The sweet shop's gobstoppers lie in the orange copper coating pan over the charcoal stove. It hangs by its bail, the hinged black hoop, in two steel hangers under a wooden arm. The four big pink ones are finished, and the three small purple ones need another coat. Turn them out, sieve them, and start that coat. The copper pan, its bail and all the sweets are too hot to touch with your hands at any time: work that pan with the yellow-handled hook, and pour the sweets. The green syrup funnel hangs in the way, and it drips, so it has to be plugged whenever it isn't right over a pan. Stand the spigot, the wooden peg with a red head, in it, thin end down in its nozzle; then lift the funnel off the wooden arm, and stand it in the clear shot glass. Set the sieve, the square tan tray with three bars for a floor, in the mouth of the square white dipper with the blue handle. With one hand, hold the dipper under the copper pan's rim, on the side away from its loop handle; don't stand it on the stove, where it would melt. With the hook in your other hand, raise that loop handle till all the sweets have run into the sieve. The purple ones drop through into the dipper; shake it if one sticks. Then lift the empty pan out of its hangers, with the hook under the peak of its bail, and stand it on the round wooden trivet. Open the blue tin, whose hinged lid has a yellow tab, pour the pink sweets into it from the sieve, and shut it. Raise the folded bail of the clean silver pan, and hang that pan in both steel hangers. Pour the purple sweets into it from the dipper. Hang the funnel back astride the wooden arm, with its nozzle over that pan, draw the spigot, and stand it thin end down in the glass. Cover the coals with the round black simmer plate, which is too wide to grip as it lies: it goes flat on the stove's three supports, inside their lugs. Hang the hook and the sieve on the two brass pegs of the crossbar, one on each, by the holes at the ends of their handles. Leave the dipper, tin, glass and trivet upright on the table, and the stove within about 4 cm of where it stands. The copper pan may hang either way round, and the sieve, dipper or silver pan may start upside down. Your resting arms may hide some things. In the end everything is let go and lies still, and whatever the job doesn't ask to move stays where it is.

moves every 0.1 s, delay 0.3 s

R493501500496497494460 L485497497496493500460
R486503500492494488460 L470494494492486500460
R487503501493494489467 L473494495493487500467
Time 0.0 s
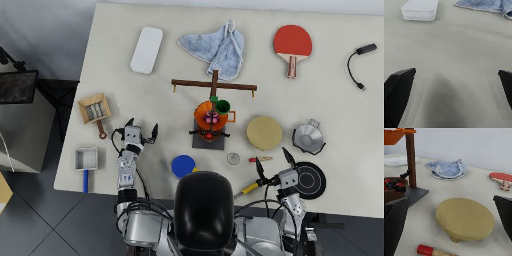C568 R561736322467495594594492533082e561732236 L460756357526519595597496474082e455740268

R487503501493493488486 L470493494493486499485
R487504501491492486495 L465494493492484499495
R489503500493494488500 L471495493493487499500
R490504500492494487500 L469495493492486499500
R491505500491493486500 L466493492491483499500
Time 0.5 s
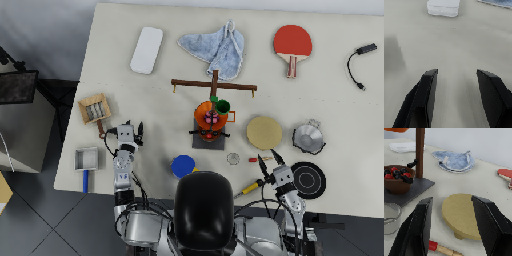C568 R556736322459510591589481542036e565729236 L449754356508528596600496493037e454739267

R493505499492494488500 L472494494493486499500
R494504500492495488500 L470495492492486499500
R494504500491494486500 L465494491491484499500
R495503500493494487500 L471494493493487499500
R497503500493494487500 L470495491492486499500
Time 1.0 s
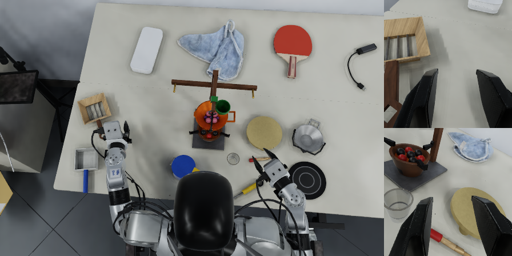C568 R553738322454526585581474552036e572725238 L438752354490538592599496512037e452738269

R497504501492494486500 L467495491491484499500
R498503501493495488500 L471495492493487500500
R498504500492495487500 L484501493495493499500
R498505500491494485500 L493503495497497499500
R498505501489491481500 L497502498
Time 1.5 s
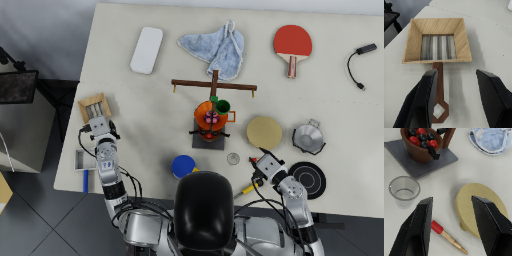C568 R550739322453546575568465564036e579720244 L424748352470547583594499535037e450736275

R499507500488492482500 L498500499
R501507499488493482500
R501507499488493482500
R503507499488493481500e507469535
R504508499487493480500e503469536
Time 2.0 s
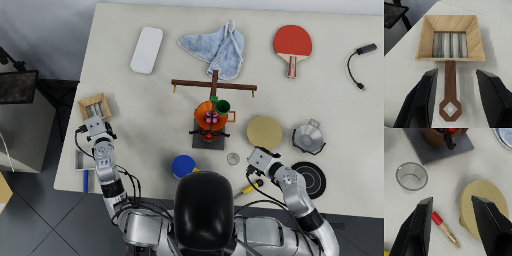C568 R548740322457567561550461578036e585712256 L422749351468550581593500537037e450735276

R506510498487494481500
R507511499487495481500
R510511498487495480500
R512510500488495479500
R514510500488496479500
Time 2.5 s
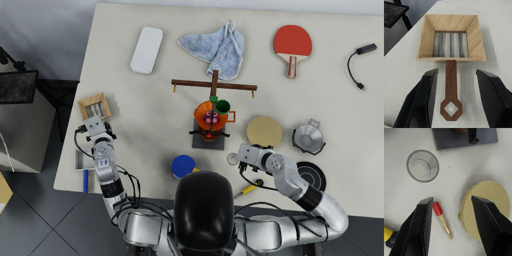C568 R546741321468585542526466590036e587702271 L422748351468550581593500537037e450735276

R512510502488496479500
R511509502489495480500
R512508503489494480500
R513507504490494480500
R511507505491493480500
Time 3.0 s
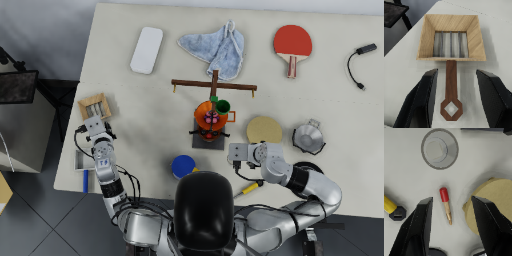C568 R547743321488596524507477597036e583697284 L422748351468550581593500537037e450735276

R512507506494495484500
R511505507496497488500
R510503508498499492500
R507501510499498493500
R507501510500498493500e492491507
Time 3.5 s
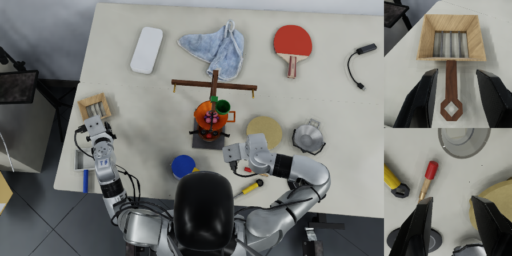C568 R551748320511599506490495599036e576693293 L422748351468550581593500537037e450735276

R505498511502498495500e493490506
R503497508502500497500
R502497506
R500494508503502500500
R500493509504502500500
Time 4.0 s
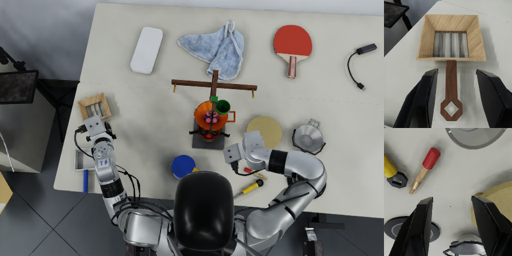C568 R554750320521598501485502599036e574691296 L422748351468550581593500537037e450735276

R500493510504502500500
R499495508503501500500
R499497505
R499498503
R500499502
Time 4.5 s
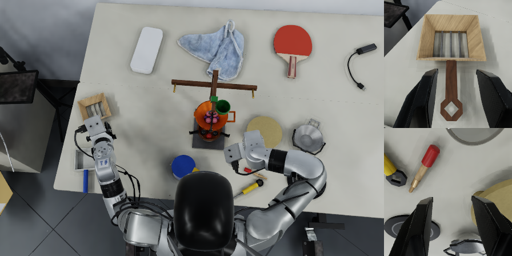C568 R554750321522598502487501599036e573691296 L422748351468550581593500537037e450735276

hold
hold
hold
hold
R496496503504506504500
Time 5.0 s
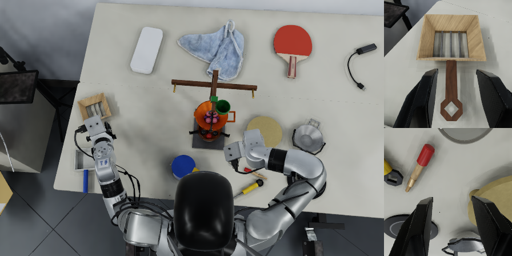C568 R554749322521598503487500599036e573691296 L422748351468550581593500537037e450735276

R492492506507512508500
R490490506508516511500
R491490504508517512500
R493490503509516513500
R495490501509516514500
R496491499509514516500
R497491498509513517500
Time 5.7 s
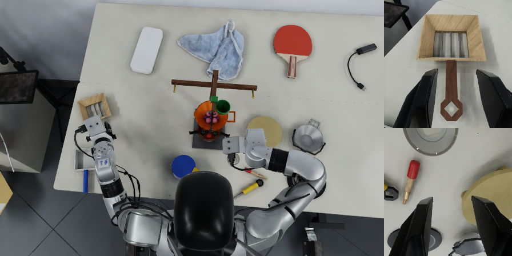C568 R550746325509599513507487599036e575693294 L422748351468550581593500537037e450735276

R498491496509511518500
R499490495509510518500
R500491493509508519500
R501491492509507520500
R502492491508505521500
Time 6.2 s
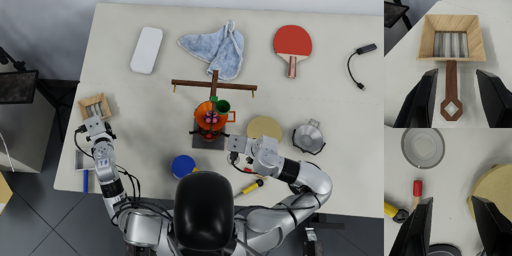C568 R548745322489597523530481593036e581701286 L422748351468550581593500537037e450735276

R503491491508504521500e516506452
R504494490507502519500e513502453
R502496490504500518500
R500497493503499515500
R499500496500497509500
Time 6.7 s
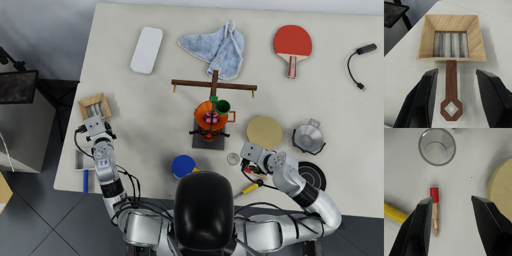C568 R550746316467589531545486588036e586708270 L422748351468550581593500537037e450735276

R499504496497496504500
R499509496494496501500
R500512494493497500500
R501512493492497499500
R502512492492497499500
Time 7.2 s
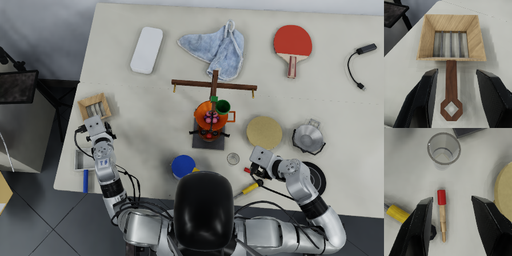C568 R550746315452581532546492589036e587709260 L422748351468550581593500537037e450735276

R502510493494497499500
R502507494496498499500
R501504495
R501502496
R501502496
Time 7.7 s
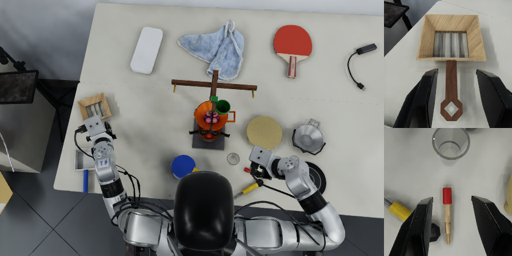C568 R550750314450583525543499590036e587709262 L422748351468550581593500537037e450735276

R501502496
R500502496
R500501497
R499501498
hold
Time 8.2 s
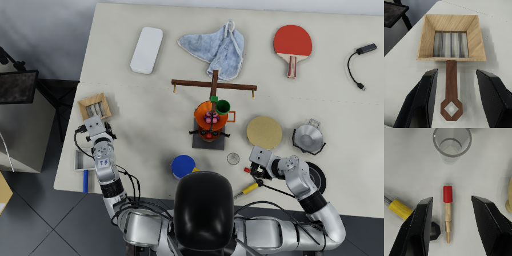C568 R551750313451584524542499591036e587709262 L422748351468550581593500537037e450735276

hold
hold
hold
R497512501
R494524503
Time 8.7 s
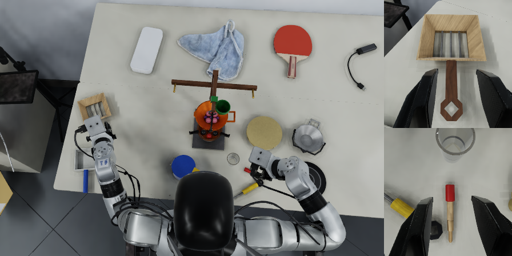C568 R550750313451584523542499591036e587709262 L422748351468550581593500537037e450735276

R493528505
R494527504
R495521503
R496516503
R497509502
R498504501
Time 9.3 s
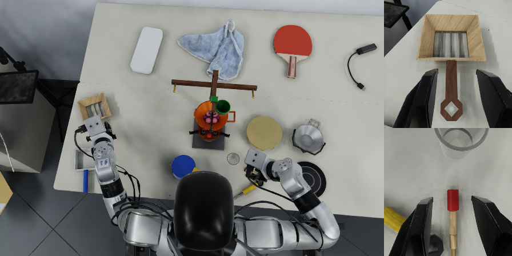C568 R548760313451584522542500591036e586713263 L422748351468550581593500537037e450735276

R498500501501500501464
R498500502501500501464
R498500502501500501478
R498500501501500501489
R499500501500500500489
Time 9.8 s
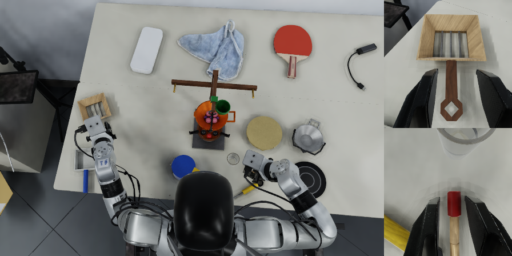C568 R548762314451584522542500591012e585715264 L422748351468550581593500537037e450735276

R499500501500500500489
R500494500
R500489500
R500470500
R501455499
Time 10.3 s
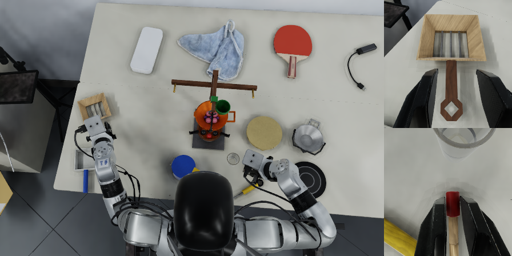C568 R547762314451584523542500591012e585714264 L422748351468550581593500537037e450735276

R500464499
R499481499
R500495499
R501497500
R501498500
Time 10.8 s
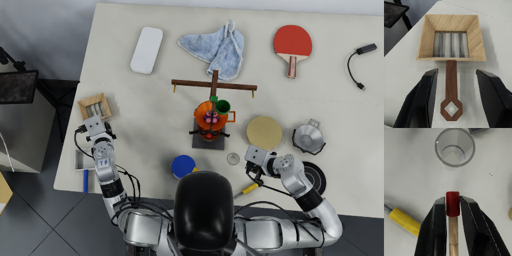C568 R547750314451584523542500591012e586710265 L422748351468550581593500537037e450735276

hold
hold
hold
hold
hold
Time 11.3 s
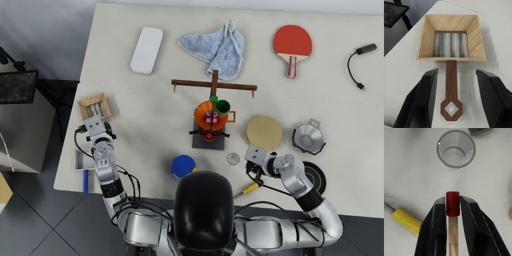C568 R547750314451584523542500591012e587710265 L422748351468550581593500537037e450735276

hold
R496484506504502506490
R491468511509504513490
R488457514512505518490
R486454514512505520490
R487453515512505519490
R487454515511505520490
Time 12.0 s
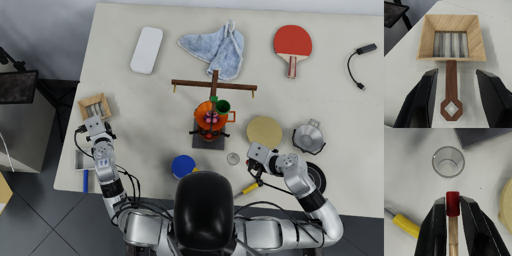C568 R546742317443576531545497589012e586710265 L422748351468550581593500537037e450735276

R487454515512505520490
R488455515512506520490
R489457514511506519490
R488457514511505519490
R488459513510505519490
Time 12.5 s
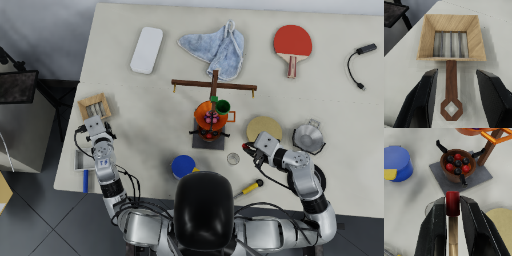C568 R540724323430553547552493585012e585715266 L422748351468550581593500537037e450735276

R489460513510505520490
R489462513510505520490
R489463514510505520490
R488465514511505519490
R488467514510504519490
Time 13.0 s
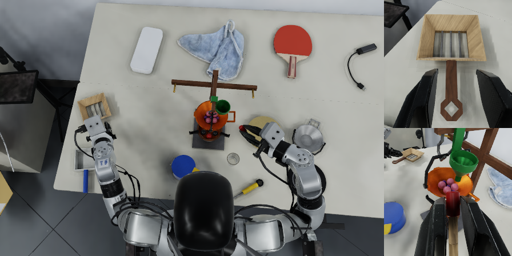C568 R535705330424522561561493579012e579720273 L422748351468550581593500537037e450735276

R487470514511504518490
R487470514511504519490
R487475515511504518490
R486477515511504518490
R486484514512504518490
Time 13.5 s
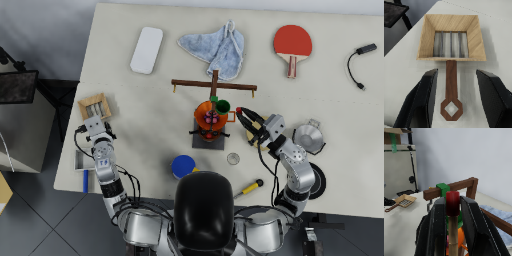C568 R531689336427489568568497573012e570726281 L422748351468550581593500537037e450735276

R486489512511504516490
R488494509508503511490
R489501506506501508490
R489505504505500506490
R489507503505500506490
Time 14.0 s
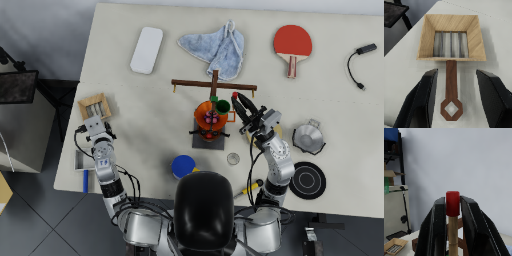C568 R527680343441458568574504567012e557732284 L422748351468550581593500537037e450735276

R488505503505500506490
R488506502505499506490
R487505502504499506490
R489503500503498503490
R489501498502498501490
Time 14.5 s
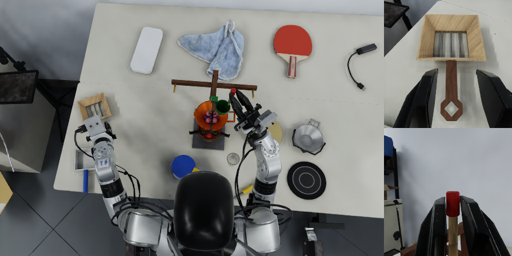C568 R526682346448448567576507564012e551735282 L422748351468550581593500537037e450735276

R489501496501497500490
R490500496
R490500497500497500490
R490499496501497500490
R492499497
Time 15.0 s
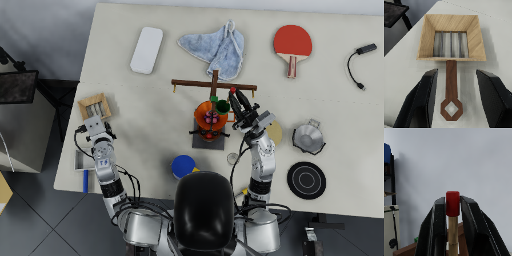C568 R527683347451445567578507563012e549736281 L422748351468550581593500537037e450735276

R495499498
R498499499
hold
hold
hold
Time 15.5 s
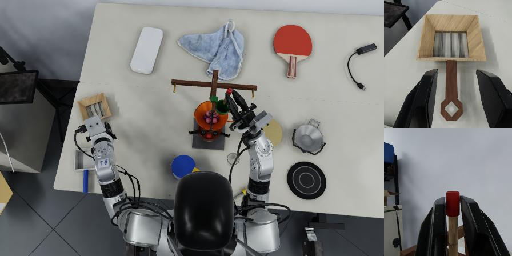C568 R524683347449444566576507565012e548736280 L422748351468550581593500537037e450735276

R499510500
R498519501
R499518501
R499516501500501499490
R498516500
R499518501
R499512501
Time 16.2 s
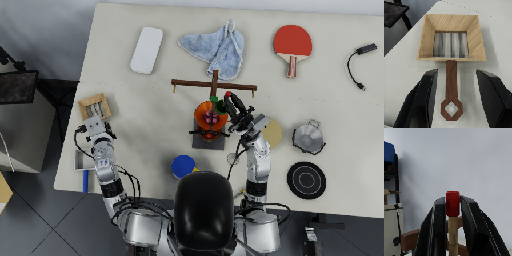C568 R524688347449444565576506565012e547738278 L422748351468550581593500537037e450735276

R499510500
R499509500
R499511500
R499508500
R499508500
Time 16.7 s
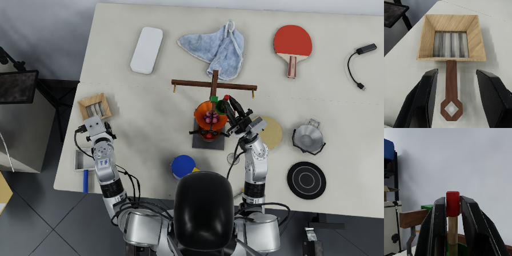C568 R523694347449444566576506564012e546739276 L422748351468550581593500537037e450735276

R499509500
R500510501
R500508501
R500503500
hold
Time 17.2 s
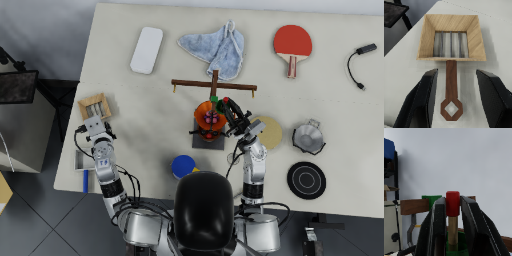C568 R523696347449444565576506564012e545739275 L422748351468550581593500537037e450735276

hold
hold
hold
hold
hold
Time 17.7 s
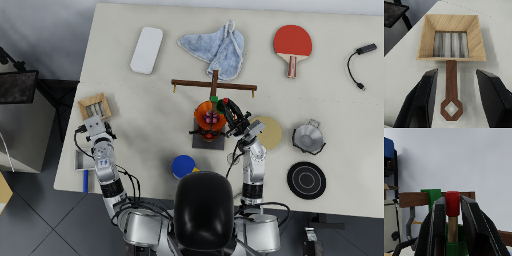C568 R523698347449444566576506564012e545739274 L422748351468550581593500537037e450735276

R500500500500500500515
R500500500500500500515
R500500500500500500512
hold
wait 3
R504505495
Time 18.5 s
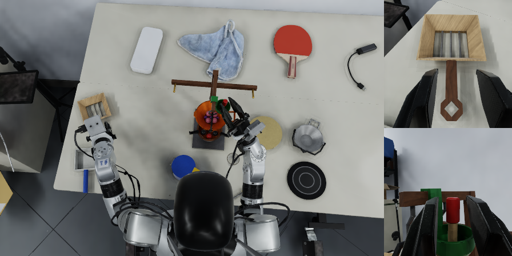C568 R523698347449444566576506564025e545739273 L422748351468550581593500537037e450735276

R509509489
R514513483500498498500
R515511482500496497500
R515510484500496495500
R510505491497493492533
R506502496495490488533
R503500500493487485521
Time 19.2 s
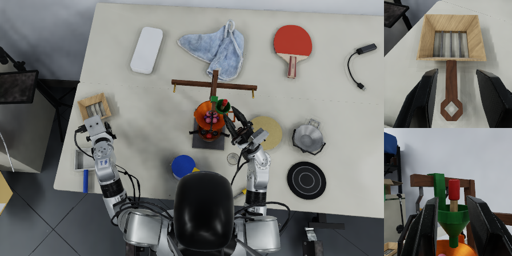C568 R527704341445448565574505567025e549740269 L422748351468550581593500537037e450735276

R503498501493486485500
R503499502493487486500
R504500503492487486500
R505501504492488486500
R507500504492488485500
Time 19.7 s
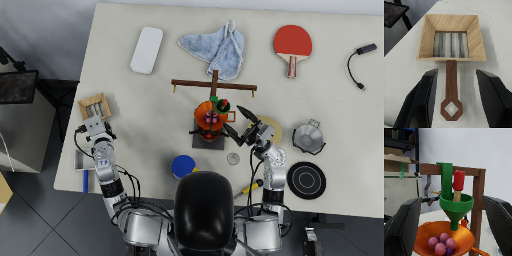C568 R527704340424467556561496579058e560736272 L422748351468550581593500537037e450735276

R507499504492488486500
R507500504492488486500
R507500504492488486500
R508499504492488485500
R509499505492489485500
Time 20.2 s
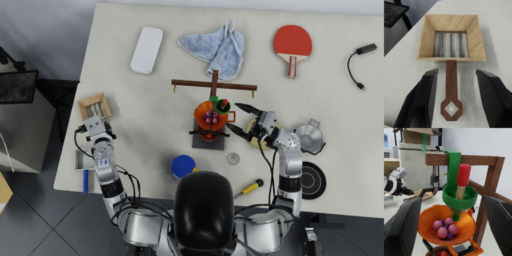C568 R528705341409492541542494591058e570726281 L422748351468550581593500537037e450735276

R510499506492490485500
R511499508493492488500
R512498509494494490500
R512497509496495491500
R512496508497496493500e501473510
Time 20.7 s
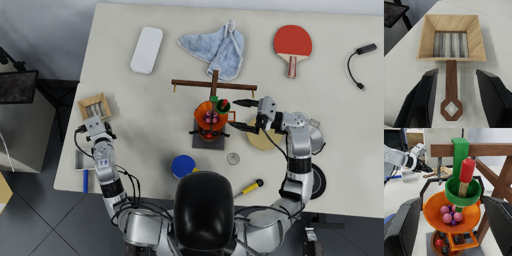C568 R529705342404517522522498598058e573713290 L422748351468550581593500537037e450735276

R511496506499499496500e503481504
R509495503
R505492502
R505490502502502502500
R506489502502502502500
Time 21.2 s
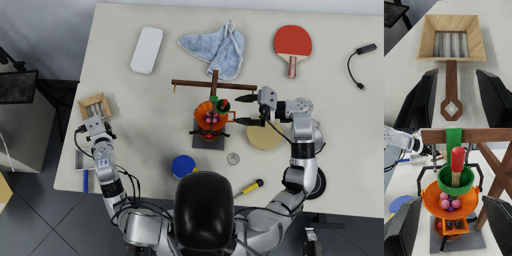C568 R531707344405528513514502599058e573705294 L422748351468550581593500537037e450735276

R505488502502502502500
R504490502502501502500
R503494502
R502497501
hold
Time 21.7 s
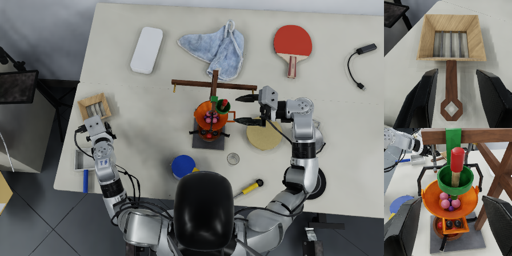C568 R532705344405527514515501599058e573705294 L422748351468550581593500537037e450735276

hold
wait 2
R488503502
R477506504
R473507504500501500500
R475508503
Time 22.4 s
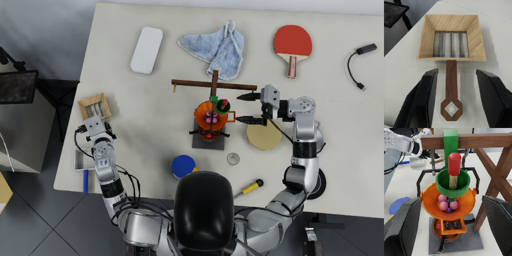C568 R532704344405526515516501599058e573705295 L422748351468550581593500537037e450735276

R481506502
R484508501
R490506500e500499501
R494504500e501498500
R497503499
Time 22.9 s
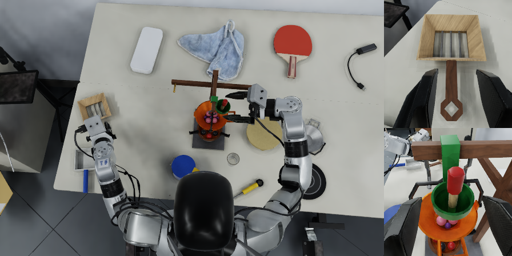C568 R524706346405526516517500599058e571706296 L422748351468550581593500537037e450735276

R498501500
R499501500500500500460
R499501500500500500460
R499501500500500500460
R499501500500500500460
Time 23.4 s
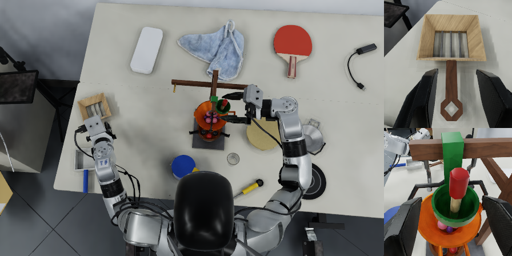C568 R522707346405526516516500599052e571706296 L422748351468550581593500537037e450735276

R499501500500499500460
R499501500500499500460
R501500500499500495490
R503499500499501491490
R503495499499501491490
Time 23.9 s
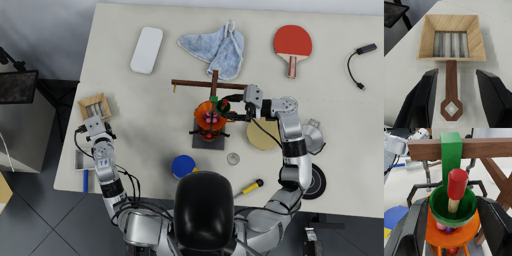C568 R522707346405526516517500599044e571706296 L422748351468550581593500537037e450735276

R502491499500500495490
R501487500
R500486500
R501489501
R501492500
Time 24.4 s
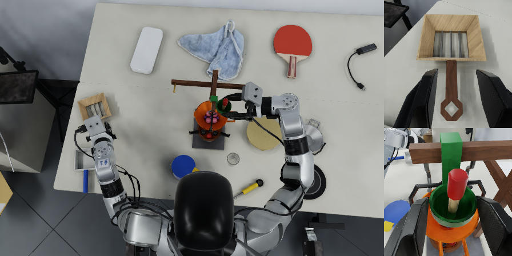C568 R523704346407534515516500599044e571702297 L422748351468550581593500537037e450735276

R510494496e509492494
R516494493e514492490
R518495491
R509497494
R510499495
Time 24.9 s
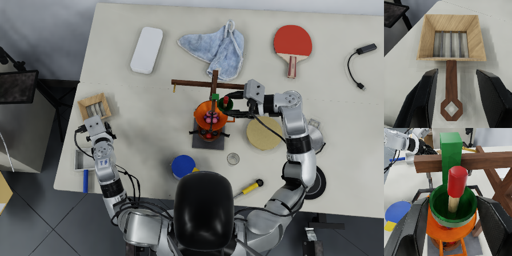C568 R525702345408535516517500599044e572700297 L422748351468550581593500537037e450735276

R510498496
R511498496
R510497496
R510497496
R510497497
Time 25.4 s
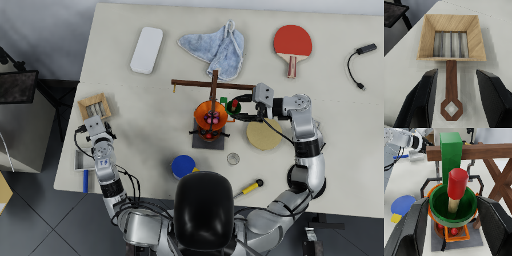C568 R530701343408535515516500599044e576698293 L422748351468550581593500537037e450735276

R509497497e507493492
R507497498e506493493
R505499499
hold
R502498501
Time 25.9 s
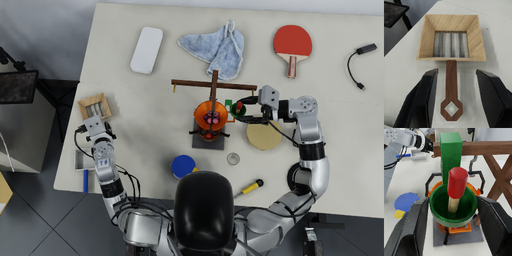C568 R533701341408535515516500599044e577698292 L422748351468550581593500537037e450735276

R502498502
R502498502
R502498501
R501498501
hold
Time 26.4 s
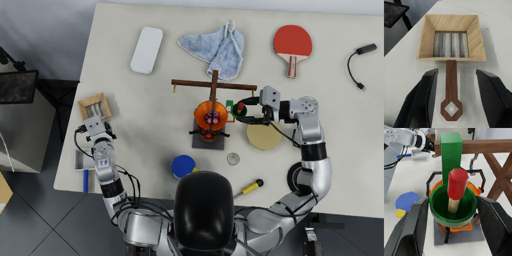C568 R533701341407535515516500599044e578696291 L422748351468550581593500537037e450735276

hold
hold
hold
hold
hold
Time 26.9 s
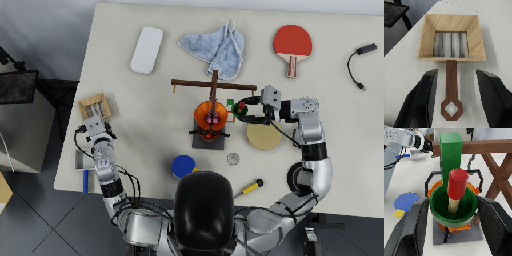C568 R534700341407535516517500599044e578696291 L422748351468550581593500537037e450735276

hold
hold
hold
hold
hold
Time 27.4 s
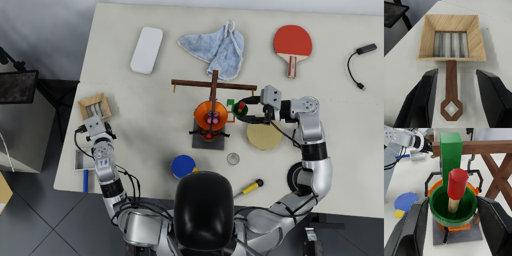C568 R534700341407534516517500599044e579697290 L422748351468550581593500537037e450735276

R501512489
R502523479
R500520478
R498516478
R499520477
R500520480500499500490
R498518481
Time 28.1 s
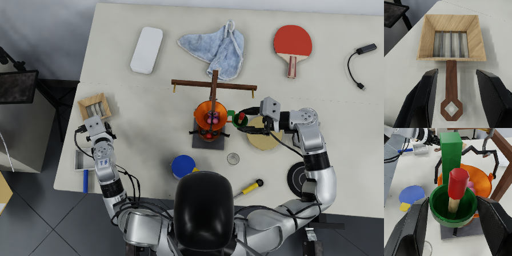C568 R534708335408535516517501599044e582701283 L422748351468550581593500537037e450735276

R500524482
R501524483
R500522487
R501523489502500498490
R502527489
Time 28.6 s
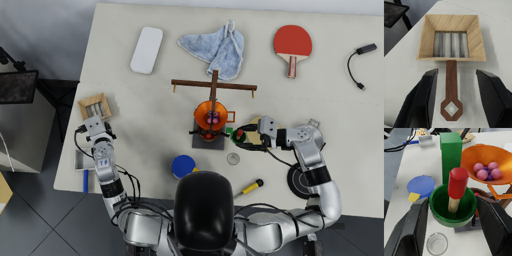C568 R534719327407535515517503599044e585704276 L422748351468550581593500537037e450735276

R499517492
R499515494
R499516494
R500518494
R500515495
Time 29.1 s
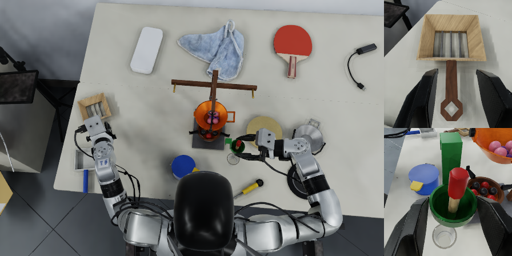C568 R534727323408536516517500599044e586707271 L422748351468550581593500537037e450735276

R500513496
R500513496
R500513496
R501513495
R500511495
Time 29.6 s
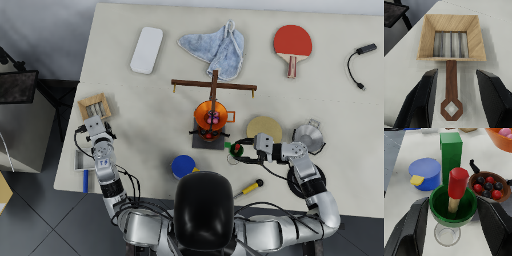C568 R534732322408536516517499599044e586710270 L422748351468550581593500537037e450735276

R500508496
R500505496
R500504497
R500504497
R500504497
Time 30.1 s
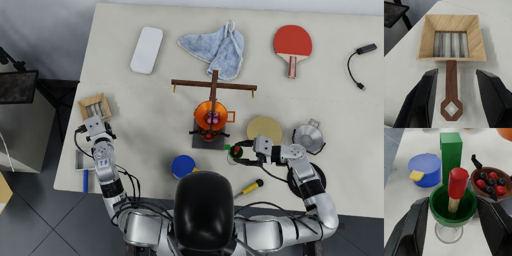C568 R534735321408536516517499599044e585711269 L422748351468550581593500537037e450735276

R500503497
R499502498
hold
hold
hold
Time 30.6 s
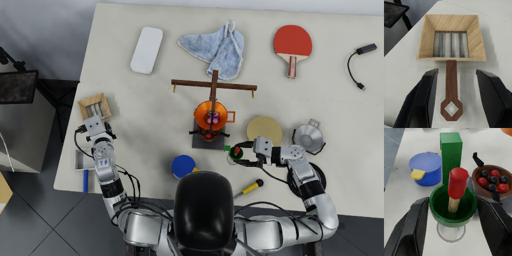C568 R535736320408536516517500599044e585711270 L422748351468550581593500537037e450735276

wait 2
R501503500499499492490
R502506501497499484490
R504508501496499478490
R505509502496499476490
R505514501496500478490
R505519501496500480490
R506515500497501488490
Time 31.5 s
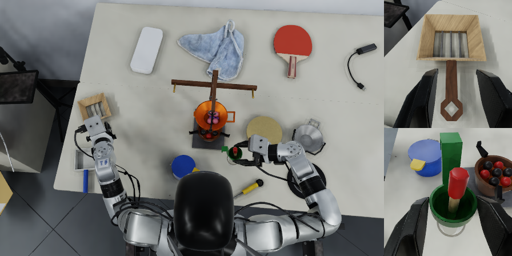C568 R534737321416554512514501599044e586707272 L422748351468550580593500537037e450735276

R505513501499501493490
R503512501
R502512502
R502511502
R502508502
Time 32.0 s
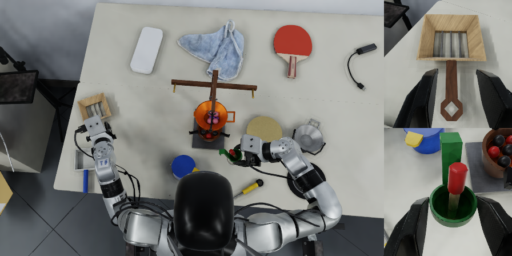C568 R535742320426567509514502599044e585705275 L422748351468550580593500537037e450735276

R502508502
R502508502
R502508502
R502505502
R502502502
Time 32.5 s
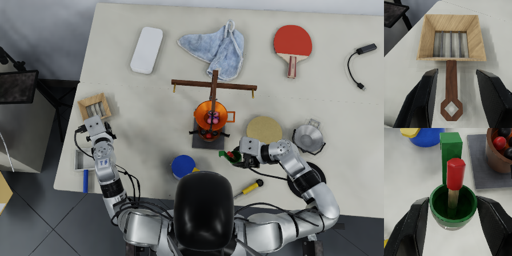C568 R535747320427568509514502599044e585707275 L422748351468550580593500537037e450735276

R502502501
R502502501
R502502501
R502502501
R502502501
R502502501
R502501501
R502501501
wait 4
R501500499501500506490
R501498499502501512490
R501497500502501517490
R501495500502501518490
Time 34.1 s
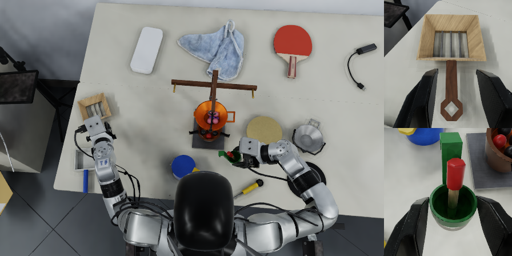C568 R535748321426567509513501599044e585708275 L422748351468550580593500537037e450735276

R501494501503501518490
R501492500504501518490
R500493500504500517490
R500494501504500515490
R500497501503500510490
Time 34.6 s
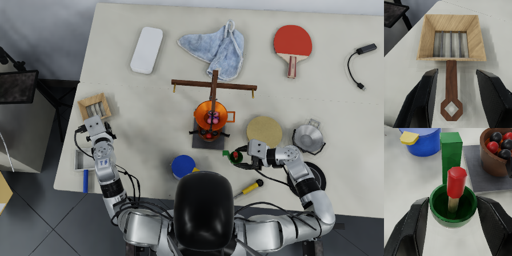C568 R537748321413548514517502599044e584714271 L422748351468550580593500537037e450735276

R500499501502500505490
hold
hold
hold
hold
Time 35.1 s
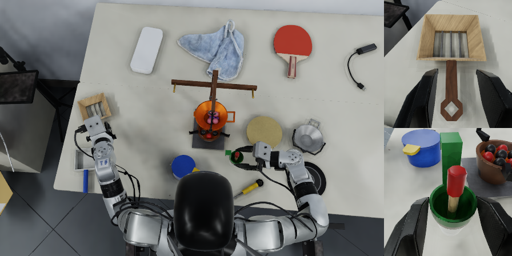C568 R537748321408537515517500599044e582718270 L422748351468550580593500537037e450735276

hold
R499499499500500501520 L496511506
R499499499500500501520 L492521512501500501500
R505495499500500501517 L490525515
R510488499 L491522513
R522481498 L494516510
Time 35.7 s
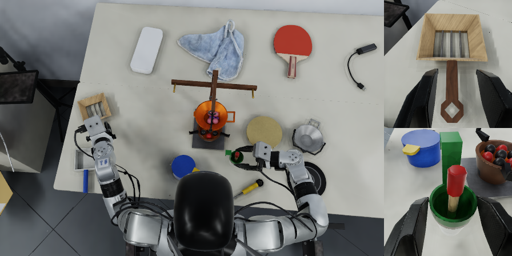C568 R537749321408537515517502598059e582717270 L421752353468550580593499538037e450735277

R530475498 L495511507
R528476499 L497506504
R516484501 L498503502
R507491502
R503495501 L500499502501500501463
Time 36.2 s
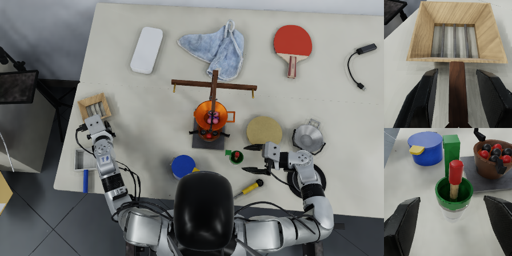C568 R545743319408536515517503598061e584715269 L418759356467549581593499538037e450734279

R502495502 L500498502501500501463
R502496502 L500498501500500501477
R502496501 L501499501500500501486
R501496501 L501499501500500500486
R501497501 L501499501500500500486
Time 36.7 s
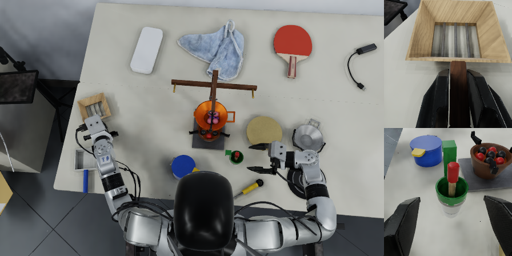C568 R546742319408535515517502598061e585713268 L418759357467549581593500538015e450734279

L501494500
L500488500
L500481500
L498479499
L499480499
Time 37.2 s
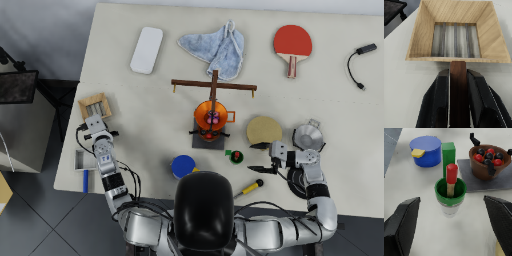C568 R547741319408535516517501599061e585713268 L419758357467549581593501537015e450734279

L499484499
L499487500
Re502494502 L498489500
Re502493503 L499489500
L498489499
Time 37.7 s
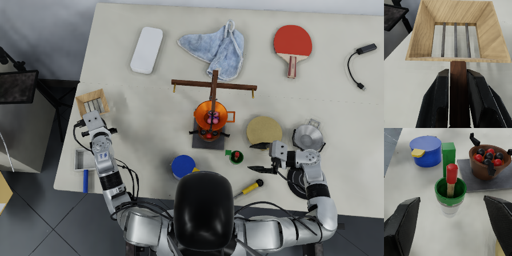C568 R547741319408535516517501599061e585712268 L419751357467549581593501537015e449733280

R499503499 L499489499
L498492499
L499495500
L498497500
L498497500
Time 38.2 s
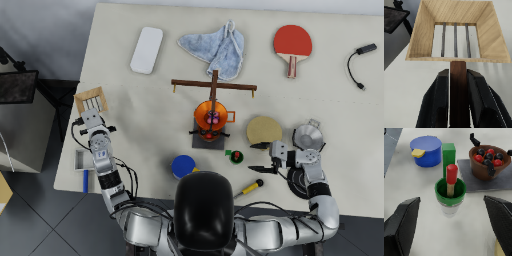C568 R547741319408536516517501599061e585711269 L419747357467549581593501537015e448732281

L499498500
L499498500
L499498500
hold
hold
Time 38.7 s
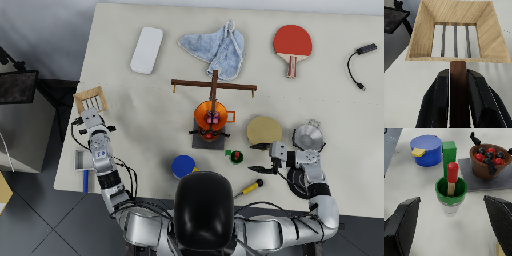C568 R547741319408536515517501599061e585711269 L419747357467549581593501538015e448732281

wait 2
L501500494501493499490
L502500487501485498490
L504500482501480497490
L503499480500479497490
L502499479500479498490
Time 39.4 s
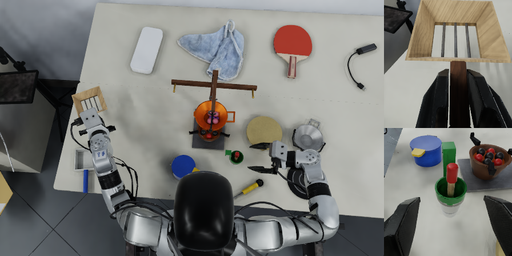C568 R547741319408535515517501599061e585711269 L418746356463549579591500542015e450733281

L502500479500478498490
L503501479500479498490
L504500480500479498490
L504500480499479498490
L505500481499479498490
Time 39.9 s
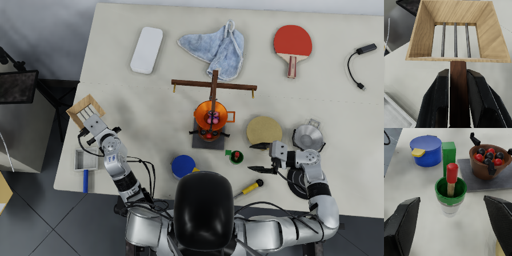C568 R547741319408535515517501599061e585711269 L420746348444550566573494568015e462737284

L506500481500479498490
L504500488500487499490
L503499495500494500490
L502498501
L504499503
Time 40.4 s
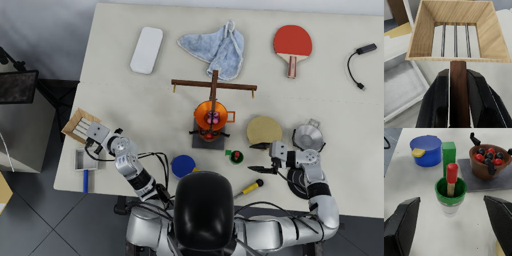C568 R547741319408535515517501599061e585711269 L421746339427553543545491589015e473737286

L505499504
L505499504
L505500504
L504500503
L502500502
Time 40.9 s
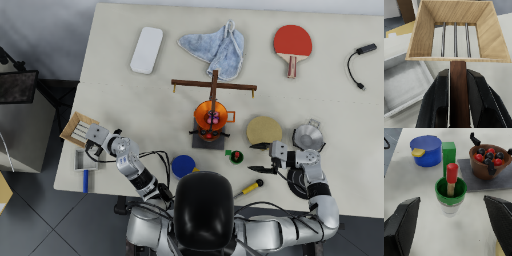C568 R547741319408535515517501599061e585711269 L420745338426553541544491590015e474737287

hold
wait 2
L499500500500499500490e501500500
L495497498503496500490e503498504
L488492495506490499490e506494509
L481490489509484497490e509490514
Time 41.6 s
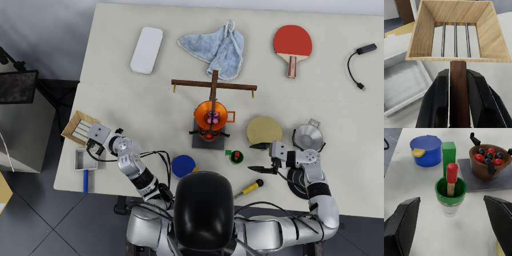C568 R547741319408535515517501599061e585711269 L421745339426553542545491589015e475736288

L477490483510479497490e511487517
L477494478510476496490e514484518
L480498474508474495490e516481519
L485502471506474494490e517477520
L492508470502476494490e519475518
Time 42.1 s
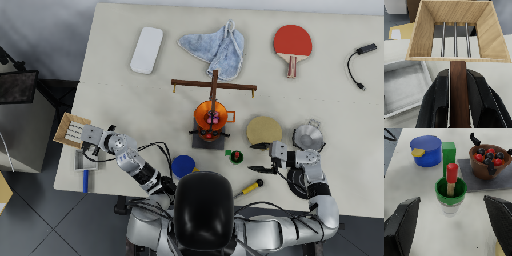C568 R547741319408535515517501599061e585711269 L415741336420551532524478595015e479731293

L500511472499479494490e521473516
L507513475496483495490e521472513
L513512480493488496490e521472510
L517510486491493497490e520472507
L519507492490497499490e519473504
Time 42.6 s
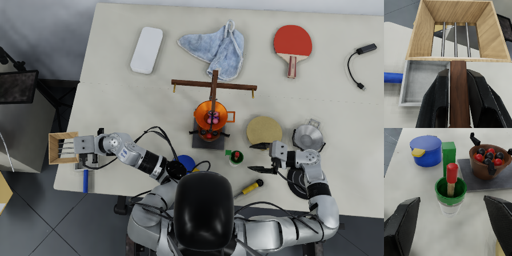C568 R547741319408535515517501599061e585711269 L412742326419558508489471595015e488720300

L520504497490501500490e517476501
L519501501490504501490e515479499
L516498504492506502490e512483499
L512497506494506502490e509487498
L507497506496505502490e506492499
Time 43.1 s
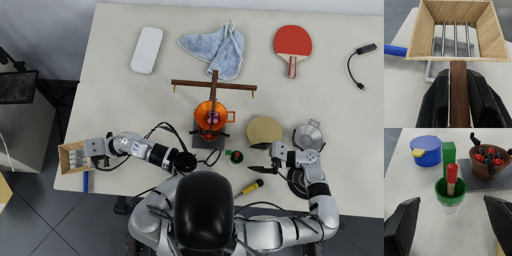C568 R547741319408535515517501599061e585711269 L421745322421561496483484597015e496709302

L503497505498503502490e502497499
L501497505
L501497506
L500497506
L500497506
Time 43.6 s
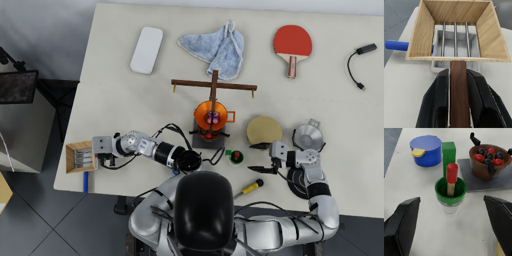C568 R547741319408535515517501599061e585711269 L424745322420559496487490599015e499705302

L500497504
L499497503
L499497502
hold
hold
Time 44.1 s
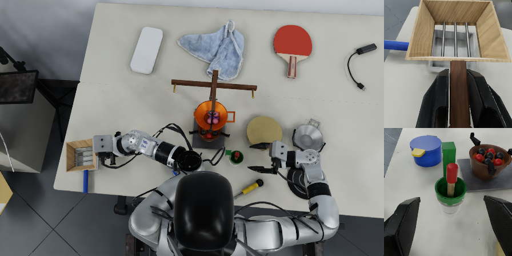C568 R547741319408535515517501599061e585711269 L425745324419559497489489599015e499705302

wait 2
L500505500
L500510500
L499514501
L500515501501501500490
L500514501
L501511501
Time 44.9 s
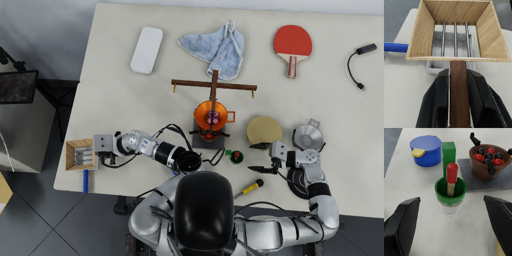C568 R547741319408535515517501599061e585711269 L424745324418558497489490599015e499706301

L502511501
L501509500
L500507499
L500505498
L499504496
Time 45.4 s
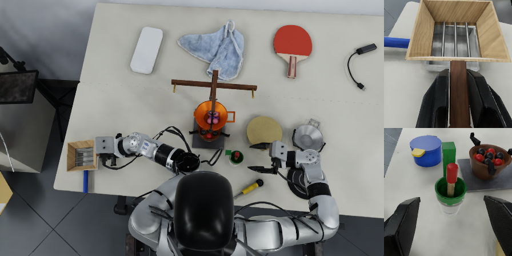C568 R547741319408535515517501599061e585711269 L424750324418557498490489599015e498709301

L498503495
L498503494
L498504494
L499506496498499501490
L500508497496499503490
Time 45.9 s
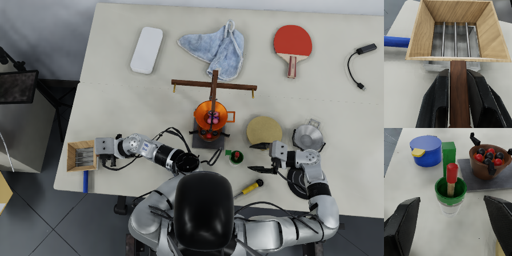C568 R547741319408535515517501599061e585711269 L423751324418557499491489599015e498710301

L501509500494499504490
L502508502494499505490
L503508503494500505490
L501507502494500506490
L502504502496500504490
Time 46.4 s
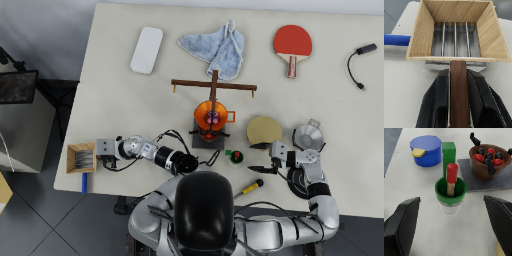C568 R547741319408535515517501599061e585711269 L423754324416554496491494599015e497712300

L502503503
L502502501
hold
L500501499
L500502498
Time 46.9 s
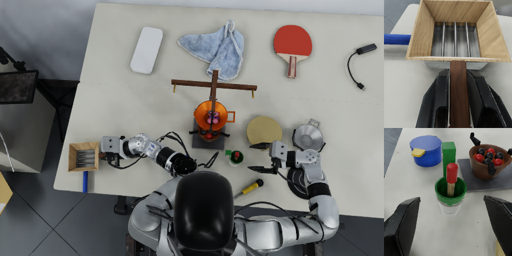C568 R547741319408535515517501599061e585711269 L424755325413549493491498600015e496714300

L500502499
L500502499
L500501499
hold
hold
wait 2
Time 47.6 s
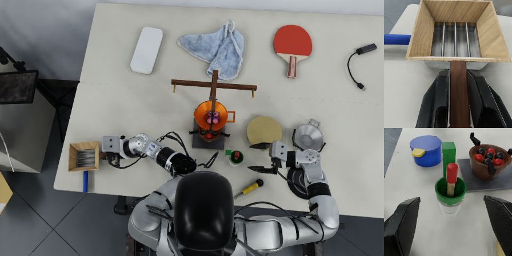C568 R547741319408535515517501599061e585710270 L424755325413548493491498600015e496715300

R497491508499498493476 L500501499499500499521
R495484516498496485476 L501501499499500499521
R494482518496494480485 L505493500500500500518
R495488515494494479500 L509483501
R499494510493493480500 L507474508503502499500
R503498506494492479500 L502469513505504497500
R506505500494491482500 L487477520508508495500
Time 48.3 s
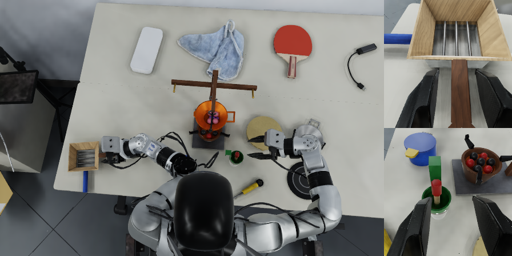C568 R545734325414549511511499599038e585705275 L425754325413549493491499600035e496714300

R506510496495490484500 L474486524511511494500
R505511495496491489500 L474494521509510495500
R507514491498489489500e497493506 L475495524510512495500
R508518486499486490500e499493503 L473494527512515496500
R507515487499488492500 L478495523510512497500
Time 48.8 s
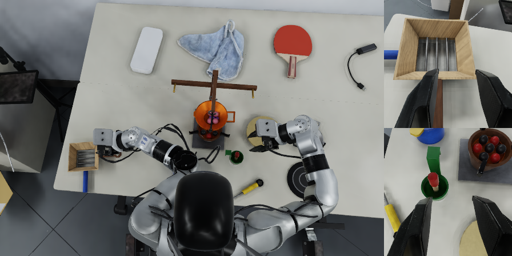C568 R547733327431572494497505600038e583700283 L420746331417556506499488599035e495708304

R509519482499487494500 L481495520509514498500
R512523478500485494500 L479494520509516499500
R511520481501487495500 L480493514508513500500
R510520479501487497500 L486494512506514501500
R510521475501486499500e504498492 L488494510506516502500
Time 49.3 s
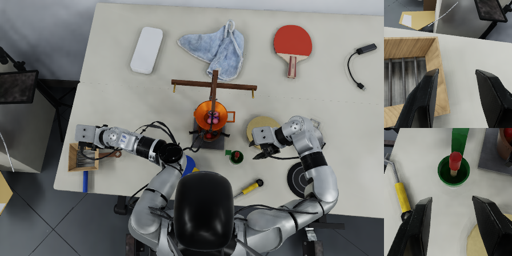C568 R550741320441578481478508597038e583699284 L409745338423558527515474595035e485707308

R511523472501486500500e504498492 L485493506505515503500
R506520468499486507500 L485492501505517504500
R501518465498487513500 L486491499504520505500
R497509469497491518500 L487490493503521507500
R491499475498494521500 L490489491502522508500
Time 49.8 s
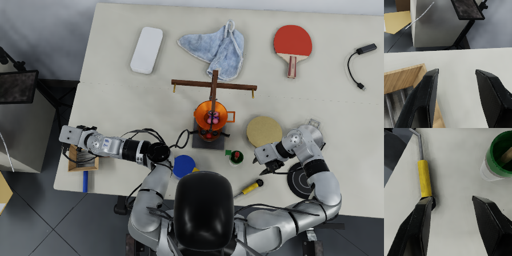C568 R554749309446579470459507591038e584700280 L402744341431554547535468588035e476711308

R491495487499497515500 L494490487501522509500
R494497496500499508500e499497502 L495490484501522509500
R497499500e499495505 L498491482500522509500
R499502498 L499491480499522510500
R501503497 L502492479498522511500
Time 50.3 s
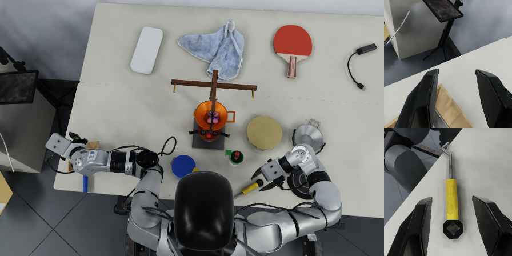C568 R552751300434565463451500587038e585703277 L398742335442548566560470574035e468719304

L504493477497521511500
L506494475497521510500
L507494474497521510500
Re499494504 L509496471497521510500
Re499493505 L511499469496520510500e483527432
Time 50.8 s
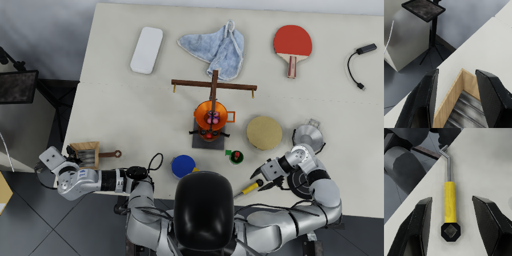C568 R552751300433565463451499587038e585702278 L398742324462546580585484550035e458729291

L519500474498522508500
R501501497 L522499480501521506500
L517500481501515505500
L515503485501509503500
L513505488502505502500
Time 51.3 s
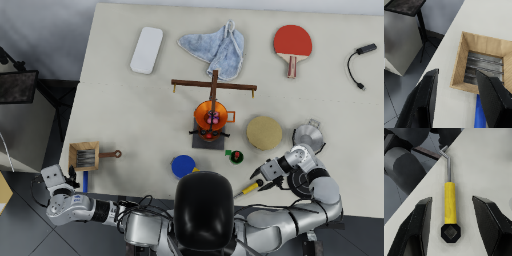C568 R552751300433564463451500587038e585701279 L402744311479550584597497526035e453738272

L512507488501503501500e510504476
L508505488501502502500e507502475
L505502490
Re499495504 L504500493502501501500
Re498494505 L502500491
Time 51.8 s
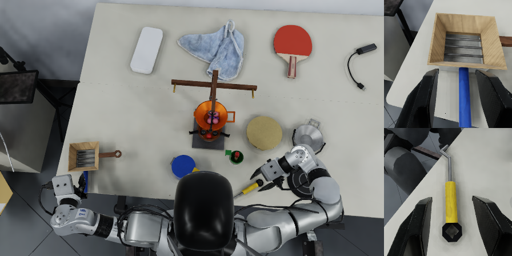C568 R552751300433564463452500588038e585700279 L410749305490551586599499512035e456740261

R501501499 L501501489500500502500e503498480
R502503497 L502502489e503497477
L502500490501500502500
L500497494
L497496493
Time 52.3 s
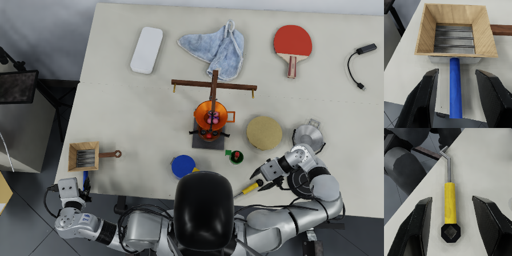C568 R552751300433564463451500587038e584699280 L413751304494550586600499508035e458741256

L495496492
L494496492
L494496492
L494496492
L495496493
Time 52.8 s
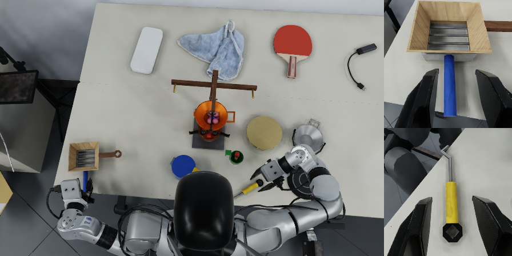C568 R552751299433564463451500587038e584699280 L415751304495549587600498506035e458740252

L496497495
L498498498
hold
hold
hold
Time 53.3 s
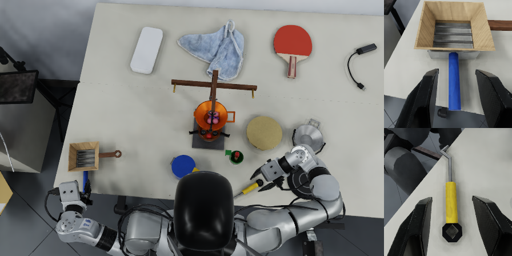C568 R552751299433564463451500587038e584699280 L413751302493549587600500508035e458740252

L499511506
L498522512
L498528515
L499527514
L500520510e500500499
L501516508e500500498
L503509507
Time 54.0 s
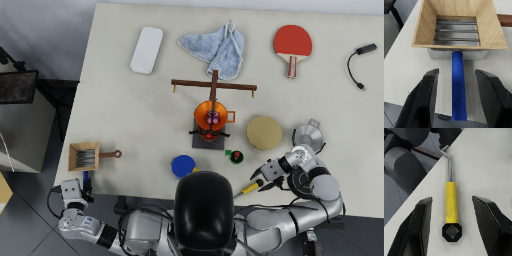C568 R552751299433564463451500587038e584699280 L412756306492548587600500509035e459741253

L502504505
L502501503501500500464
L502500502501500500464
L502500502501500499477
L502501502500501499487
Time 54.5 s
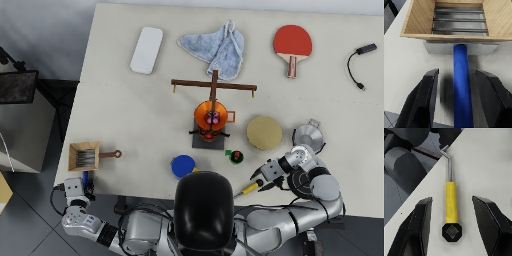C568 R552751299433564463451500587038e584699280 L412761308492550586600500509029e459741253

L502501502500501499487
L502501502500501499486
L501495501
L500489500
L500470500
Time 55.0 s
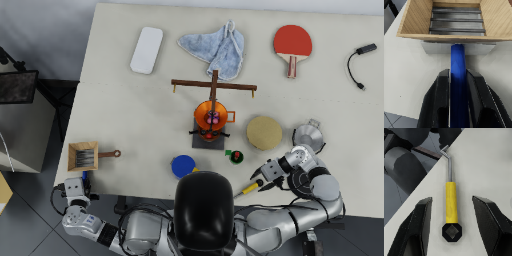C568 R552751299433564463451500587038e584699280 L412761308492549587600500509014e459741253

L499454500
L499464499
L499483498
L499497497
L498499498e499498495
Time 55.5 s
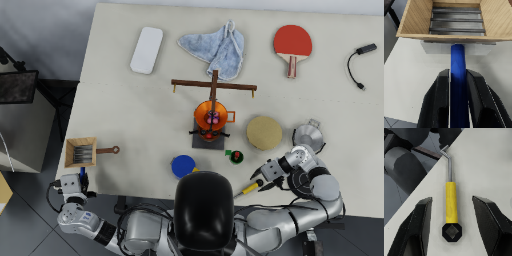C568 R552751300433564463451500587038e584699280 L413749309493548587600500508014e456740253

L497499498
L499499500
L500498501
hold
hold
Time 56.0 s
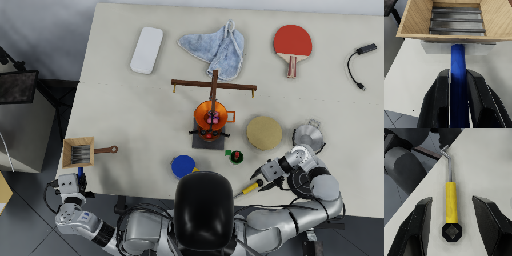C568 R552751300433564463451500587038e584699280 L412749308492550586600499509014e455739252

hold
hold
hold
hold
R495512498
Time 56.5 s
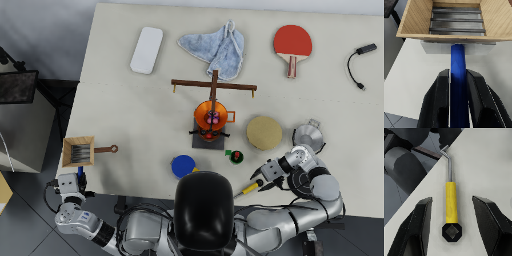C568 R552751300433564463451500587038e584700280 L413749308493549587600499509014e455739252

R491523496
R490529493
R491527492
R493520494
R495516494
R497510495
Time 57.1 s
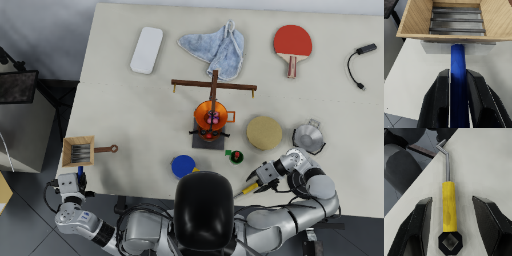C568 R549759299432564464452499588038e583703281 L413749308493549587600499509014e455739252

R499506496
R499503496499499500463
R499502496499499500463
R499502496499498500477
R499502496499498500487
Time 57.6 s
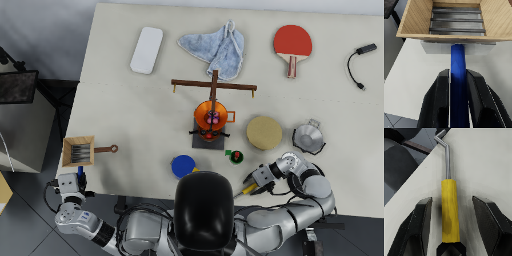C568 R548762299433565465453499588024e582705282 L413749308493549587600499509014e455739252

R500502496499499500487
R500502497499499500487
R500496498
R500490498
R500471498
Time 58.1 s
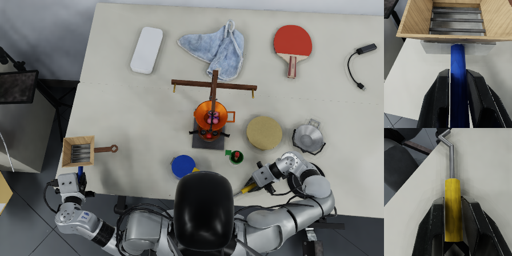C568 R547762298433565464452498588014e583705282 L413749308493549587600499509014e455739252

R500454502
R498463502
R496482500
R497494502
R499495504
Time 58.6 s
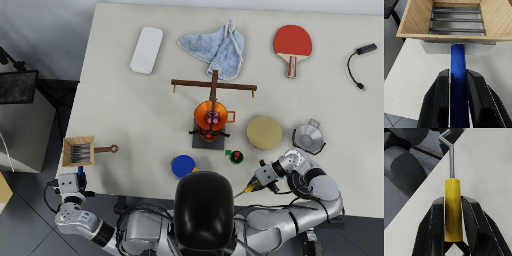C568 R548753297434566463451500587014e585699280 L413749308493549587600499509014e455739252

R499496504
R499496504
R500497504
R500498503
R500499502
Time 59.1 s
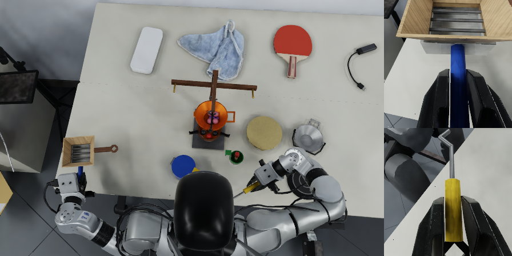C568 R547751297434564462451501587014e585697279 L413749308493549587600499509014e455739252

hold
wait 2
L514499507500507500490
L528497513500515500490
R508492510504502501490 L534496515500518501490
R515485521508503502490 L532497513500517500490
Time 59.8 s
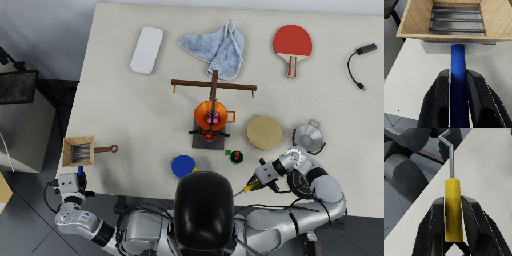C568 R547750297433564463451499587014e585696279 L413749308493549587600499508014e455739252

R521480530511504503490 L528498512500515500490e495495490
R515485523509502502490 L520499508500511499490e494494488
R514484524511503503490 L523497510501513499490
R514483526513503504490 L528497513501514499490
R513483527514504504490 L526497512501514500490
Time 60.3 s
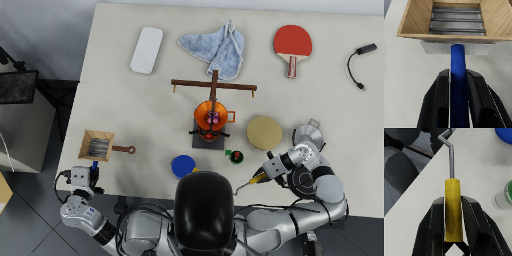C568 R554745305431567473455490589014e585696279 L425748312513551585599501484014e454738251

R511483527517504505490 L531496514500517500490e491495499
R511483528519505505490 L535495515500519500490e487493500
R509483529521506506490 L541495517500522500490
R508485527521506506490 L542496517500522498490
R505487524522506506490 L541496517500522499490
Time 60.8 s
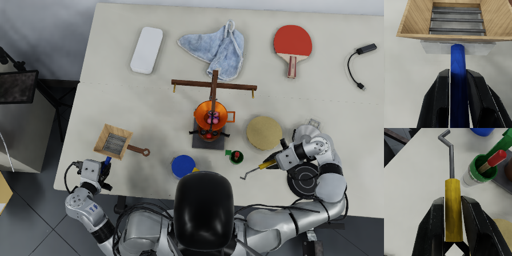C568 R559739314427568489460471587014e585696280 L435746317530550581594500466014e451737250

R503488523522506507490 L541496516500523499490
R502489521522506506490 L540497516499522499490e485492517
R501490520522506506490 L539497516499522499490e483490519
R500492518522506505490 L540497516499522499490
R499494516521506505490 L541496516500522498490
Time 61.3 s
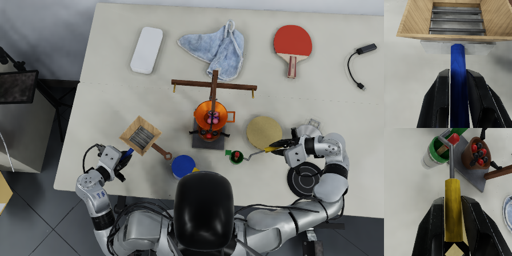C568 R563732326422560520472439574014e584698281 L454744324557551565575501434014e446734256

R498495514520505505490 L540496516499521499490
R497496513520505505490 L539497516499520499490
R497499508513503503490 L527499511499513499490
R498499508514504502490 L523500511499507499490e497494517
R496496511517505504490 L522499513500503500490e499494516
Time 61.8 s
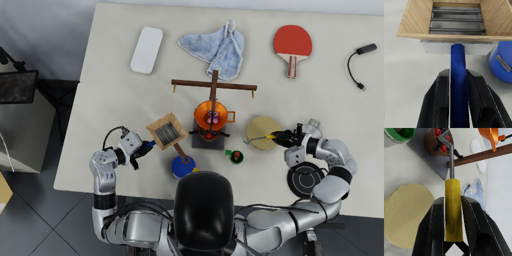C568 R563727334422542546484416552014e584701280 L472742331575551543550500413014e441731267

R496494514521506504490 L526497517
R495491516522505504490 L525498516
R496492512516503503490 L516499512
R497493510514503503490 L512499511
R497495508514504503490 L510498511
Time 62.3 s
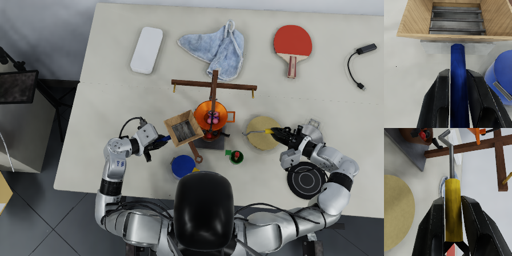C568 R562726338425526560492405530014e585704276 L483742335578551536542499409014e442730275

R495497508513504504490 L511496511
R496496506510502502490 L506496509
R497496505508501502490 L505496508
R498498504508502502490 L506496509
R497498505509502503490 L507495510
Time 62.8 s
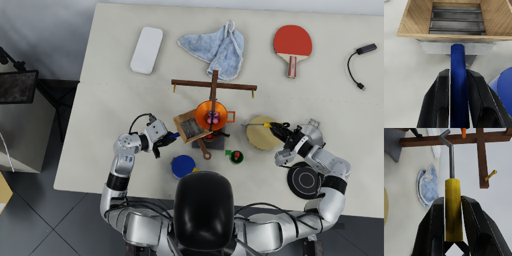C568 R561724342427511568497401512014e585708274 L488743337578552535542498409014e445730279

R497498505509502502490 L507496510
R496498505509502502490 L507496509
R497499503506501502490 L505496508
R497500501503500501490 L503495506
L501495505
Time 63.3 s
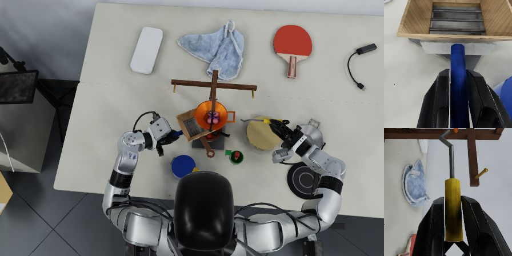C568 R561723344429501571499400500014e584711274 L490743339578552535542498409014e446730281

R498500500 L501494505
R498500500 L501494505
R498500500 L501494505
L500495504
L499497503
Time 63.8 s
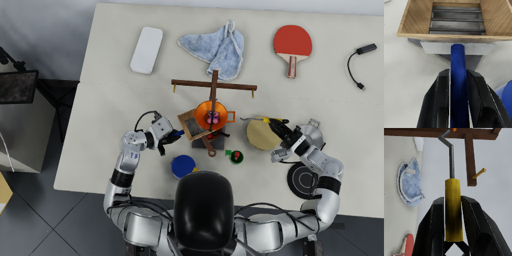C568 R561723344430499571499400498014e584711274 L491743339578552535542498409014e446730282

L499498502
hold
hold
hold
hold
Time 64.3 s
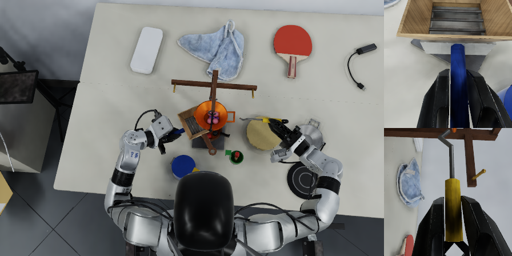C568 R561723344429499571500400498014e584712274 L491742340578551537543499410014e447730282

R488500501 L499499501501500499490
R476501501 L498498502
R476494501 L499498502
R483487501
R493482501
R498481500
R501480500
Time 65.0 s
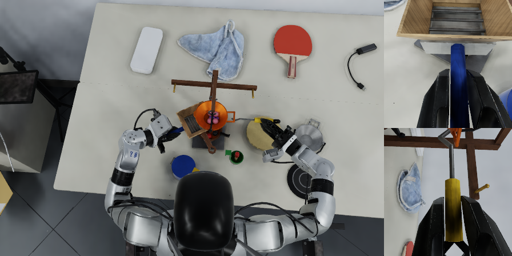C568 R553722345429499570499400497014e584714272 L491741341578550538544500410014e447730283

R500480499
R498480499
R497480499
R495480500
R494481500
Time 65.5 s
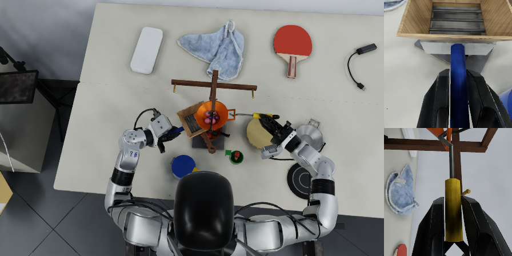C568 R552715345429498570500400497014e585712271 L491741341578550538544500410014e447730283

R495485500
R496488500
R497492500
R497493500
R497493500
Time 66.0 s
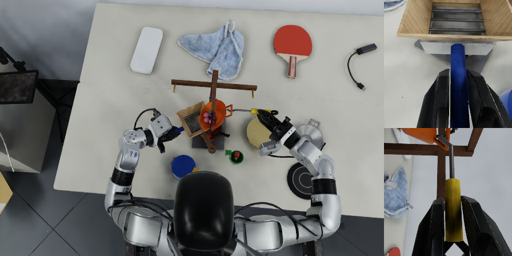C568 R549708345429498570500400497014e586709270 L491741341578550538544500410014e447730283

R497493500
R496493500
R496493501
R496493501
R496492501
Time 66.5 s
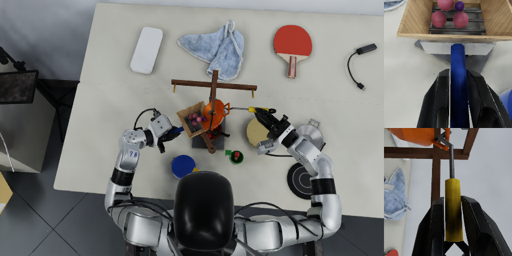C568 R547706345429498570500400498014e586709270 L491741341578550538544500410014e447730283

R497495500
R499497500
hold
hold
hold
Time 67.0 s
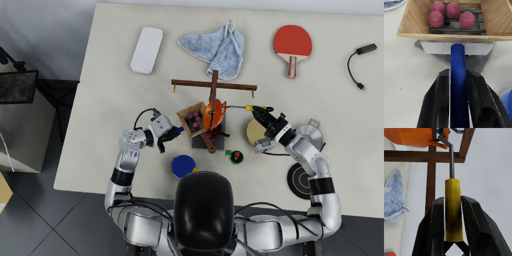C568 R545704345429498571500400497014e586708270 L491741341578550538544500410014e447730283

hold
hold
hold
hold
hold
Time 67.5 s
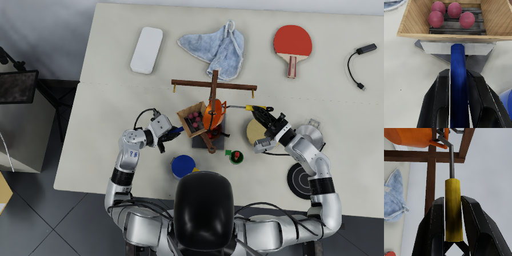C568 R545704345429498571500400498014e586708270 L491741341578550538544500410014e447730283

hold
R507505500
R514510499
R518516499
R516520499
R513522500
R511525500
R507527500 L489500490
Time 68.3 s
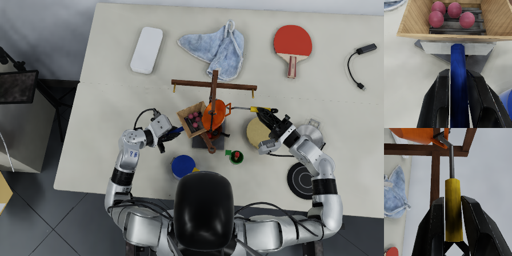C568 R550707345430498571500400497015e586709270 L491741341578550538544500410014e447730282

R504526499 L478501480
R501523499 L467496477501495499490
R499520499 L465488482502490499490
R498513499 L475487490502491499490
R498515500 L473490494501487499490
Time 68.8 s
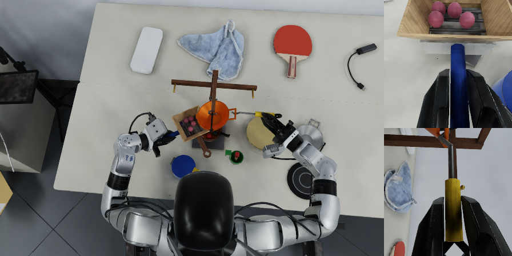C568 R554716345430498572500400497015e585712270 L484743336577552538545499411014e444730277

R498518500 L469494495501482499490
R510512499 L460498494500477499490
R522502498 L458500495501476499490
R513485497 L462505496501478499490
R497475498 L466508496501481500490
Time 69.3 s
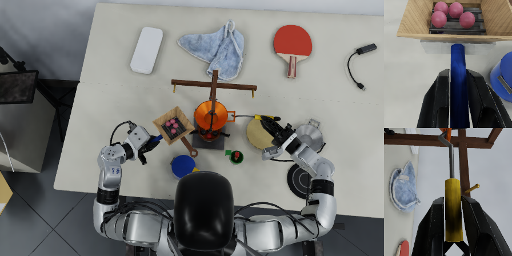C568 R554721345430497571500400496015e584713271 L471740333567551555563500423014e441731268

R483465498 L469510496500483501490
R472470501 L468513496500483501490
R465481501 L469515496500483501490
R460489501e496513499 L469518496500483500490
R473494501e496512501 L468522495500483501490
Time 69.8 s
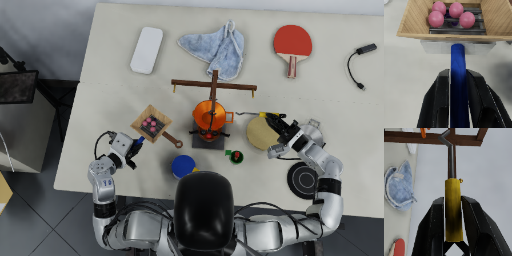C568 R555712345429499571499400497015e586709271 L458742332552549570581499441014e443733260

R487497500 L470524495499485501490
R498501501 L474524495499487501490
R499502500 L480519495499490501490
R499502500 L487518495499493501490
R499502500 L492517496499496502490
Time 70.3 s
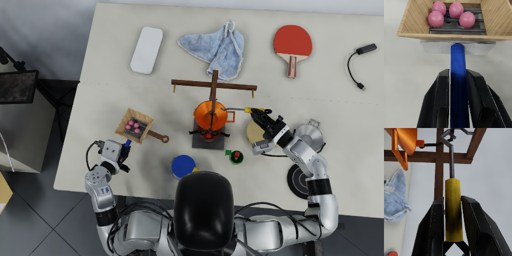C568 R544708345429498571499400497015e585711270 L446751332534549581592499462014e448736255

R499502500 L495516497
L497515497
L498514496
L499513496
L500513496
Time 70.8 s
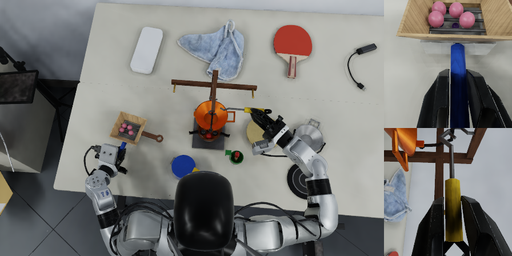C568 R544708345429498571500400497015e585711270 L443757332528549583595500468014e450737254

L500513496
L500510496
L500507496
L500504496
L500504496
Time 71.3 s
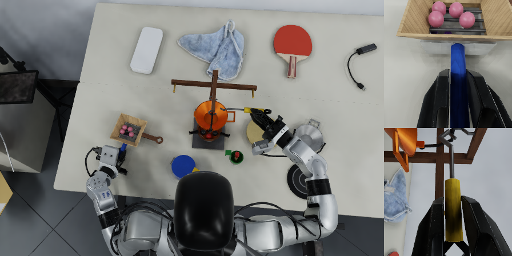C568 R544708345429498571500400497015e585711270 L442760331528549583595500468014e451738254

L500503497
hold
hold
hold
hold
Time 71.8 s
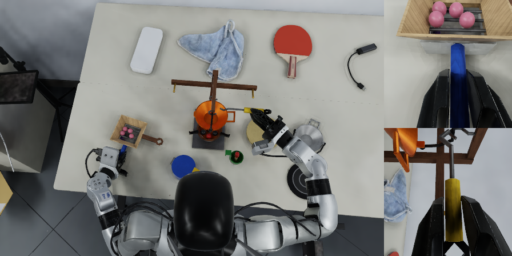C568 R544708345429498571500400497015e585711270 L442761331528550582595500468014e451738253

hold
hold
hold
hold
hold
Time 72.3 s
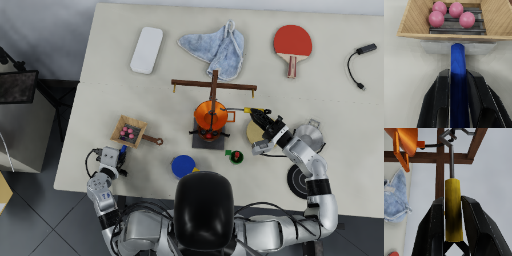C568 R544708345429498571500400497015e585711270 L442761331528550582595500468014e451738253

hold
hold
hold
hold
hold
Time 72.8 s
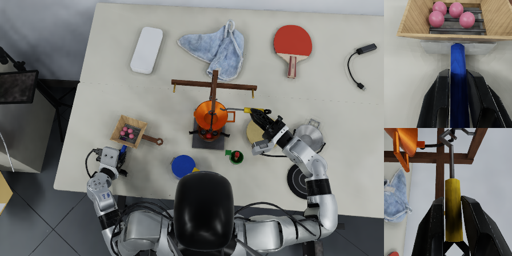C568 R544708345429498571500400497015e585712270 L442761331528550582595500468014e451738253

hold
R490500500 L500500500500499499522
R479501501500499500490 L500500500500499499523
R474498501 L499494496500500500518
R476494502500498500490 L498486492
R486490501 L496474486
R493488500 L495465483
R498488499 L495466484
R499486499 L497478491
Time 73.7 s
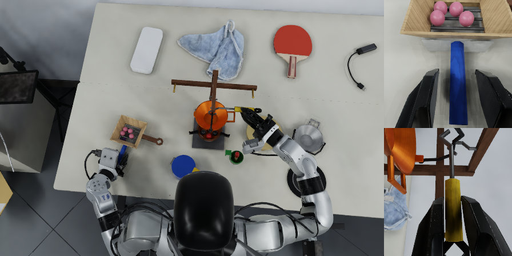C568 R536707346428499570500400498015e584713272 L441758328527551582595501469035e451737251

R500485500 L499490497
R500484500 L499497499
R501485500 L499498499
R504486499 L499498500
R507487499
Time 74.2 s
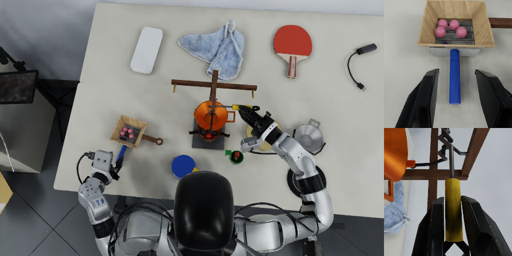C568 R535704346428499569500400499015e584712273 L440750324527550582595501469035e449735248

R511490499
R515493500
R516494499
R517494500
R514497493
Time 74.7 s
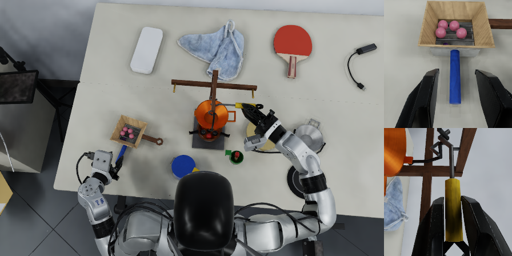C568 R537701346428500569500400499015e585711273 L440750324527550582595501468035e448735248

R511498487
R507498485
R503493486504499501490
R502493489503499500490
R502495490
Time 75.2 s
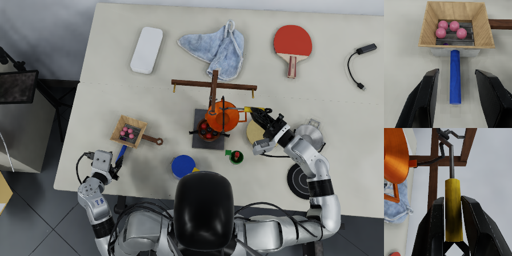C568 R544704343429501570500400501015e586709268 L440750324527550583595501468035e448735248

R501495492
R501495492
R501496492
R501496493
R500495496
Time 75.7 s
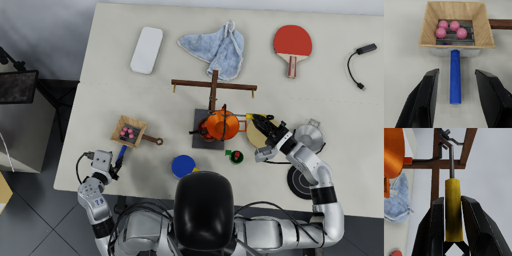C568 R545704339429500570500400500015e587709264 L440750324527550583595500469035e448735248

R500494498
R500496499
R500496500e499502500
R500496500
R500497500
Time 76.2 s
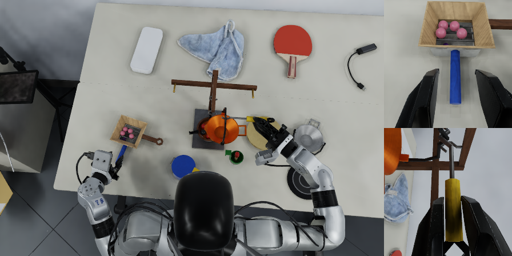C568 R545704337428500570500400500015e587709262 L440750324527550583595500469035e448735249

hold
hold
hold
hold
hold
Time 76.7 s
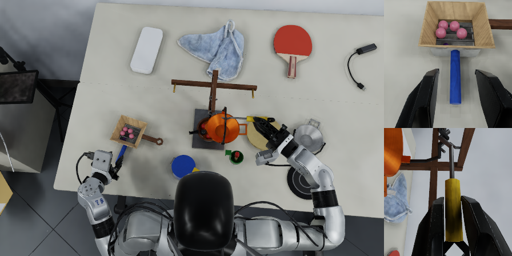C568 R545704337428500569499400499015e587709262 L440750324527550583595500469035e448735249

hold
hold
hold
hold
hold
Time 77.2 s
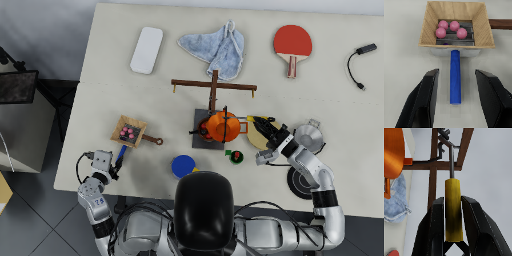C568 R545703337428499570500400499015e587709262 L440750324527550583595500469035e448735249

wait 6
R513508499500506501490
R526516499500511501490
R525515499501510500490
R526512499502511499490
R531515499501513499490
R526515499500511499490
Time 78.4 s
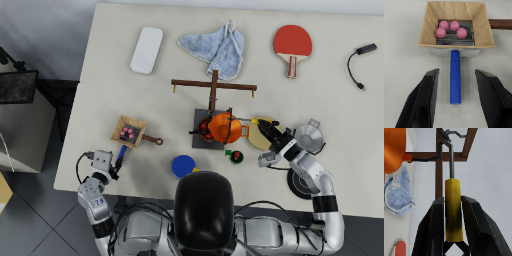C568 R550707336434499575501400500015e587711259 L440750324527550583595500469035e448735249

R527514500501511499490
R531517499501512499490
R527517498500511499490
R526516498500511499490
R525515499500510499490
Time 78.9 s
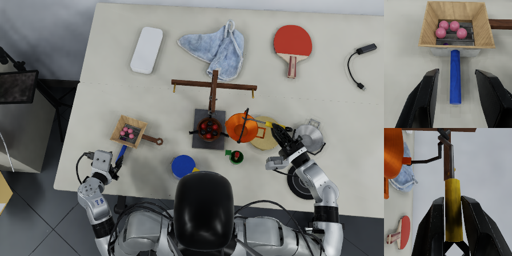C568 R561713335447498585501400498015e585714253 L440750324527550582595500469035e448735249

R527517499500511499490
R517511499500507499490
R514510498500506499490
R513509498500505499490
R514510498499505499490
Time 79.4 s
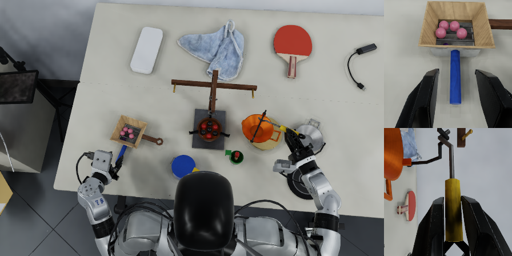C568 R573720334462498593500400497015e583716249 L440750324527550582595500469035e448735249

R511509498499504499490
R509508498499504499490
R508507498499503500490
R508507498499503500490
R508507498499503499490
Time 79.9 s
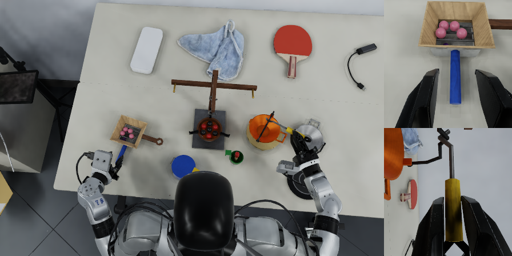C568 R578723334468497595500400497015e583717248 L440750324527550582595500469035e448735249

R506506498
R503505499
R501503499
R500502499
R499501499
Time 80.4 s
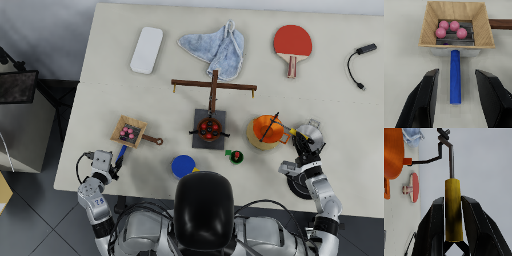C568 R581724334472498596499400498015e582718248 L440750324527550582595500469035e448735249

R499502499
R499501499
R499501499
R499501499
hold
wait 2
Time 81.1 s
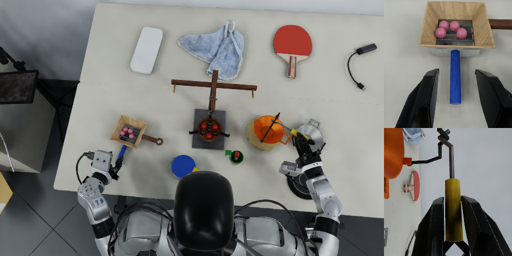C568 R582725333473498596499400498015e582718248 L440750324527550582595500469035e448735249

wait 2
R500509501501501500490
R500517501502501500490
R501516501
R501516500
R501514500
R500515500
R500515500
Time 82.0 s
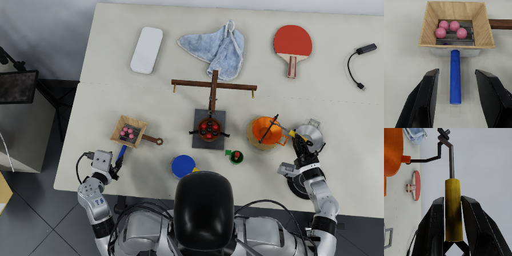C568 R581729334473497596498400497015e581720249 L440750324527550582595500469035e448735249

R499511500
R500511500
R500512500
R500513500
R499513500
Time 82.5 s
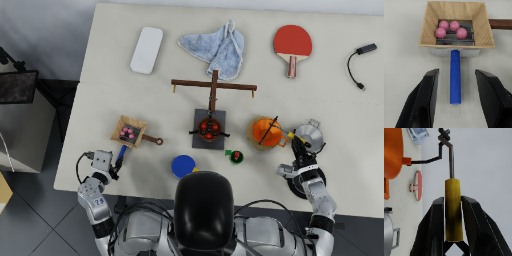C568 R582733334473496596498400495015e581721250 L440750324527550582595500469035e448735249

R499512499
R499509499
R499506500
R498505500
R498504500
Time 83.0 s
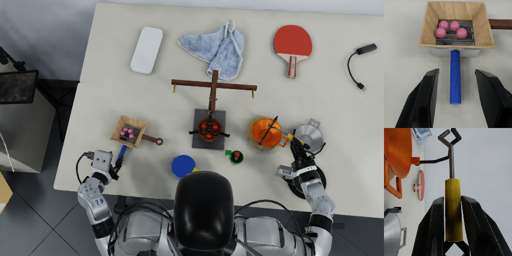C568 R582736334473496596498400495015e580722251 L440750324527550582595500469035e448735249

R499504500
R499503500
R500502500
hold
hold
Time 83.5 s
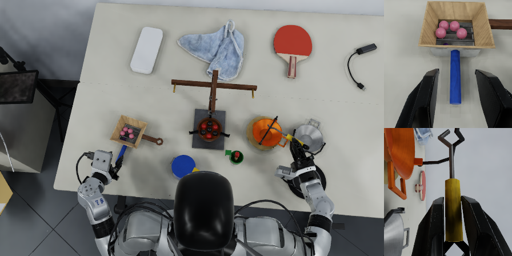C568 R582737334473496596498400496015e580722251 L440750324527550582595500469035e448735249

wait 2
R509500494
R519500488
R526492489
R529484493
R515468511500500497490
R503454527499499495490
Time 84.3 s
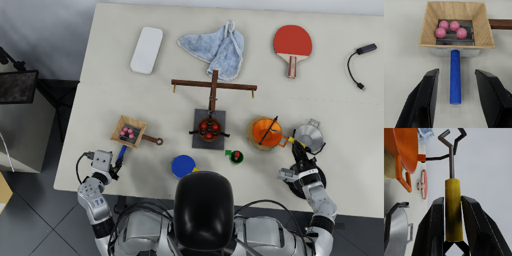C568 R585738332473497596499400496015e581721251 L440750324527550582595500469035e448735249

R488447536498497490490
R482449536496496485490
R479461529495495482490
R479469523494495481490
R480481516493494481490
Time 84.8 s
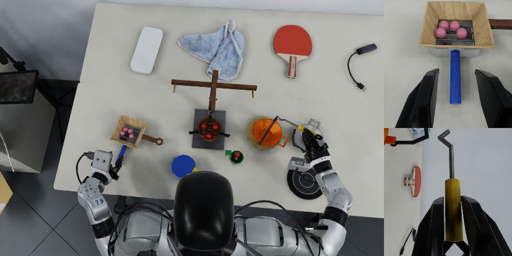C568 R586722341469505595488401502015e586713257 L440750324527550582595500469035e448735249

R480484513493494480490
R481490510492494480490
R481492508492495480490
R482496506492495480490
R482497505493495480490
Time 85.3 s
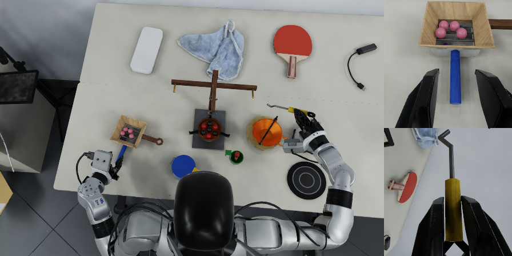C568 R577713349464526590459409509015e588704264 L440750324527550582595500469035e448735249

R483500503492495480490
R484502502492495479490
R485504501492495478490
R486505500492495478490
R486507500491495479490
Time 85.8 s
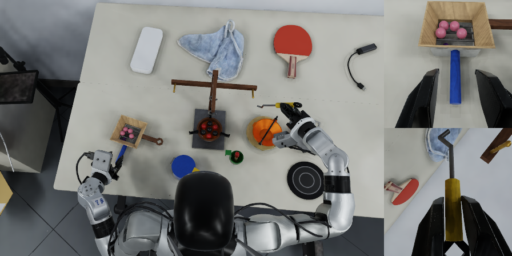C568 R567711352465546582434426513015e587698272 L440750324527550582595500469035e448735249

R484509499491495480490
R484510499491495479490
R486510499491495479490
R484509498492494479490
R486510497492495479490
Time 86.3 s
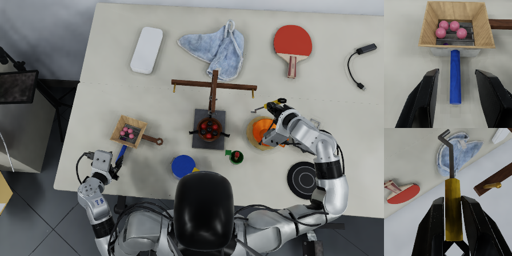C568 R559712352475565572413452513015e584695281 L440750324527550582595500469035e448735249

R486509497492495481490
R487508497493496484490
R490506498494497487490
R495503499497499492490
R495501500498499494490
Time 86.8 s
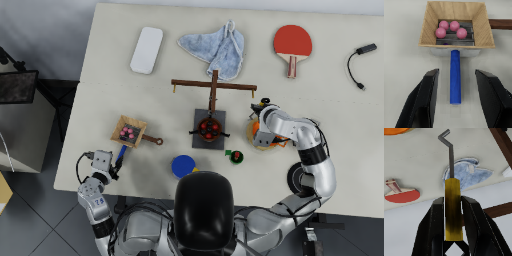C568 R550716351489579561402481508015e579693290 L440750324527550582595500469035e448735249

R495500500499499494490
R492499500499498494490
R493499500498498494490
R492499500498498494490e493489506
R493499501499498495490e494488504
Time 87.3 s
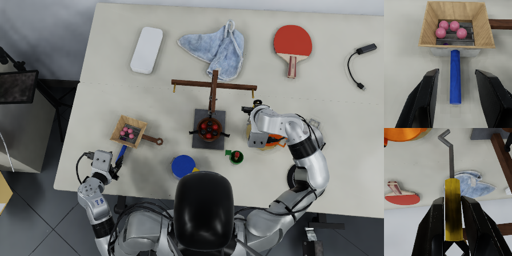C568 R548718351497583556400493505015e575692294 L440750324527550582595500469035e448735249

R498499501499500497490
R502499501
R502495502
R502494503
R502493503
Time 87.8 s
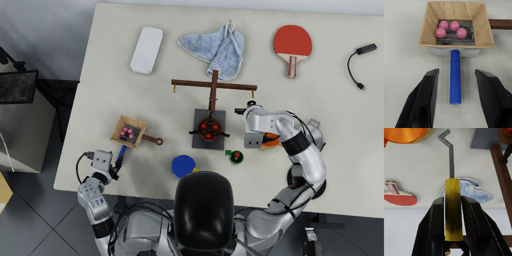C568 R545720350501585553400500502015e573690296 L440750324527550582595500469035e448735249

R501495502
R501497501
R500498501
hold
hold
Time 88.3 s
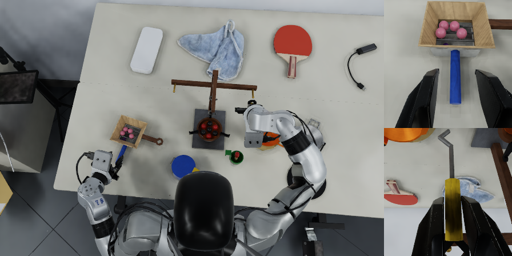C568 R545719350501584554400500503015e573690296 L440750324527550582595500469035e448735249

hold
hold
R501502506501501500490
R502504511
R502504514
R500504512
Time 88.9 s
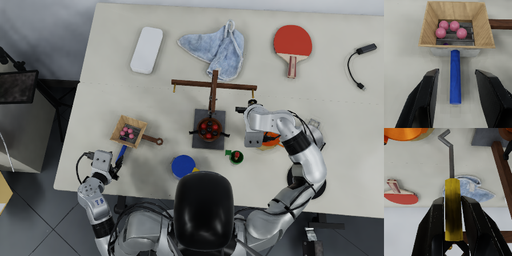C568 R545718351501584554400499503015e573690296 L440750324527550582595500469035e448735249

R501505510
R501506509
R500504507
R499504506
R500505506
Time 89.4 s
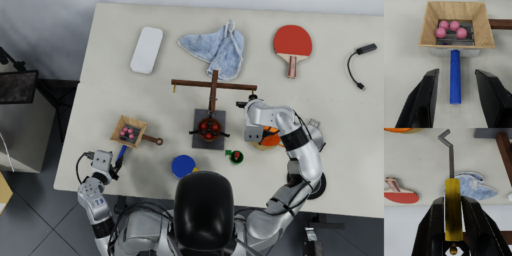C568 R546720356501584555400498505015e571690298 L440750324527550582595500469035e448735249

R500506507
R500505507
R499504504
R499503502
R499502500
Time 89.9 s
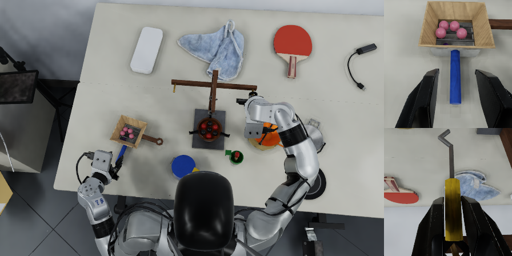C568 R547721359501584555400498505015e569690299 L440750324527550582595500469035e448735249

R499502500
R498502500
R499502500
R499501500
hold
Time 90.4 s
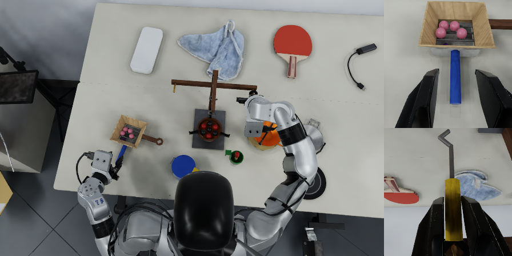C568 R547721359502584555400499505015e568690300 L440750324527550582595500469035e448735249

hold
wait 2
R500500500500501500527 L506490507493504503500
R500500500500501500527 L511479514487508506500
R499498492500500500521 L518473518484512508500
R498496484 L521477516482512506500
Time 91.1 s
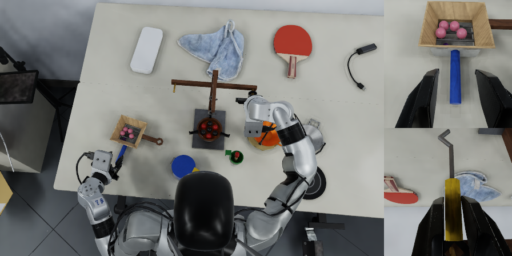C568 R546721359502584555400499504019e569690300 L440749325527551582595501468035e445732252

R496494471499500502500 L521483514484511506500
R497493463499502503500 L520487512485511506500
R494493464498502504500 L516494508488508504500
R487499464496504508500 L515492510489510506500
R483505464493507512500e514496485 L517492512490511507500
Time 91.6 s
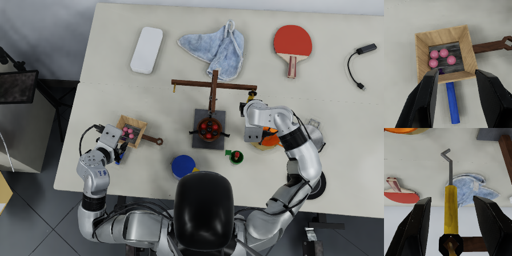C568 R546720352503584554400500505039e572690297 L448736334533570564586507449035e433721269

R486507469493507512500e512493486 L513492511492510507500
R486511469491509513500 L516495510491511507500
R482514467489509515500 L518493512491513509500
R482515465487511517461 L520491515491516511500
R482512466488512518461 L519497513490516512500
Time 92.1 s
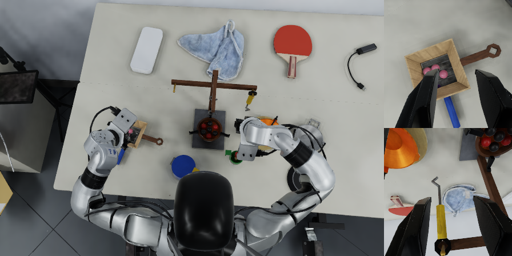C568 R540721338495587549402487512039e578690291 L456731338534580550575509434035e432708282

R484512468488512518475e509499488 L516500512490516512500
R484512470488512518495e508498488 L514500513492517513500
R486514471487512517500 L513502512493518512500
R485516471487512517500 L512501511494518512500
R487515473487512517500 L509502510495519510500e514484514
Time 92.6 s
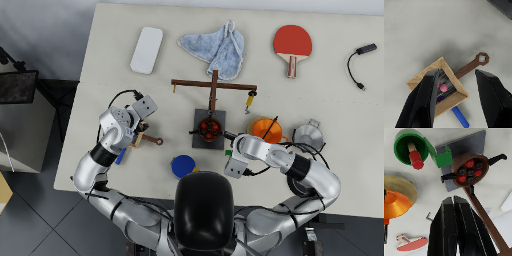C568 R532726325479590538410468528000e581691287 L465726343532588534554512417035e436697293

R487513475488512517500 L508502509496520510500e513484512
R488513478488512516500 L505507504495521507500
R489513479488512516500 L504511502495521506500
R490513480488512516500 L500513499496522504500
R491513481488512516500 L497514497497522502500
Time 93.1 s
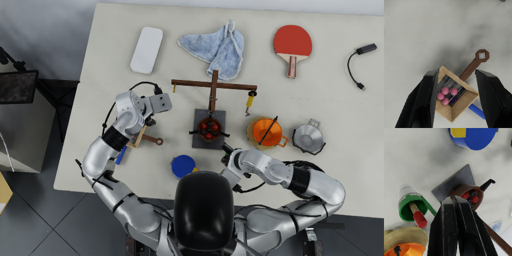C568 R524732313459587526428451550000e584693282 L470729346524596515522510403035e443692300

R491513483488512516500 L491517494498523501500e496501496
R492513484488511516500 L488519492498523499500e494500495
R492513485488511516500 L486523489498523497500
R492512486488510516500 L486525488499523496500
R492512487488510517500 L490514494501515497500
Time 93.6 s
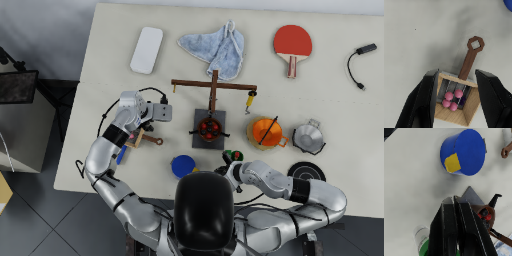C568 R519737306443579521450446568000e586697278 L468737343522598500492502400035e443694300

R494513488487510517500 L497501501503508497500
R495514489487510516500 L501494506503502498500
R495513490487510516500 L501494506
R494513491487510517500 L501494506e501491501
R494512491487510518500 L502494505e502490502
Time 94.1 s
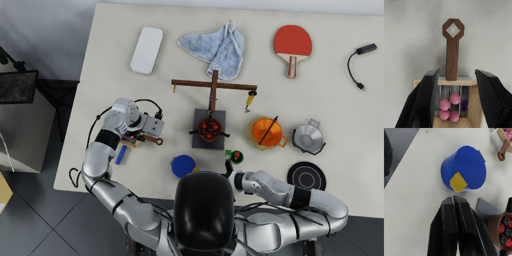C568 R515743301426564520478449583000e587702272 L463746338524597490468498405035e441696298

R495512493487510518500 L501496503
R496512494486510518500
R497512496486510518500 L500498502
R498512497486510518500 L500498502
R499512498486510518500e493523484 L500498501
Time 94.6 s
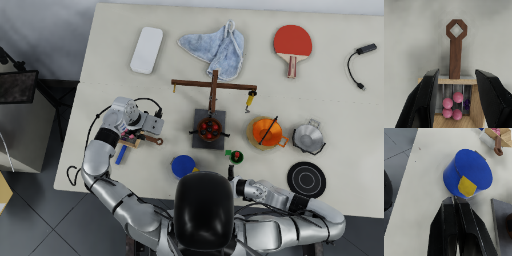C568 R513748300415547524504460591000e587708267 L463745339525596491469499405035e441694298

R499512499486510518500e492524484
R501511502487510517500
R502509504488509515500 Le501492501
R503507501490507512500 Le501492501
R502506500492505509500 L500502498
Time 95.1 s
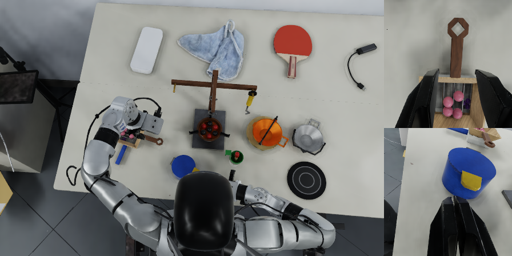C568 R511753302410528532527479594000e584717262 L463744339525596492469500405035e441694298

R502506499493504508500 L499504498
R502506500492504508500
R502506499492504508500
R502506499492504508500 L501499501
R501505497494502506500
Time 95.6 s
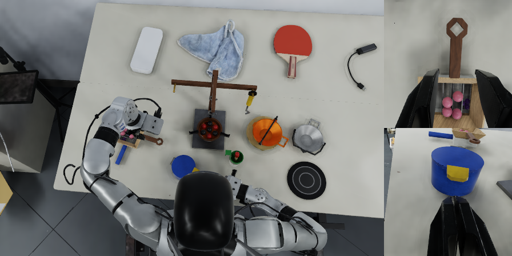C568 R512755305409519538537491593000e580722261 L463745339525596491469500405035e441692298

R501504495495501504500
R500503493497500502500
R499501493497500502500
R499501492497500501500
R499501492497500501500
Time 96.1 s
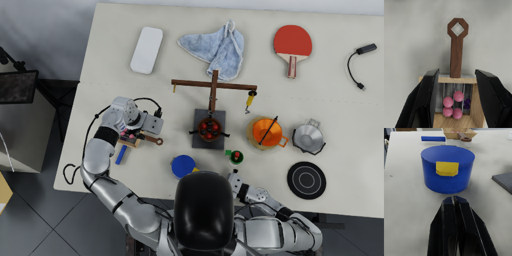C568 R513757307410515540540497591000e579725261 L463745339525596492469500405035e441692298

R499501493
R501502497
R501501498
hold
hold
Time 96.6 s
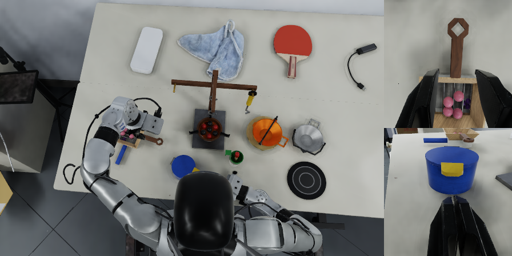C568 R512757305409514540540500592000e579725260 L463745339525596492469500405035e441692299

hold
hold
R489501505
R478500510
R475496511
R478491507
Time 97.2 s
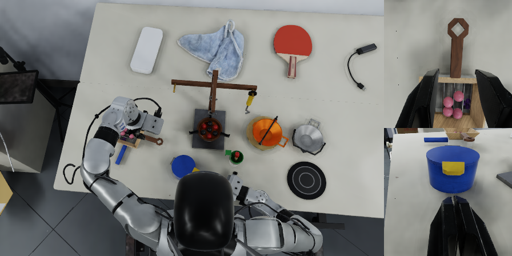C568 R512757305410515540541500591000e578725260 L463745339525596492469500405035e441692299

R487485503
R491478501
R492470502501499502500
R491464505
R485460508
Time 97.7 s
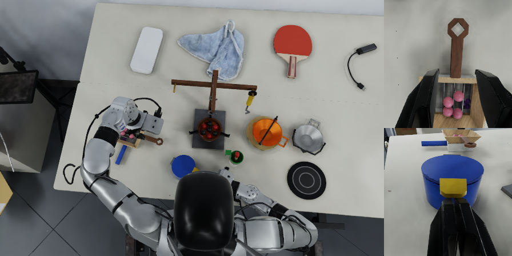C568 R505754308410516540541501591000e577726264 L463745339525596492469500405035e441692299

R481460509
R475463511
R473468513
R468474515
R465479516
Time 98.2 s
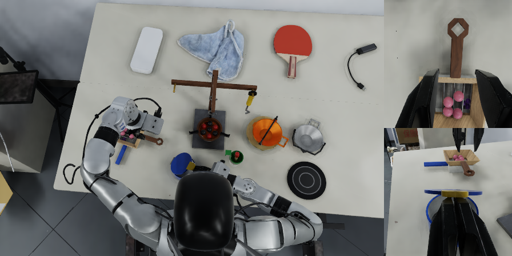C568 R499739311409515539540500592000e578723270 L463745339525596492469500405035e441692299

R466487517e468514526
R468495517e467513521
R473499517
R477499516
R487499511
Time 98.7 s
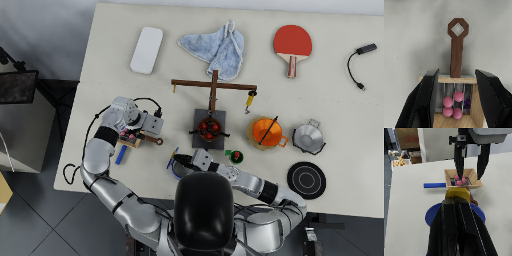C568 R485731317409514538539502592000e569726281 L463745339525596492469500405035e441692299

R493498506
R506494500
R513491496503500501500
R512488495503500502500
R510487496503500503500
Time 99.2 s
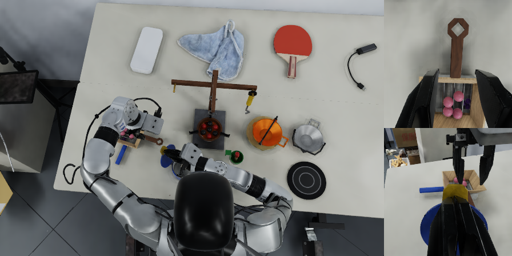C568 R480733321409516539540502592000e563728285 L463745339525596492469500405035e441692299

R509488497502500502500
R510490498
R508490498
R507493499
R507493499
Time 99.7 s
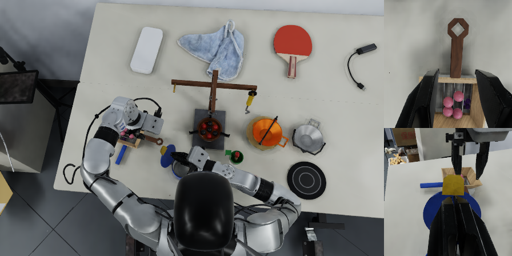C568 R486731318410516540540500592000e569727282 L463745339525596492469500405035e441692299

R507491499502500502500
R506491500502500502500
R503492501502500502500
R501493502502500502500
R500494502
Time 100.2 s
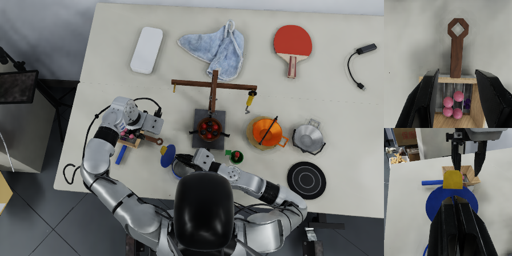C568 R489731316410516539540501592000e572726280 L463745339525596492469500405035e441692299

R500494502
R500494503
R500494503
R500495502
R499497502
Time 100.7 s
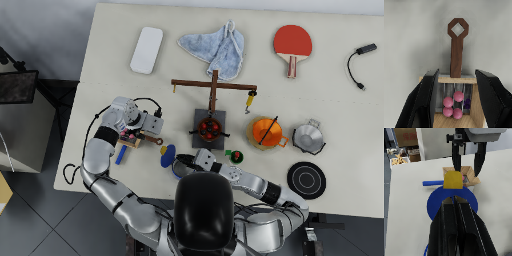C568 R490730316409515539540501592000e572725279 L463745339525596492469500405035e441692299

R499498501
hold
hold
hold
L502512499
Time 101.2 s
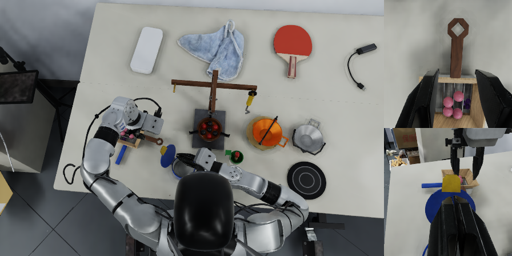C568 R490729317409514540540500592000e572725279 L463745339525596492469500405035e442692299

L504525499
L505531498500501500500
L503529498
L500521499
L500516499500501501500
L499509499
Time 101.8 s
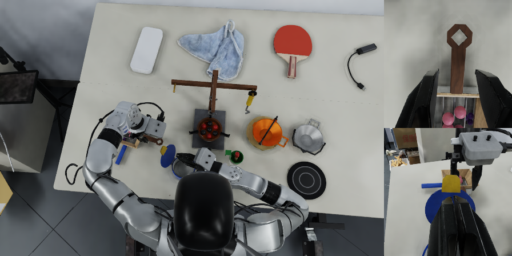C568 R490729317409514540540500592000e572725279 L465752338526596492468500405035e442695299

L499505499
L498503499500500501465
L498503499499500501465
L498503499499500501478
L498503498499500501486
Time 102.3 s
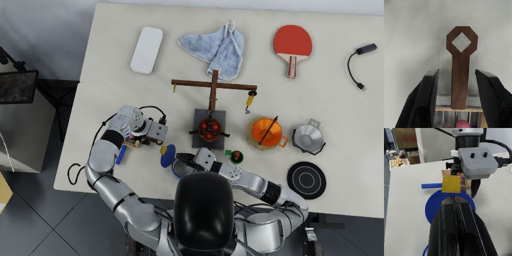C568 R490729317409514540540500592000e572725279 L466756338526596492467501405023e443697300

L498502499500500501486
L498502499500500501486
L498496499
L498490499
L499471498
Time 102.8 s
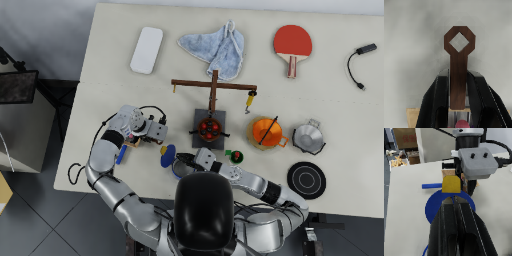C568 R490729317409514540540500592000e572725279 L466756338526596492467501406015e443696300

L501454500
L503463501
L506481500
L505494500
L504494501
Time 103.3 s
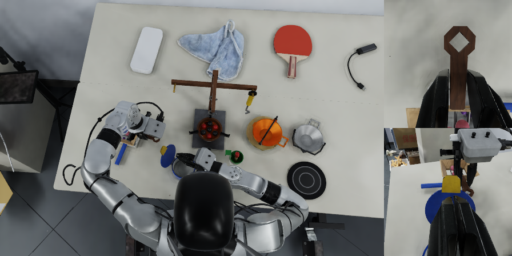C568 R490729317409514540540500592000e572725279 L464746338523597493468501405015e441693298

L504494502
L504494502
L503495502
L502497501
hold
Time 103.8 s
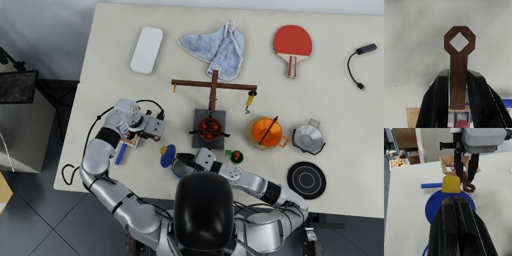C568 R490729317409514540540500592000e572725279 L465745338524597492468500405015e441692298

hold
hold
R514498504505499499520
R529497509509497498520
R540495513512497497515
R529495511510498498500
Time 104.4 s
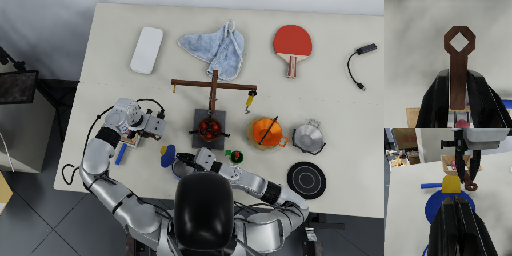C568 R490729317409514539539499592005e574724279 L465744338525597492468501405015e441691298

R529494510510498499500
R534495510511498499500
R543496513513499497500
R531495510511500498500
R532495508511501498500
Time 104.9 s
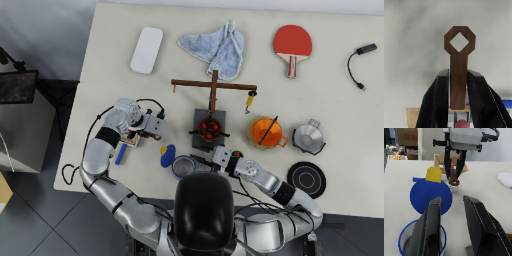C568 R505728321408512537535485592020e580719274 L465744338525597492468501405015e441691298

R537497507512501498500 Le502494501
R545497508514502497500 Le502494501
R533496507511501498500 L499503498
R534497504511503497500 L498504498
R538499502512504496500
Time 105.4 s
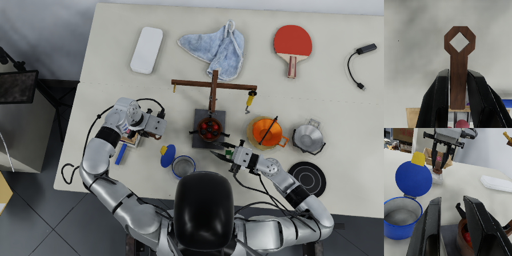C568 R520727324408508539535468588020e584715268 L466743338525597493467502406015e441691298

R546500501514506495500
R533498502511504496500e501501489
R534500499510506495500e501500486 L509490503503498499490
R537502497511508495500 L517480505506495498490
R542504495511509494500 L522476504507493497490
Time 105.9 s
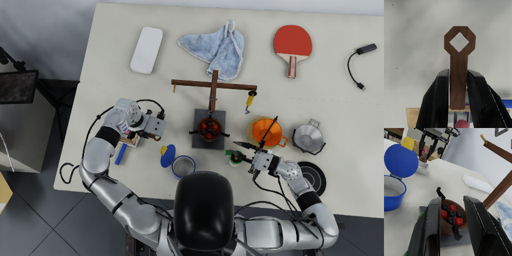C568 R534727324410505544536453580020e585713262 L465745338525597492467500405015e441689298

R543504494512510492500 L526475502506493497490
R543506492510512490500 L530473501507494497490
R537506492508511491500 L526476500506495498490
R535506494507511489500 L527477496505498499490
R536507494507511487500 L530477493504499499490
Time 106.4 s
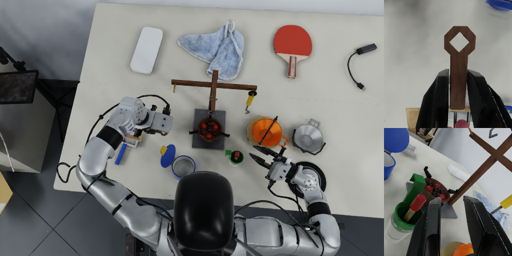C568 R548729321416506554540440569020e585714257 L473736339528596502475509404015e441685297

R532508494505510488500 L528480493503500499490
R531508496504510488500 L529483489502503499490
R532509497503510486500 L531483487501505500490
R529509497502509487500 L528485487501506500490
R529509499502509486500 L529487484500507500490
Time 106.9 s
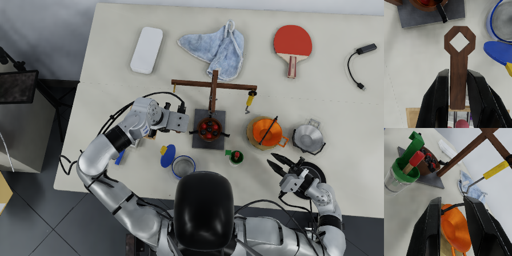C568 R562733317426514566538428558020e585712250 L484726337530595509478516404015e443680297

R530509499502509485500 L529489481500508500490
R527509499501508486500 L528490482500508500490
R528509500501508485500 L528493480499510500490
R529509501501508484500 L529494477498511499490
R527509500500508486500 L527495479499511499490
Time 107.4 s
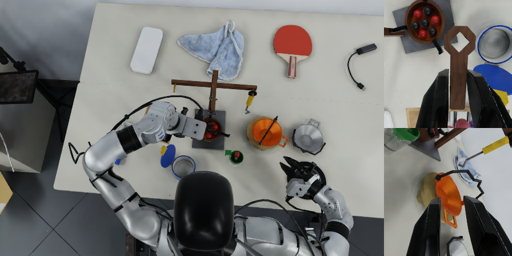C568 R573737316439525575529419551020e585712248 L497720330531595507468517407015e448676300

R527509501499508485500 L526498477498512499490
R528509502500508484500 L528501475498514499490
R525508502500507485500 L525502477498513499490
R526508502500506485500 L524506476498513498490
R528508504500506484500 L524509474498514497490
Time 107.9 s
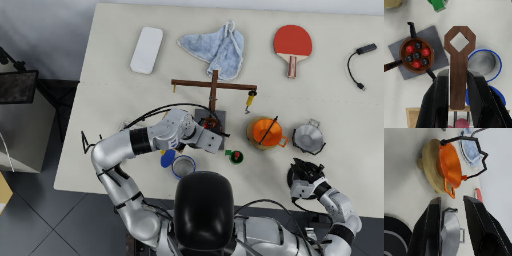C568 R582741316452537580515414549020e585712246 L508719320532595498453514413015e454675302

R525507503500506485500 L522510476498513497490
R526508503499506484500 L519515476498513496490
R526507504500506483500 L519519475499514495490
R524506504500505485500 L516519476499513496490
R524505504500504484500 L515521477499513495490e507522509
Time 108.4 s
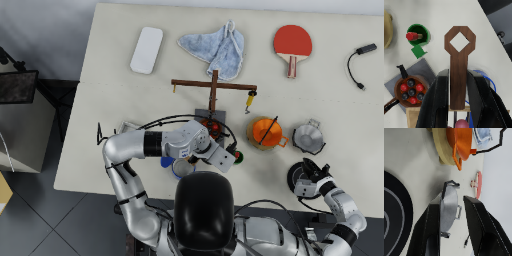C568 R592745318469546583498412548020e584713247 L518723309534593487436512424015e460677306

R523506504500504485500 L512523480499512494490e505525508
R523506504500504485500 L512523482501511494490
R517502502500503490500 L509512491503507495490
R514501501500502491500 L506512491502506496490
R513500502500502492500 L504513492501506497490
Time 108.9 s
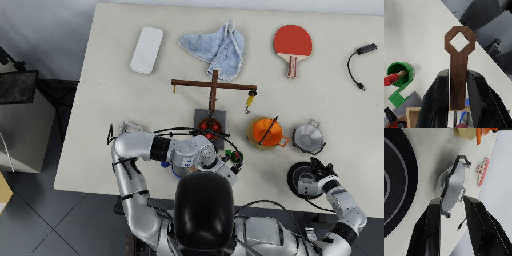C568 R600748319482552583482415549020e584714248 L522732299536590477426513434015e462684309

R513500502500502492500 L504514491501506497490
R512500502500502493500 L504512492501506497490
R510500501500501494500 L503510494501504497490
R509499501500501494500 L503508494501504498490
R509500500499501495500 L503508494501504498490
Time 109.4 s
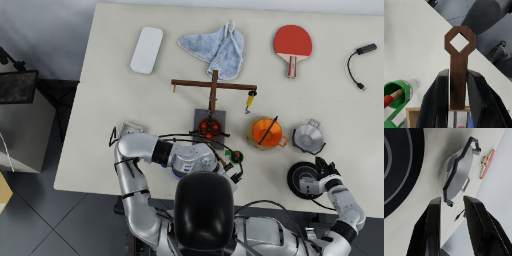C568 R605750320491554584473418550020e584714249 L524738295539588475422518440015e463689310

R510499501499502495500 L503508493500504498490
R509499501499501495500 L503508494500504498490
R508498500500501496500 L502505495501504498490
R506498499500501497500 L502503497501503499490
R505497500 L501501498
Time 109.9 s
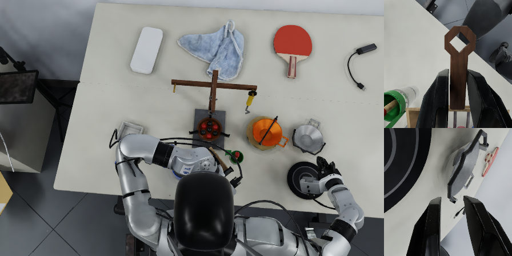C568 R606751321494555583469420551020e584714249 L525741293540587473420519443015e463691310

R504497499 L501501498
R504498498 L500501498
R504498498
R503497499
R503497500
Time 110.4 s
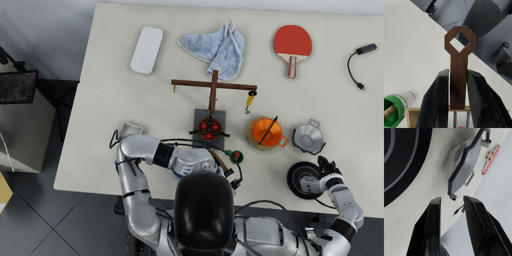C568 R607750321496555584467420551020e585714249 L525742292541587472419520444015e464692310

R502497501
hold
hold
hold
L497492501499500492490
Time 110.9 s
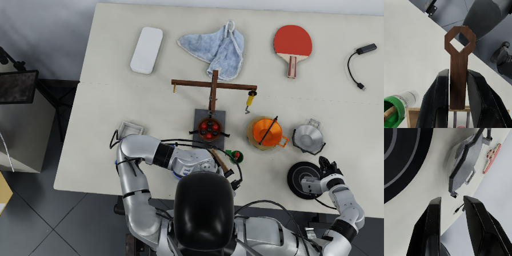C568 R608750321497555583467421551020e585713249 L525742292541587472419521445015e463693310

L494485502497500484490
L492478503497500478490
L494476501498502476490
L493477500498502476490
L492479499498502475490
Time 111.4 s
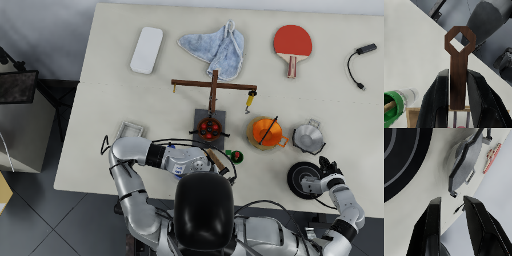C568 R608750321497555583467421551020e585713249 L523739293552580470423528442015e455695307

L490480500498502476490
L490481502499502477490
L490481502499502479490
L489483502498501481490
L488484503498501482490
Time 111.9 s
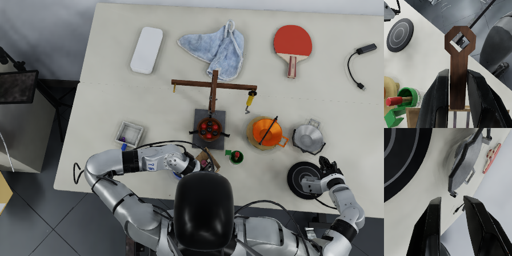C568 R608750321497555583467421551020e585713249 L519733293573559466435547440015e441699298

L488484503498501483490
L488485503499500484490
L488487503498500485490
L492490503498499490490
L493491503498499491490
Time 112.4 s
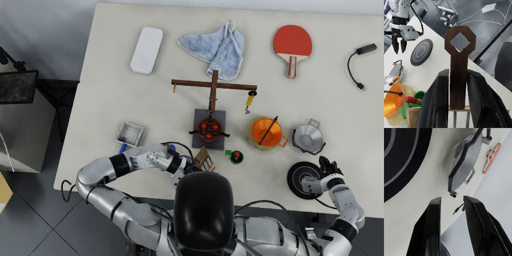C568 R608750321497555583467421551020e585713249 L514728294585537462447559439015e436702292

L494490503498499491490
L493491504498499490490
L493490504498499491490
L493490503498499490490
L493490503497499490490e499509495
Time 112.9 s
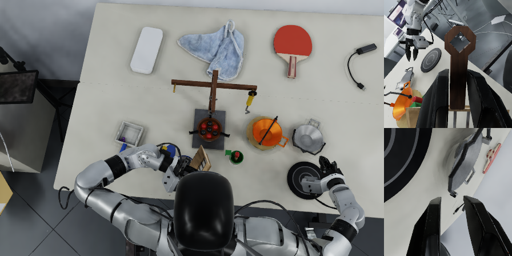C568 R608750321497555583467421551020e585713249 L510726295589523461456565438015e435704289

L494492503498499493490
L497492503499499495490
L499494503
L499496503
L500496502
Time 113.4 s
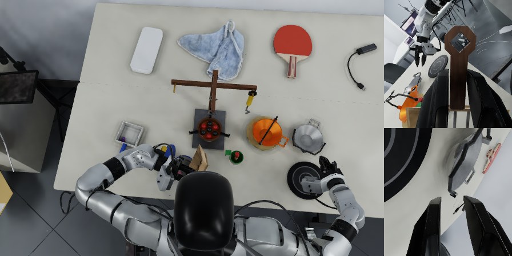C568 R608750321497555583467421551020e585713249 L508724295591514460462568437015e435707288

L500496502
L500497502
L500498501
hold
hold
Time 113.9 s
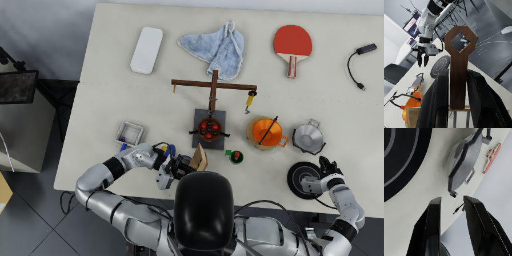C568 R608750321497555583467421551020e585713249 L507723296591512461463568436015e435707288

hold
L500488501499498500490
L499477502499497499490
L498476510496491496490
L497482517493486492490
L495488522491482490490
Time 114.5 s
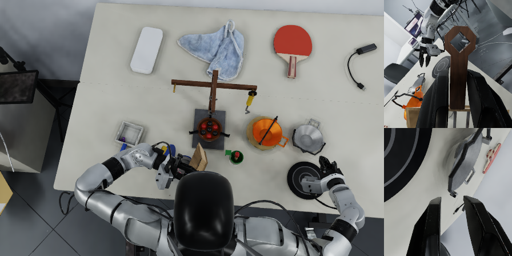C568 R608750321497555583467421551020e585713249 L507721296592512462464568435015e434706287

L494490523491482490490
L493491524492481489490
L493492524492481490490
L493492524493481490490
L493492524493481490490
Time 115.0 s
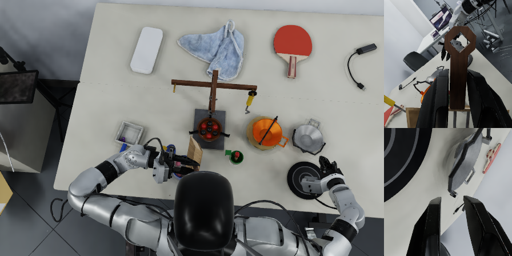C568 R608750321497555583467421551020e585713249 L506714303598498482487562422015e431703284

L493493524492481490490
L493494523492481491490
L493494523492481491490
L493494523492481491490
L493494523492481491490
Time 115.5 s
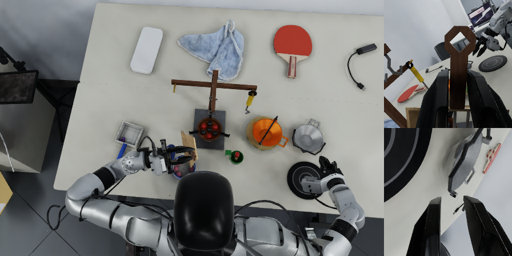C568 R608750321497555583467421551020e585713249 L503711314598483513520550416015e430704281

L493495523491481490490
L493495522491482490490
L493496522491482490490
L493496522492482491490
L493497522492481491490
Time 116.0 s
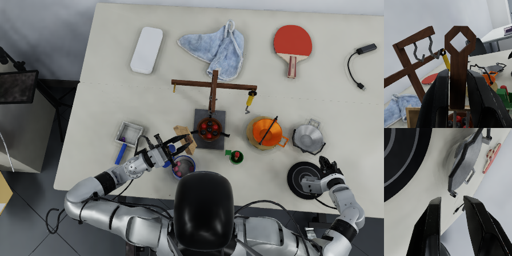C568 R608750321497555583467421551020e585713249 L500709326585474546553532421015e430705279

L493498522492481490490e504514501
L494498521492482490490e505516503
L493498521492482491490
L492497522492481492490
L493499521492481491490
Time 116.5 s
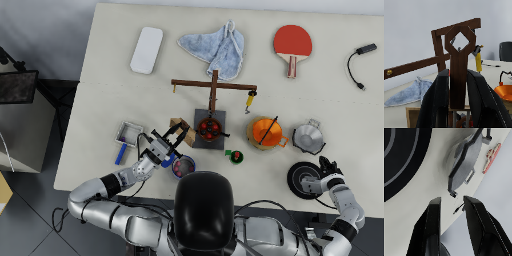C568 R608750321497555583467421551020e585713249 L497708335566471569575514435015e431708280

L493500521493481491490
L492502521493482491490
L492502521493482491490
L491506521493482492490
L492507519494483493490
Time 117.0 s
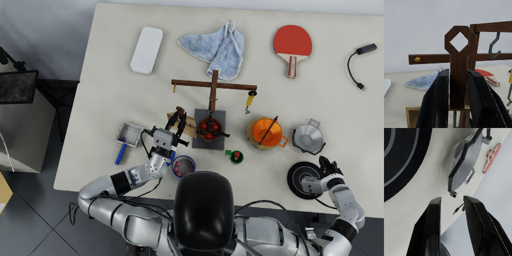C568 R608750321497555583467421551020e585713249 L494708346536475590592493461015e436716284

L493505515495487496490
L495504511497490497490
L496503508499492498490e511510504
L498503507499493498490
L497501506500494499490
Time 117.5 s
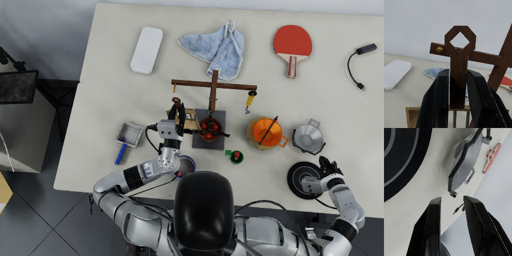C568 R608750321497555583467421551020e585713249 L491712353514484598596480483015e443721289

L497500506501494499490
L499499506501495498490
L499498505502495498490
L500495503503497500490
L501494501503499501490
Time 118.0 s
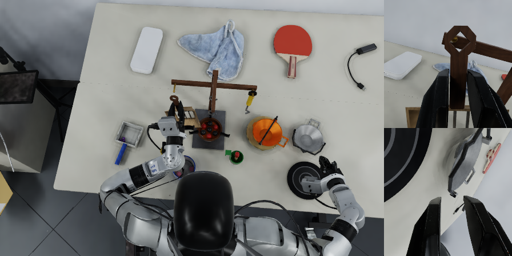C568 R608750321497555583467421551020e585713249 L490716357503490599597475495015e447724290

L501492500504500501490
L502492500504501501490
L502492500504500501490
L502492499504501501490
L502494499
L501496499
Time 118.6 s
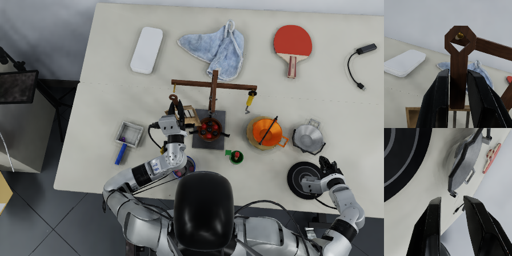C568 R608750321497555583467421551020e585713249 L489716358500490600597474498015e448725291

L501497499
L501498500
hold
hold
hold
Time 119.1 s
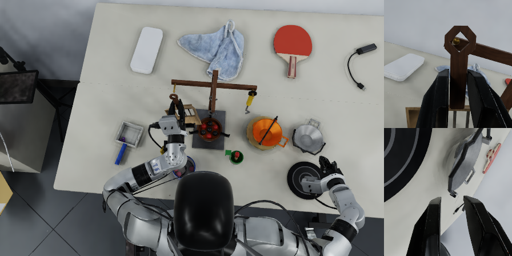C568 R608750321497555583467421551020e585713249 L490715357501487599597475496015e448725291

hold
L499502505
L498504511
L498505513
L499505512
L500505511
L500505511
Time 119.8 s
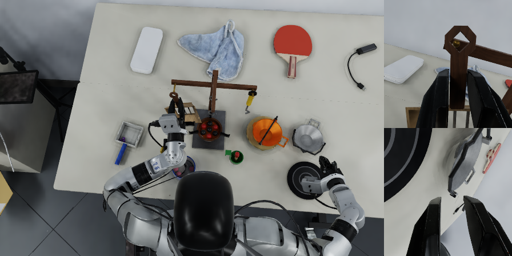C568 R608750321497555583467421551020e585713249 L489715359501486599597476496015e449725291

L501504508
L500505507
L501505507
L501505508
L500505508
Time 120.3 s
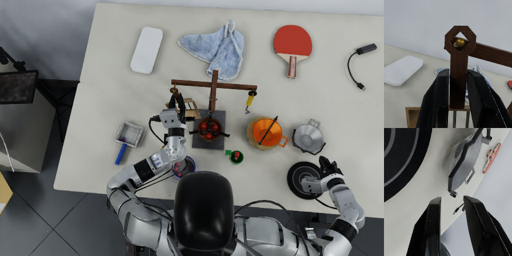C568 R608750321497555583467421551020e585713249 L490716364501486599597476496015e451725293

L500504505
L500502503
hold
hold
L501502500
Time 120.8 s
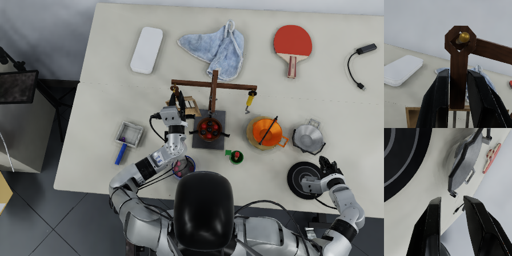C568 R608750321497555583467421551020e585713249 L490717366501486599597476496015e452725293

L501502500
hold
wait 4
L500500500499499500526
L500500500499499500526
L500498492499500500521
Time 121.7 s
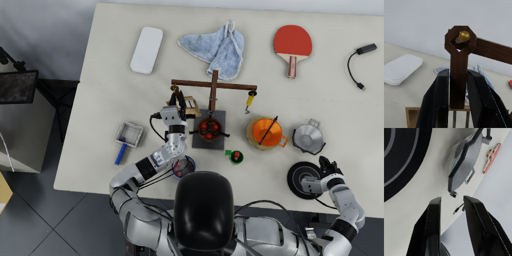C568 R608750321497555583467421551020e585713249 L490718366501487599597475496015e452725293

L500497483
L499491472500504498500
L497487465500506497500
L498488472500506497500
L497486485501510494500
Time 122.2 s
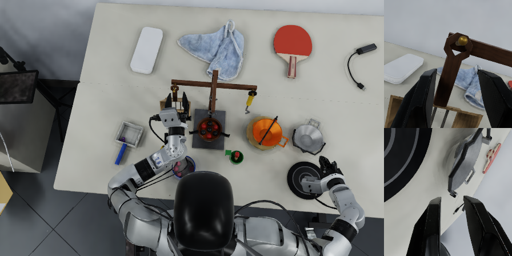C568 R608750321497555583467421551020e585713249 L489716363500487599596474496039e450725292

L493484496501515491500
L488481500501518488500
L489479501502520486500
L489478501502520486460e483487484
L487478501502519487460
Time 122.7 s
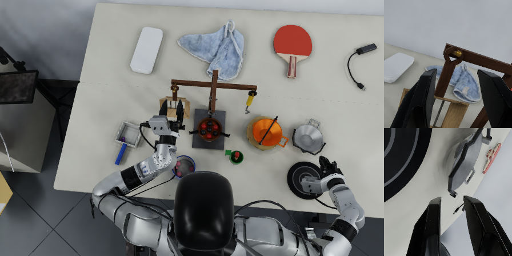C568 R608750321497555583467421551020e585713249 L486710355517486598592466480039e440720286

L485478501503519487474
L485479500503519488493
L483480499503519489500
L482479497503519489500
L480481492503520491500
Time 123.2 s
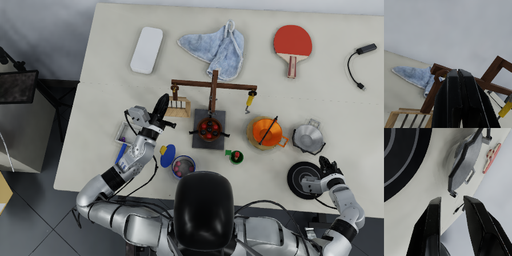C568 R608750321497555583467421551020e585713249 L482701355542478588573450453000e433713280

L478481488503521492500e495495489
L477488478502518499500e494496481
L478493468502516505500
L483494470503511508500
L489498471503507512500
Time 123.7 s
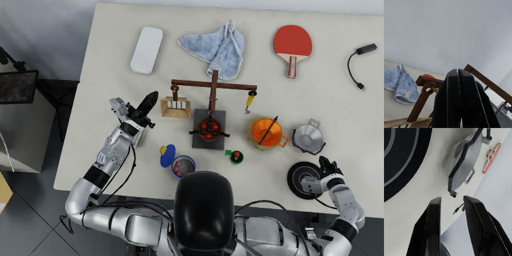C568 R608750321497555583467421551020e585713249 L474695351563468571548444432000e429707275

L491506469502504515500e497494473
L495506474502503515500e499501477
L497507475504503516500
L498517474502502521500
L498516480500501516500
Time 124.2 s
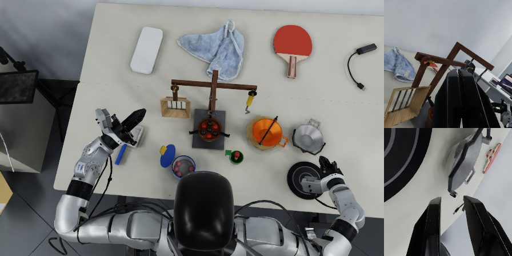C568 R608750321497555583467421551020e585713249 L468698339574479564548451428000e426703265

L500515481503502517500
L501522480503503518500e503506484
L500522484501502515500e503506486
L501524486502504516500
L501531486501506518500
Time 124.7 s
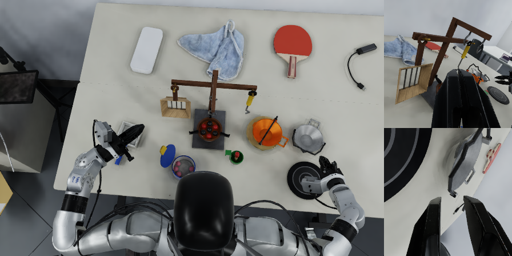C568 R608750321497555583467421551020e585713249 L467706328579496561556467424000e427705256

L500527488501504514500
L501527490501505513500
L502527492502506512500
L501529492501507512500
L499522495500504508500
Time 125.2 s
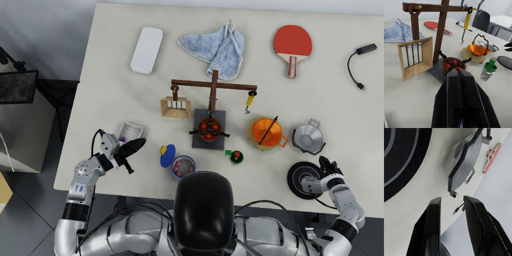C568 R608750321497555583467421551020e585713249 L468714324582509556557482419000e427707252

L499519496500504507500
L499517497500504506500
L499517497500504506500
L499516496499503505500e502507500
L499514497499502504500e502507500
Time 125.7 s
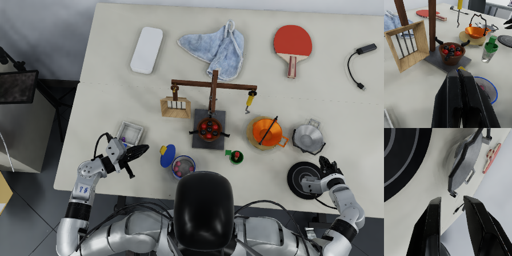C568 R608750321497555583467421551020e585713249 L469722321585518549551494414000e428708253

L499514497499502504500
L498515497498502505500
L498513497499502504500
L498509497499501503500
L498506498
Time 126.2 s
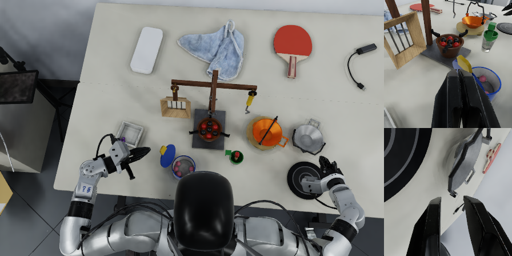C568 R608750321497555583467421551020e585713249 L470727320587523545546500411000e428711254

L498504498
L498504498
L498504498
L498504498
L499503499
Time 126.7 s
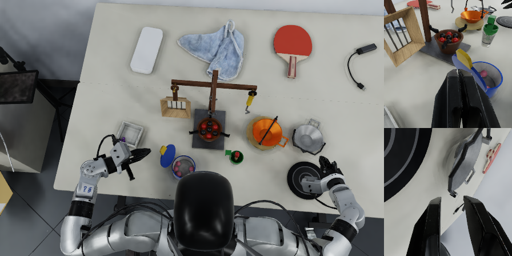C568 R608750321497555583467421551020e585713249 L470729320587524544544502410000e429712254

L499502499
hold
hold
hold
hold
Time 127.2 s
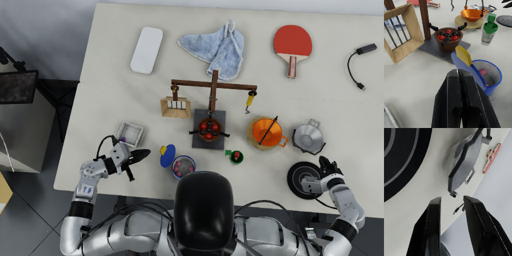C568 R608750321497555583467421551020e585713249 L469729320586525544545501411000e429712254

L510503506
L519506511500500499500
L525506510
L525507504
L524503496
L523498493
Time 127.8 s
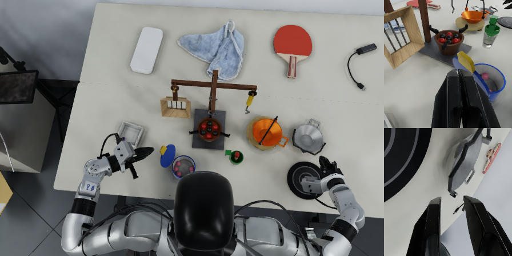C568 R608750321497555583467421551020e585713249 L473730322587524544545501411000e429712256

L528497488
L532497485
L537502482
L538506481
L537514482499500499500e509519497
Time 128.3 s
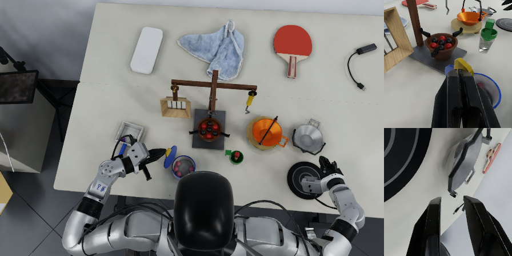C568 R608750321497555583467421551020e585713249 L483730320586525544545500411000e429714257

L536519483e512523497
L532526484
L529531484
L524533486
L520534489
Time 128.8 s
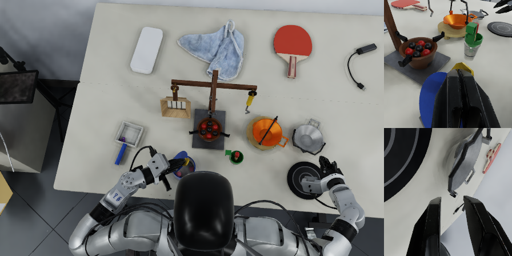C568 R608750321497555583467421551020e585713249 L499735313586524544546499411000e432720255

L515530492
L512526493
L508514495
L506506495
L501493493
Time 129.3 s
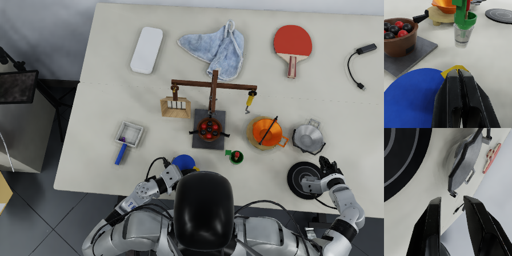C568 R608750321497555583467421551020e585713249 L505749309586525545546499411000e437726253

L498484491
L494482490
L495482492501501497500
L495487493
L497488494501502497500
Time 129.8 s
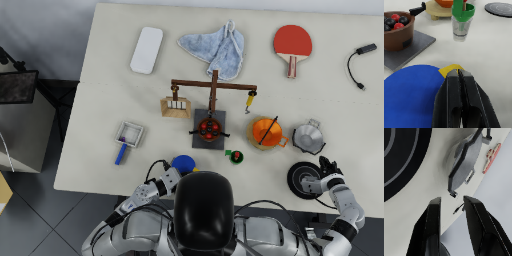C568 R608750321497555583467421551020e585713249 L504749308586527544546500411000e437726252

L498490494
L498491494
L498491494
L498491494
L500492496
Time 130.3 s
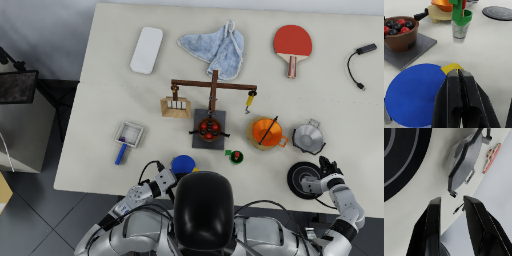C568 R608750321497555583467421551020e585713249 L499745306586526544546500411000e434721249

L502494497
L504496498
L504497497
L504497497
L504497497
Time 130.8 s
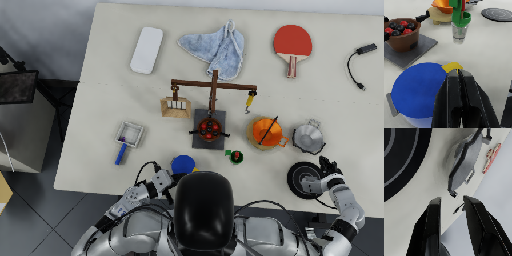C568 R608750321497555583467421551020e585713249 L498744305586526544545500411000e433719248

L504498497
L503499498
L501499499
hold
hold
hold
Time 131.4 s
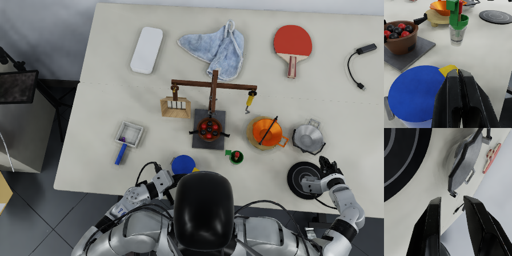C568 R608750321497555583467421551020e585714250 L499743304587524543545499410000e433719248

hold
R499506508
R499512517
R499515517
R501517511
R500514508
R500512508
R500509504
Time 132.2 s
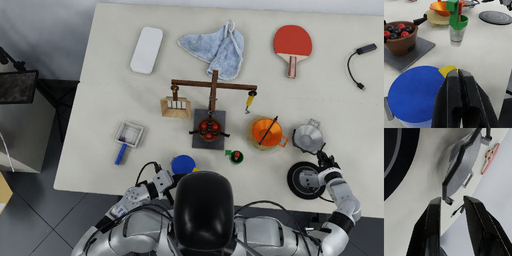C568 R608752327497554584467420550020e585715255 L499743304587524543545499411000e433719248

R499507501
R499504499499501500490
R498502500500501500490
R498502500500500500494
R498501501
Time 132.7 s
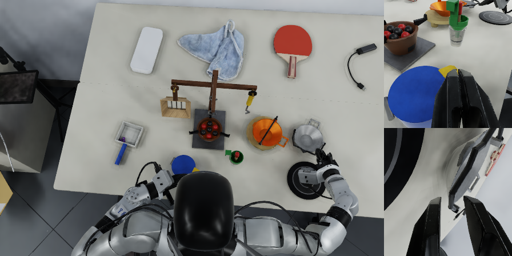C568 R608755329498555583467421551016e585716258 L499743304587524543545499411000e433719248

hold
hold
R499497501495501506500
R499494502489502511500
R499491502486504516500
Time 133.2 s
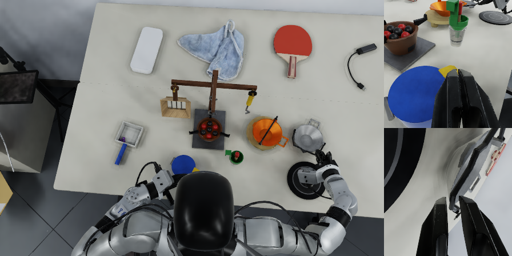C568 R608755329498555583467421551010e585715259 L499743304587524543545499411000e433719248

R501490501487506518500
R501492500489508519500
R503493499491510519500
R504493500493512518500
R505492501494514517500
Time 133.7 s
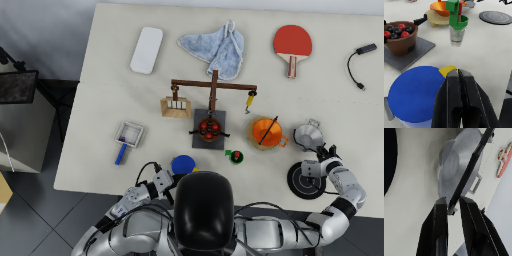C568 R607752331490565575488424564010e585713265 L499743304587524543545499411000e433719248

R505490503496516515500
R503491506498517515500
R502490507499518514500
R503488509499519513500
R503490508499520512500
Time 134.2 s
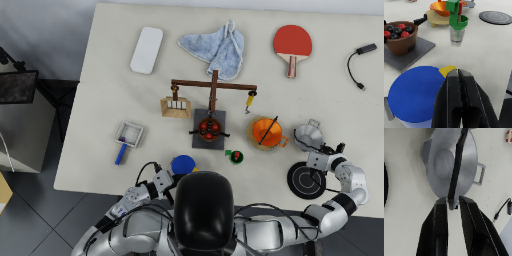C568 R609751331488569571517431570010e585713269 L499743304587524543545499411000e433719248

R504491507498521510500
R504493506498522509500
R504493506497522508500
R505495505497522507500
R506496504496523506500
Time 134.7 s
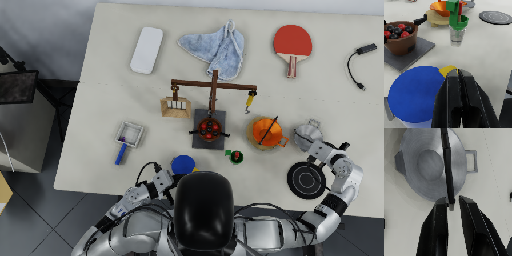C568 R610748333496570571549439562010e583718265 L499743304587524543545499411000e433719248

R504497504496522504500
R504498503495523503500
R504499503494523503500
R504499503494523502500
R504500502494523501500
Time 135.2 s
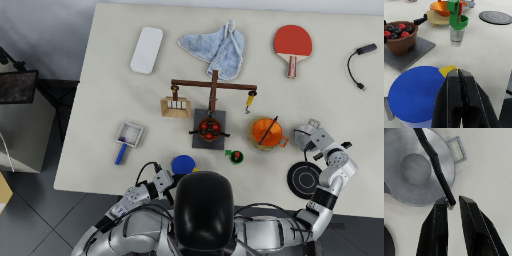C568 R611747335513574566575449543010e580721269 L499743304587524543545499411000e433719248

R504501501494523500500
R504501501493523500500
R505501500493523500500
R505502499494515499500
R504502498496508498500
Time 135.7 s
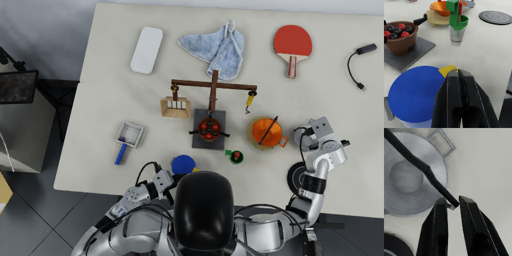C568 R611746337529579554587455519010e578720277 L499743304587524543545499411000e433719248

R502500499498502497490
R501496501500500497490
R499497502
R499497503
R500497502
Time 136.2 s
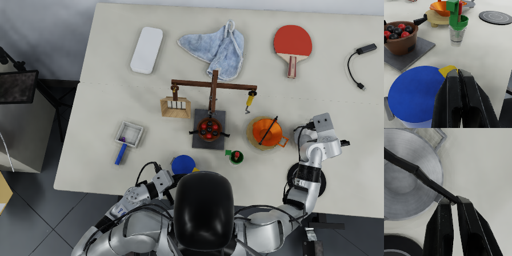C568 R612747337536582544590456509005e576719282 L499743304587524543545499411000e433719248

R500492502
R500488501
R500481500
R504473499
R504467500
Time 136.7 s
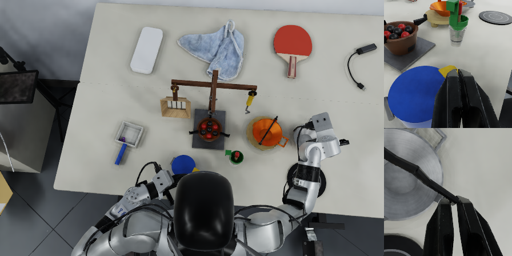C568 R611747337535582544589456511005e577718283 L499743304587524543545499411000e433719248

R502466499
R502477499
R502489498
R502497499
R503496499
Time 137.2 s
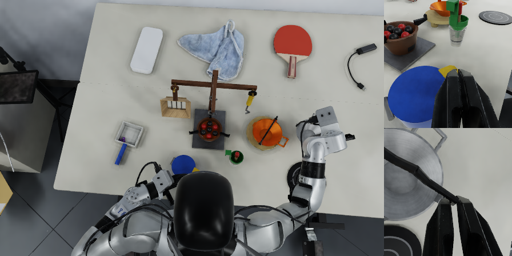C568 R612735337536582545589455510005e579713283 L499743304587524543545499411000e433719248

R504496499
R504496499
R503497499
R502497500
R501498500
hold
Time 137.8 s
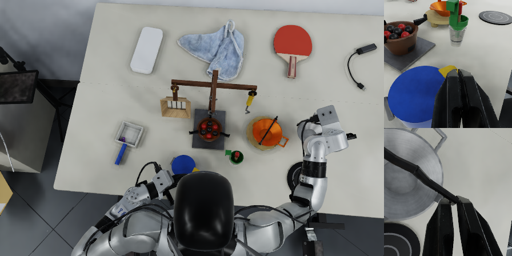C568 R612735337536582545589455510005e579712284 L499743304587524543545499411000e433719248

hold
hold
R491493495501493501497
R482485490503485501497
R473479488505478501497
R467478491506475502497
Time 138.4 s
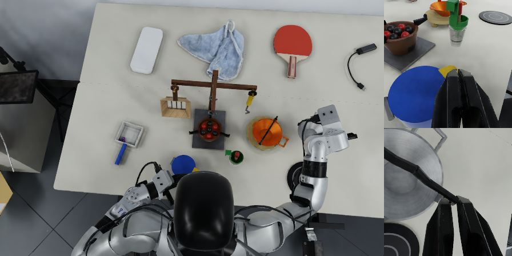C568 R612734337536582545589455510005e580711283 L499743304587524543545499411000e433719248

R466476493506475502497
R466476492506476501497e512490476
R465477493505476501497e511488479
R463478494505475502497
R460480497504475503497
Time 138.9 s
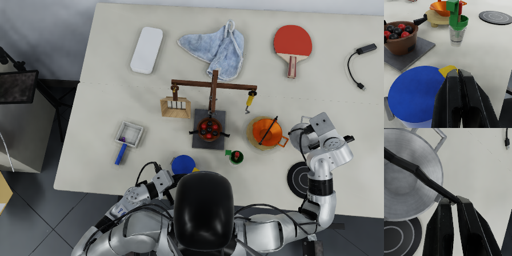C568 R601725331519579559581454536004e585711272 L499743304587524543545499411000e433719248

R462480496504476501497
R460482497503477501497e504488496
R459484499502477501497e504485498
R471491499500484501497
R470494502500485502497
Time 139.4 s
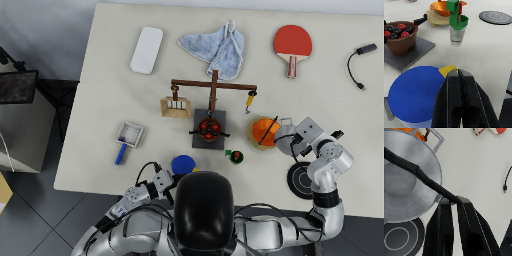C568 R586716330496574567564451559004e587707268 L499743304587524543545499411000e433719248

R466493503500484501497
R469494503500486501497e501486504
R468498502498486501497e501484503
R464499502498485501497
R463499503498485502497
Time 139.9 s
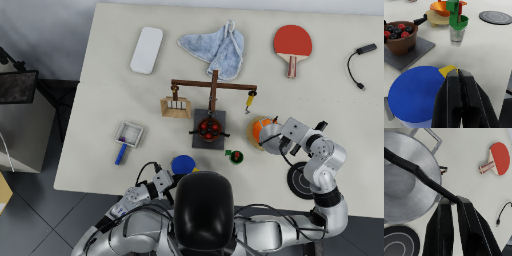C568 R573710332481573566549448570004e588703269 L499743304587524543545499411000e433719248

R464502502497485501497
R463505502496485500497 Le497496503
R464505502497486501497e495491514 Le497496503
R462510500496487501497e494494516 L489494501500503495524
R460513497495486500497 L477488503499506491524
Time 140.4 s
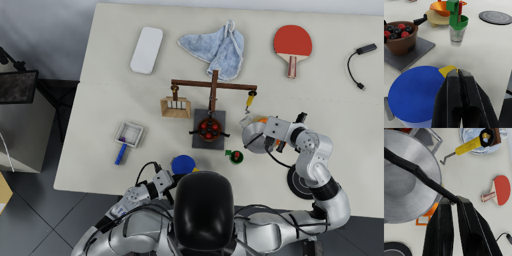C568 R557707334468573560529447580004e587697275 L499743304587525543544499410000e433718248

R462511498496487500497 L471485504499508490518
R462514495495488500497 L478481504500508489500
R462515494495489499497 L485478504501508488500
R464514494496490499497 L490479503502507489500
R465516492496490499497 L496479502502507489500
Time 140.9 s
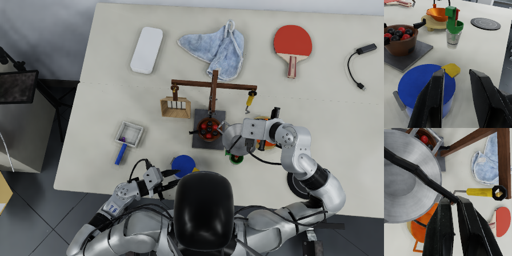C568 R541709335458575551512449585005e583695283 L492739304593516534536492407023e431716250

R465516491497490499497 L502479500502507489500
R466514490497490499497 L505480500502507489500
R478509494498494499497 L503488499501505492500
R482508495498496500497 L505490499501504494500
R483508495498496500497 L507491499501503495500
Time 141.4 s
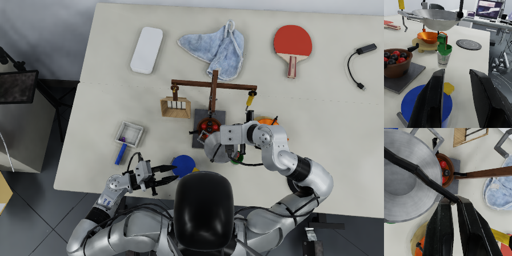C568 R526714331453578541496452587005e578696291 L491729304597498523522490403023e431717253

R481507494498495500497 L508490499501503494500
R484506495499496500497 L507491499501503495500
R486505496499497501497 L506493499501503496500
R487504497499497501497 L505494499501502497500
R488502498 L505495499500502497500
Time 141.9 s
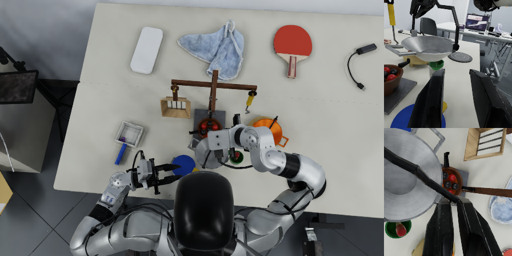C568 R520718329453580536489454588005e575697295 L494726304598489517516489402023e432719254

R488502497499497501497 L505495500500502497500
R488503497 L505494500501502497500
R490502498 L503496500
R492500499 L502497500
R495499500
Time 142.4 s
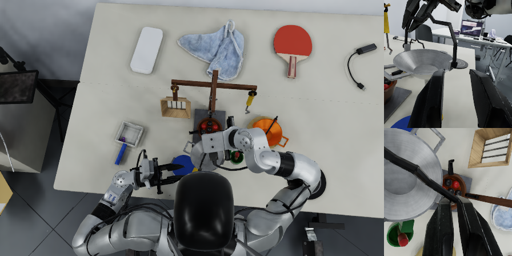C568 R517719328452581534486455588005e572697297 L496723303598485514513489401023e433720256

R495499500
R495499500
R495499500
R496499500
R498499500
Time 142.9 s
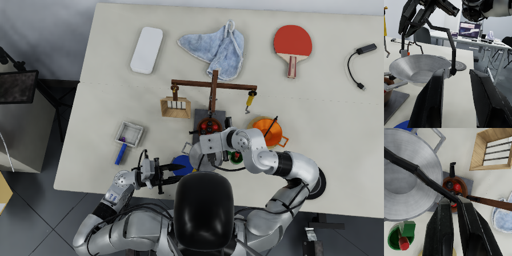C568 R516720328452581534486455588005e572697297 L497723303598484513512490401023e433721256

hold
hold
hold
hold
hold
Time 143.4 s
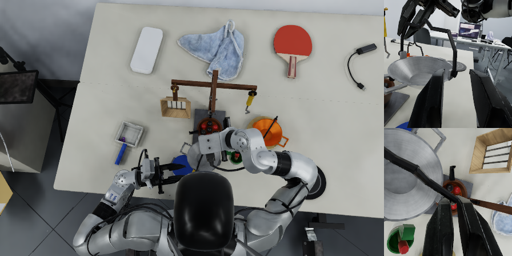C568 R515720328451580533486455588005e571698298 L497723303598484513512490401023e433721256

L508499501
L515498503
L518499503
L514501501
L511501501
L510501501
L510500501
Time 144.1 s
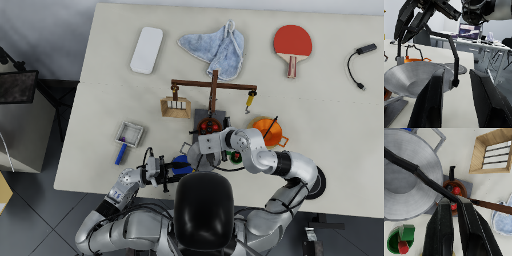C568 R515720328451580533486455588005e571698298 L502721304598483513511490401023e434723258

L509500500
L509500500
L509500501
L508500501
L505500500
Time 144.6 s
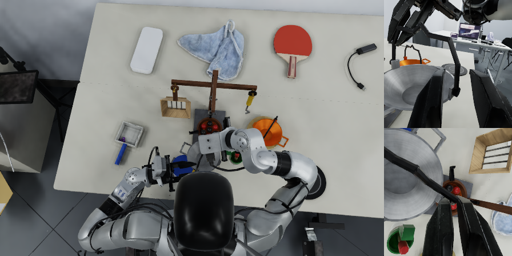C568 R515720328451580533486455588005e571698298 L505721304598484513511489401023e435724260

L502501499
hold
hold
L501500500501500500476
L500500500501500500476
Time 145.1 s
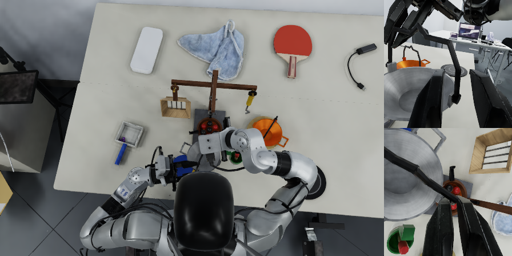C568 R515720328451580533486455588005e571698298 L507721304598484513511489401023e435725261

L500500500501500500488
L500500500501500500495
L500500500501500500495
L500500500500500500495
hold
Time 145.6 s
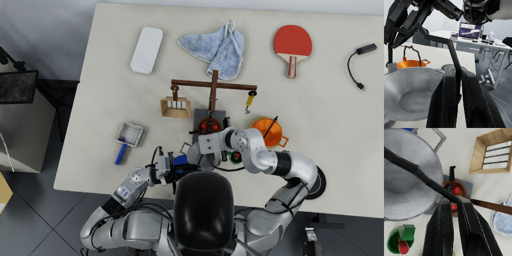C568 R515720328451580533486455588005e571698298 L507721304598484513512490401005e435725261

hold
hold
hold
R500500500500499500517
R500500500500499500517
R500500500500499500512
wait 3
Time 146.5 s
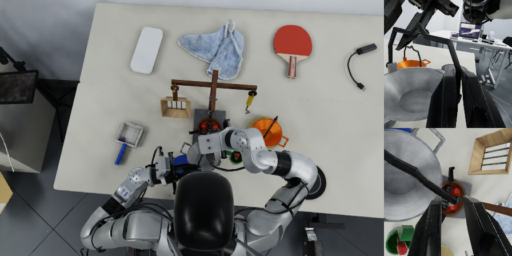C568 R514719328450580533485454588019e571698298 L507721304598484513512490401005e435725261

hold
R506493497
R511486494
R520483490498502503500
R525483487497503507500
R527499488494505513539
R524512491494505517539
R521520494494506519526
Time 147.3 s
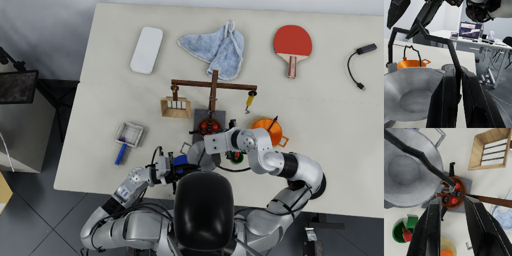C568 R521715325449580532490457590019e575699292 L507721304598484513512490401005e435725261

R521518497496507519506
R521517498497507519500e510528455
R521519498496507520500e504526456
R519518498496506519500 L511496510500497500495
R518517498496506519500 L522492519500494499495
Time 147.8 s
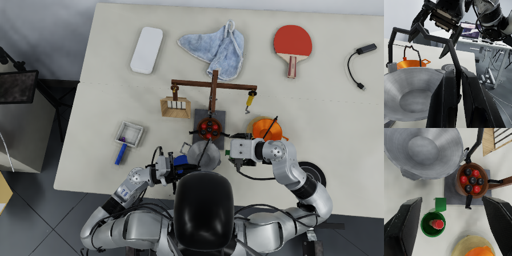C568 R531725321435570529509469595058e583711277 L507721304598484513512490401005e436726262

R513513498497503514500 L524492518500494499495
R514515497496504513500 L525495518499494500495
R515518496495504514500 L527494521499493501495
R513517495495504512500 L524493519500494500495
R514517496495504513500 L524494520499493501495
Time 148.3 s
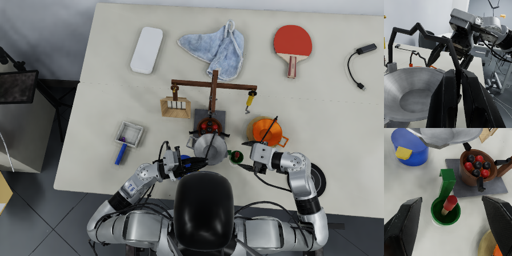C568 R539734319422553532526481595058e582721261 L514719310597483519517490402005e439729267

R515519494494504515500 L525494524499492500495
R512517494494504514500e497504493 L522494522500493500495
R506509496497501508500e502497496 L518495524499492501495
R499502496499499503500 L514494526499491501495
R497499497 L514491526500491500495
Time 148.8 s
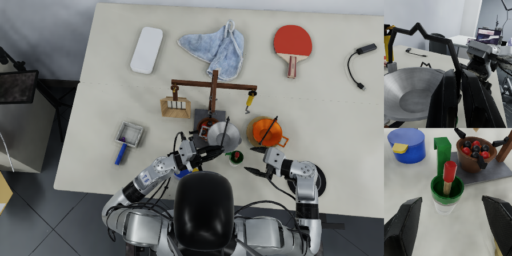C568 R547744318415538537538496592058e578725257 L526714320594482529528490404005e448733277

R496498497 L509495517500494500495
R496498497 L500497514500495501495
R496498496 L493496512500496501495
R497499497e505493499 L491493512501497500495
R499499498e505493500 L491492511501497499495
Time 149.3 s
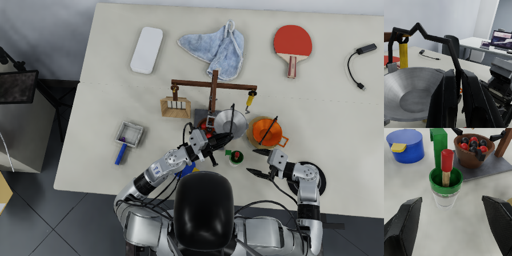C568 R547745318414536537538497592058e579725256 L530713328591484539538489408005e454734284

L493492509501498499495
L494492508501498499495
L495493508e503501502
L495493508501498499495e503501501
L495494507
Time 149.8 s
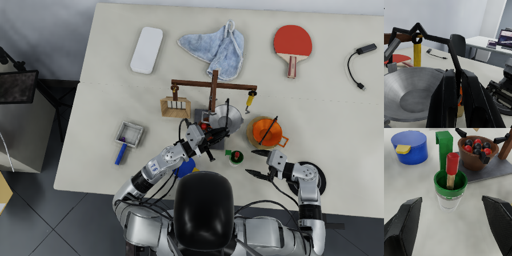C568 R547744317414536535537498593058e580723256 L527712332589485543542489410005e453733284

L497496505
L498496503
L499496502
L500496502
L500496501
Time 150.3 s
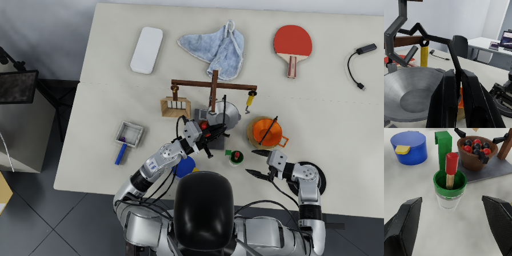C568 R547744317414536536538498593058e580723256 L526711334588485544543488410005e453733285

L500496501
L500496501
L500497501
L501498500
hold
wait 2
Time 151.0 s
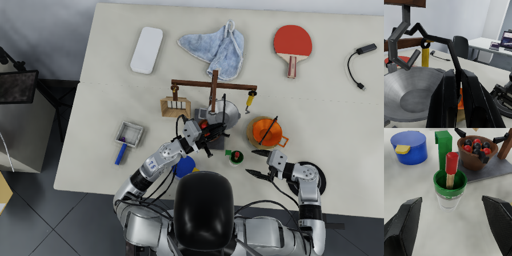C568 R547744317414536536537498593058e580723256 L525710334588484544543489410005e453733285

hold
L495500500
L490500501
L486500501
L485499500500500500495
L486499500
L486499499
L491498499
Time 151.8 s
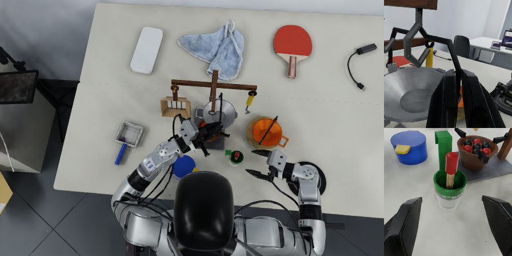C568 R547744317414536536537498593058e580723256 L522710335588485545544490411005e451732284

L493501499
L495503499
L495505499
L495508501
L497509501
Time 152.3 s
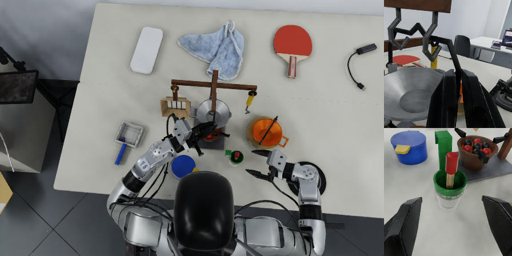C568 R547744317414536536537498593058e580723256 L519710335588485544543490410005e449732282

L498509501
L499506500
L500504499
L500503500
L500503500
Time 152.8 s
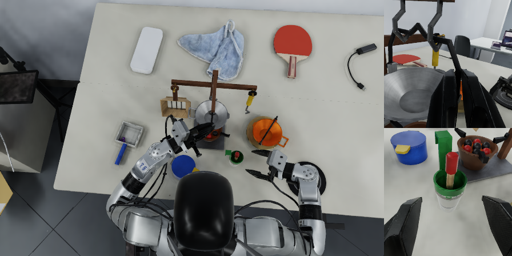C568 R547744317414536536537498593058e580723256 L517713335588484545544490411005e448732281

L500503500
L500502499
hold
hold
hold
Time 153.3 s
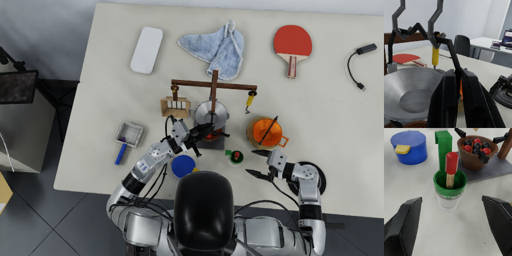C568 R547744317414536536537498593058e580723256 L517713335588484544543490410005e449732281

hold
L500501500500500500519
L500501500500500500519
L488503494499499501515
L476505488
L466508487498496503500
L464507490497493504500
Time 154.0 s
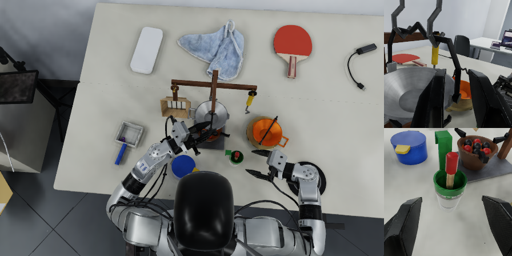C568 R547744317414536536537498593058e580723256 L517714335588485545544489411023e447732278

L463509492496491505500
L475503495498494503500
L475504496498493503513
L470508496497491505513
L462514495494489507508
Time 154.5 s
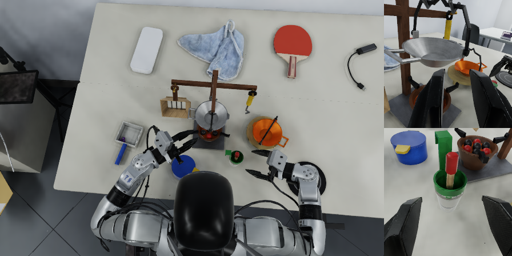C568 R547744317414536536537498593058e580723256 L503721331585495553552487415023e439729268

L474505498498493505500
L474505498498493505500e497494483
L470509497496491506500e498493480
L462516494494489508500
L474509497497493506500
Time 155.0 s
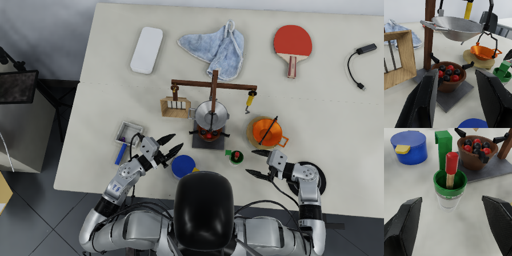C568 R547744317414536536537498593058e580723256 L491726329578505562562487423035e435724259

L473508497497493506500
L468512497496491507500
L459518495494488509500
L472510498497492506500
L471510498497492507500
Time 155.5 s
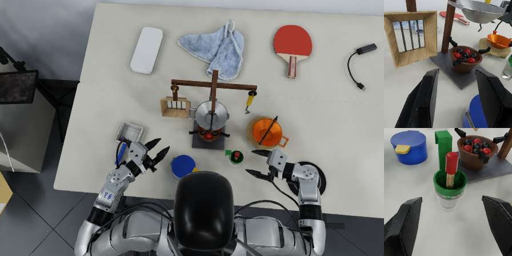C568 R547744317414536536537498593058e580723256 L477733327568518571573486433035e434721251

L467512497495491507500
L459517494493489509500
L470511497496492507500
L470512497496492507500e502498493
L466514496495491508500
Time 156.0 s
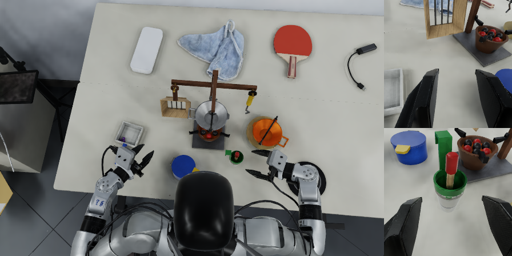C568 R547744317414536536537498593058e580723256 L466738325557528577582489444035e433717245

L460518494493489508500
L469514495494492507500
L473511496496493506500
L476510495496493505500
L476510495496493505500
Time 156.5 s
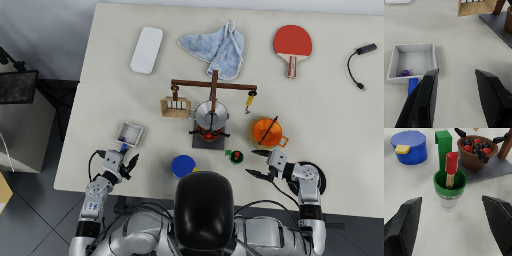C568 R547744317414536536537498593058e580723256 L452744324543539581589494455035e434716242

L479508496497494504500
L482507497497495504500
L484505497497496504500
L485504497498496503500
L485504497498496503500
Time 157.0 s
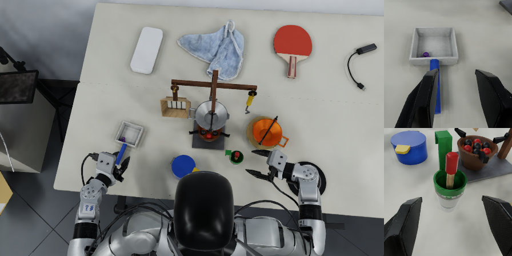C568 R547744317414536536537498593058e580723256 L446748323537544582592497461035e434715241

L486504498498496503500
L487504498498496503500
L489503498498497503500
L491502498498498502500
L493501498
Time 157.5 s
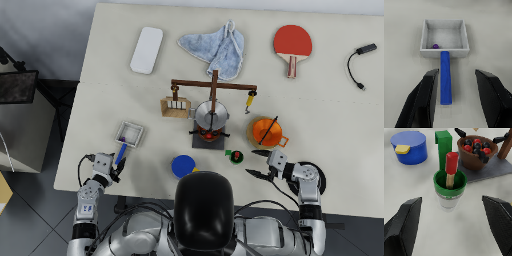C568 R547744317414536536537498593058e580723256 L442750323532546583594498465035e434715241

L494500498
L494500499
L495500499
L496500499
L497500499
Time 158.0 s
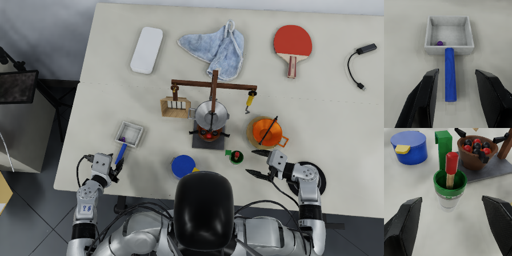C568 R547744317414536536537498593058e580723256 L440750322531548582594499466035e434715241

hold
hold
hold
hold
L501511506500499500500
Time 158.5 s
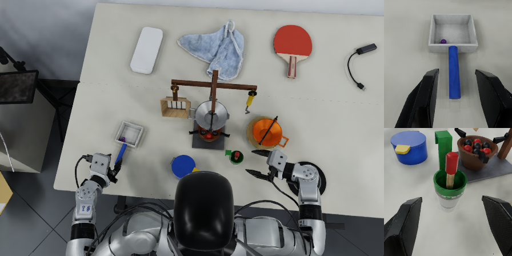C568 R547744317414536536537498593058e580723256 L439750322529548582594500467035e434715242

L503522511
L504528512500498500500
L504528508
L503522505
L504517505
L503510502
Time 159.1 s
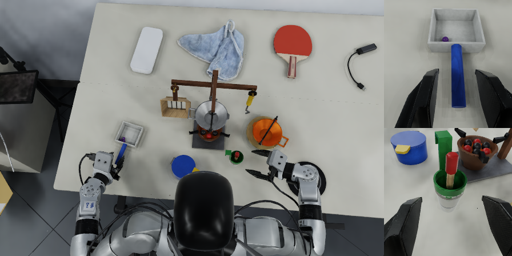C568 R547744317414536536537498593058e580723256 L440757326528548583595500469035e434719245

L503505501
L503502500500500500465
L504501500500500500465
L504501500500500500477
L504501500500501499487
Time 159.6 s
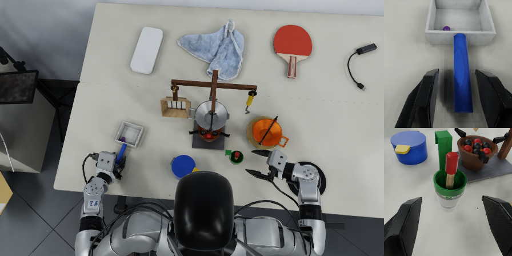C568 R547744317414536536537498593058e580723256 L440761327527549583595500469023e435722247

L503500500500500499487
L502500500500500499487
L501495500
L501489500
L501470500
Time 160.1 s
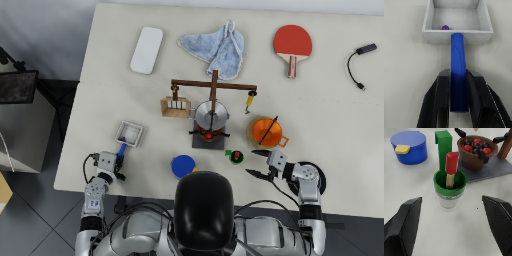C568 R547744317414536536537498593058e580723256 L440761327527549583595500469014e435721246

L500452502
L501460504
L501477505e499497499
L499491503e502504500
L498495502
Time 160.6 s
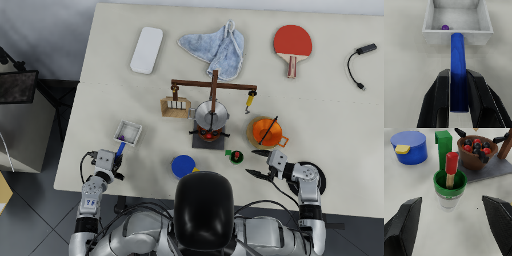C568 R547744317414536536537498593058e580723256 L441751326527551582595500469014e433717245

L498496501
L498497501
L498497501
L499498501
hold
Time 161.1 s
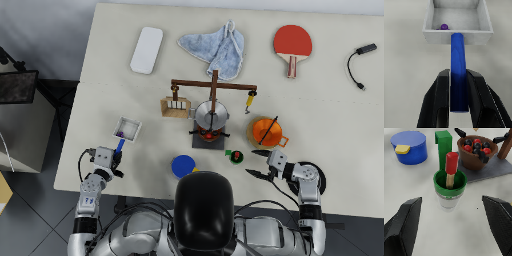C568 R547744317414536536537498593058e580723256 L441750327527549583595499470014e433716245

hold
hold
hold
hold
hold
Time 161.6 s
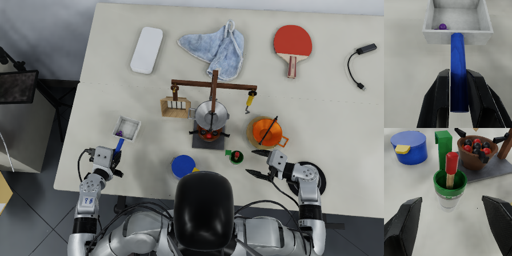C568 R547744317414536536537498593058e580723256 L441749327527549583595500470014e433716245

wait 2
L514499496498508502490
L529498492496516504490
L541497488495522504490
L544498487494522503490
L530500490496515501490
L530498489496515499490
L534496487496516498490
L530496489496514498490
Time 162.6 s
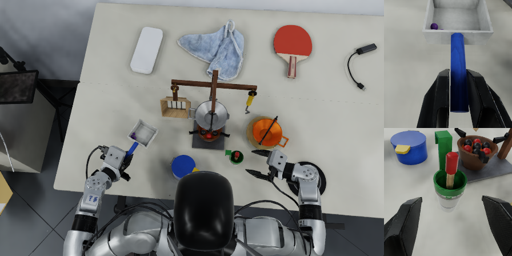C568 R547744317414536536537498593058e580723256 L453747324542554573586502448014e431712246

L531494487496515496490
L533492485497517494490
L529492487498515495490e499501504
L530489486499514493490e500503503
L532487484498516493490
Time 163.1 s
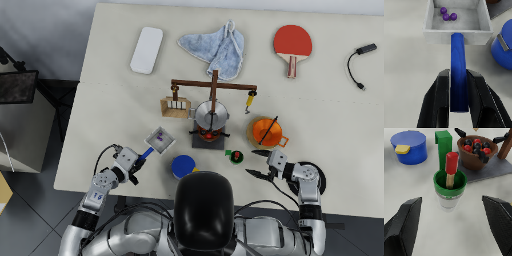C568 R547744317414536536537498593058e580723256 L466744318559556558571498429014e429710248

L526489486498513494490
L530484486499515492490
L535480483499516489490
L544473482499518486490
L547471482498517484490
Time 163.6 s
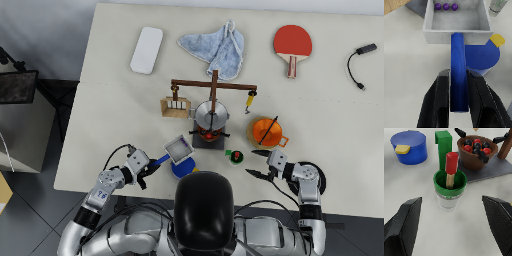C568 R547744317414536536537498593058e580723256 L477739313574551544554493416014e428709251

L549471487496513483490
L550473492494508482490
L546478500491502483490
L541485505489497485490
L533491507488495488490
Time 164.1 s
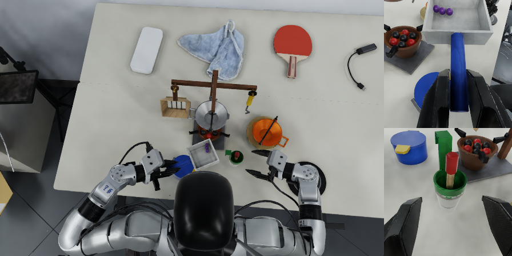C568 R547744317414536536537498593058e580723256 L496725308591532526532487406014e428711260

L531494510487492489490
L531495515487489489490
L526497513489491491490
L524501517488489492490
L524501522489486492490
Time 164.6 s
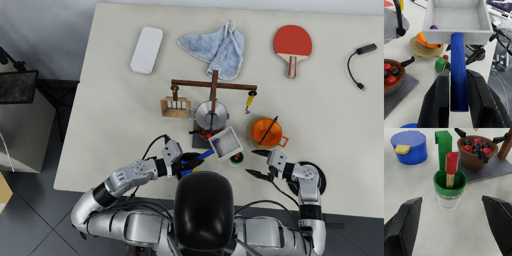C568 R547744317414536536537498593058e580723256 L512717313593517533537471411014e433718274

L520500516491489493490
L516502515492489495490
L514502515493489496490
L517498515494490494490
L511501510495493497490
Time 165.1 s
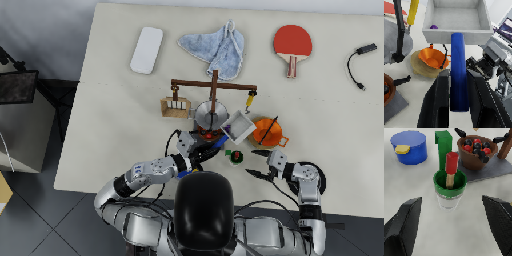C568 R547744317414536536537498593058e580723256 L521716321587513547548458423014e443727283

L509501509497494498490
L509500508497494498490
L510499508498495497490
L509499507498496498490
L508499506498496498490
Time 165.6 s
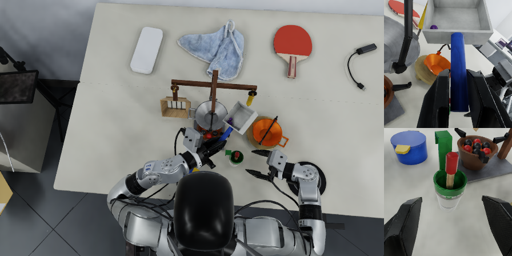C568 R547744317414536536537498593058e580723256 L525715326582512556554449432014e450730286

L509498505498496498490e516506503
L509499505498496498490
L507499503
L504500502
L504499499
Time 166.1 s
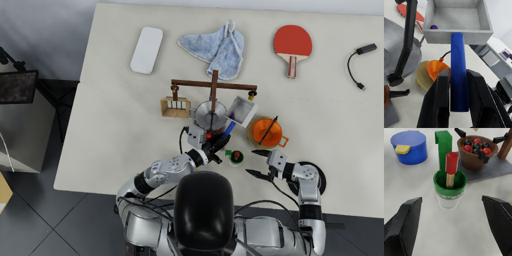C568 R547744317414536536537498593058e580723256 L528714329577511563557445439014e455732287

L505499498
L505498497
L505498497
L504499497
L502500498
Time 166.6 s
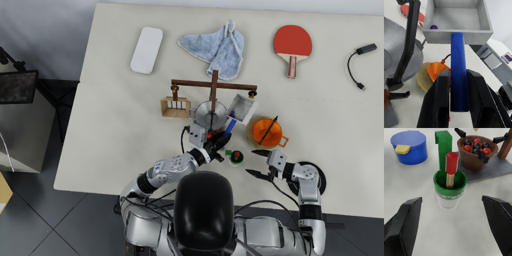C568 R547744317414536536537498593058e580723256 L528715330575511565559444441014e458733287

hold
hold
hold
L499500500500500493490
L497500500499500486490
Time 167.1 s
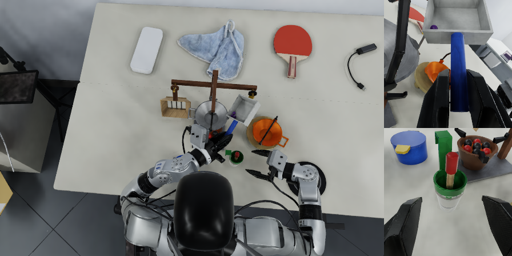C568 R547744317414536536537498593058e580723256 L529715330576511564558445440014e458734286

L495500501499500481490
L493500503499500481490
L492499503499500481490
L492500503499500481490
L495500502499500481490
L496500502499500481490
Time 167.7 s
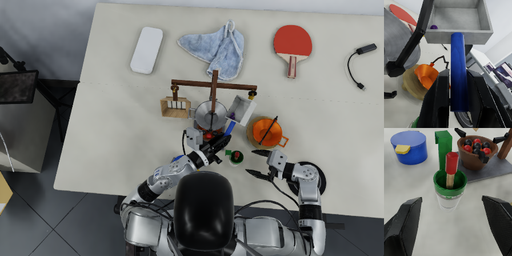C568 R547744317414536536537498593058e580723256 L528716330578498563545432442014e458737279

L497499501498500481490
L498500499498500481490
L499500498498501482490
L500500498498501484490
L500500498498501485490
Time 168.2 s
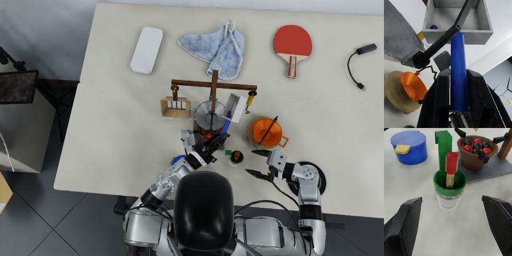C568 R547744317414536536537498593058e580723256 L526716331573477564522419446014e461741271

L501500498498501485490
L501500497498502486490
L501500497498502486490
L500499497497502486490e513502491
L500499497497502486490
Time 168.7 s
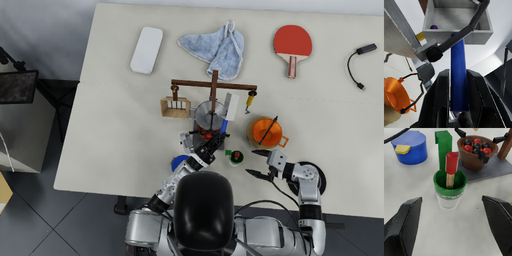C568 R547744317414536536537498593058e580723256 L525715331566463565504415448014e466742266

L500499497498502486490
L500500497498502486490
L501500497498501490490
L501500497499501495490
L502500497
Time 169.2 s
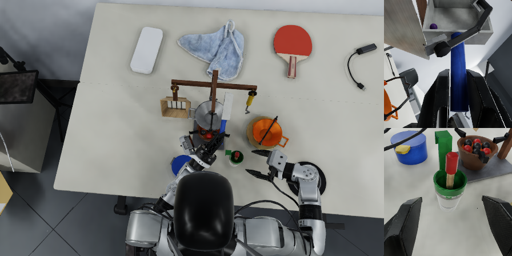C568 R547744317414536536537498593058e580723256 L524715331558453566487414450014e470743264

L503500497
L503500497
L503499496
L502499497
L501499498
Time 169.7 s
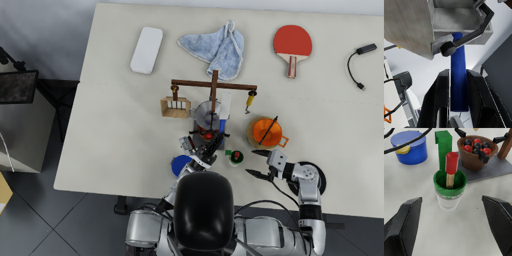C568 R547744317414536536537498593058e580723256 L524715331556452567485414451014e471743263

L501499498
hold
hold
hold
hold
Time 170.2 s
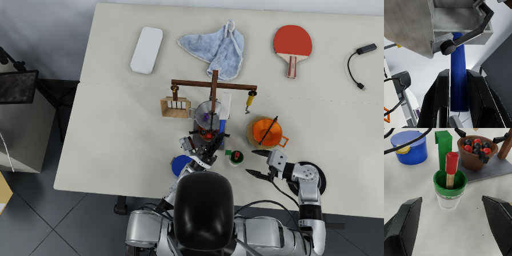C568 R547744317414536536537498593058e580723256 L524715331556451567484414451014e471743263

L506501500501500508490
L513501500502500516490
L515502497504501522490
L513502493505502523490
L501499484509505521490
L491495477512509518490
L482493471515511515490
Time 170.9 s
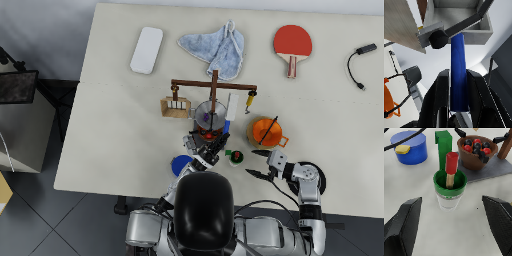C568 R547744317414536536537498593058e580723256 L527715330564459565497414449014e469743265

L475490471515511512490
L471490471515510511490
L468491472516508511490
L475493480512505508490e475485486
L472496484512501508490
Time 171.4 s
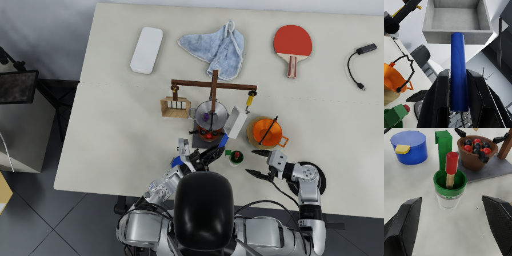C568 R547744317414536536537498593058e580723256 L521714317583467544508428431014e453738264

L467499485513499509490
L466503486513498511490
L464504492514494511490
L462508496512491512490
L463511498511490512490
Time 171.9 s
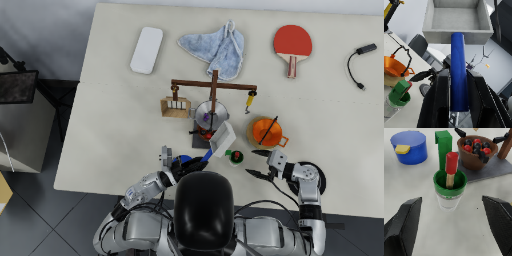C568 R547744317414536536537498593058e580723256 L510714308589470534510439422014e442731257

L462514503509488513490
L461518507506486514490
L464519508504487514490
L464520510502487514490
L463523512501487515490
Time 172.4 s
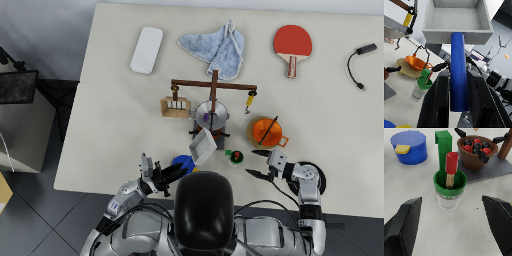C568 R547744317414536536537498593058e580723256 L496719306588477541526451417014e437723246

L466522512499487514490
L465523513498488515490
L463524514496487516490e500497496
L466521513496488514490e500498497
L465522513495488515490
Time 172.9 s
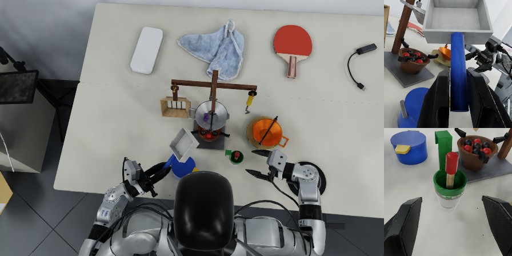C568 R547744317414536536537498593058e580723256 L483728309583492556548458423014e437719240

L462524514494488517490
L467520512495490515490
L465519512494489516490
L462520513493488518490
L467516511495490515490
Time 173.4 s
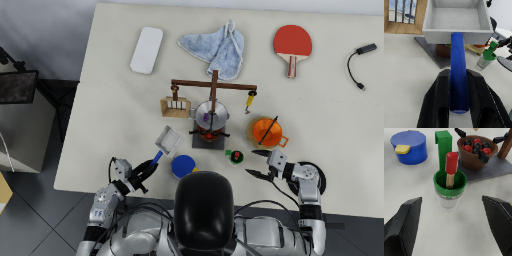C568 R547744317414536536537498593058e580723256 L472737314574511567566464434014e436718240

L465516512495489516490
L461517514495488518490
L453521515494485522490
L451520516495484522490
L463512512498489516490e499502504
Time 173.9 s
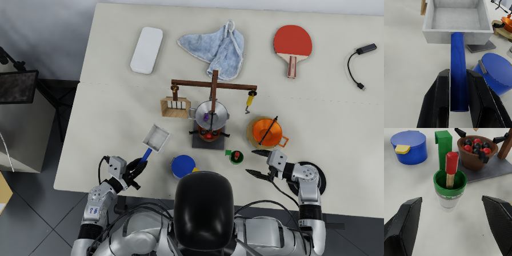C568 R547744317414536536537498593058e580723256 L462745318561531573579472446014e434716241

L465510511499489515490e500505505
L465510511499488514490
L463510511499488514490
L471506508500491511490
L477509504500493508490
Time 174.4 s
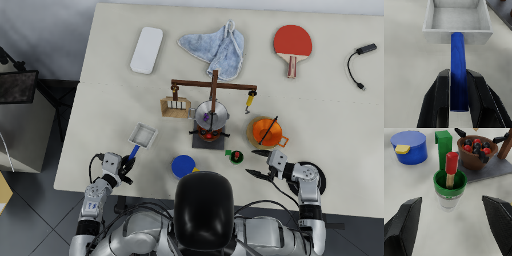C568 R547744317414536536537498593058e580723256 L450752323542545579590488459014e434717244

L481510503500495506490
L482510504501495506490
L483507504501496506490
L484506503501496505490
L484505503501496505490
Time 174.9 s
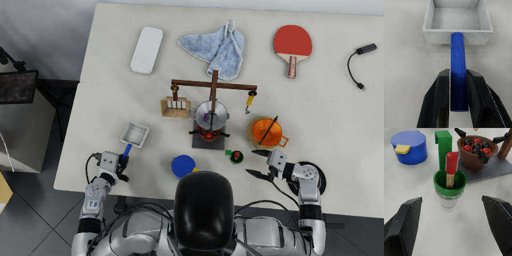C568 R547744317414536536537498593058e580723256 L445758325533549581594494466014e434719245

L485502502501496505490
L486502502501497504490
L487503502501498504490
L487502502501498504490
L488501500500498504490
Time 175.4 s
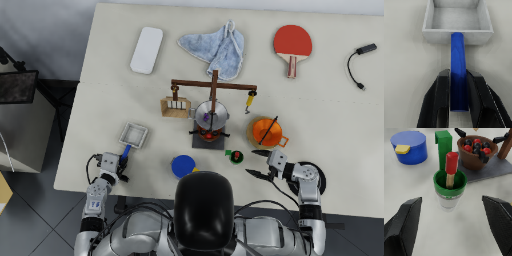C568 R547744317414536536537498593058e580723256 L444761326531549582594496467014e435721246

L488500499499497503490
L488500499499497503490
L488500500499497503490
L488500500499497503490
L489500500499498503490
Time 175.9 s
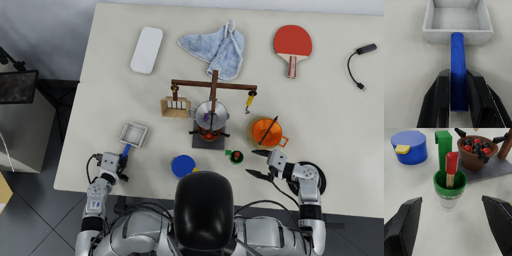C568 R547744317414536536537498593058e580723256 L444761327530548582594497467014e435722247

L491500499
L495500500
L498499500
hold
hold
hold
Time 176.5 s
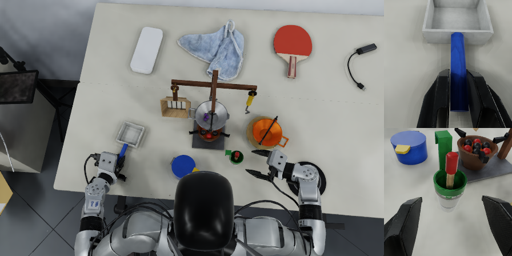C568 R547744317414536536537498593058e580724256 L441761327528549582595499469014e435721247

hold
R489505504 L500499501501500500522
R478509508 L500499501501500500522
R474510509 L499494497501500500518
R477510506 L499488494
R483508504 L498474490
R486505503 L497464488
R490503502 L498468494
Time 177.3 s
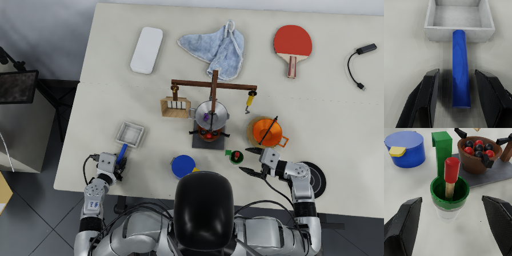C568 R541747320414536536538498593058e578725258 L440761325527550582595500469035e435719245

R494501501 L492470507502500498540
R496500501 L486472516502500498540
R497499501 L485476515501500498534
R497499501 L490487508500499498515
R497499500 L496495503500499498506
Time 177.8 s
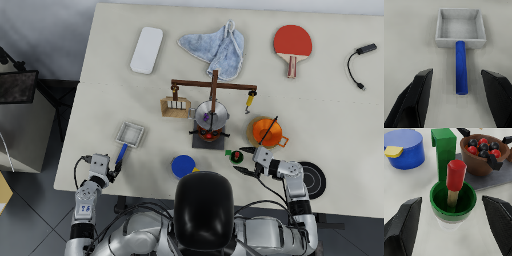C568 R538749321414537536538498593058e577727259 L437750323526550582595501469056e433713242

R498500500500500501460 L499498501
R498499500500500501460 L499498501
R499500500500500500460 L499498501
R500500500500500500460 L500498501
R500500500500500500460
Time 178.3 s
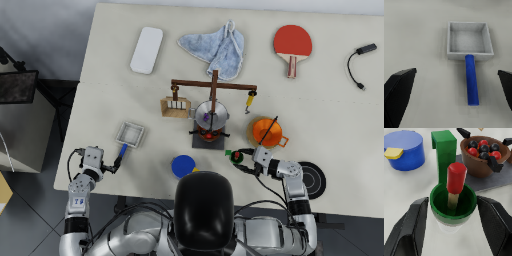C568 R537748321414536536538498593043e577727259 L434746326527550582595500469081e431711245

R500500500500500500460
R500496500
R500491500
R500484500
R501481501
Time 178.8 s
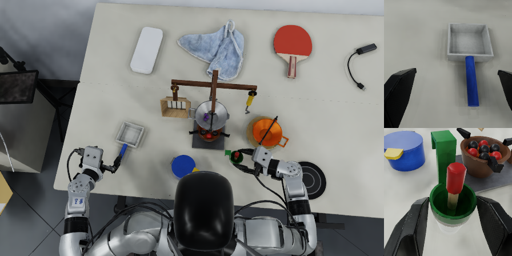C568 R537748321414536536538498593043e577727259 L434746326527550583595499469081e431711245

R501484500
R502486500
R502487500
R502489500
R502490500
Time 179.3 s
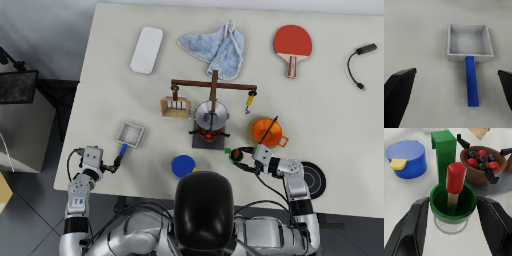C568 R536743321414536535537498593043e578725259 L434746326527550583595499470081e431711245

R502490501
R502489501
R502491501
R502493501
R502496501
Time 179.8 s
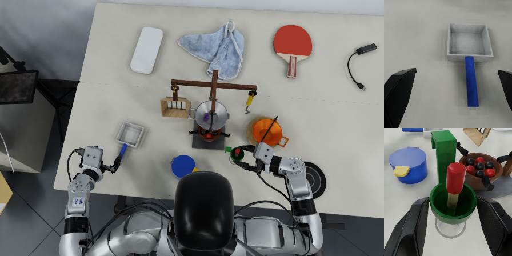C568 R536739321414536535537499593043e580724259 L434746326527550583595499469081e431711245

R502497501
R502498501
R502498501
R502498501
hold
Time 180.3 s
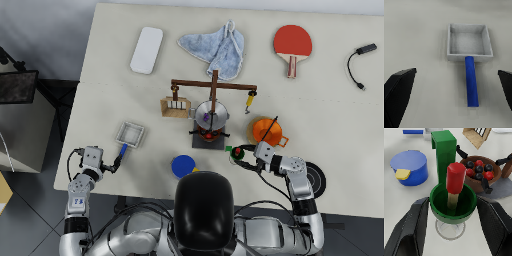C568 R537738321414536535537499593043e580723260 L434746326527550583595499469081e431711245

hold
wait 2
R497483507
R495467513
R492455518
R491455518
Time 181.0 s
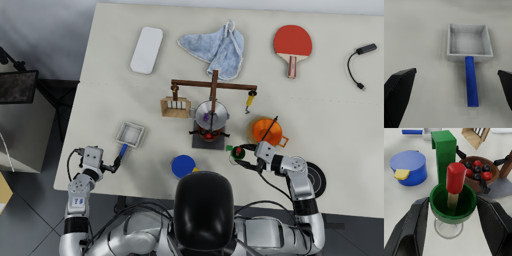C568 R537736322414536536538498593043e581721262 L434746326527550583595499469081e431711245

R491457520
R492460522497501502490
R492464526496502502490
R491466529496502502490
R489473535496502501490
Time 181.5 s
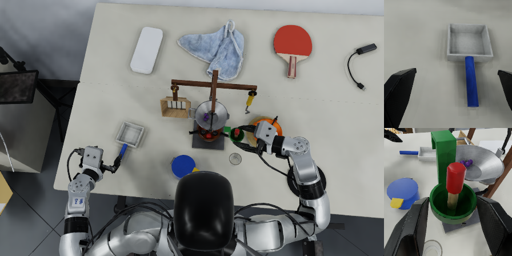C568 R533714331413535535536495593043e582713276 L434746326527550583595499469081e431711245

R488479539495502501490
R492493528495502500490
R498504515496502500490
R501507504
R499502502
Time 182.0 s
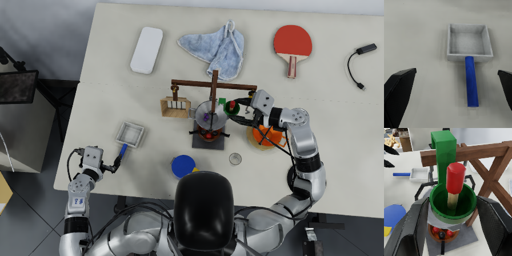C568 R528700345413533536537498593043e578704290 L434746326527550583595499469081e431711245

R498500501
R498500501
hold
hold
hold
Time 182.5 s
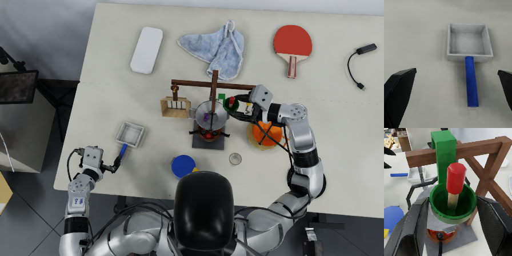C568 R528702345413535536538500592043e576703292 L434746326527550583595499469081e431711245

R494499501
R487498501501501499490
R485499500
R486501499
R492505499
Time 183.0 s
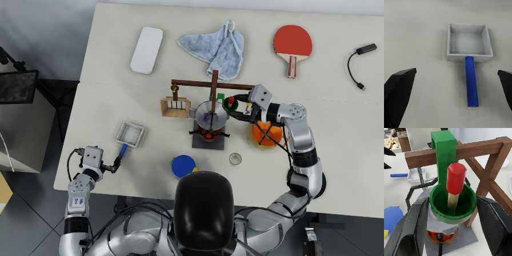C568 R527701346413534536538500592043e576704292 L434746326527550583595499469081e431711245

R495507499
R498505499
R498506499
R499508499
R499507499
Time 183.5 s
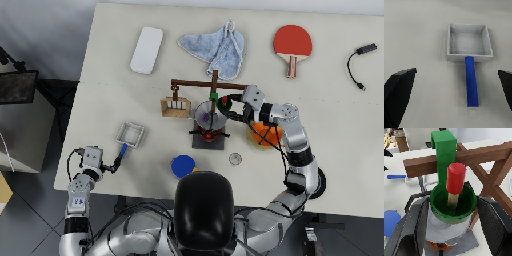C568 R524703346414535537539499592043e574705293 L434746326527550583595499469081e431711245

R499507499
R499508499
R499507499
R499504499
R499501499
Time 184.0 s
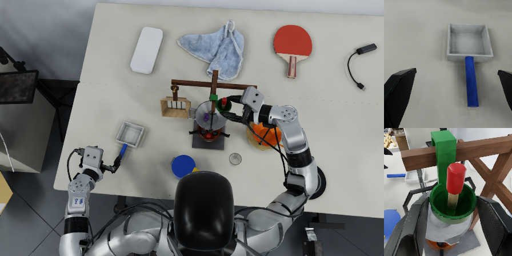C568 R524705346414535537539499592043e574706293 L434746326527550583595499469081e431711245

R499501499
R499502499
R499502499
hold
hold
hold
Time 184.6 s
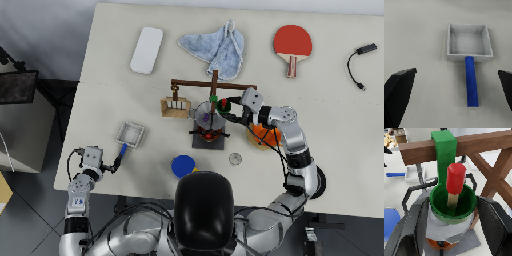C568 R523706346414535537539499592043e574707292 L434746326527549583595499469081e431711245

R499501499500500500516
R499501500500500500516
R499500500500500500514
hold
hold
hold
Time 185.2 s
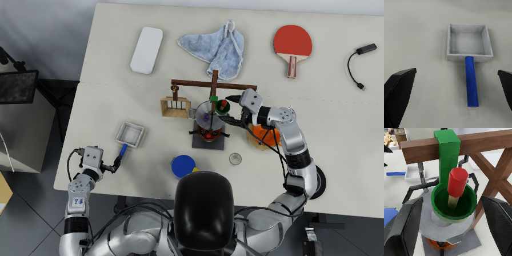C568 R523706346414535537539498592057e575707292 L434746326527549583595499469081e431711245

hold
R507497498
R513494496
R519491493500499501500
R519489493
R517490494500499502500
R514491495
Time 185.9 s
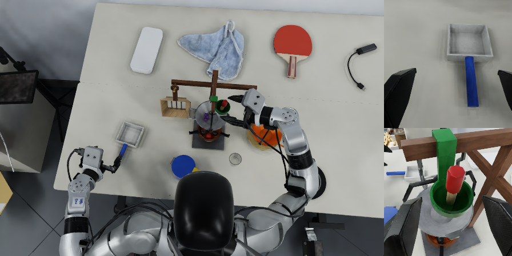C568 R526705345414535537539498592058e576707291 L434746326527549583595499469081e431711245

R510494496
R504489499501497507477
R498484502501495513477
R498486503500496511486
R498492501500497506500
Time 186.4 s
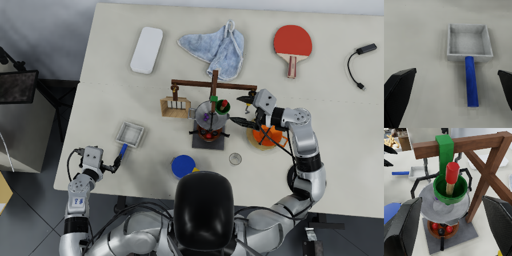C568 R531702343413533536538499593053e578705289 L434746326527549583595499469081e431711245

R500496499
R499498499
R499498499
R499499499
hold
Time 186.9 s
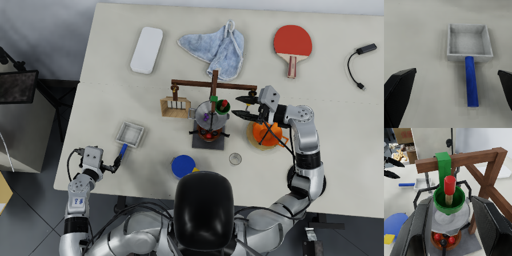C568 R530699344409524533534503594035e577706290 L434746326527549583595499469081e431711245

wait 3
R490502503501500502500
R480505506502500504500
R479505506502500504500
R485506505
R490505504501501501500
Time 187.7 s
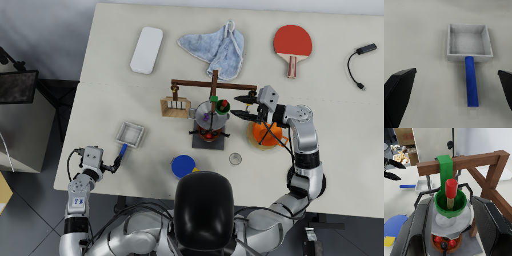C568 R528698344408521532533503594035e576706291 L434746326527549583595499469081e431711245

R491505504
R495504503
R498504502
R500502501501501500465
R500502501500501500465
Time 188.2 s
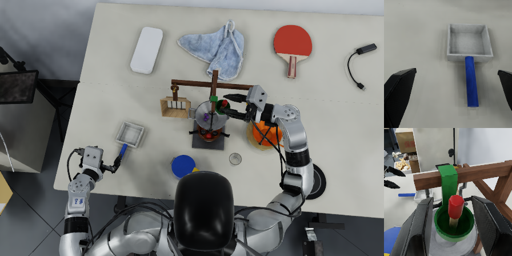C568 R521700346407517532532502595035e573710293 L434746326527549583595499469081e431711245

R501502501500500500479
R501502501500500499488
R501501501500501499488
R500501501500501499488
R500495500
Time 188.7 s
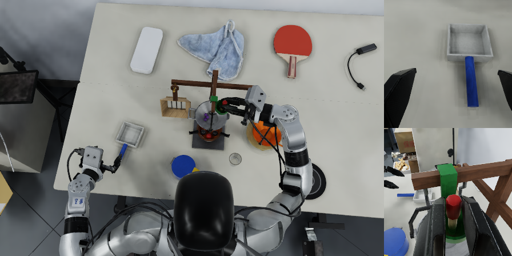C568 R521700346407516532533502594013e572710293 L434746326527549583595499469081e431711245

R501489500
R502481500
R504476500
R504467499
R505462499
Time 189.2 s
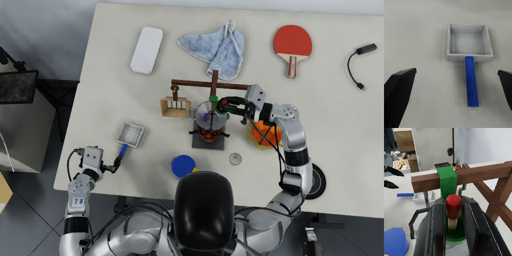C568 R521698347407518533534502594013e572707294 L434746326527549583595499469081e431711245

R505473499
R504489500
R503500500
R502499500
R502499499
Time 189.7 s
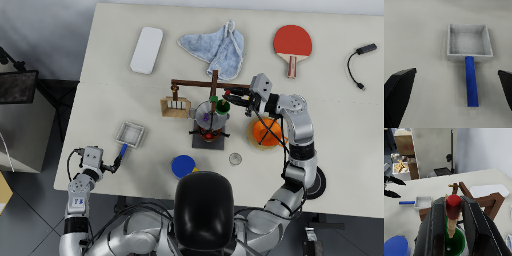C568 R522686347407517533533500594013e572700297 L434746326527549583595499469081e431711245

R502499499
hold
hold
hold
hold
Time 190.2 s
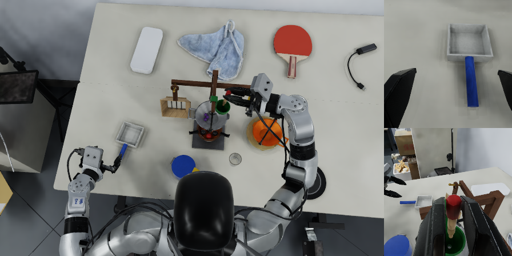C568 R522686346407517533534501594013e572700296 L434746326527549583595499469081e431711245

R513493496
R525486491499502500490
R534481488499503500490
R529496483499504499490
R524513480499505499490
R518522478499505499490
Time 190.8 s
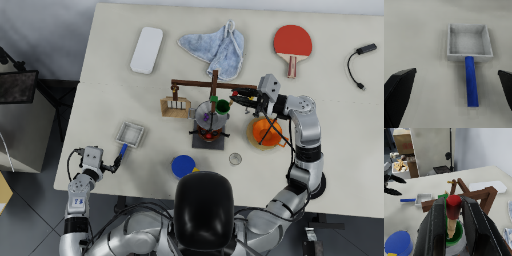C568 R528684344408518534535501594013e575699294 L434746326527549583595499469081e431711245

R511523479501505499490
R505526482502504499490
R502531483502504499490
R500518489503502500490
R499519490503503500490
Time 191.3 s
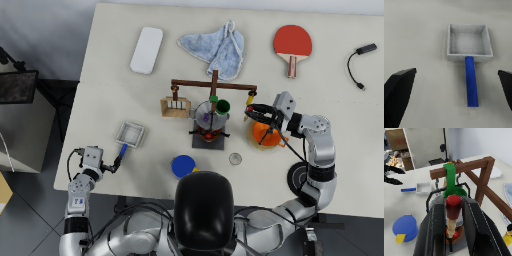C568 R538694335412523542544505590013e582705282 L434746326527549583595499469081e431711245

R499525490502503499490
R499537488501504499490
R499522493502503499490
R499522493503504499490
R499528492502504498490
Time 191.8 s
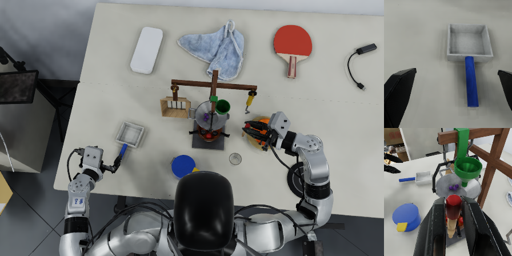C568 R537707329414524545547504588013e583715273 L434746326527549583595499469081e431711245

R499536490501505498490
R498525493502503498490
R498522494501502499490
R498521494500502499490
R498521494
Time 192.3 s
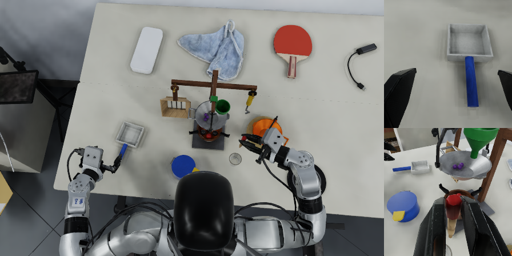C568 R536717326417525549551502586013e581722264 L434746326527549583595499469081e431711245

R498517495500502499490
R499515495
R499513495
R499511496
R498511496500501499490
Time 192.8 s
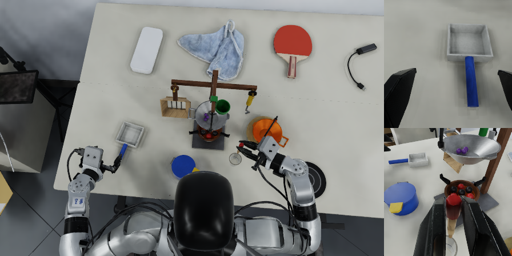C568 R536725324418526552554501584013e578725258 L434746326527549583595499469081e431711245

R498512496
R499512496
R499508497
R499505498
R500504498
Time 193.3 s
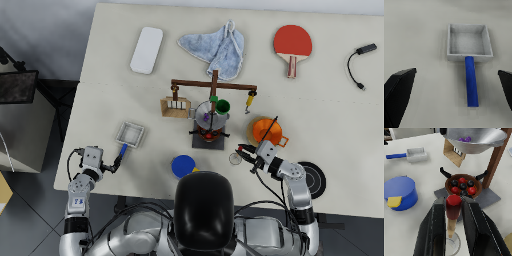C568 R535729322419527553555500584013e577726256 L434746326527549583595499469081e431711245

R500504498
R500504498
R500504498
R500503499
R499502499
hold
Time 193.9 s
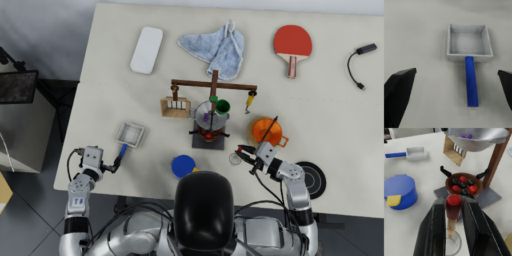C568 R535730322420527553555500583013e577727255 L434746326527549583595499469081e431711245

hold
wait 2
R499509500
R499518500
R500516501
R500516501
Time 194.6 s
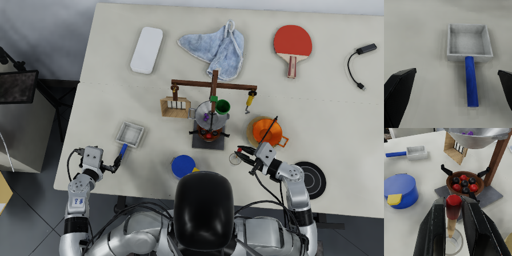C568 R535731322419527553555500584013e576727254 L434746326527549583595499469081e431711245

R500515500
R500517500
R500512500
R500510500
R500509500
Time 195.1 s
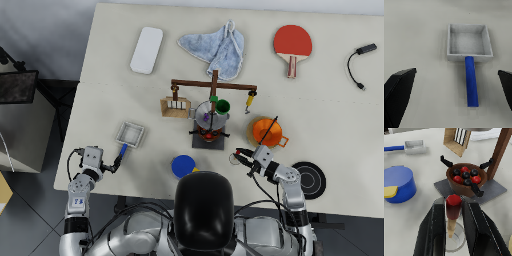C568 R535738322420527553555500583013e574729253 L434746326527549583595499469081e431711245

R500509500
R500508500
R500508499
R500508499
R500506499
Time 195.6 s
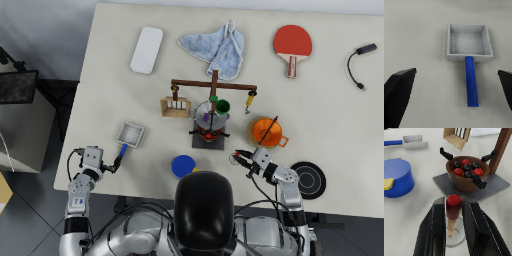C568 R535742322420527553555500583013e573730253 L434746326527549583595499469081e431711245

R499503500
hold
hold
hold
hold
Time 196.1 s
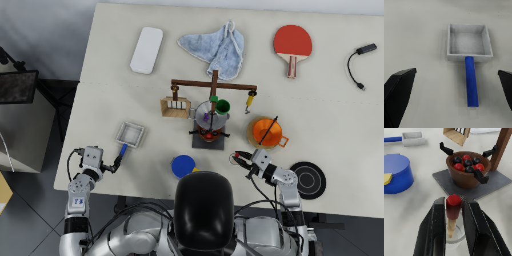C568 R535744322420527553555500583013e572731252 L434746326527549583595499469081e431711245

R503500502498501505490
R507500503496501511490
R510499505494500515490
R511498505494500516490
R508498504496500511522
R504498502498501506522
R502498501500500502517
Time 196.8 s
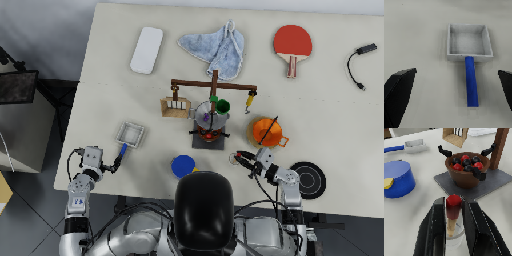C568 R537745323417520552555511583013e571732253 L434746326527549583595499469081e431711245

R501497501
R500498500
R500497501
R500497501
R508497496
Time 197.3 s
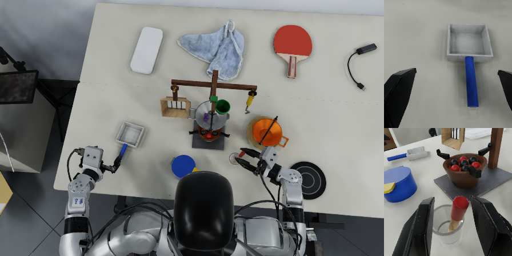C568 R538745323416516552554517583033e571732255 L434746326527549583595499469081e431711245

R517497491
R529495487498502498500
R538494488496503496500
R537493490496503496500
R538492496493506493517
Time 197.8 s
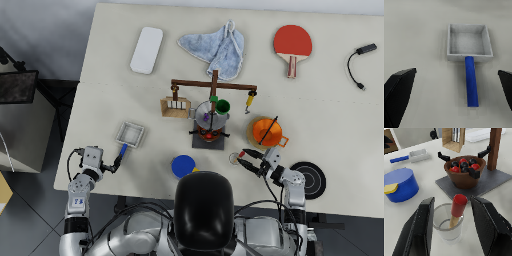C568 R541744321416514552554517583033e572731253 L434746326527549583595499469081e431711245

R542493500489509491517
R534494502490508491510
R534495503490510491500
R538497504488511489500
R543498504486513486500
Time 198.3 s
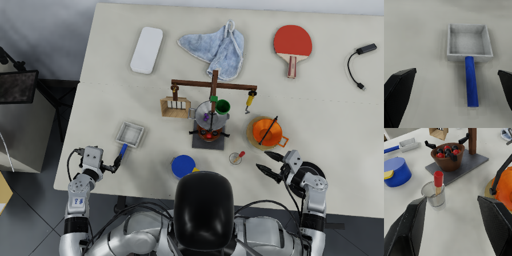C568 R558741318422529556562520576049e579723250 L434746326527549583595499469081e431711245

R543499505485514486500
R540502504485514486500
R539502504485514486500
R537505504485514486500
R536505505485515486500
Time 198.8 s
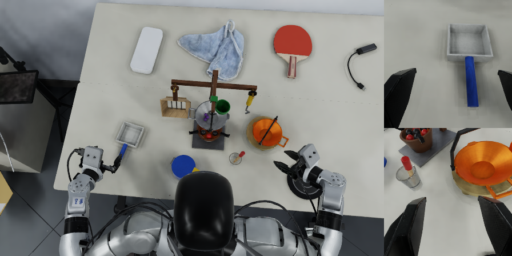C568 R573740319439553559577522560050e585714252 L434746326527549583595499469081e431711245

R533509504484515485500
R532512503484515485500
R530514502484515485500
R529515501484515485500
R525517500484514485500
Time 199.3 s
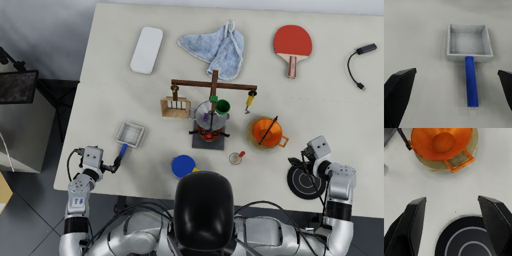C568 R585742321460574554589518541050e588707257 L434746326527549583595499469081e431711245

R522517499485513486500
R520515497487511488500
R518512496489510489500
R516510496492508490500
R514509498493507491500
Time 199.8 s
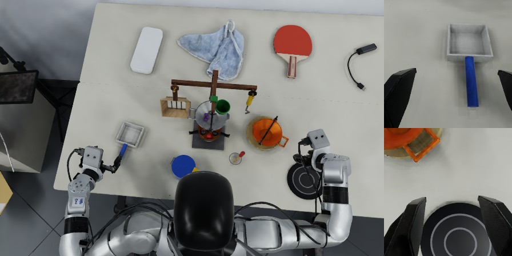C568 R590748323481589542597510524050e588704265 L434746326527549583595499469081e431711245

R512509498494507493500
R511508499494507493500
R511507498495506494500
R510504498496505495500
R509501498498503496500
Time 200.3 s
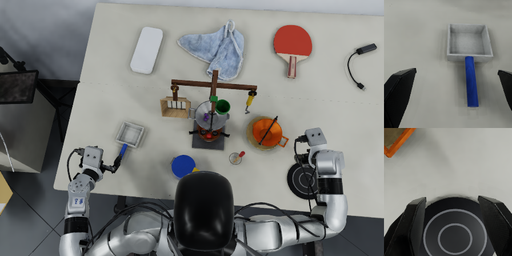C568 R593752323491593535599503517050e587705270 L434746326527549583595499469081e431711245

R508499499500502497500
R508498500500502498500
R507498501501502498500
R507497501501502498500
R506498500
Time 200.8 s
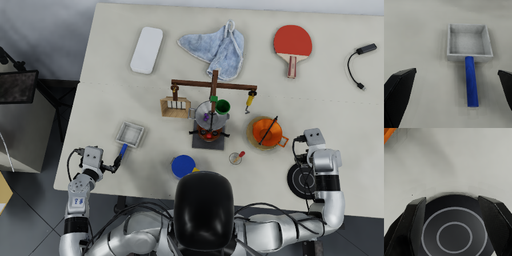C568 R593754322495595531599501514050e586706272 L434746326527549583595499469081e431711245

R504498500
R503499500
R502499500
R501498500
hold
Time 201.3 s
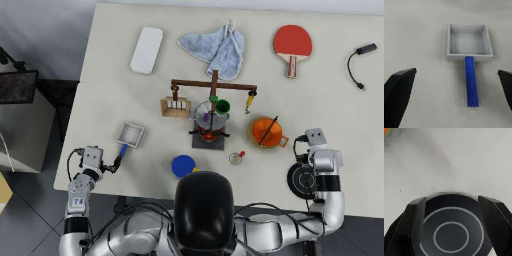C568 R595753322496595531599500512050e586706272 L434746326527549583595499469081e431711245

hold
hold
hold
hold
R500511501
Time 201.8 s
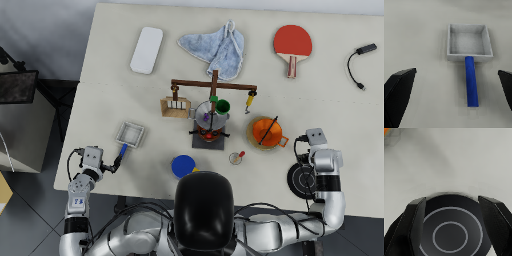C568 R595753322497595532599499512050e586706272 L434746326527549583595499469081e431711245

R500522501
R500524502
R500520500
R500514501
R499514500
R498510500
R498507500
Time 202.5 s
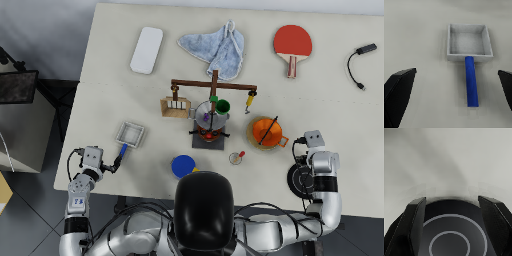C568 R596759323497595532599499512050e586709272 L434746326527549583595499469081e431711245

R498505496
R499505491
R499504485
R499501483
R501500479500500500500
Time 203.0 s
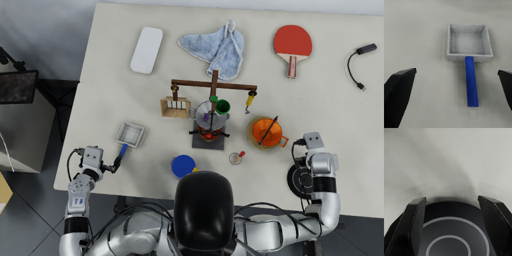C568 R596762321498595531599498512050e586710270 L434746326527549583595499469081e431711245

R501499479
R502499478
R502499479
R501498486
R500499489
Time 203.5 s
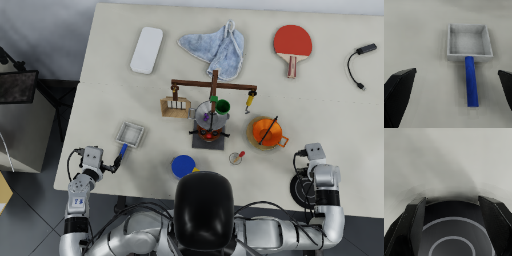C568 R597763311498595531599499512050e587710262 L434746326527549583595499469081e431711245

R500499490
R500500490
R499501490
R499502493
R498503493e501496494
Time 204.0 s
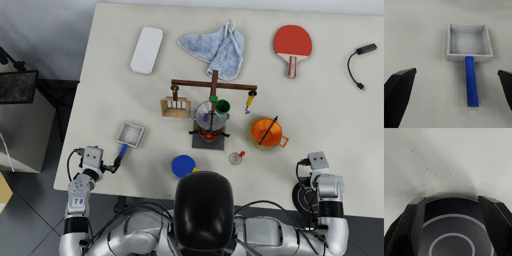C568 R598762305498595531599498512050e587709255 L434746326527549583595499469081e431711245

R498503491e500496493
R499503489
R499503492
R499503495
R499503496
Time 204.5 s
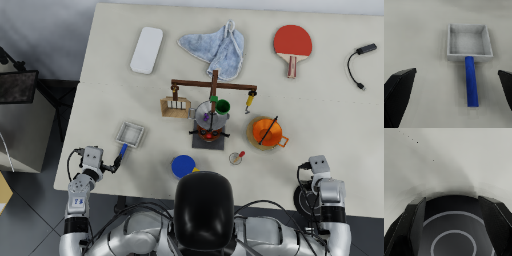C568 R598762303498595532599498512050e587707252 L434746326527549583595499469081e431711245

R499503496
R499503497
R498503497
R499503497
R499503497
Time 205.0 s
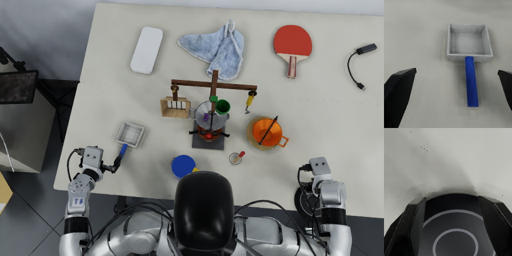C568 R598762302498595532599498512050e587707251 L434746326527549583595499469081e431711245

R499503497
R499503498
R499503498
R499502498
R499502498
R499502498
R499502498
R499502498
R499502498
R499502498
R498490499
R498478501
R498471492503496494476
R500468487509492487476
R498475481514489483486
R499478486517489482500
R500481489518488480500
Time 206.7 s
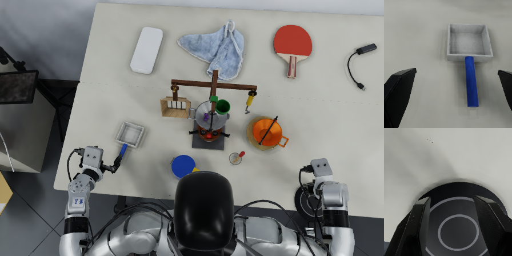C568 R597757295500595530599496513028e586705245 L434746326527549583595499469081e431711245

R500484489517487479500
R499487489516486479500
R498489489515486480500
R496492489514486481500
R495494489514486481500
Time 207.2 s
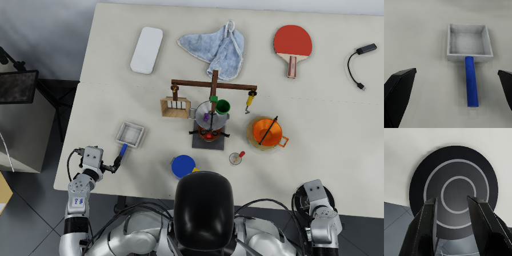C568 R596753285518586548592468521027e575703225 L434746326527549583595499469081e431711245

R494496489513486481500
R493499488513486482500
R492501488512486482500
R491503487512486483500
R491504488511487483500
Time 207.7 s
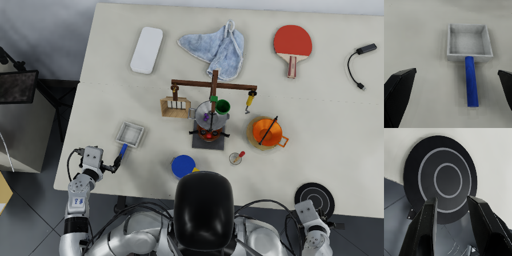C568 R596751278532567567576440525027e560701214 L434746326527549583595499469081e431711245

R491506487511488484500
R491507489511488484500
R491508490511488484500
R491509490511488484500
R492510490511489485500
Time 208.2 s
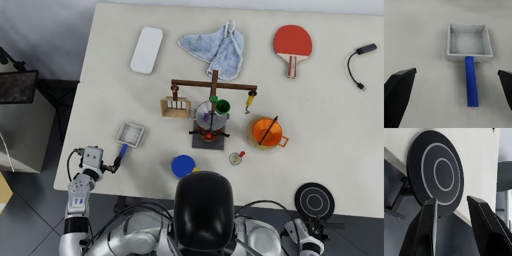C568 R596752274536547580554419523027e553704212 L434746326527549583595499469081e431711245

R492512490510489485500
R493513490510490485500
R493514492509490485500
R493513493507490487500
R494511494505492490500
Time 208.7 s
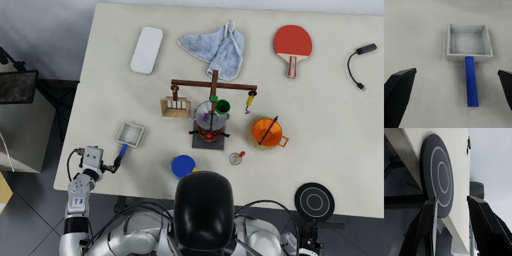C568 R594756271533522592528405513027e554712215 L434746326527549583595499469081e431711245

R496510495504493491500
R497509497504494492500
R497510498503494492500
R496510497503495493500
R497508497501496495500
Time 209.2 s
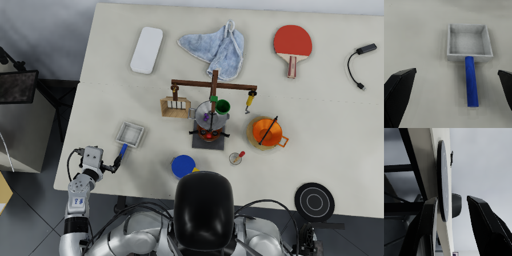C568 R593760271526505596508400502027e558720221 L434746326527549583595499469081e431711245

R498505496500497497500
R498501497
R498501498
hold
R498500499
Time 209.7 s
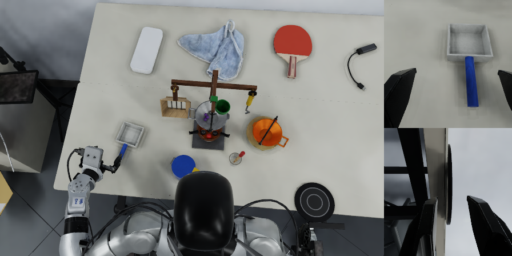C568 R592763270522498597499400498027e561724225 L434746326527549583595499469081e431711245

R499500499
hold
hold
hold
hold
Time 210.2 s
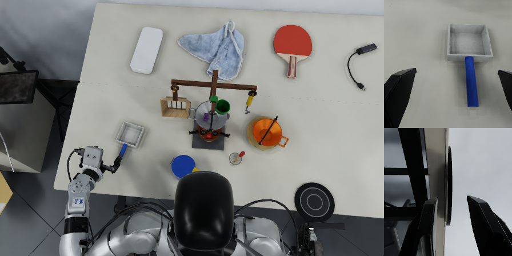C568 R592763270521498598499400498027e562724226 L434746326527549583595499469081e431711245

R503500509499498500500
R506500519500496500500
R507499521501496500500
R505500517
R503500510500499501500
R503499511
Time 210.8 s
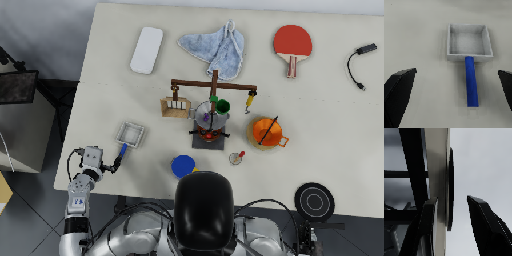C568 R593763274517499599499400499027e563724227 L434746326527549583595499469081e431711245

R502498509
R501498506
R501498503501500500474
R501498503501500500474
R501498502501500500486
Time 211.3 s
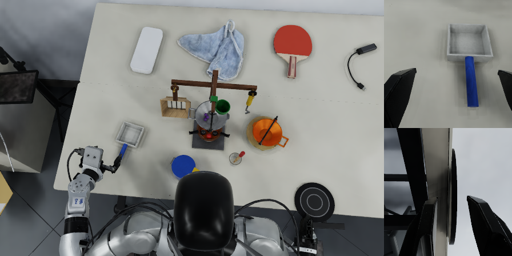C568 R594763278515500599500400500027e565724229 L434746326527549583595499469081e431711245

R501499502
R501499502
hold
R500494501
R500488501
R500469500
R500453501
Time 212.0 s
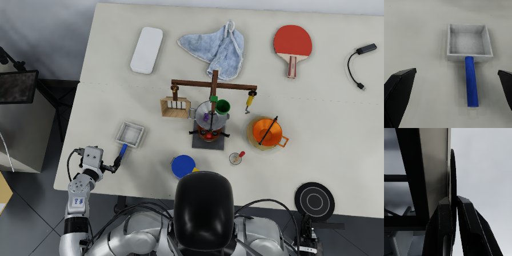C568 R595763278515500599500400500005e565723227 L434746326527549583595499469081e431711245

R499461503504500500496
R499478506505500500496
R500493503503501500496
R501496500
R501496500
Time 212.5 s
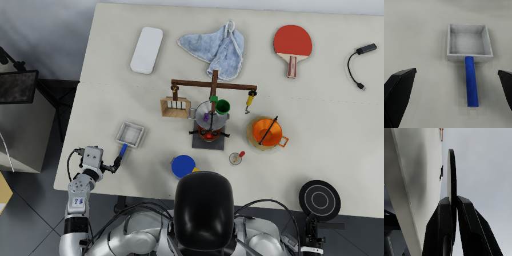C568 R594752278514501599500400501005e563716221 L434746326527549583595499469081e431711245

R502498498
R501498498
R501499499
hold
hold
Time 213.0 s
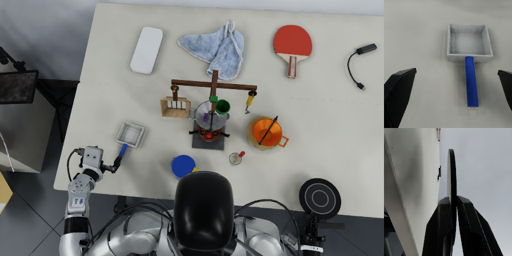C568 R594751279515500599500400500005e563716220 L434746326527549583595499469081e431711245

hold
R489491502500492500496
R478481505500484500496
R465476511499477501496
R459476515499475501496
R458479517499477500496
R459482517499479500496
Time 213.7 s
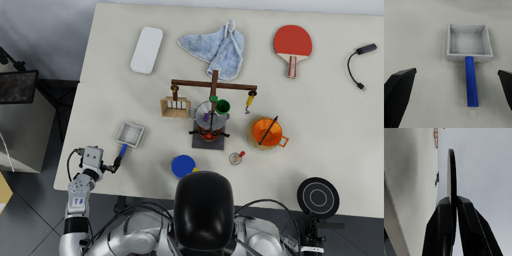C568 R590746279502500600500400500005e564712219 L434746326527549583595499469081e431711245

R464485516499483500496
R465487517499485500496
R463488518499486500496
R461489519499486500496
R461490520499487500496
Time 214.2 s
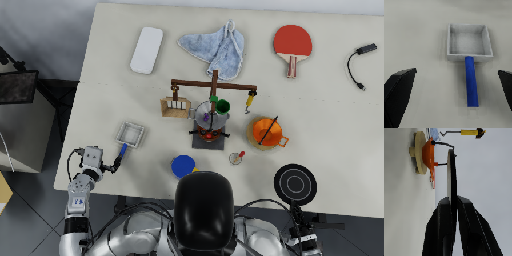C568 R574738287475501597500400501005e566707218 L434746326527549583595499469081e431711245

R460492521499488501496
R459492522500489501496e501514506
R471495515500493501496e500512504
R471496515500494500496
R468498518499495500496
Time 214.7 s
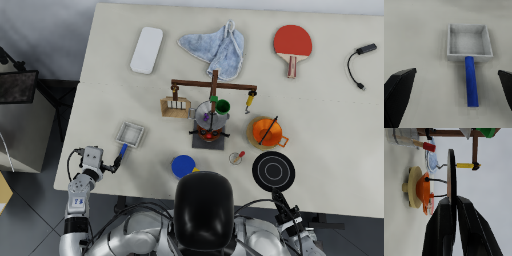C568 R559734296458503591499400503005e567708219 L434746326527549583595499469081e431711245

R463496522500494501496
R462498523499496502496
R462500523499497501496
R461500524499497501496
R472500515499497500496
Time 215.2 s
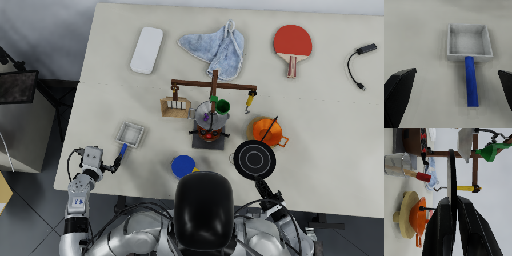C568 R548733304452504588498400503005e567714222 L434746326527549583595499469081e431711245

R472502515
R469503519
R462502525501499501496
R471502516
R472506516499500499496
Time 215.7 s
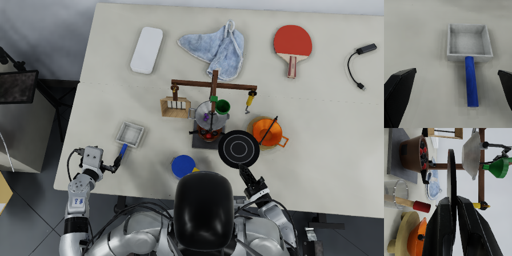C568 R536734314452505587500400505005e564725229 L434746326527549583595499469081e431711245

R470507520499501499496
R466505525
R474504516
R478505513500500499496
R480503512
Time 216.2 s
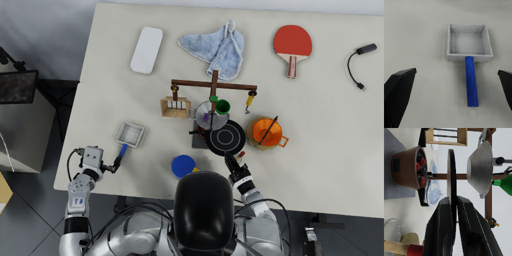C568 R525737324455505589501400506005e556735238 L434746326527549583595499469081e431711245

R480501514502501500496
R480501510
R483499509
R484496507503498500496
R484494507503499501496
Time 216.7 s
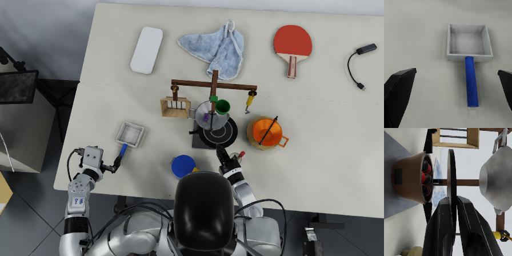C568 R521741330459508591500400509005e550739244 L434746326527549583595499469081e431711245

R484494506503499501496
R484494506503498501496
R485493506503498500496
R486492504503497500496
R487490502504497500496
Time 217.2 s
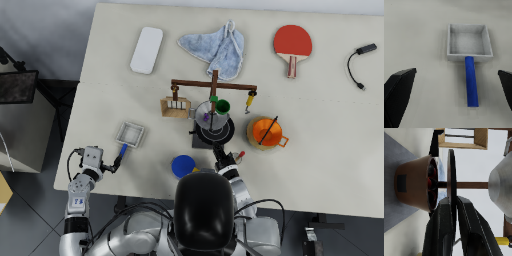C568 R519743333461509592500400510005e548740247 L434746326527549583595499469081e431711245

R488490501503497500496
R489490501504497501496
R489489501504497501496
R489489500504496501496
R491491500503497500496
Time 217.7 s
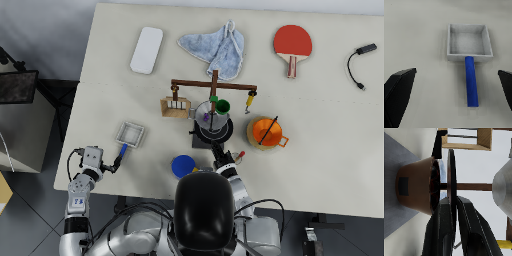C568 R518744334461509592499400510005e547740248 L434746326527549583595499469081e431711245

R494493500
R497496500
hold
hold
hold
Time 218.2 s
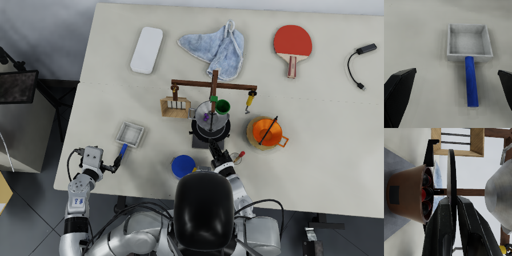C568 R516742335459506591499400507005e547740249 L434746326527549583595499469081e431711245

hold
R499503500
R498506500500501501496
R498507500
R499508500
R501509500
R501509499
R501509499
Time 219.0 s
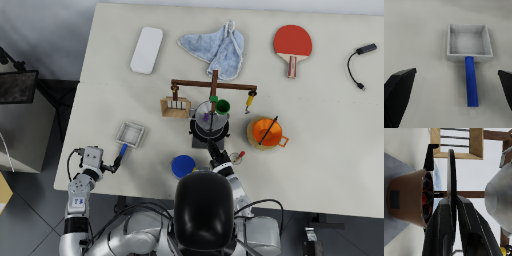C568 R515742335459505591500400506005e546740249 L434746326527549583595499469081e431711245

R501507500
R501506500
R501505499
R501503500
R501503500
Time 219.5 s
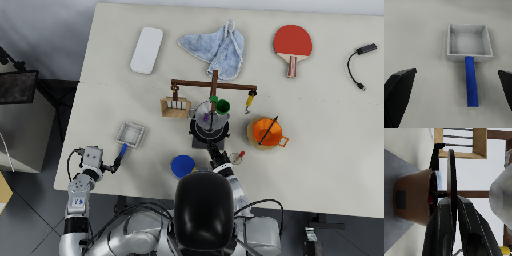C568 R515744335459505591501400506005e546740249 L434746326527549583595499469081e431711245

R501503500
R501503500
R501502500
hold
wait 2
R500501499500500500530
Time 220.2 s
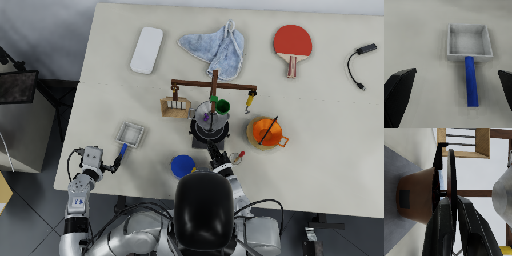C568 R515745335459505591501400506005e546740249 L434746326527549583595499469081e431711245

R500501500500500500530
R503500494500500500522
R506500489499500499505
R508499484
R508497484
R510488479
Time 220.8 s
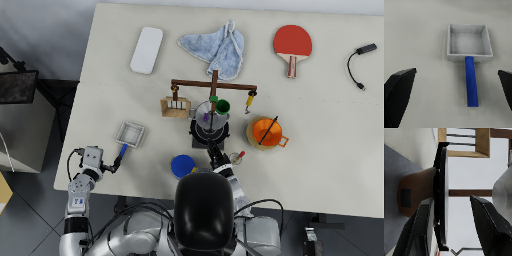C568 R516745333460506591501400507033e546740247 L434746326527549583595499469081e431711245

R512478475
R519471472501499501540
R525469472501499501540
R531468472501499501535
R532468472501499501516
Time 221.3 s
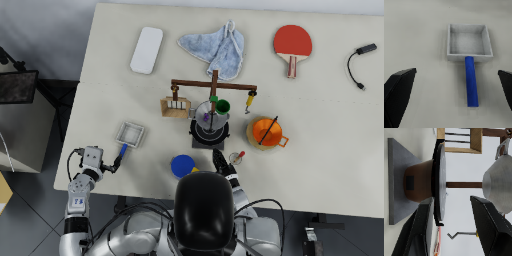C568 R520742324460507591500400507040e549736238 L434746326527549583595499469081e431711245

R521478483501499501506
R510487493
R502495499
hold
hold
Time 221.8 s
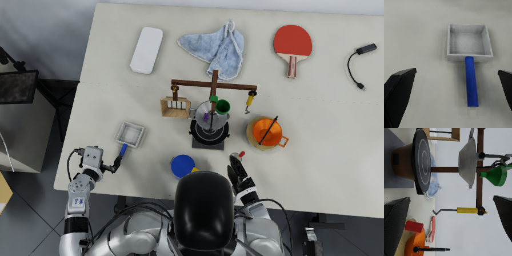C568 R531731314459506591501400507081e558727227 L434746326527549583595499469081e431711245

hold
hold
hold
hold
hold
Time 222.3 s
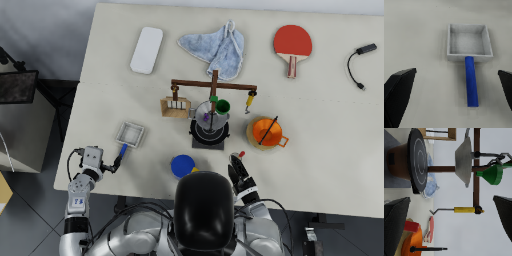C568 R531730314459505591501400506081e558727227 L434746326527549583595499469081e431711245

hold
hold
hold
hold
hold
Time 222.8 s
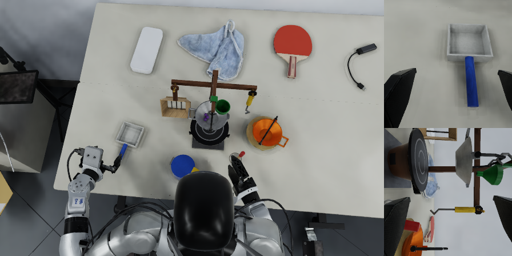C568 R531730313459505591501400506081e558727227 L434746326527549583595499469081e431711245

hold
hold
hold
hold
hold
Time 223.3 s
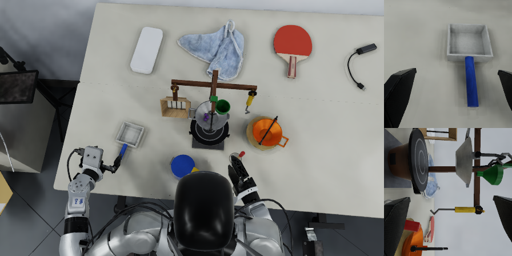C568 R531730313459505591501400506081e558727227 L434746326527549583595499469081e431711245

done
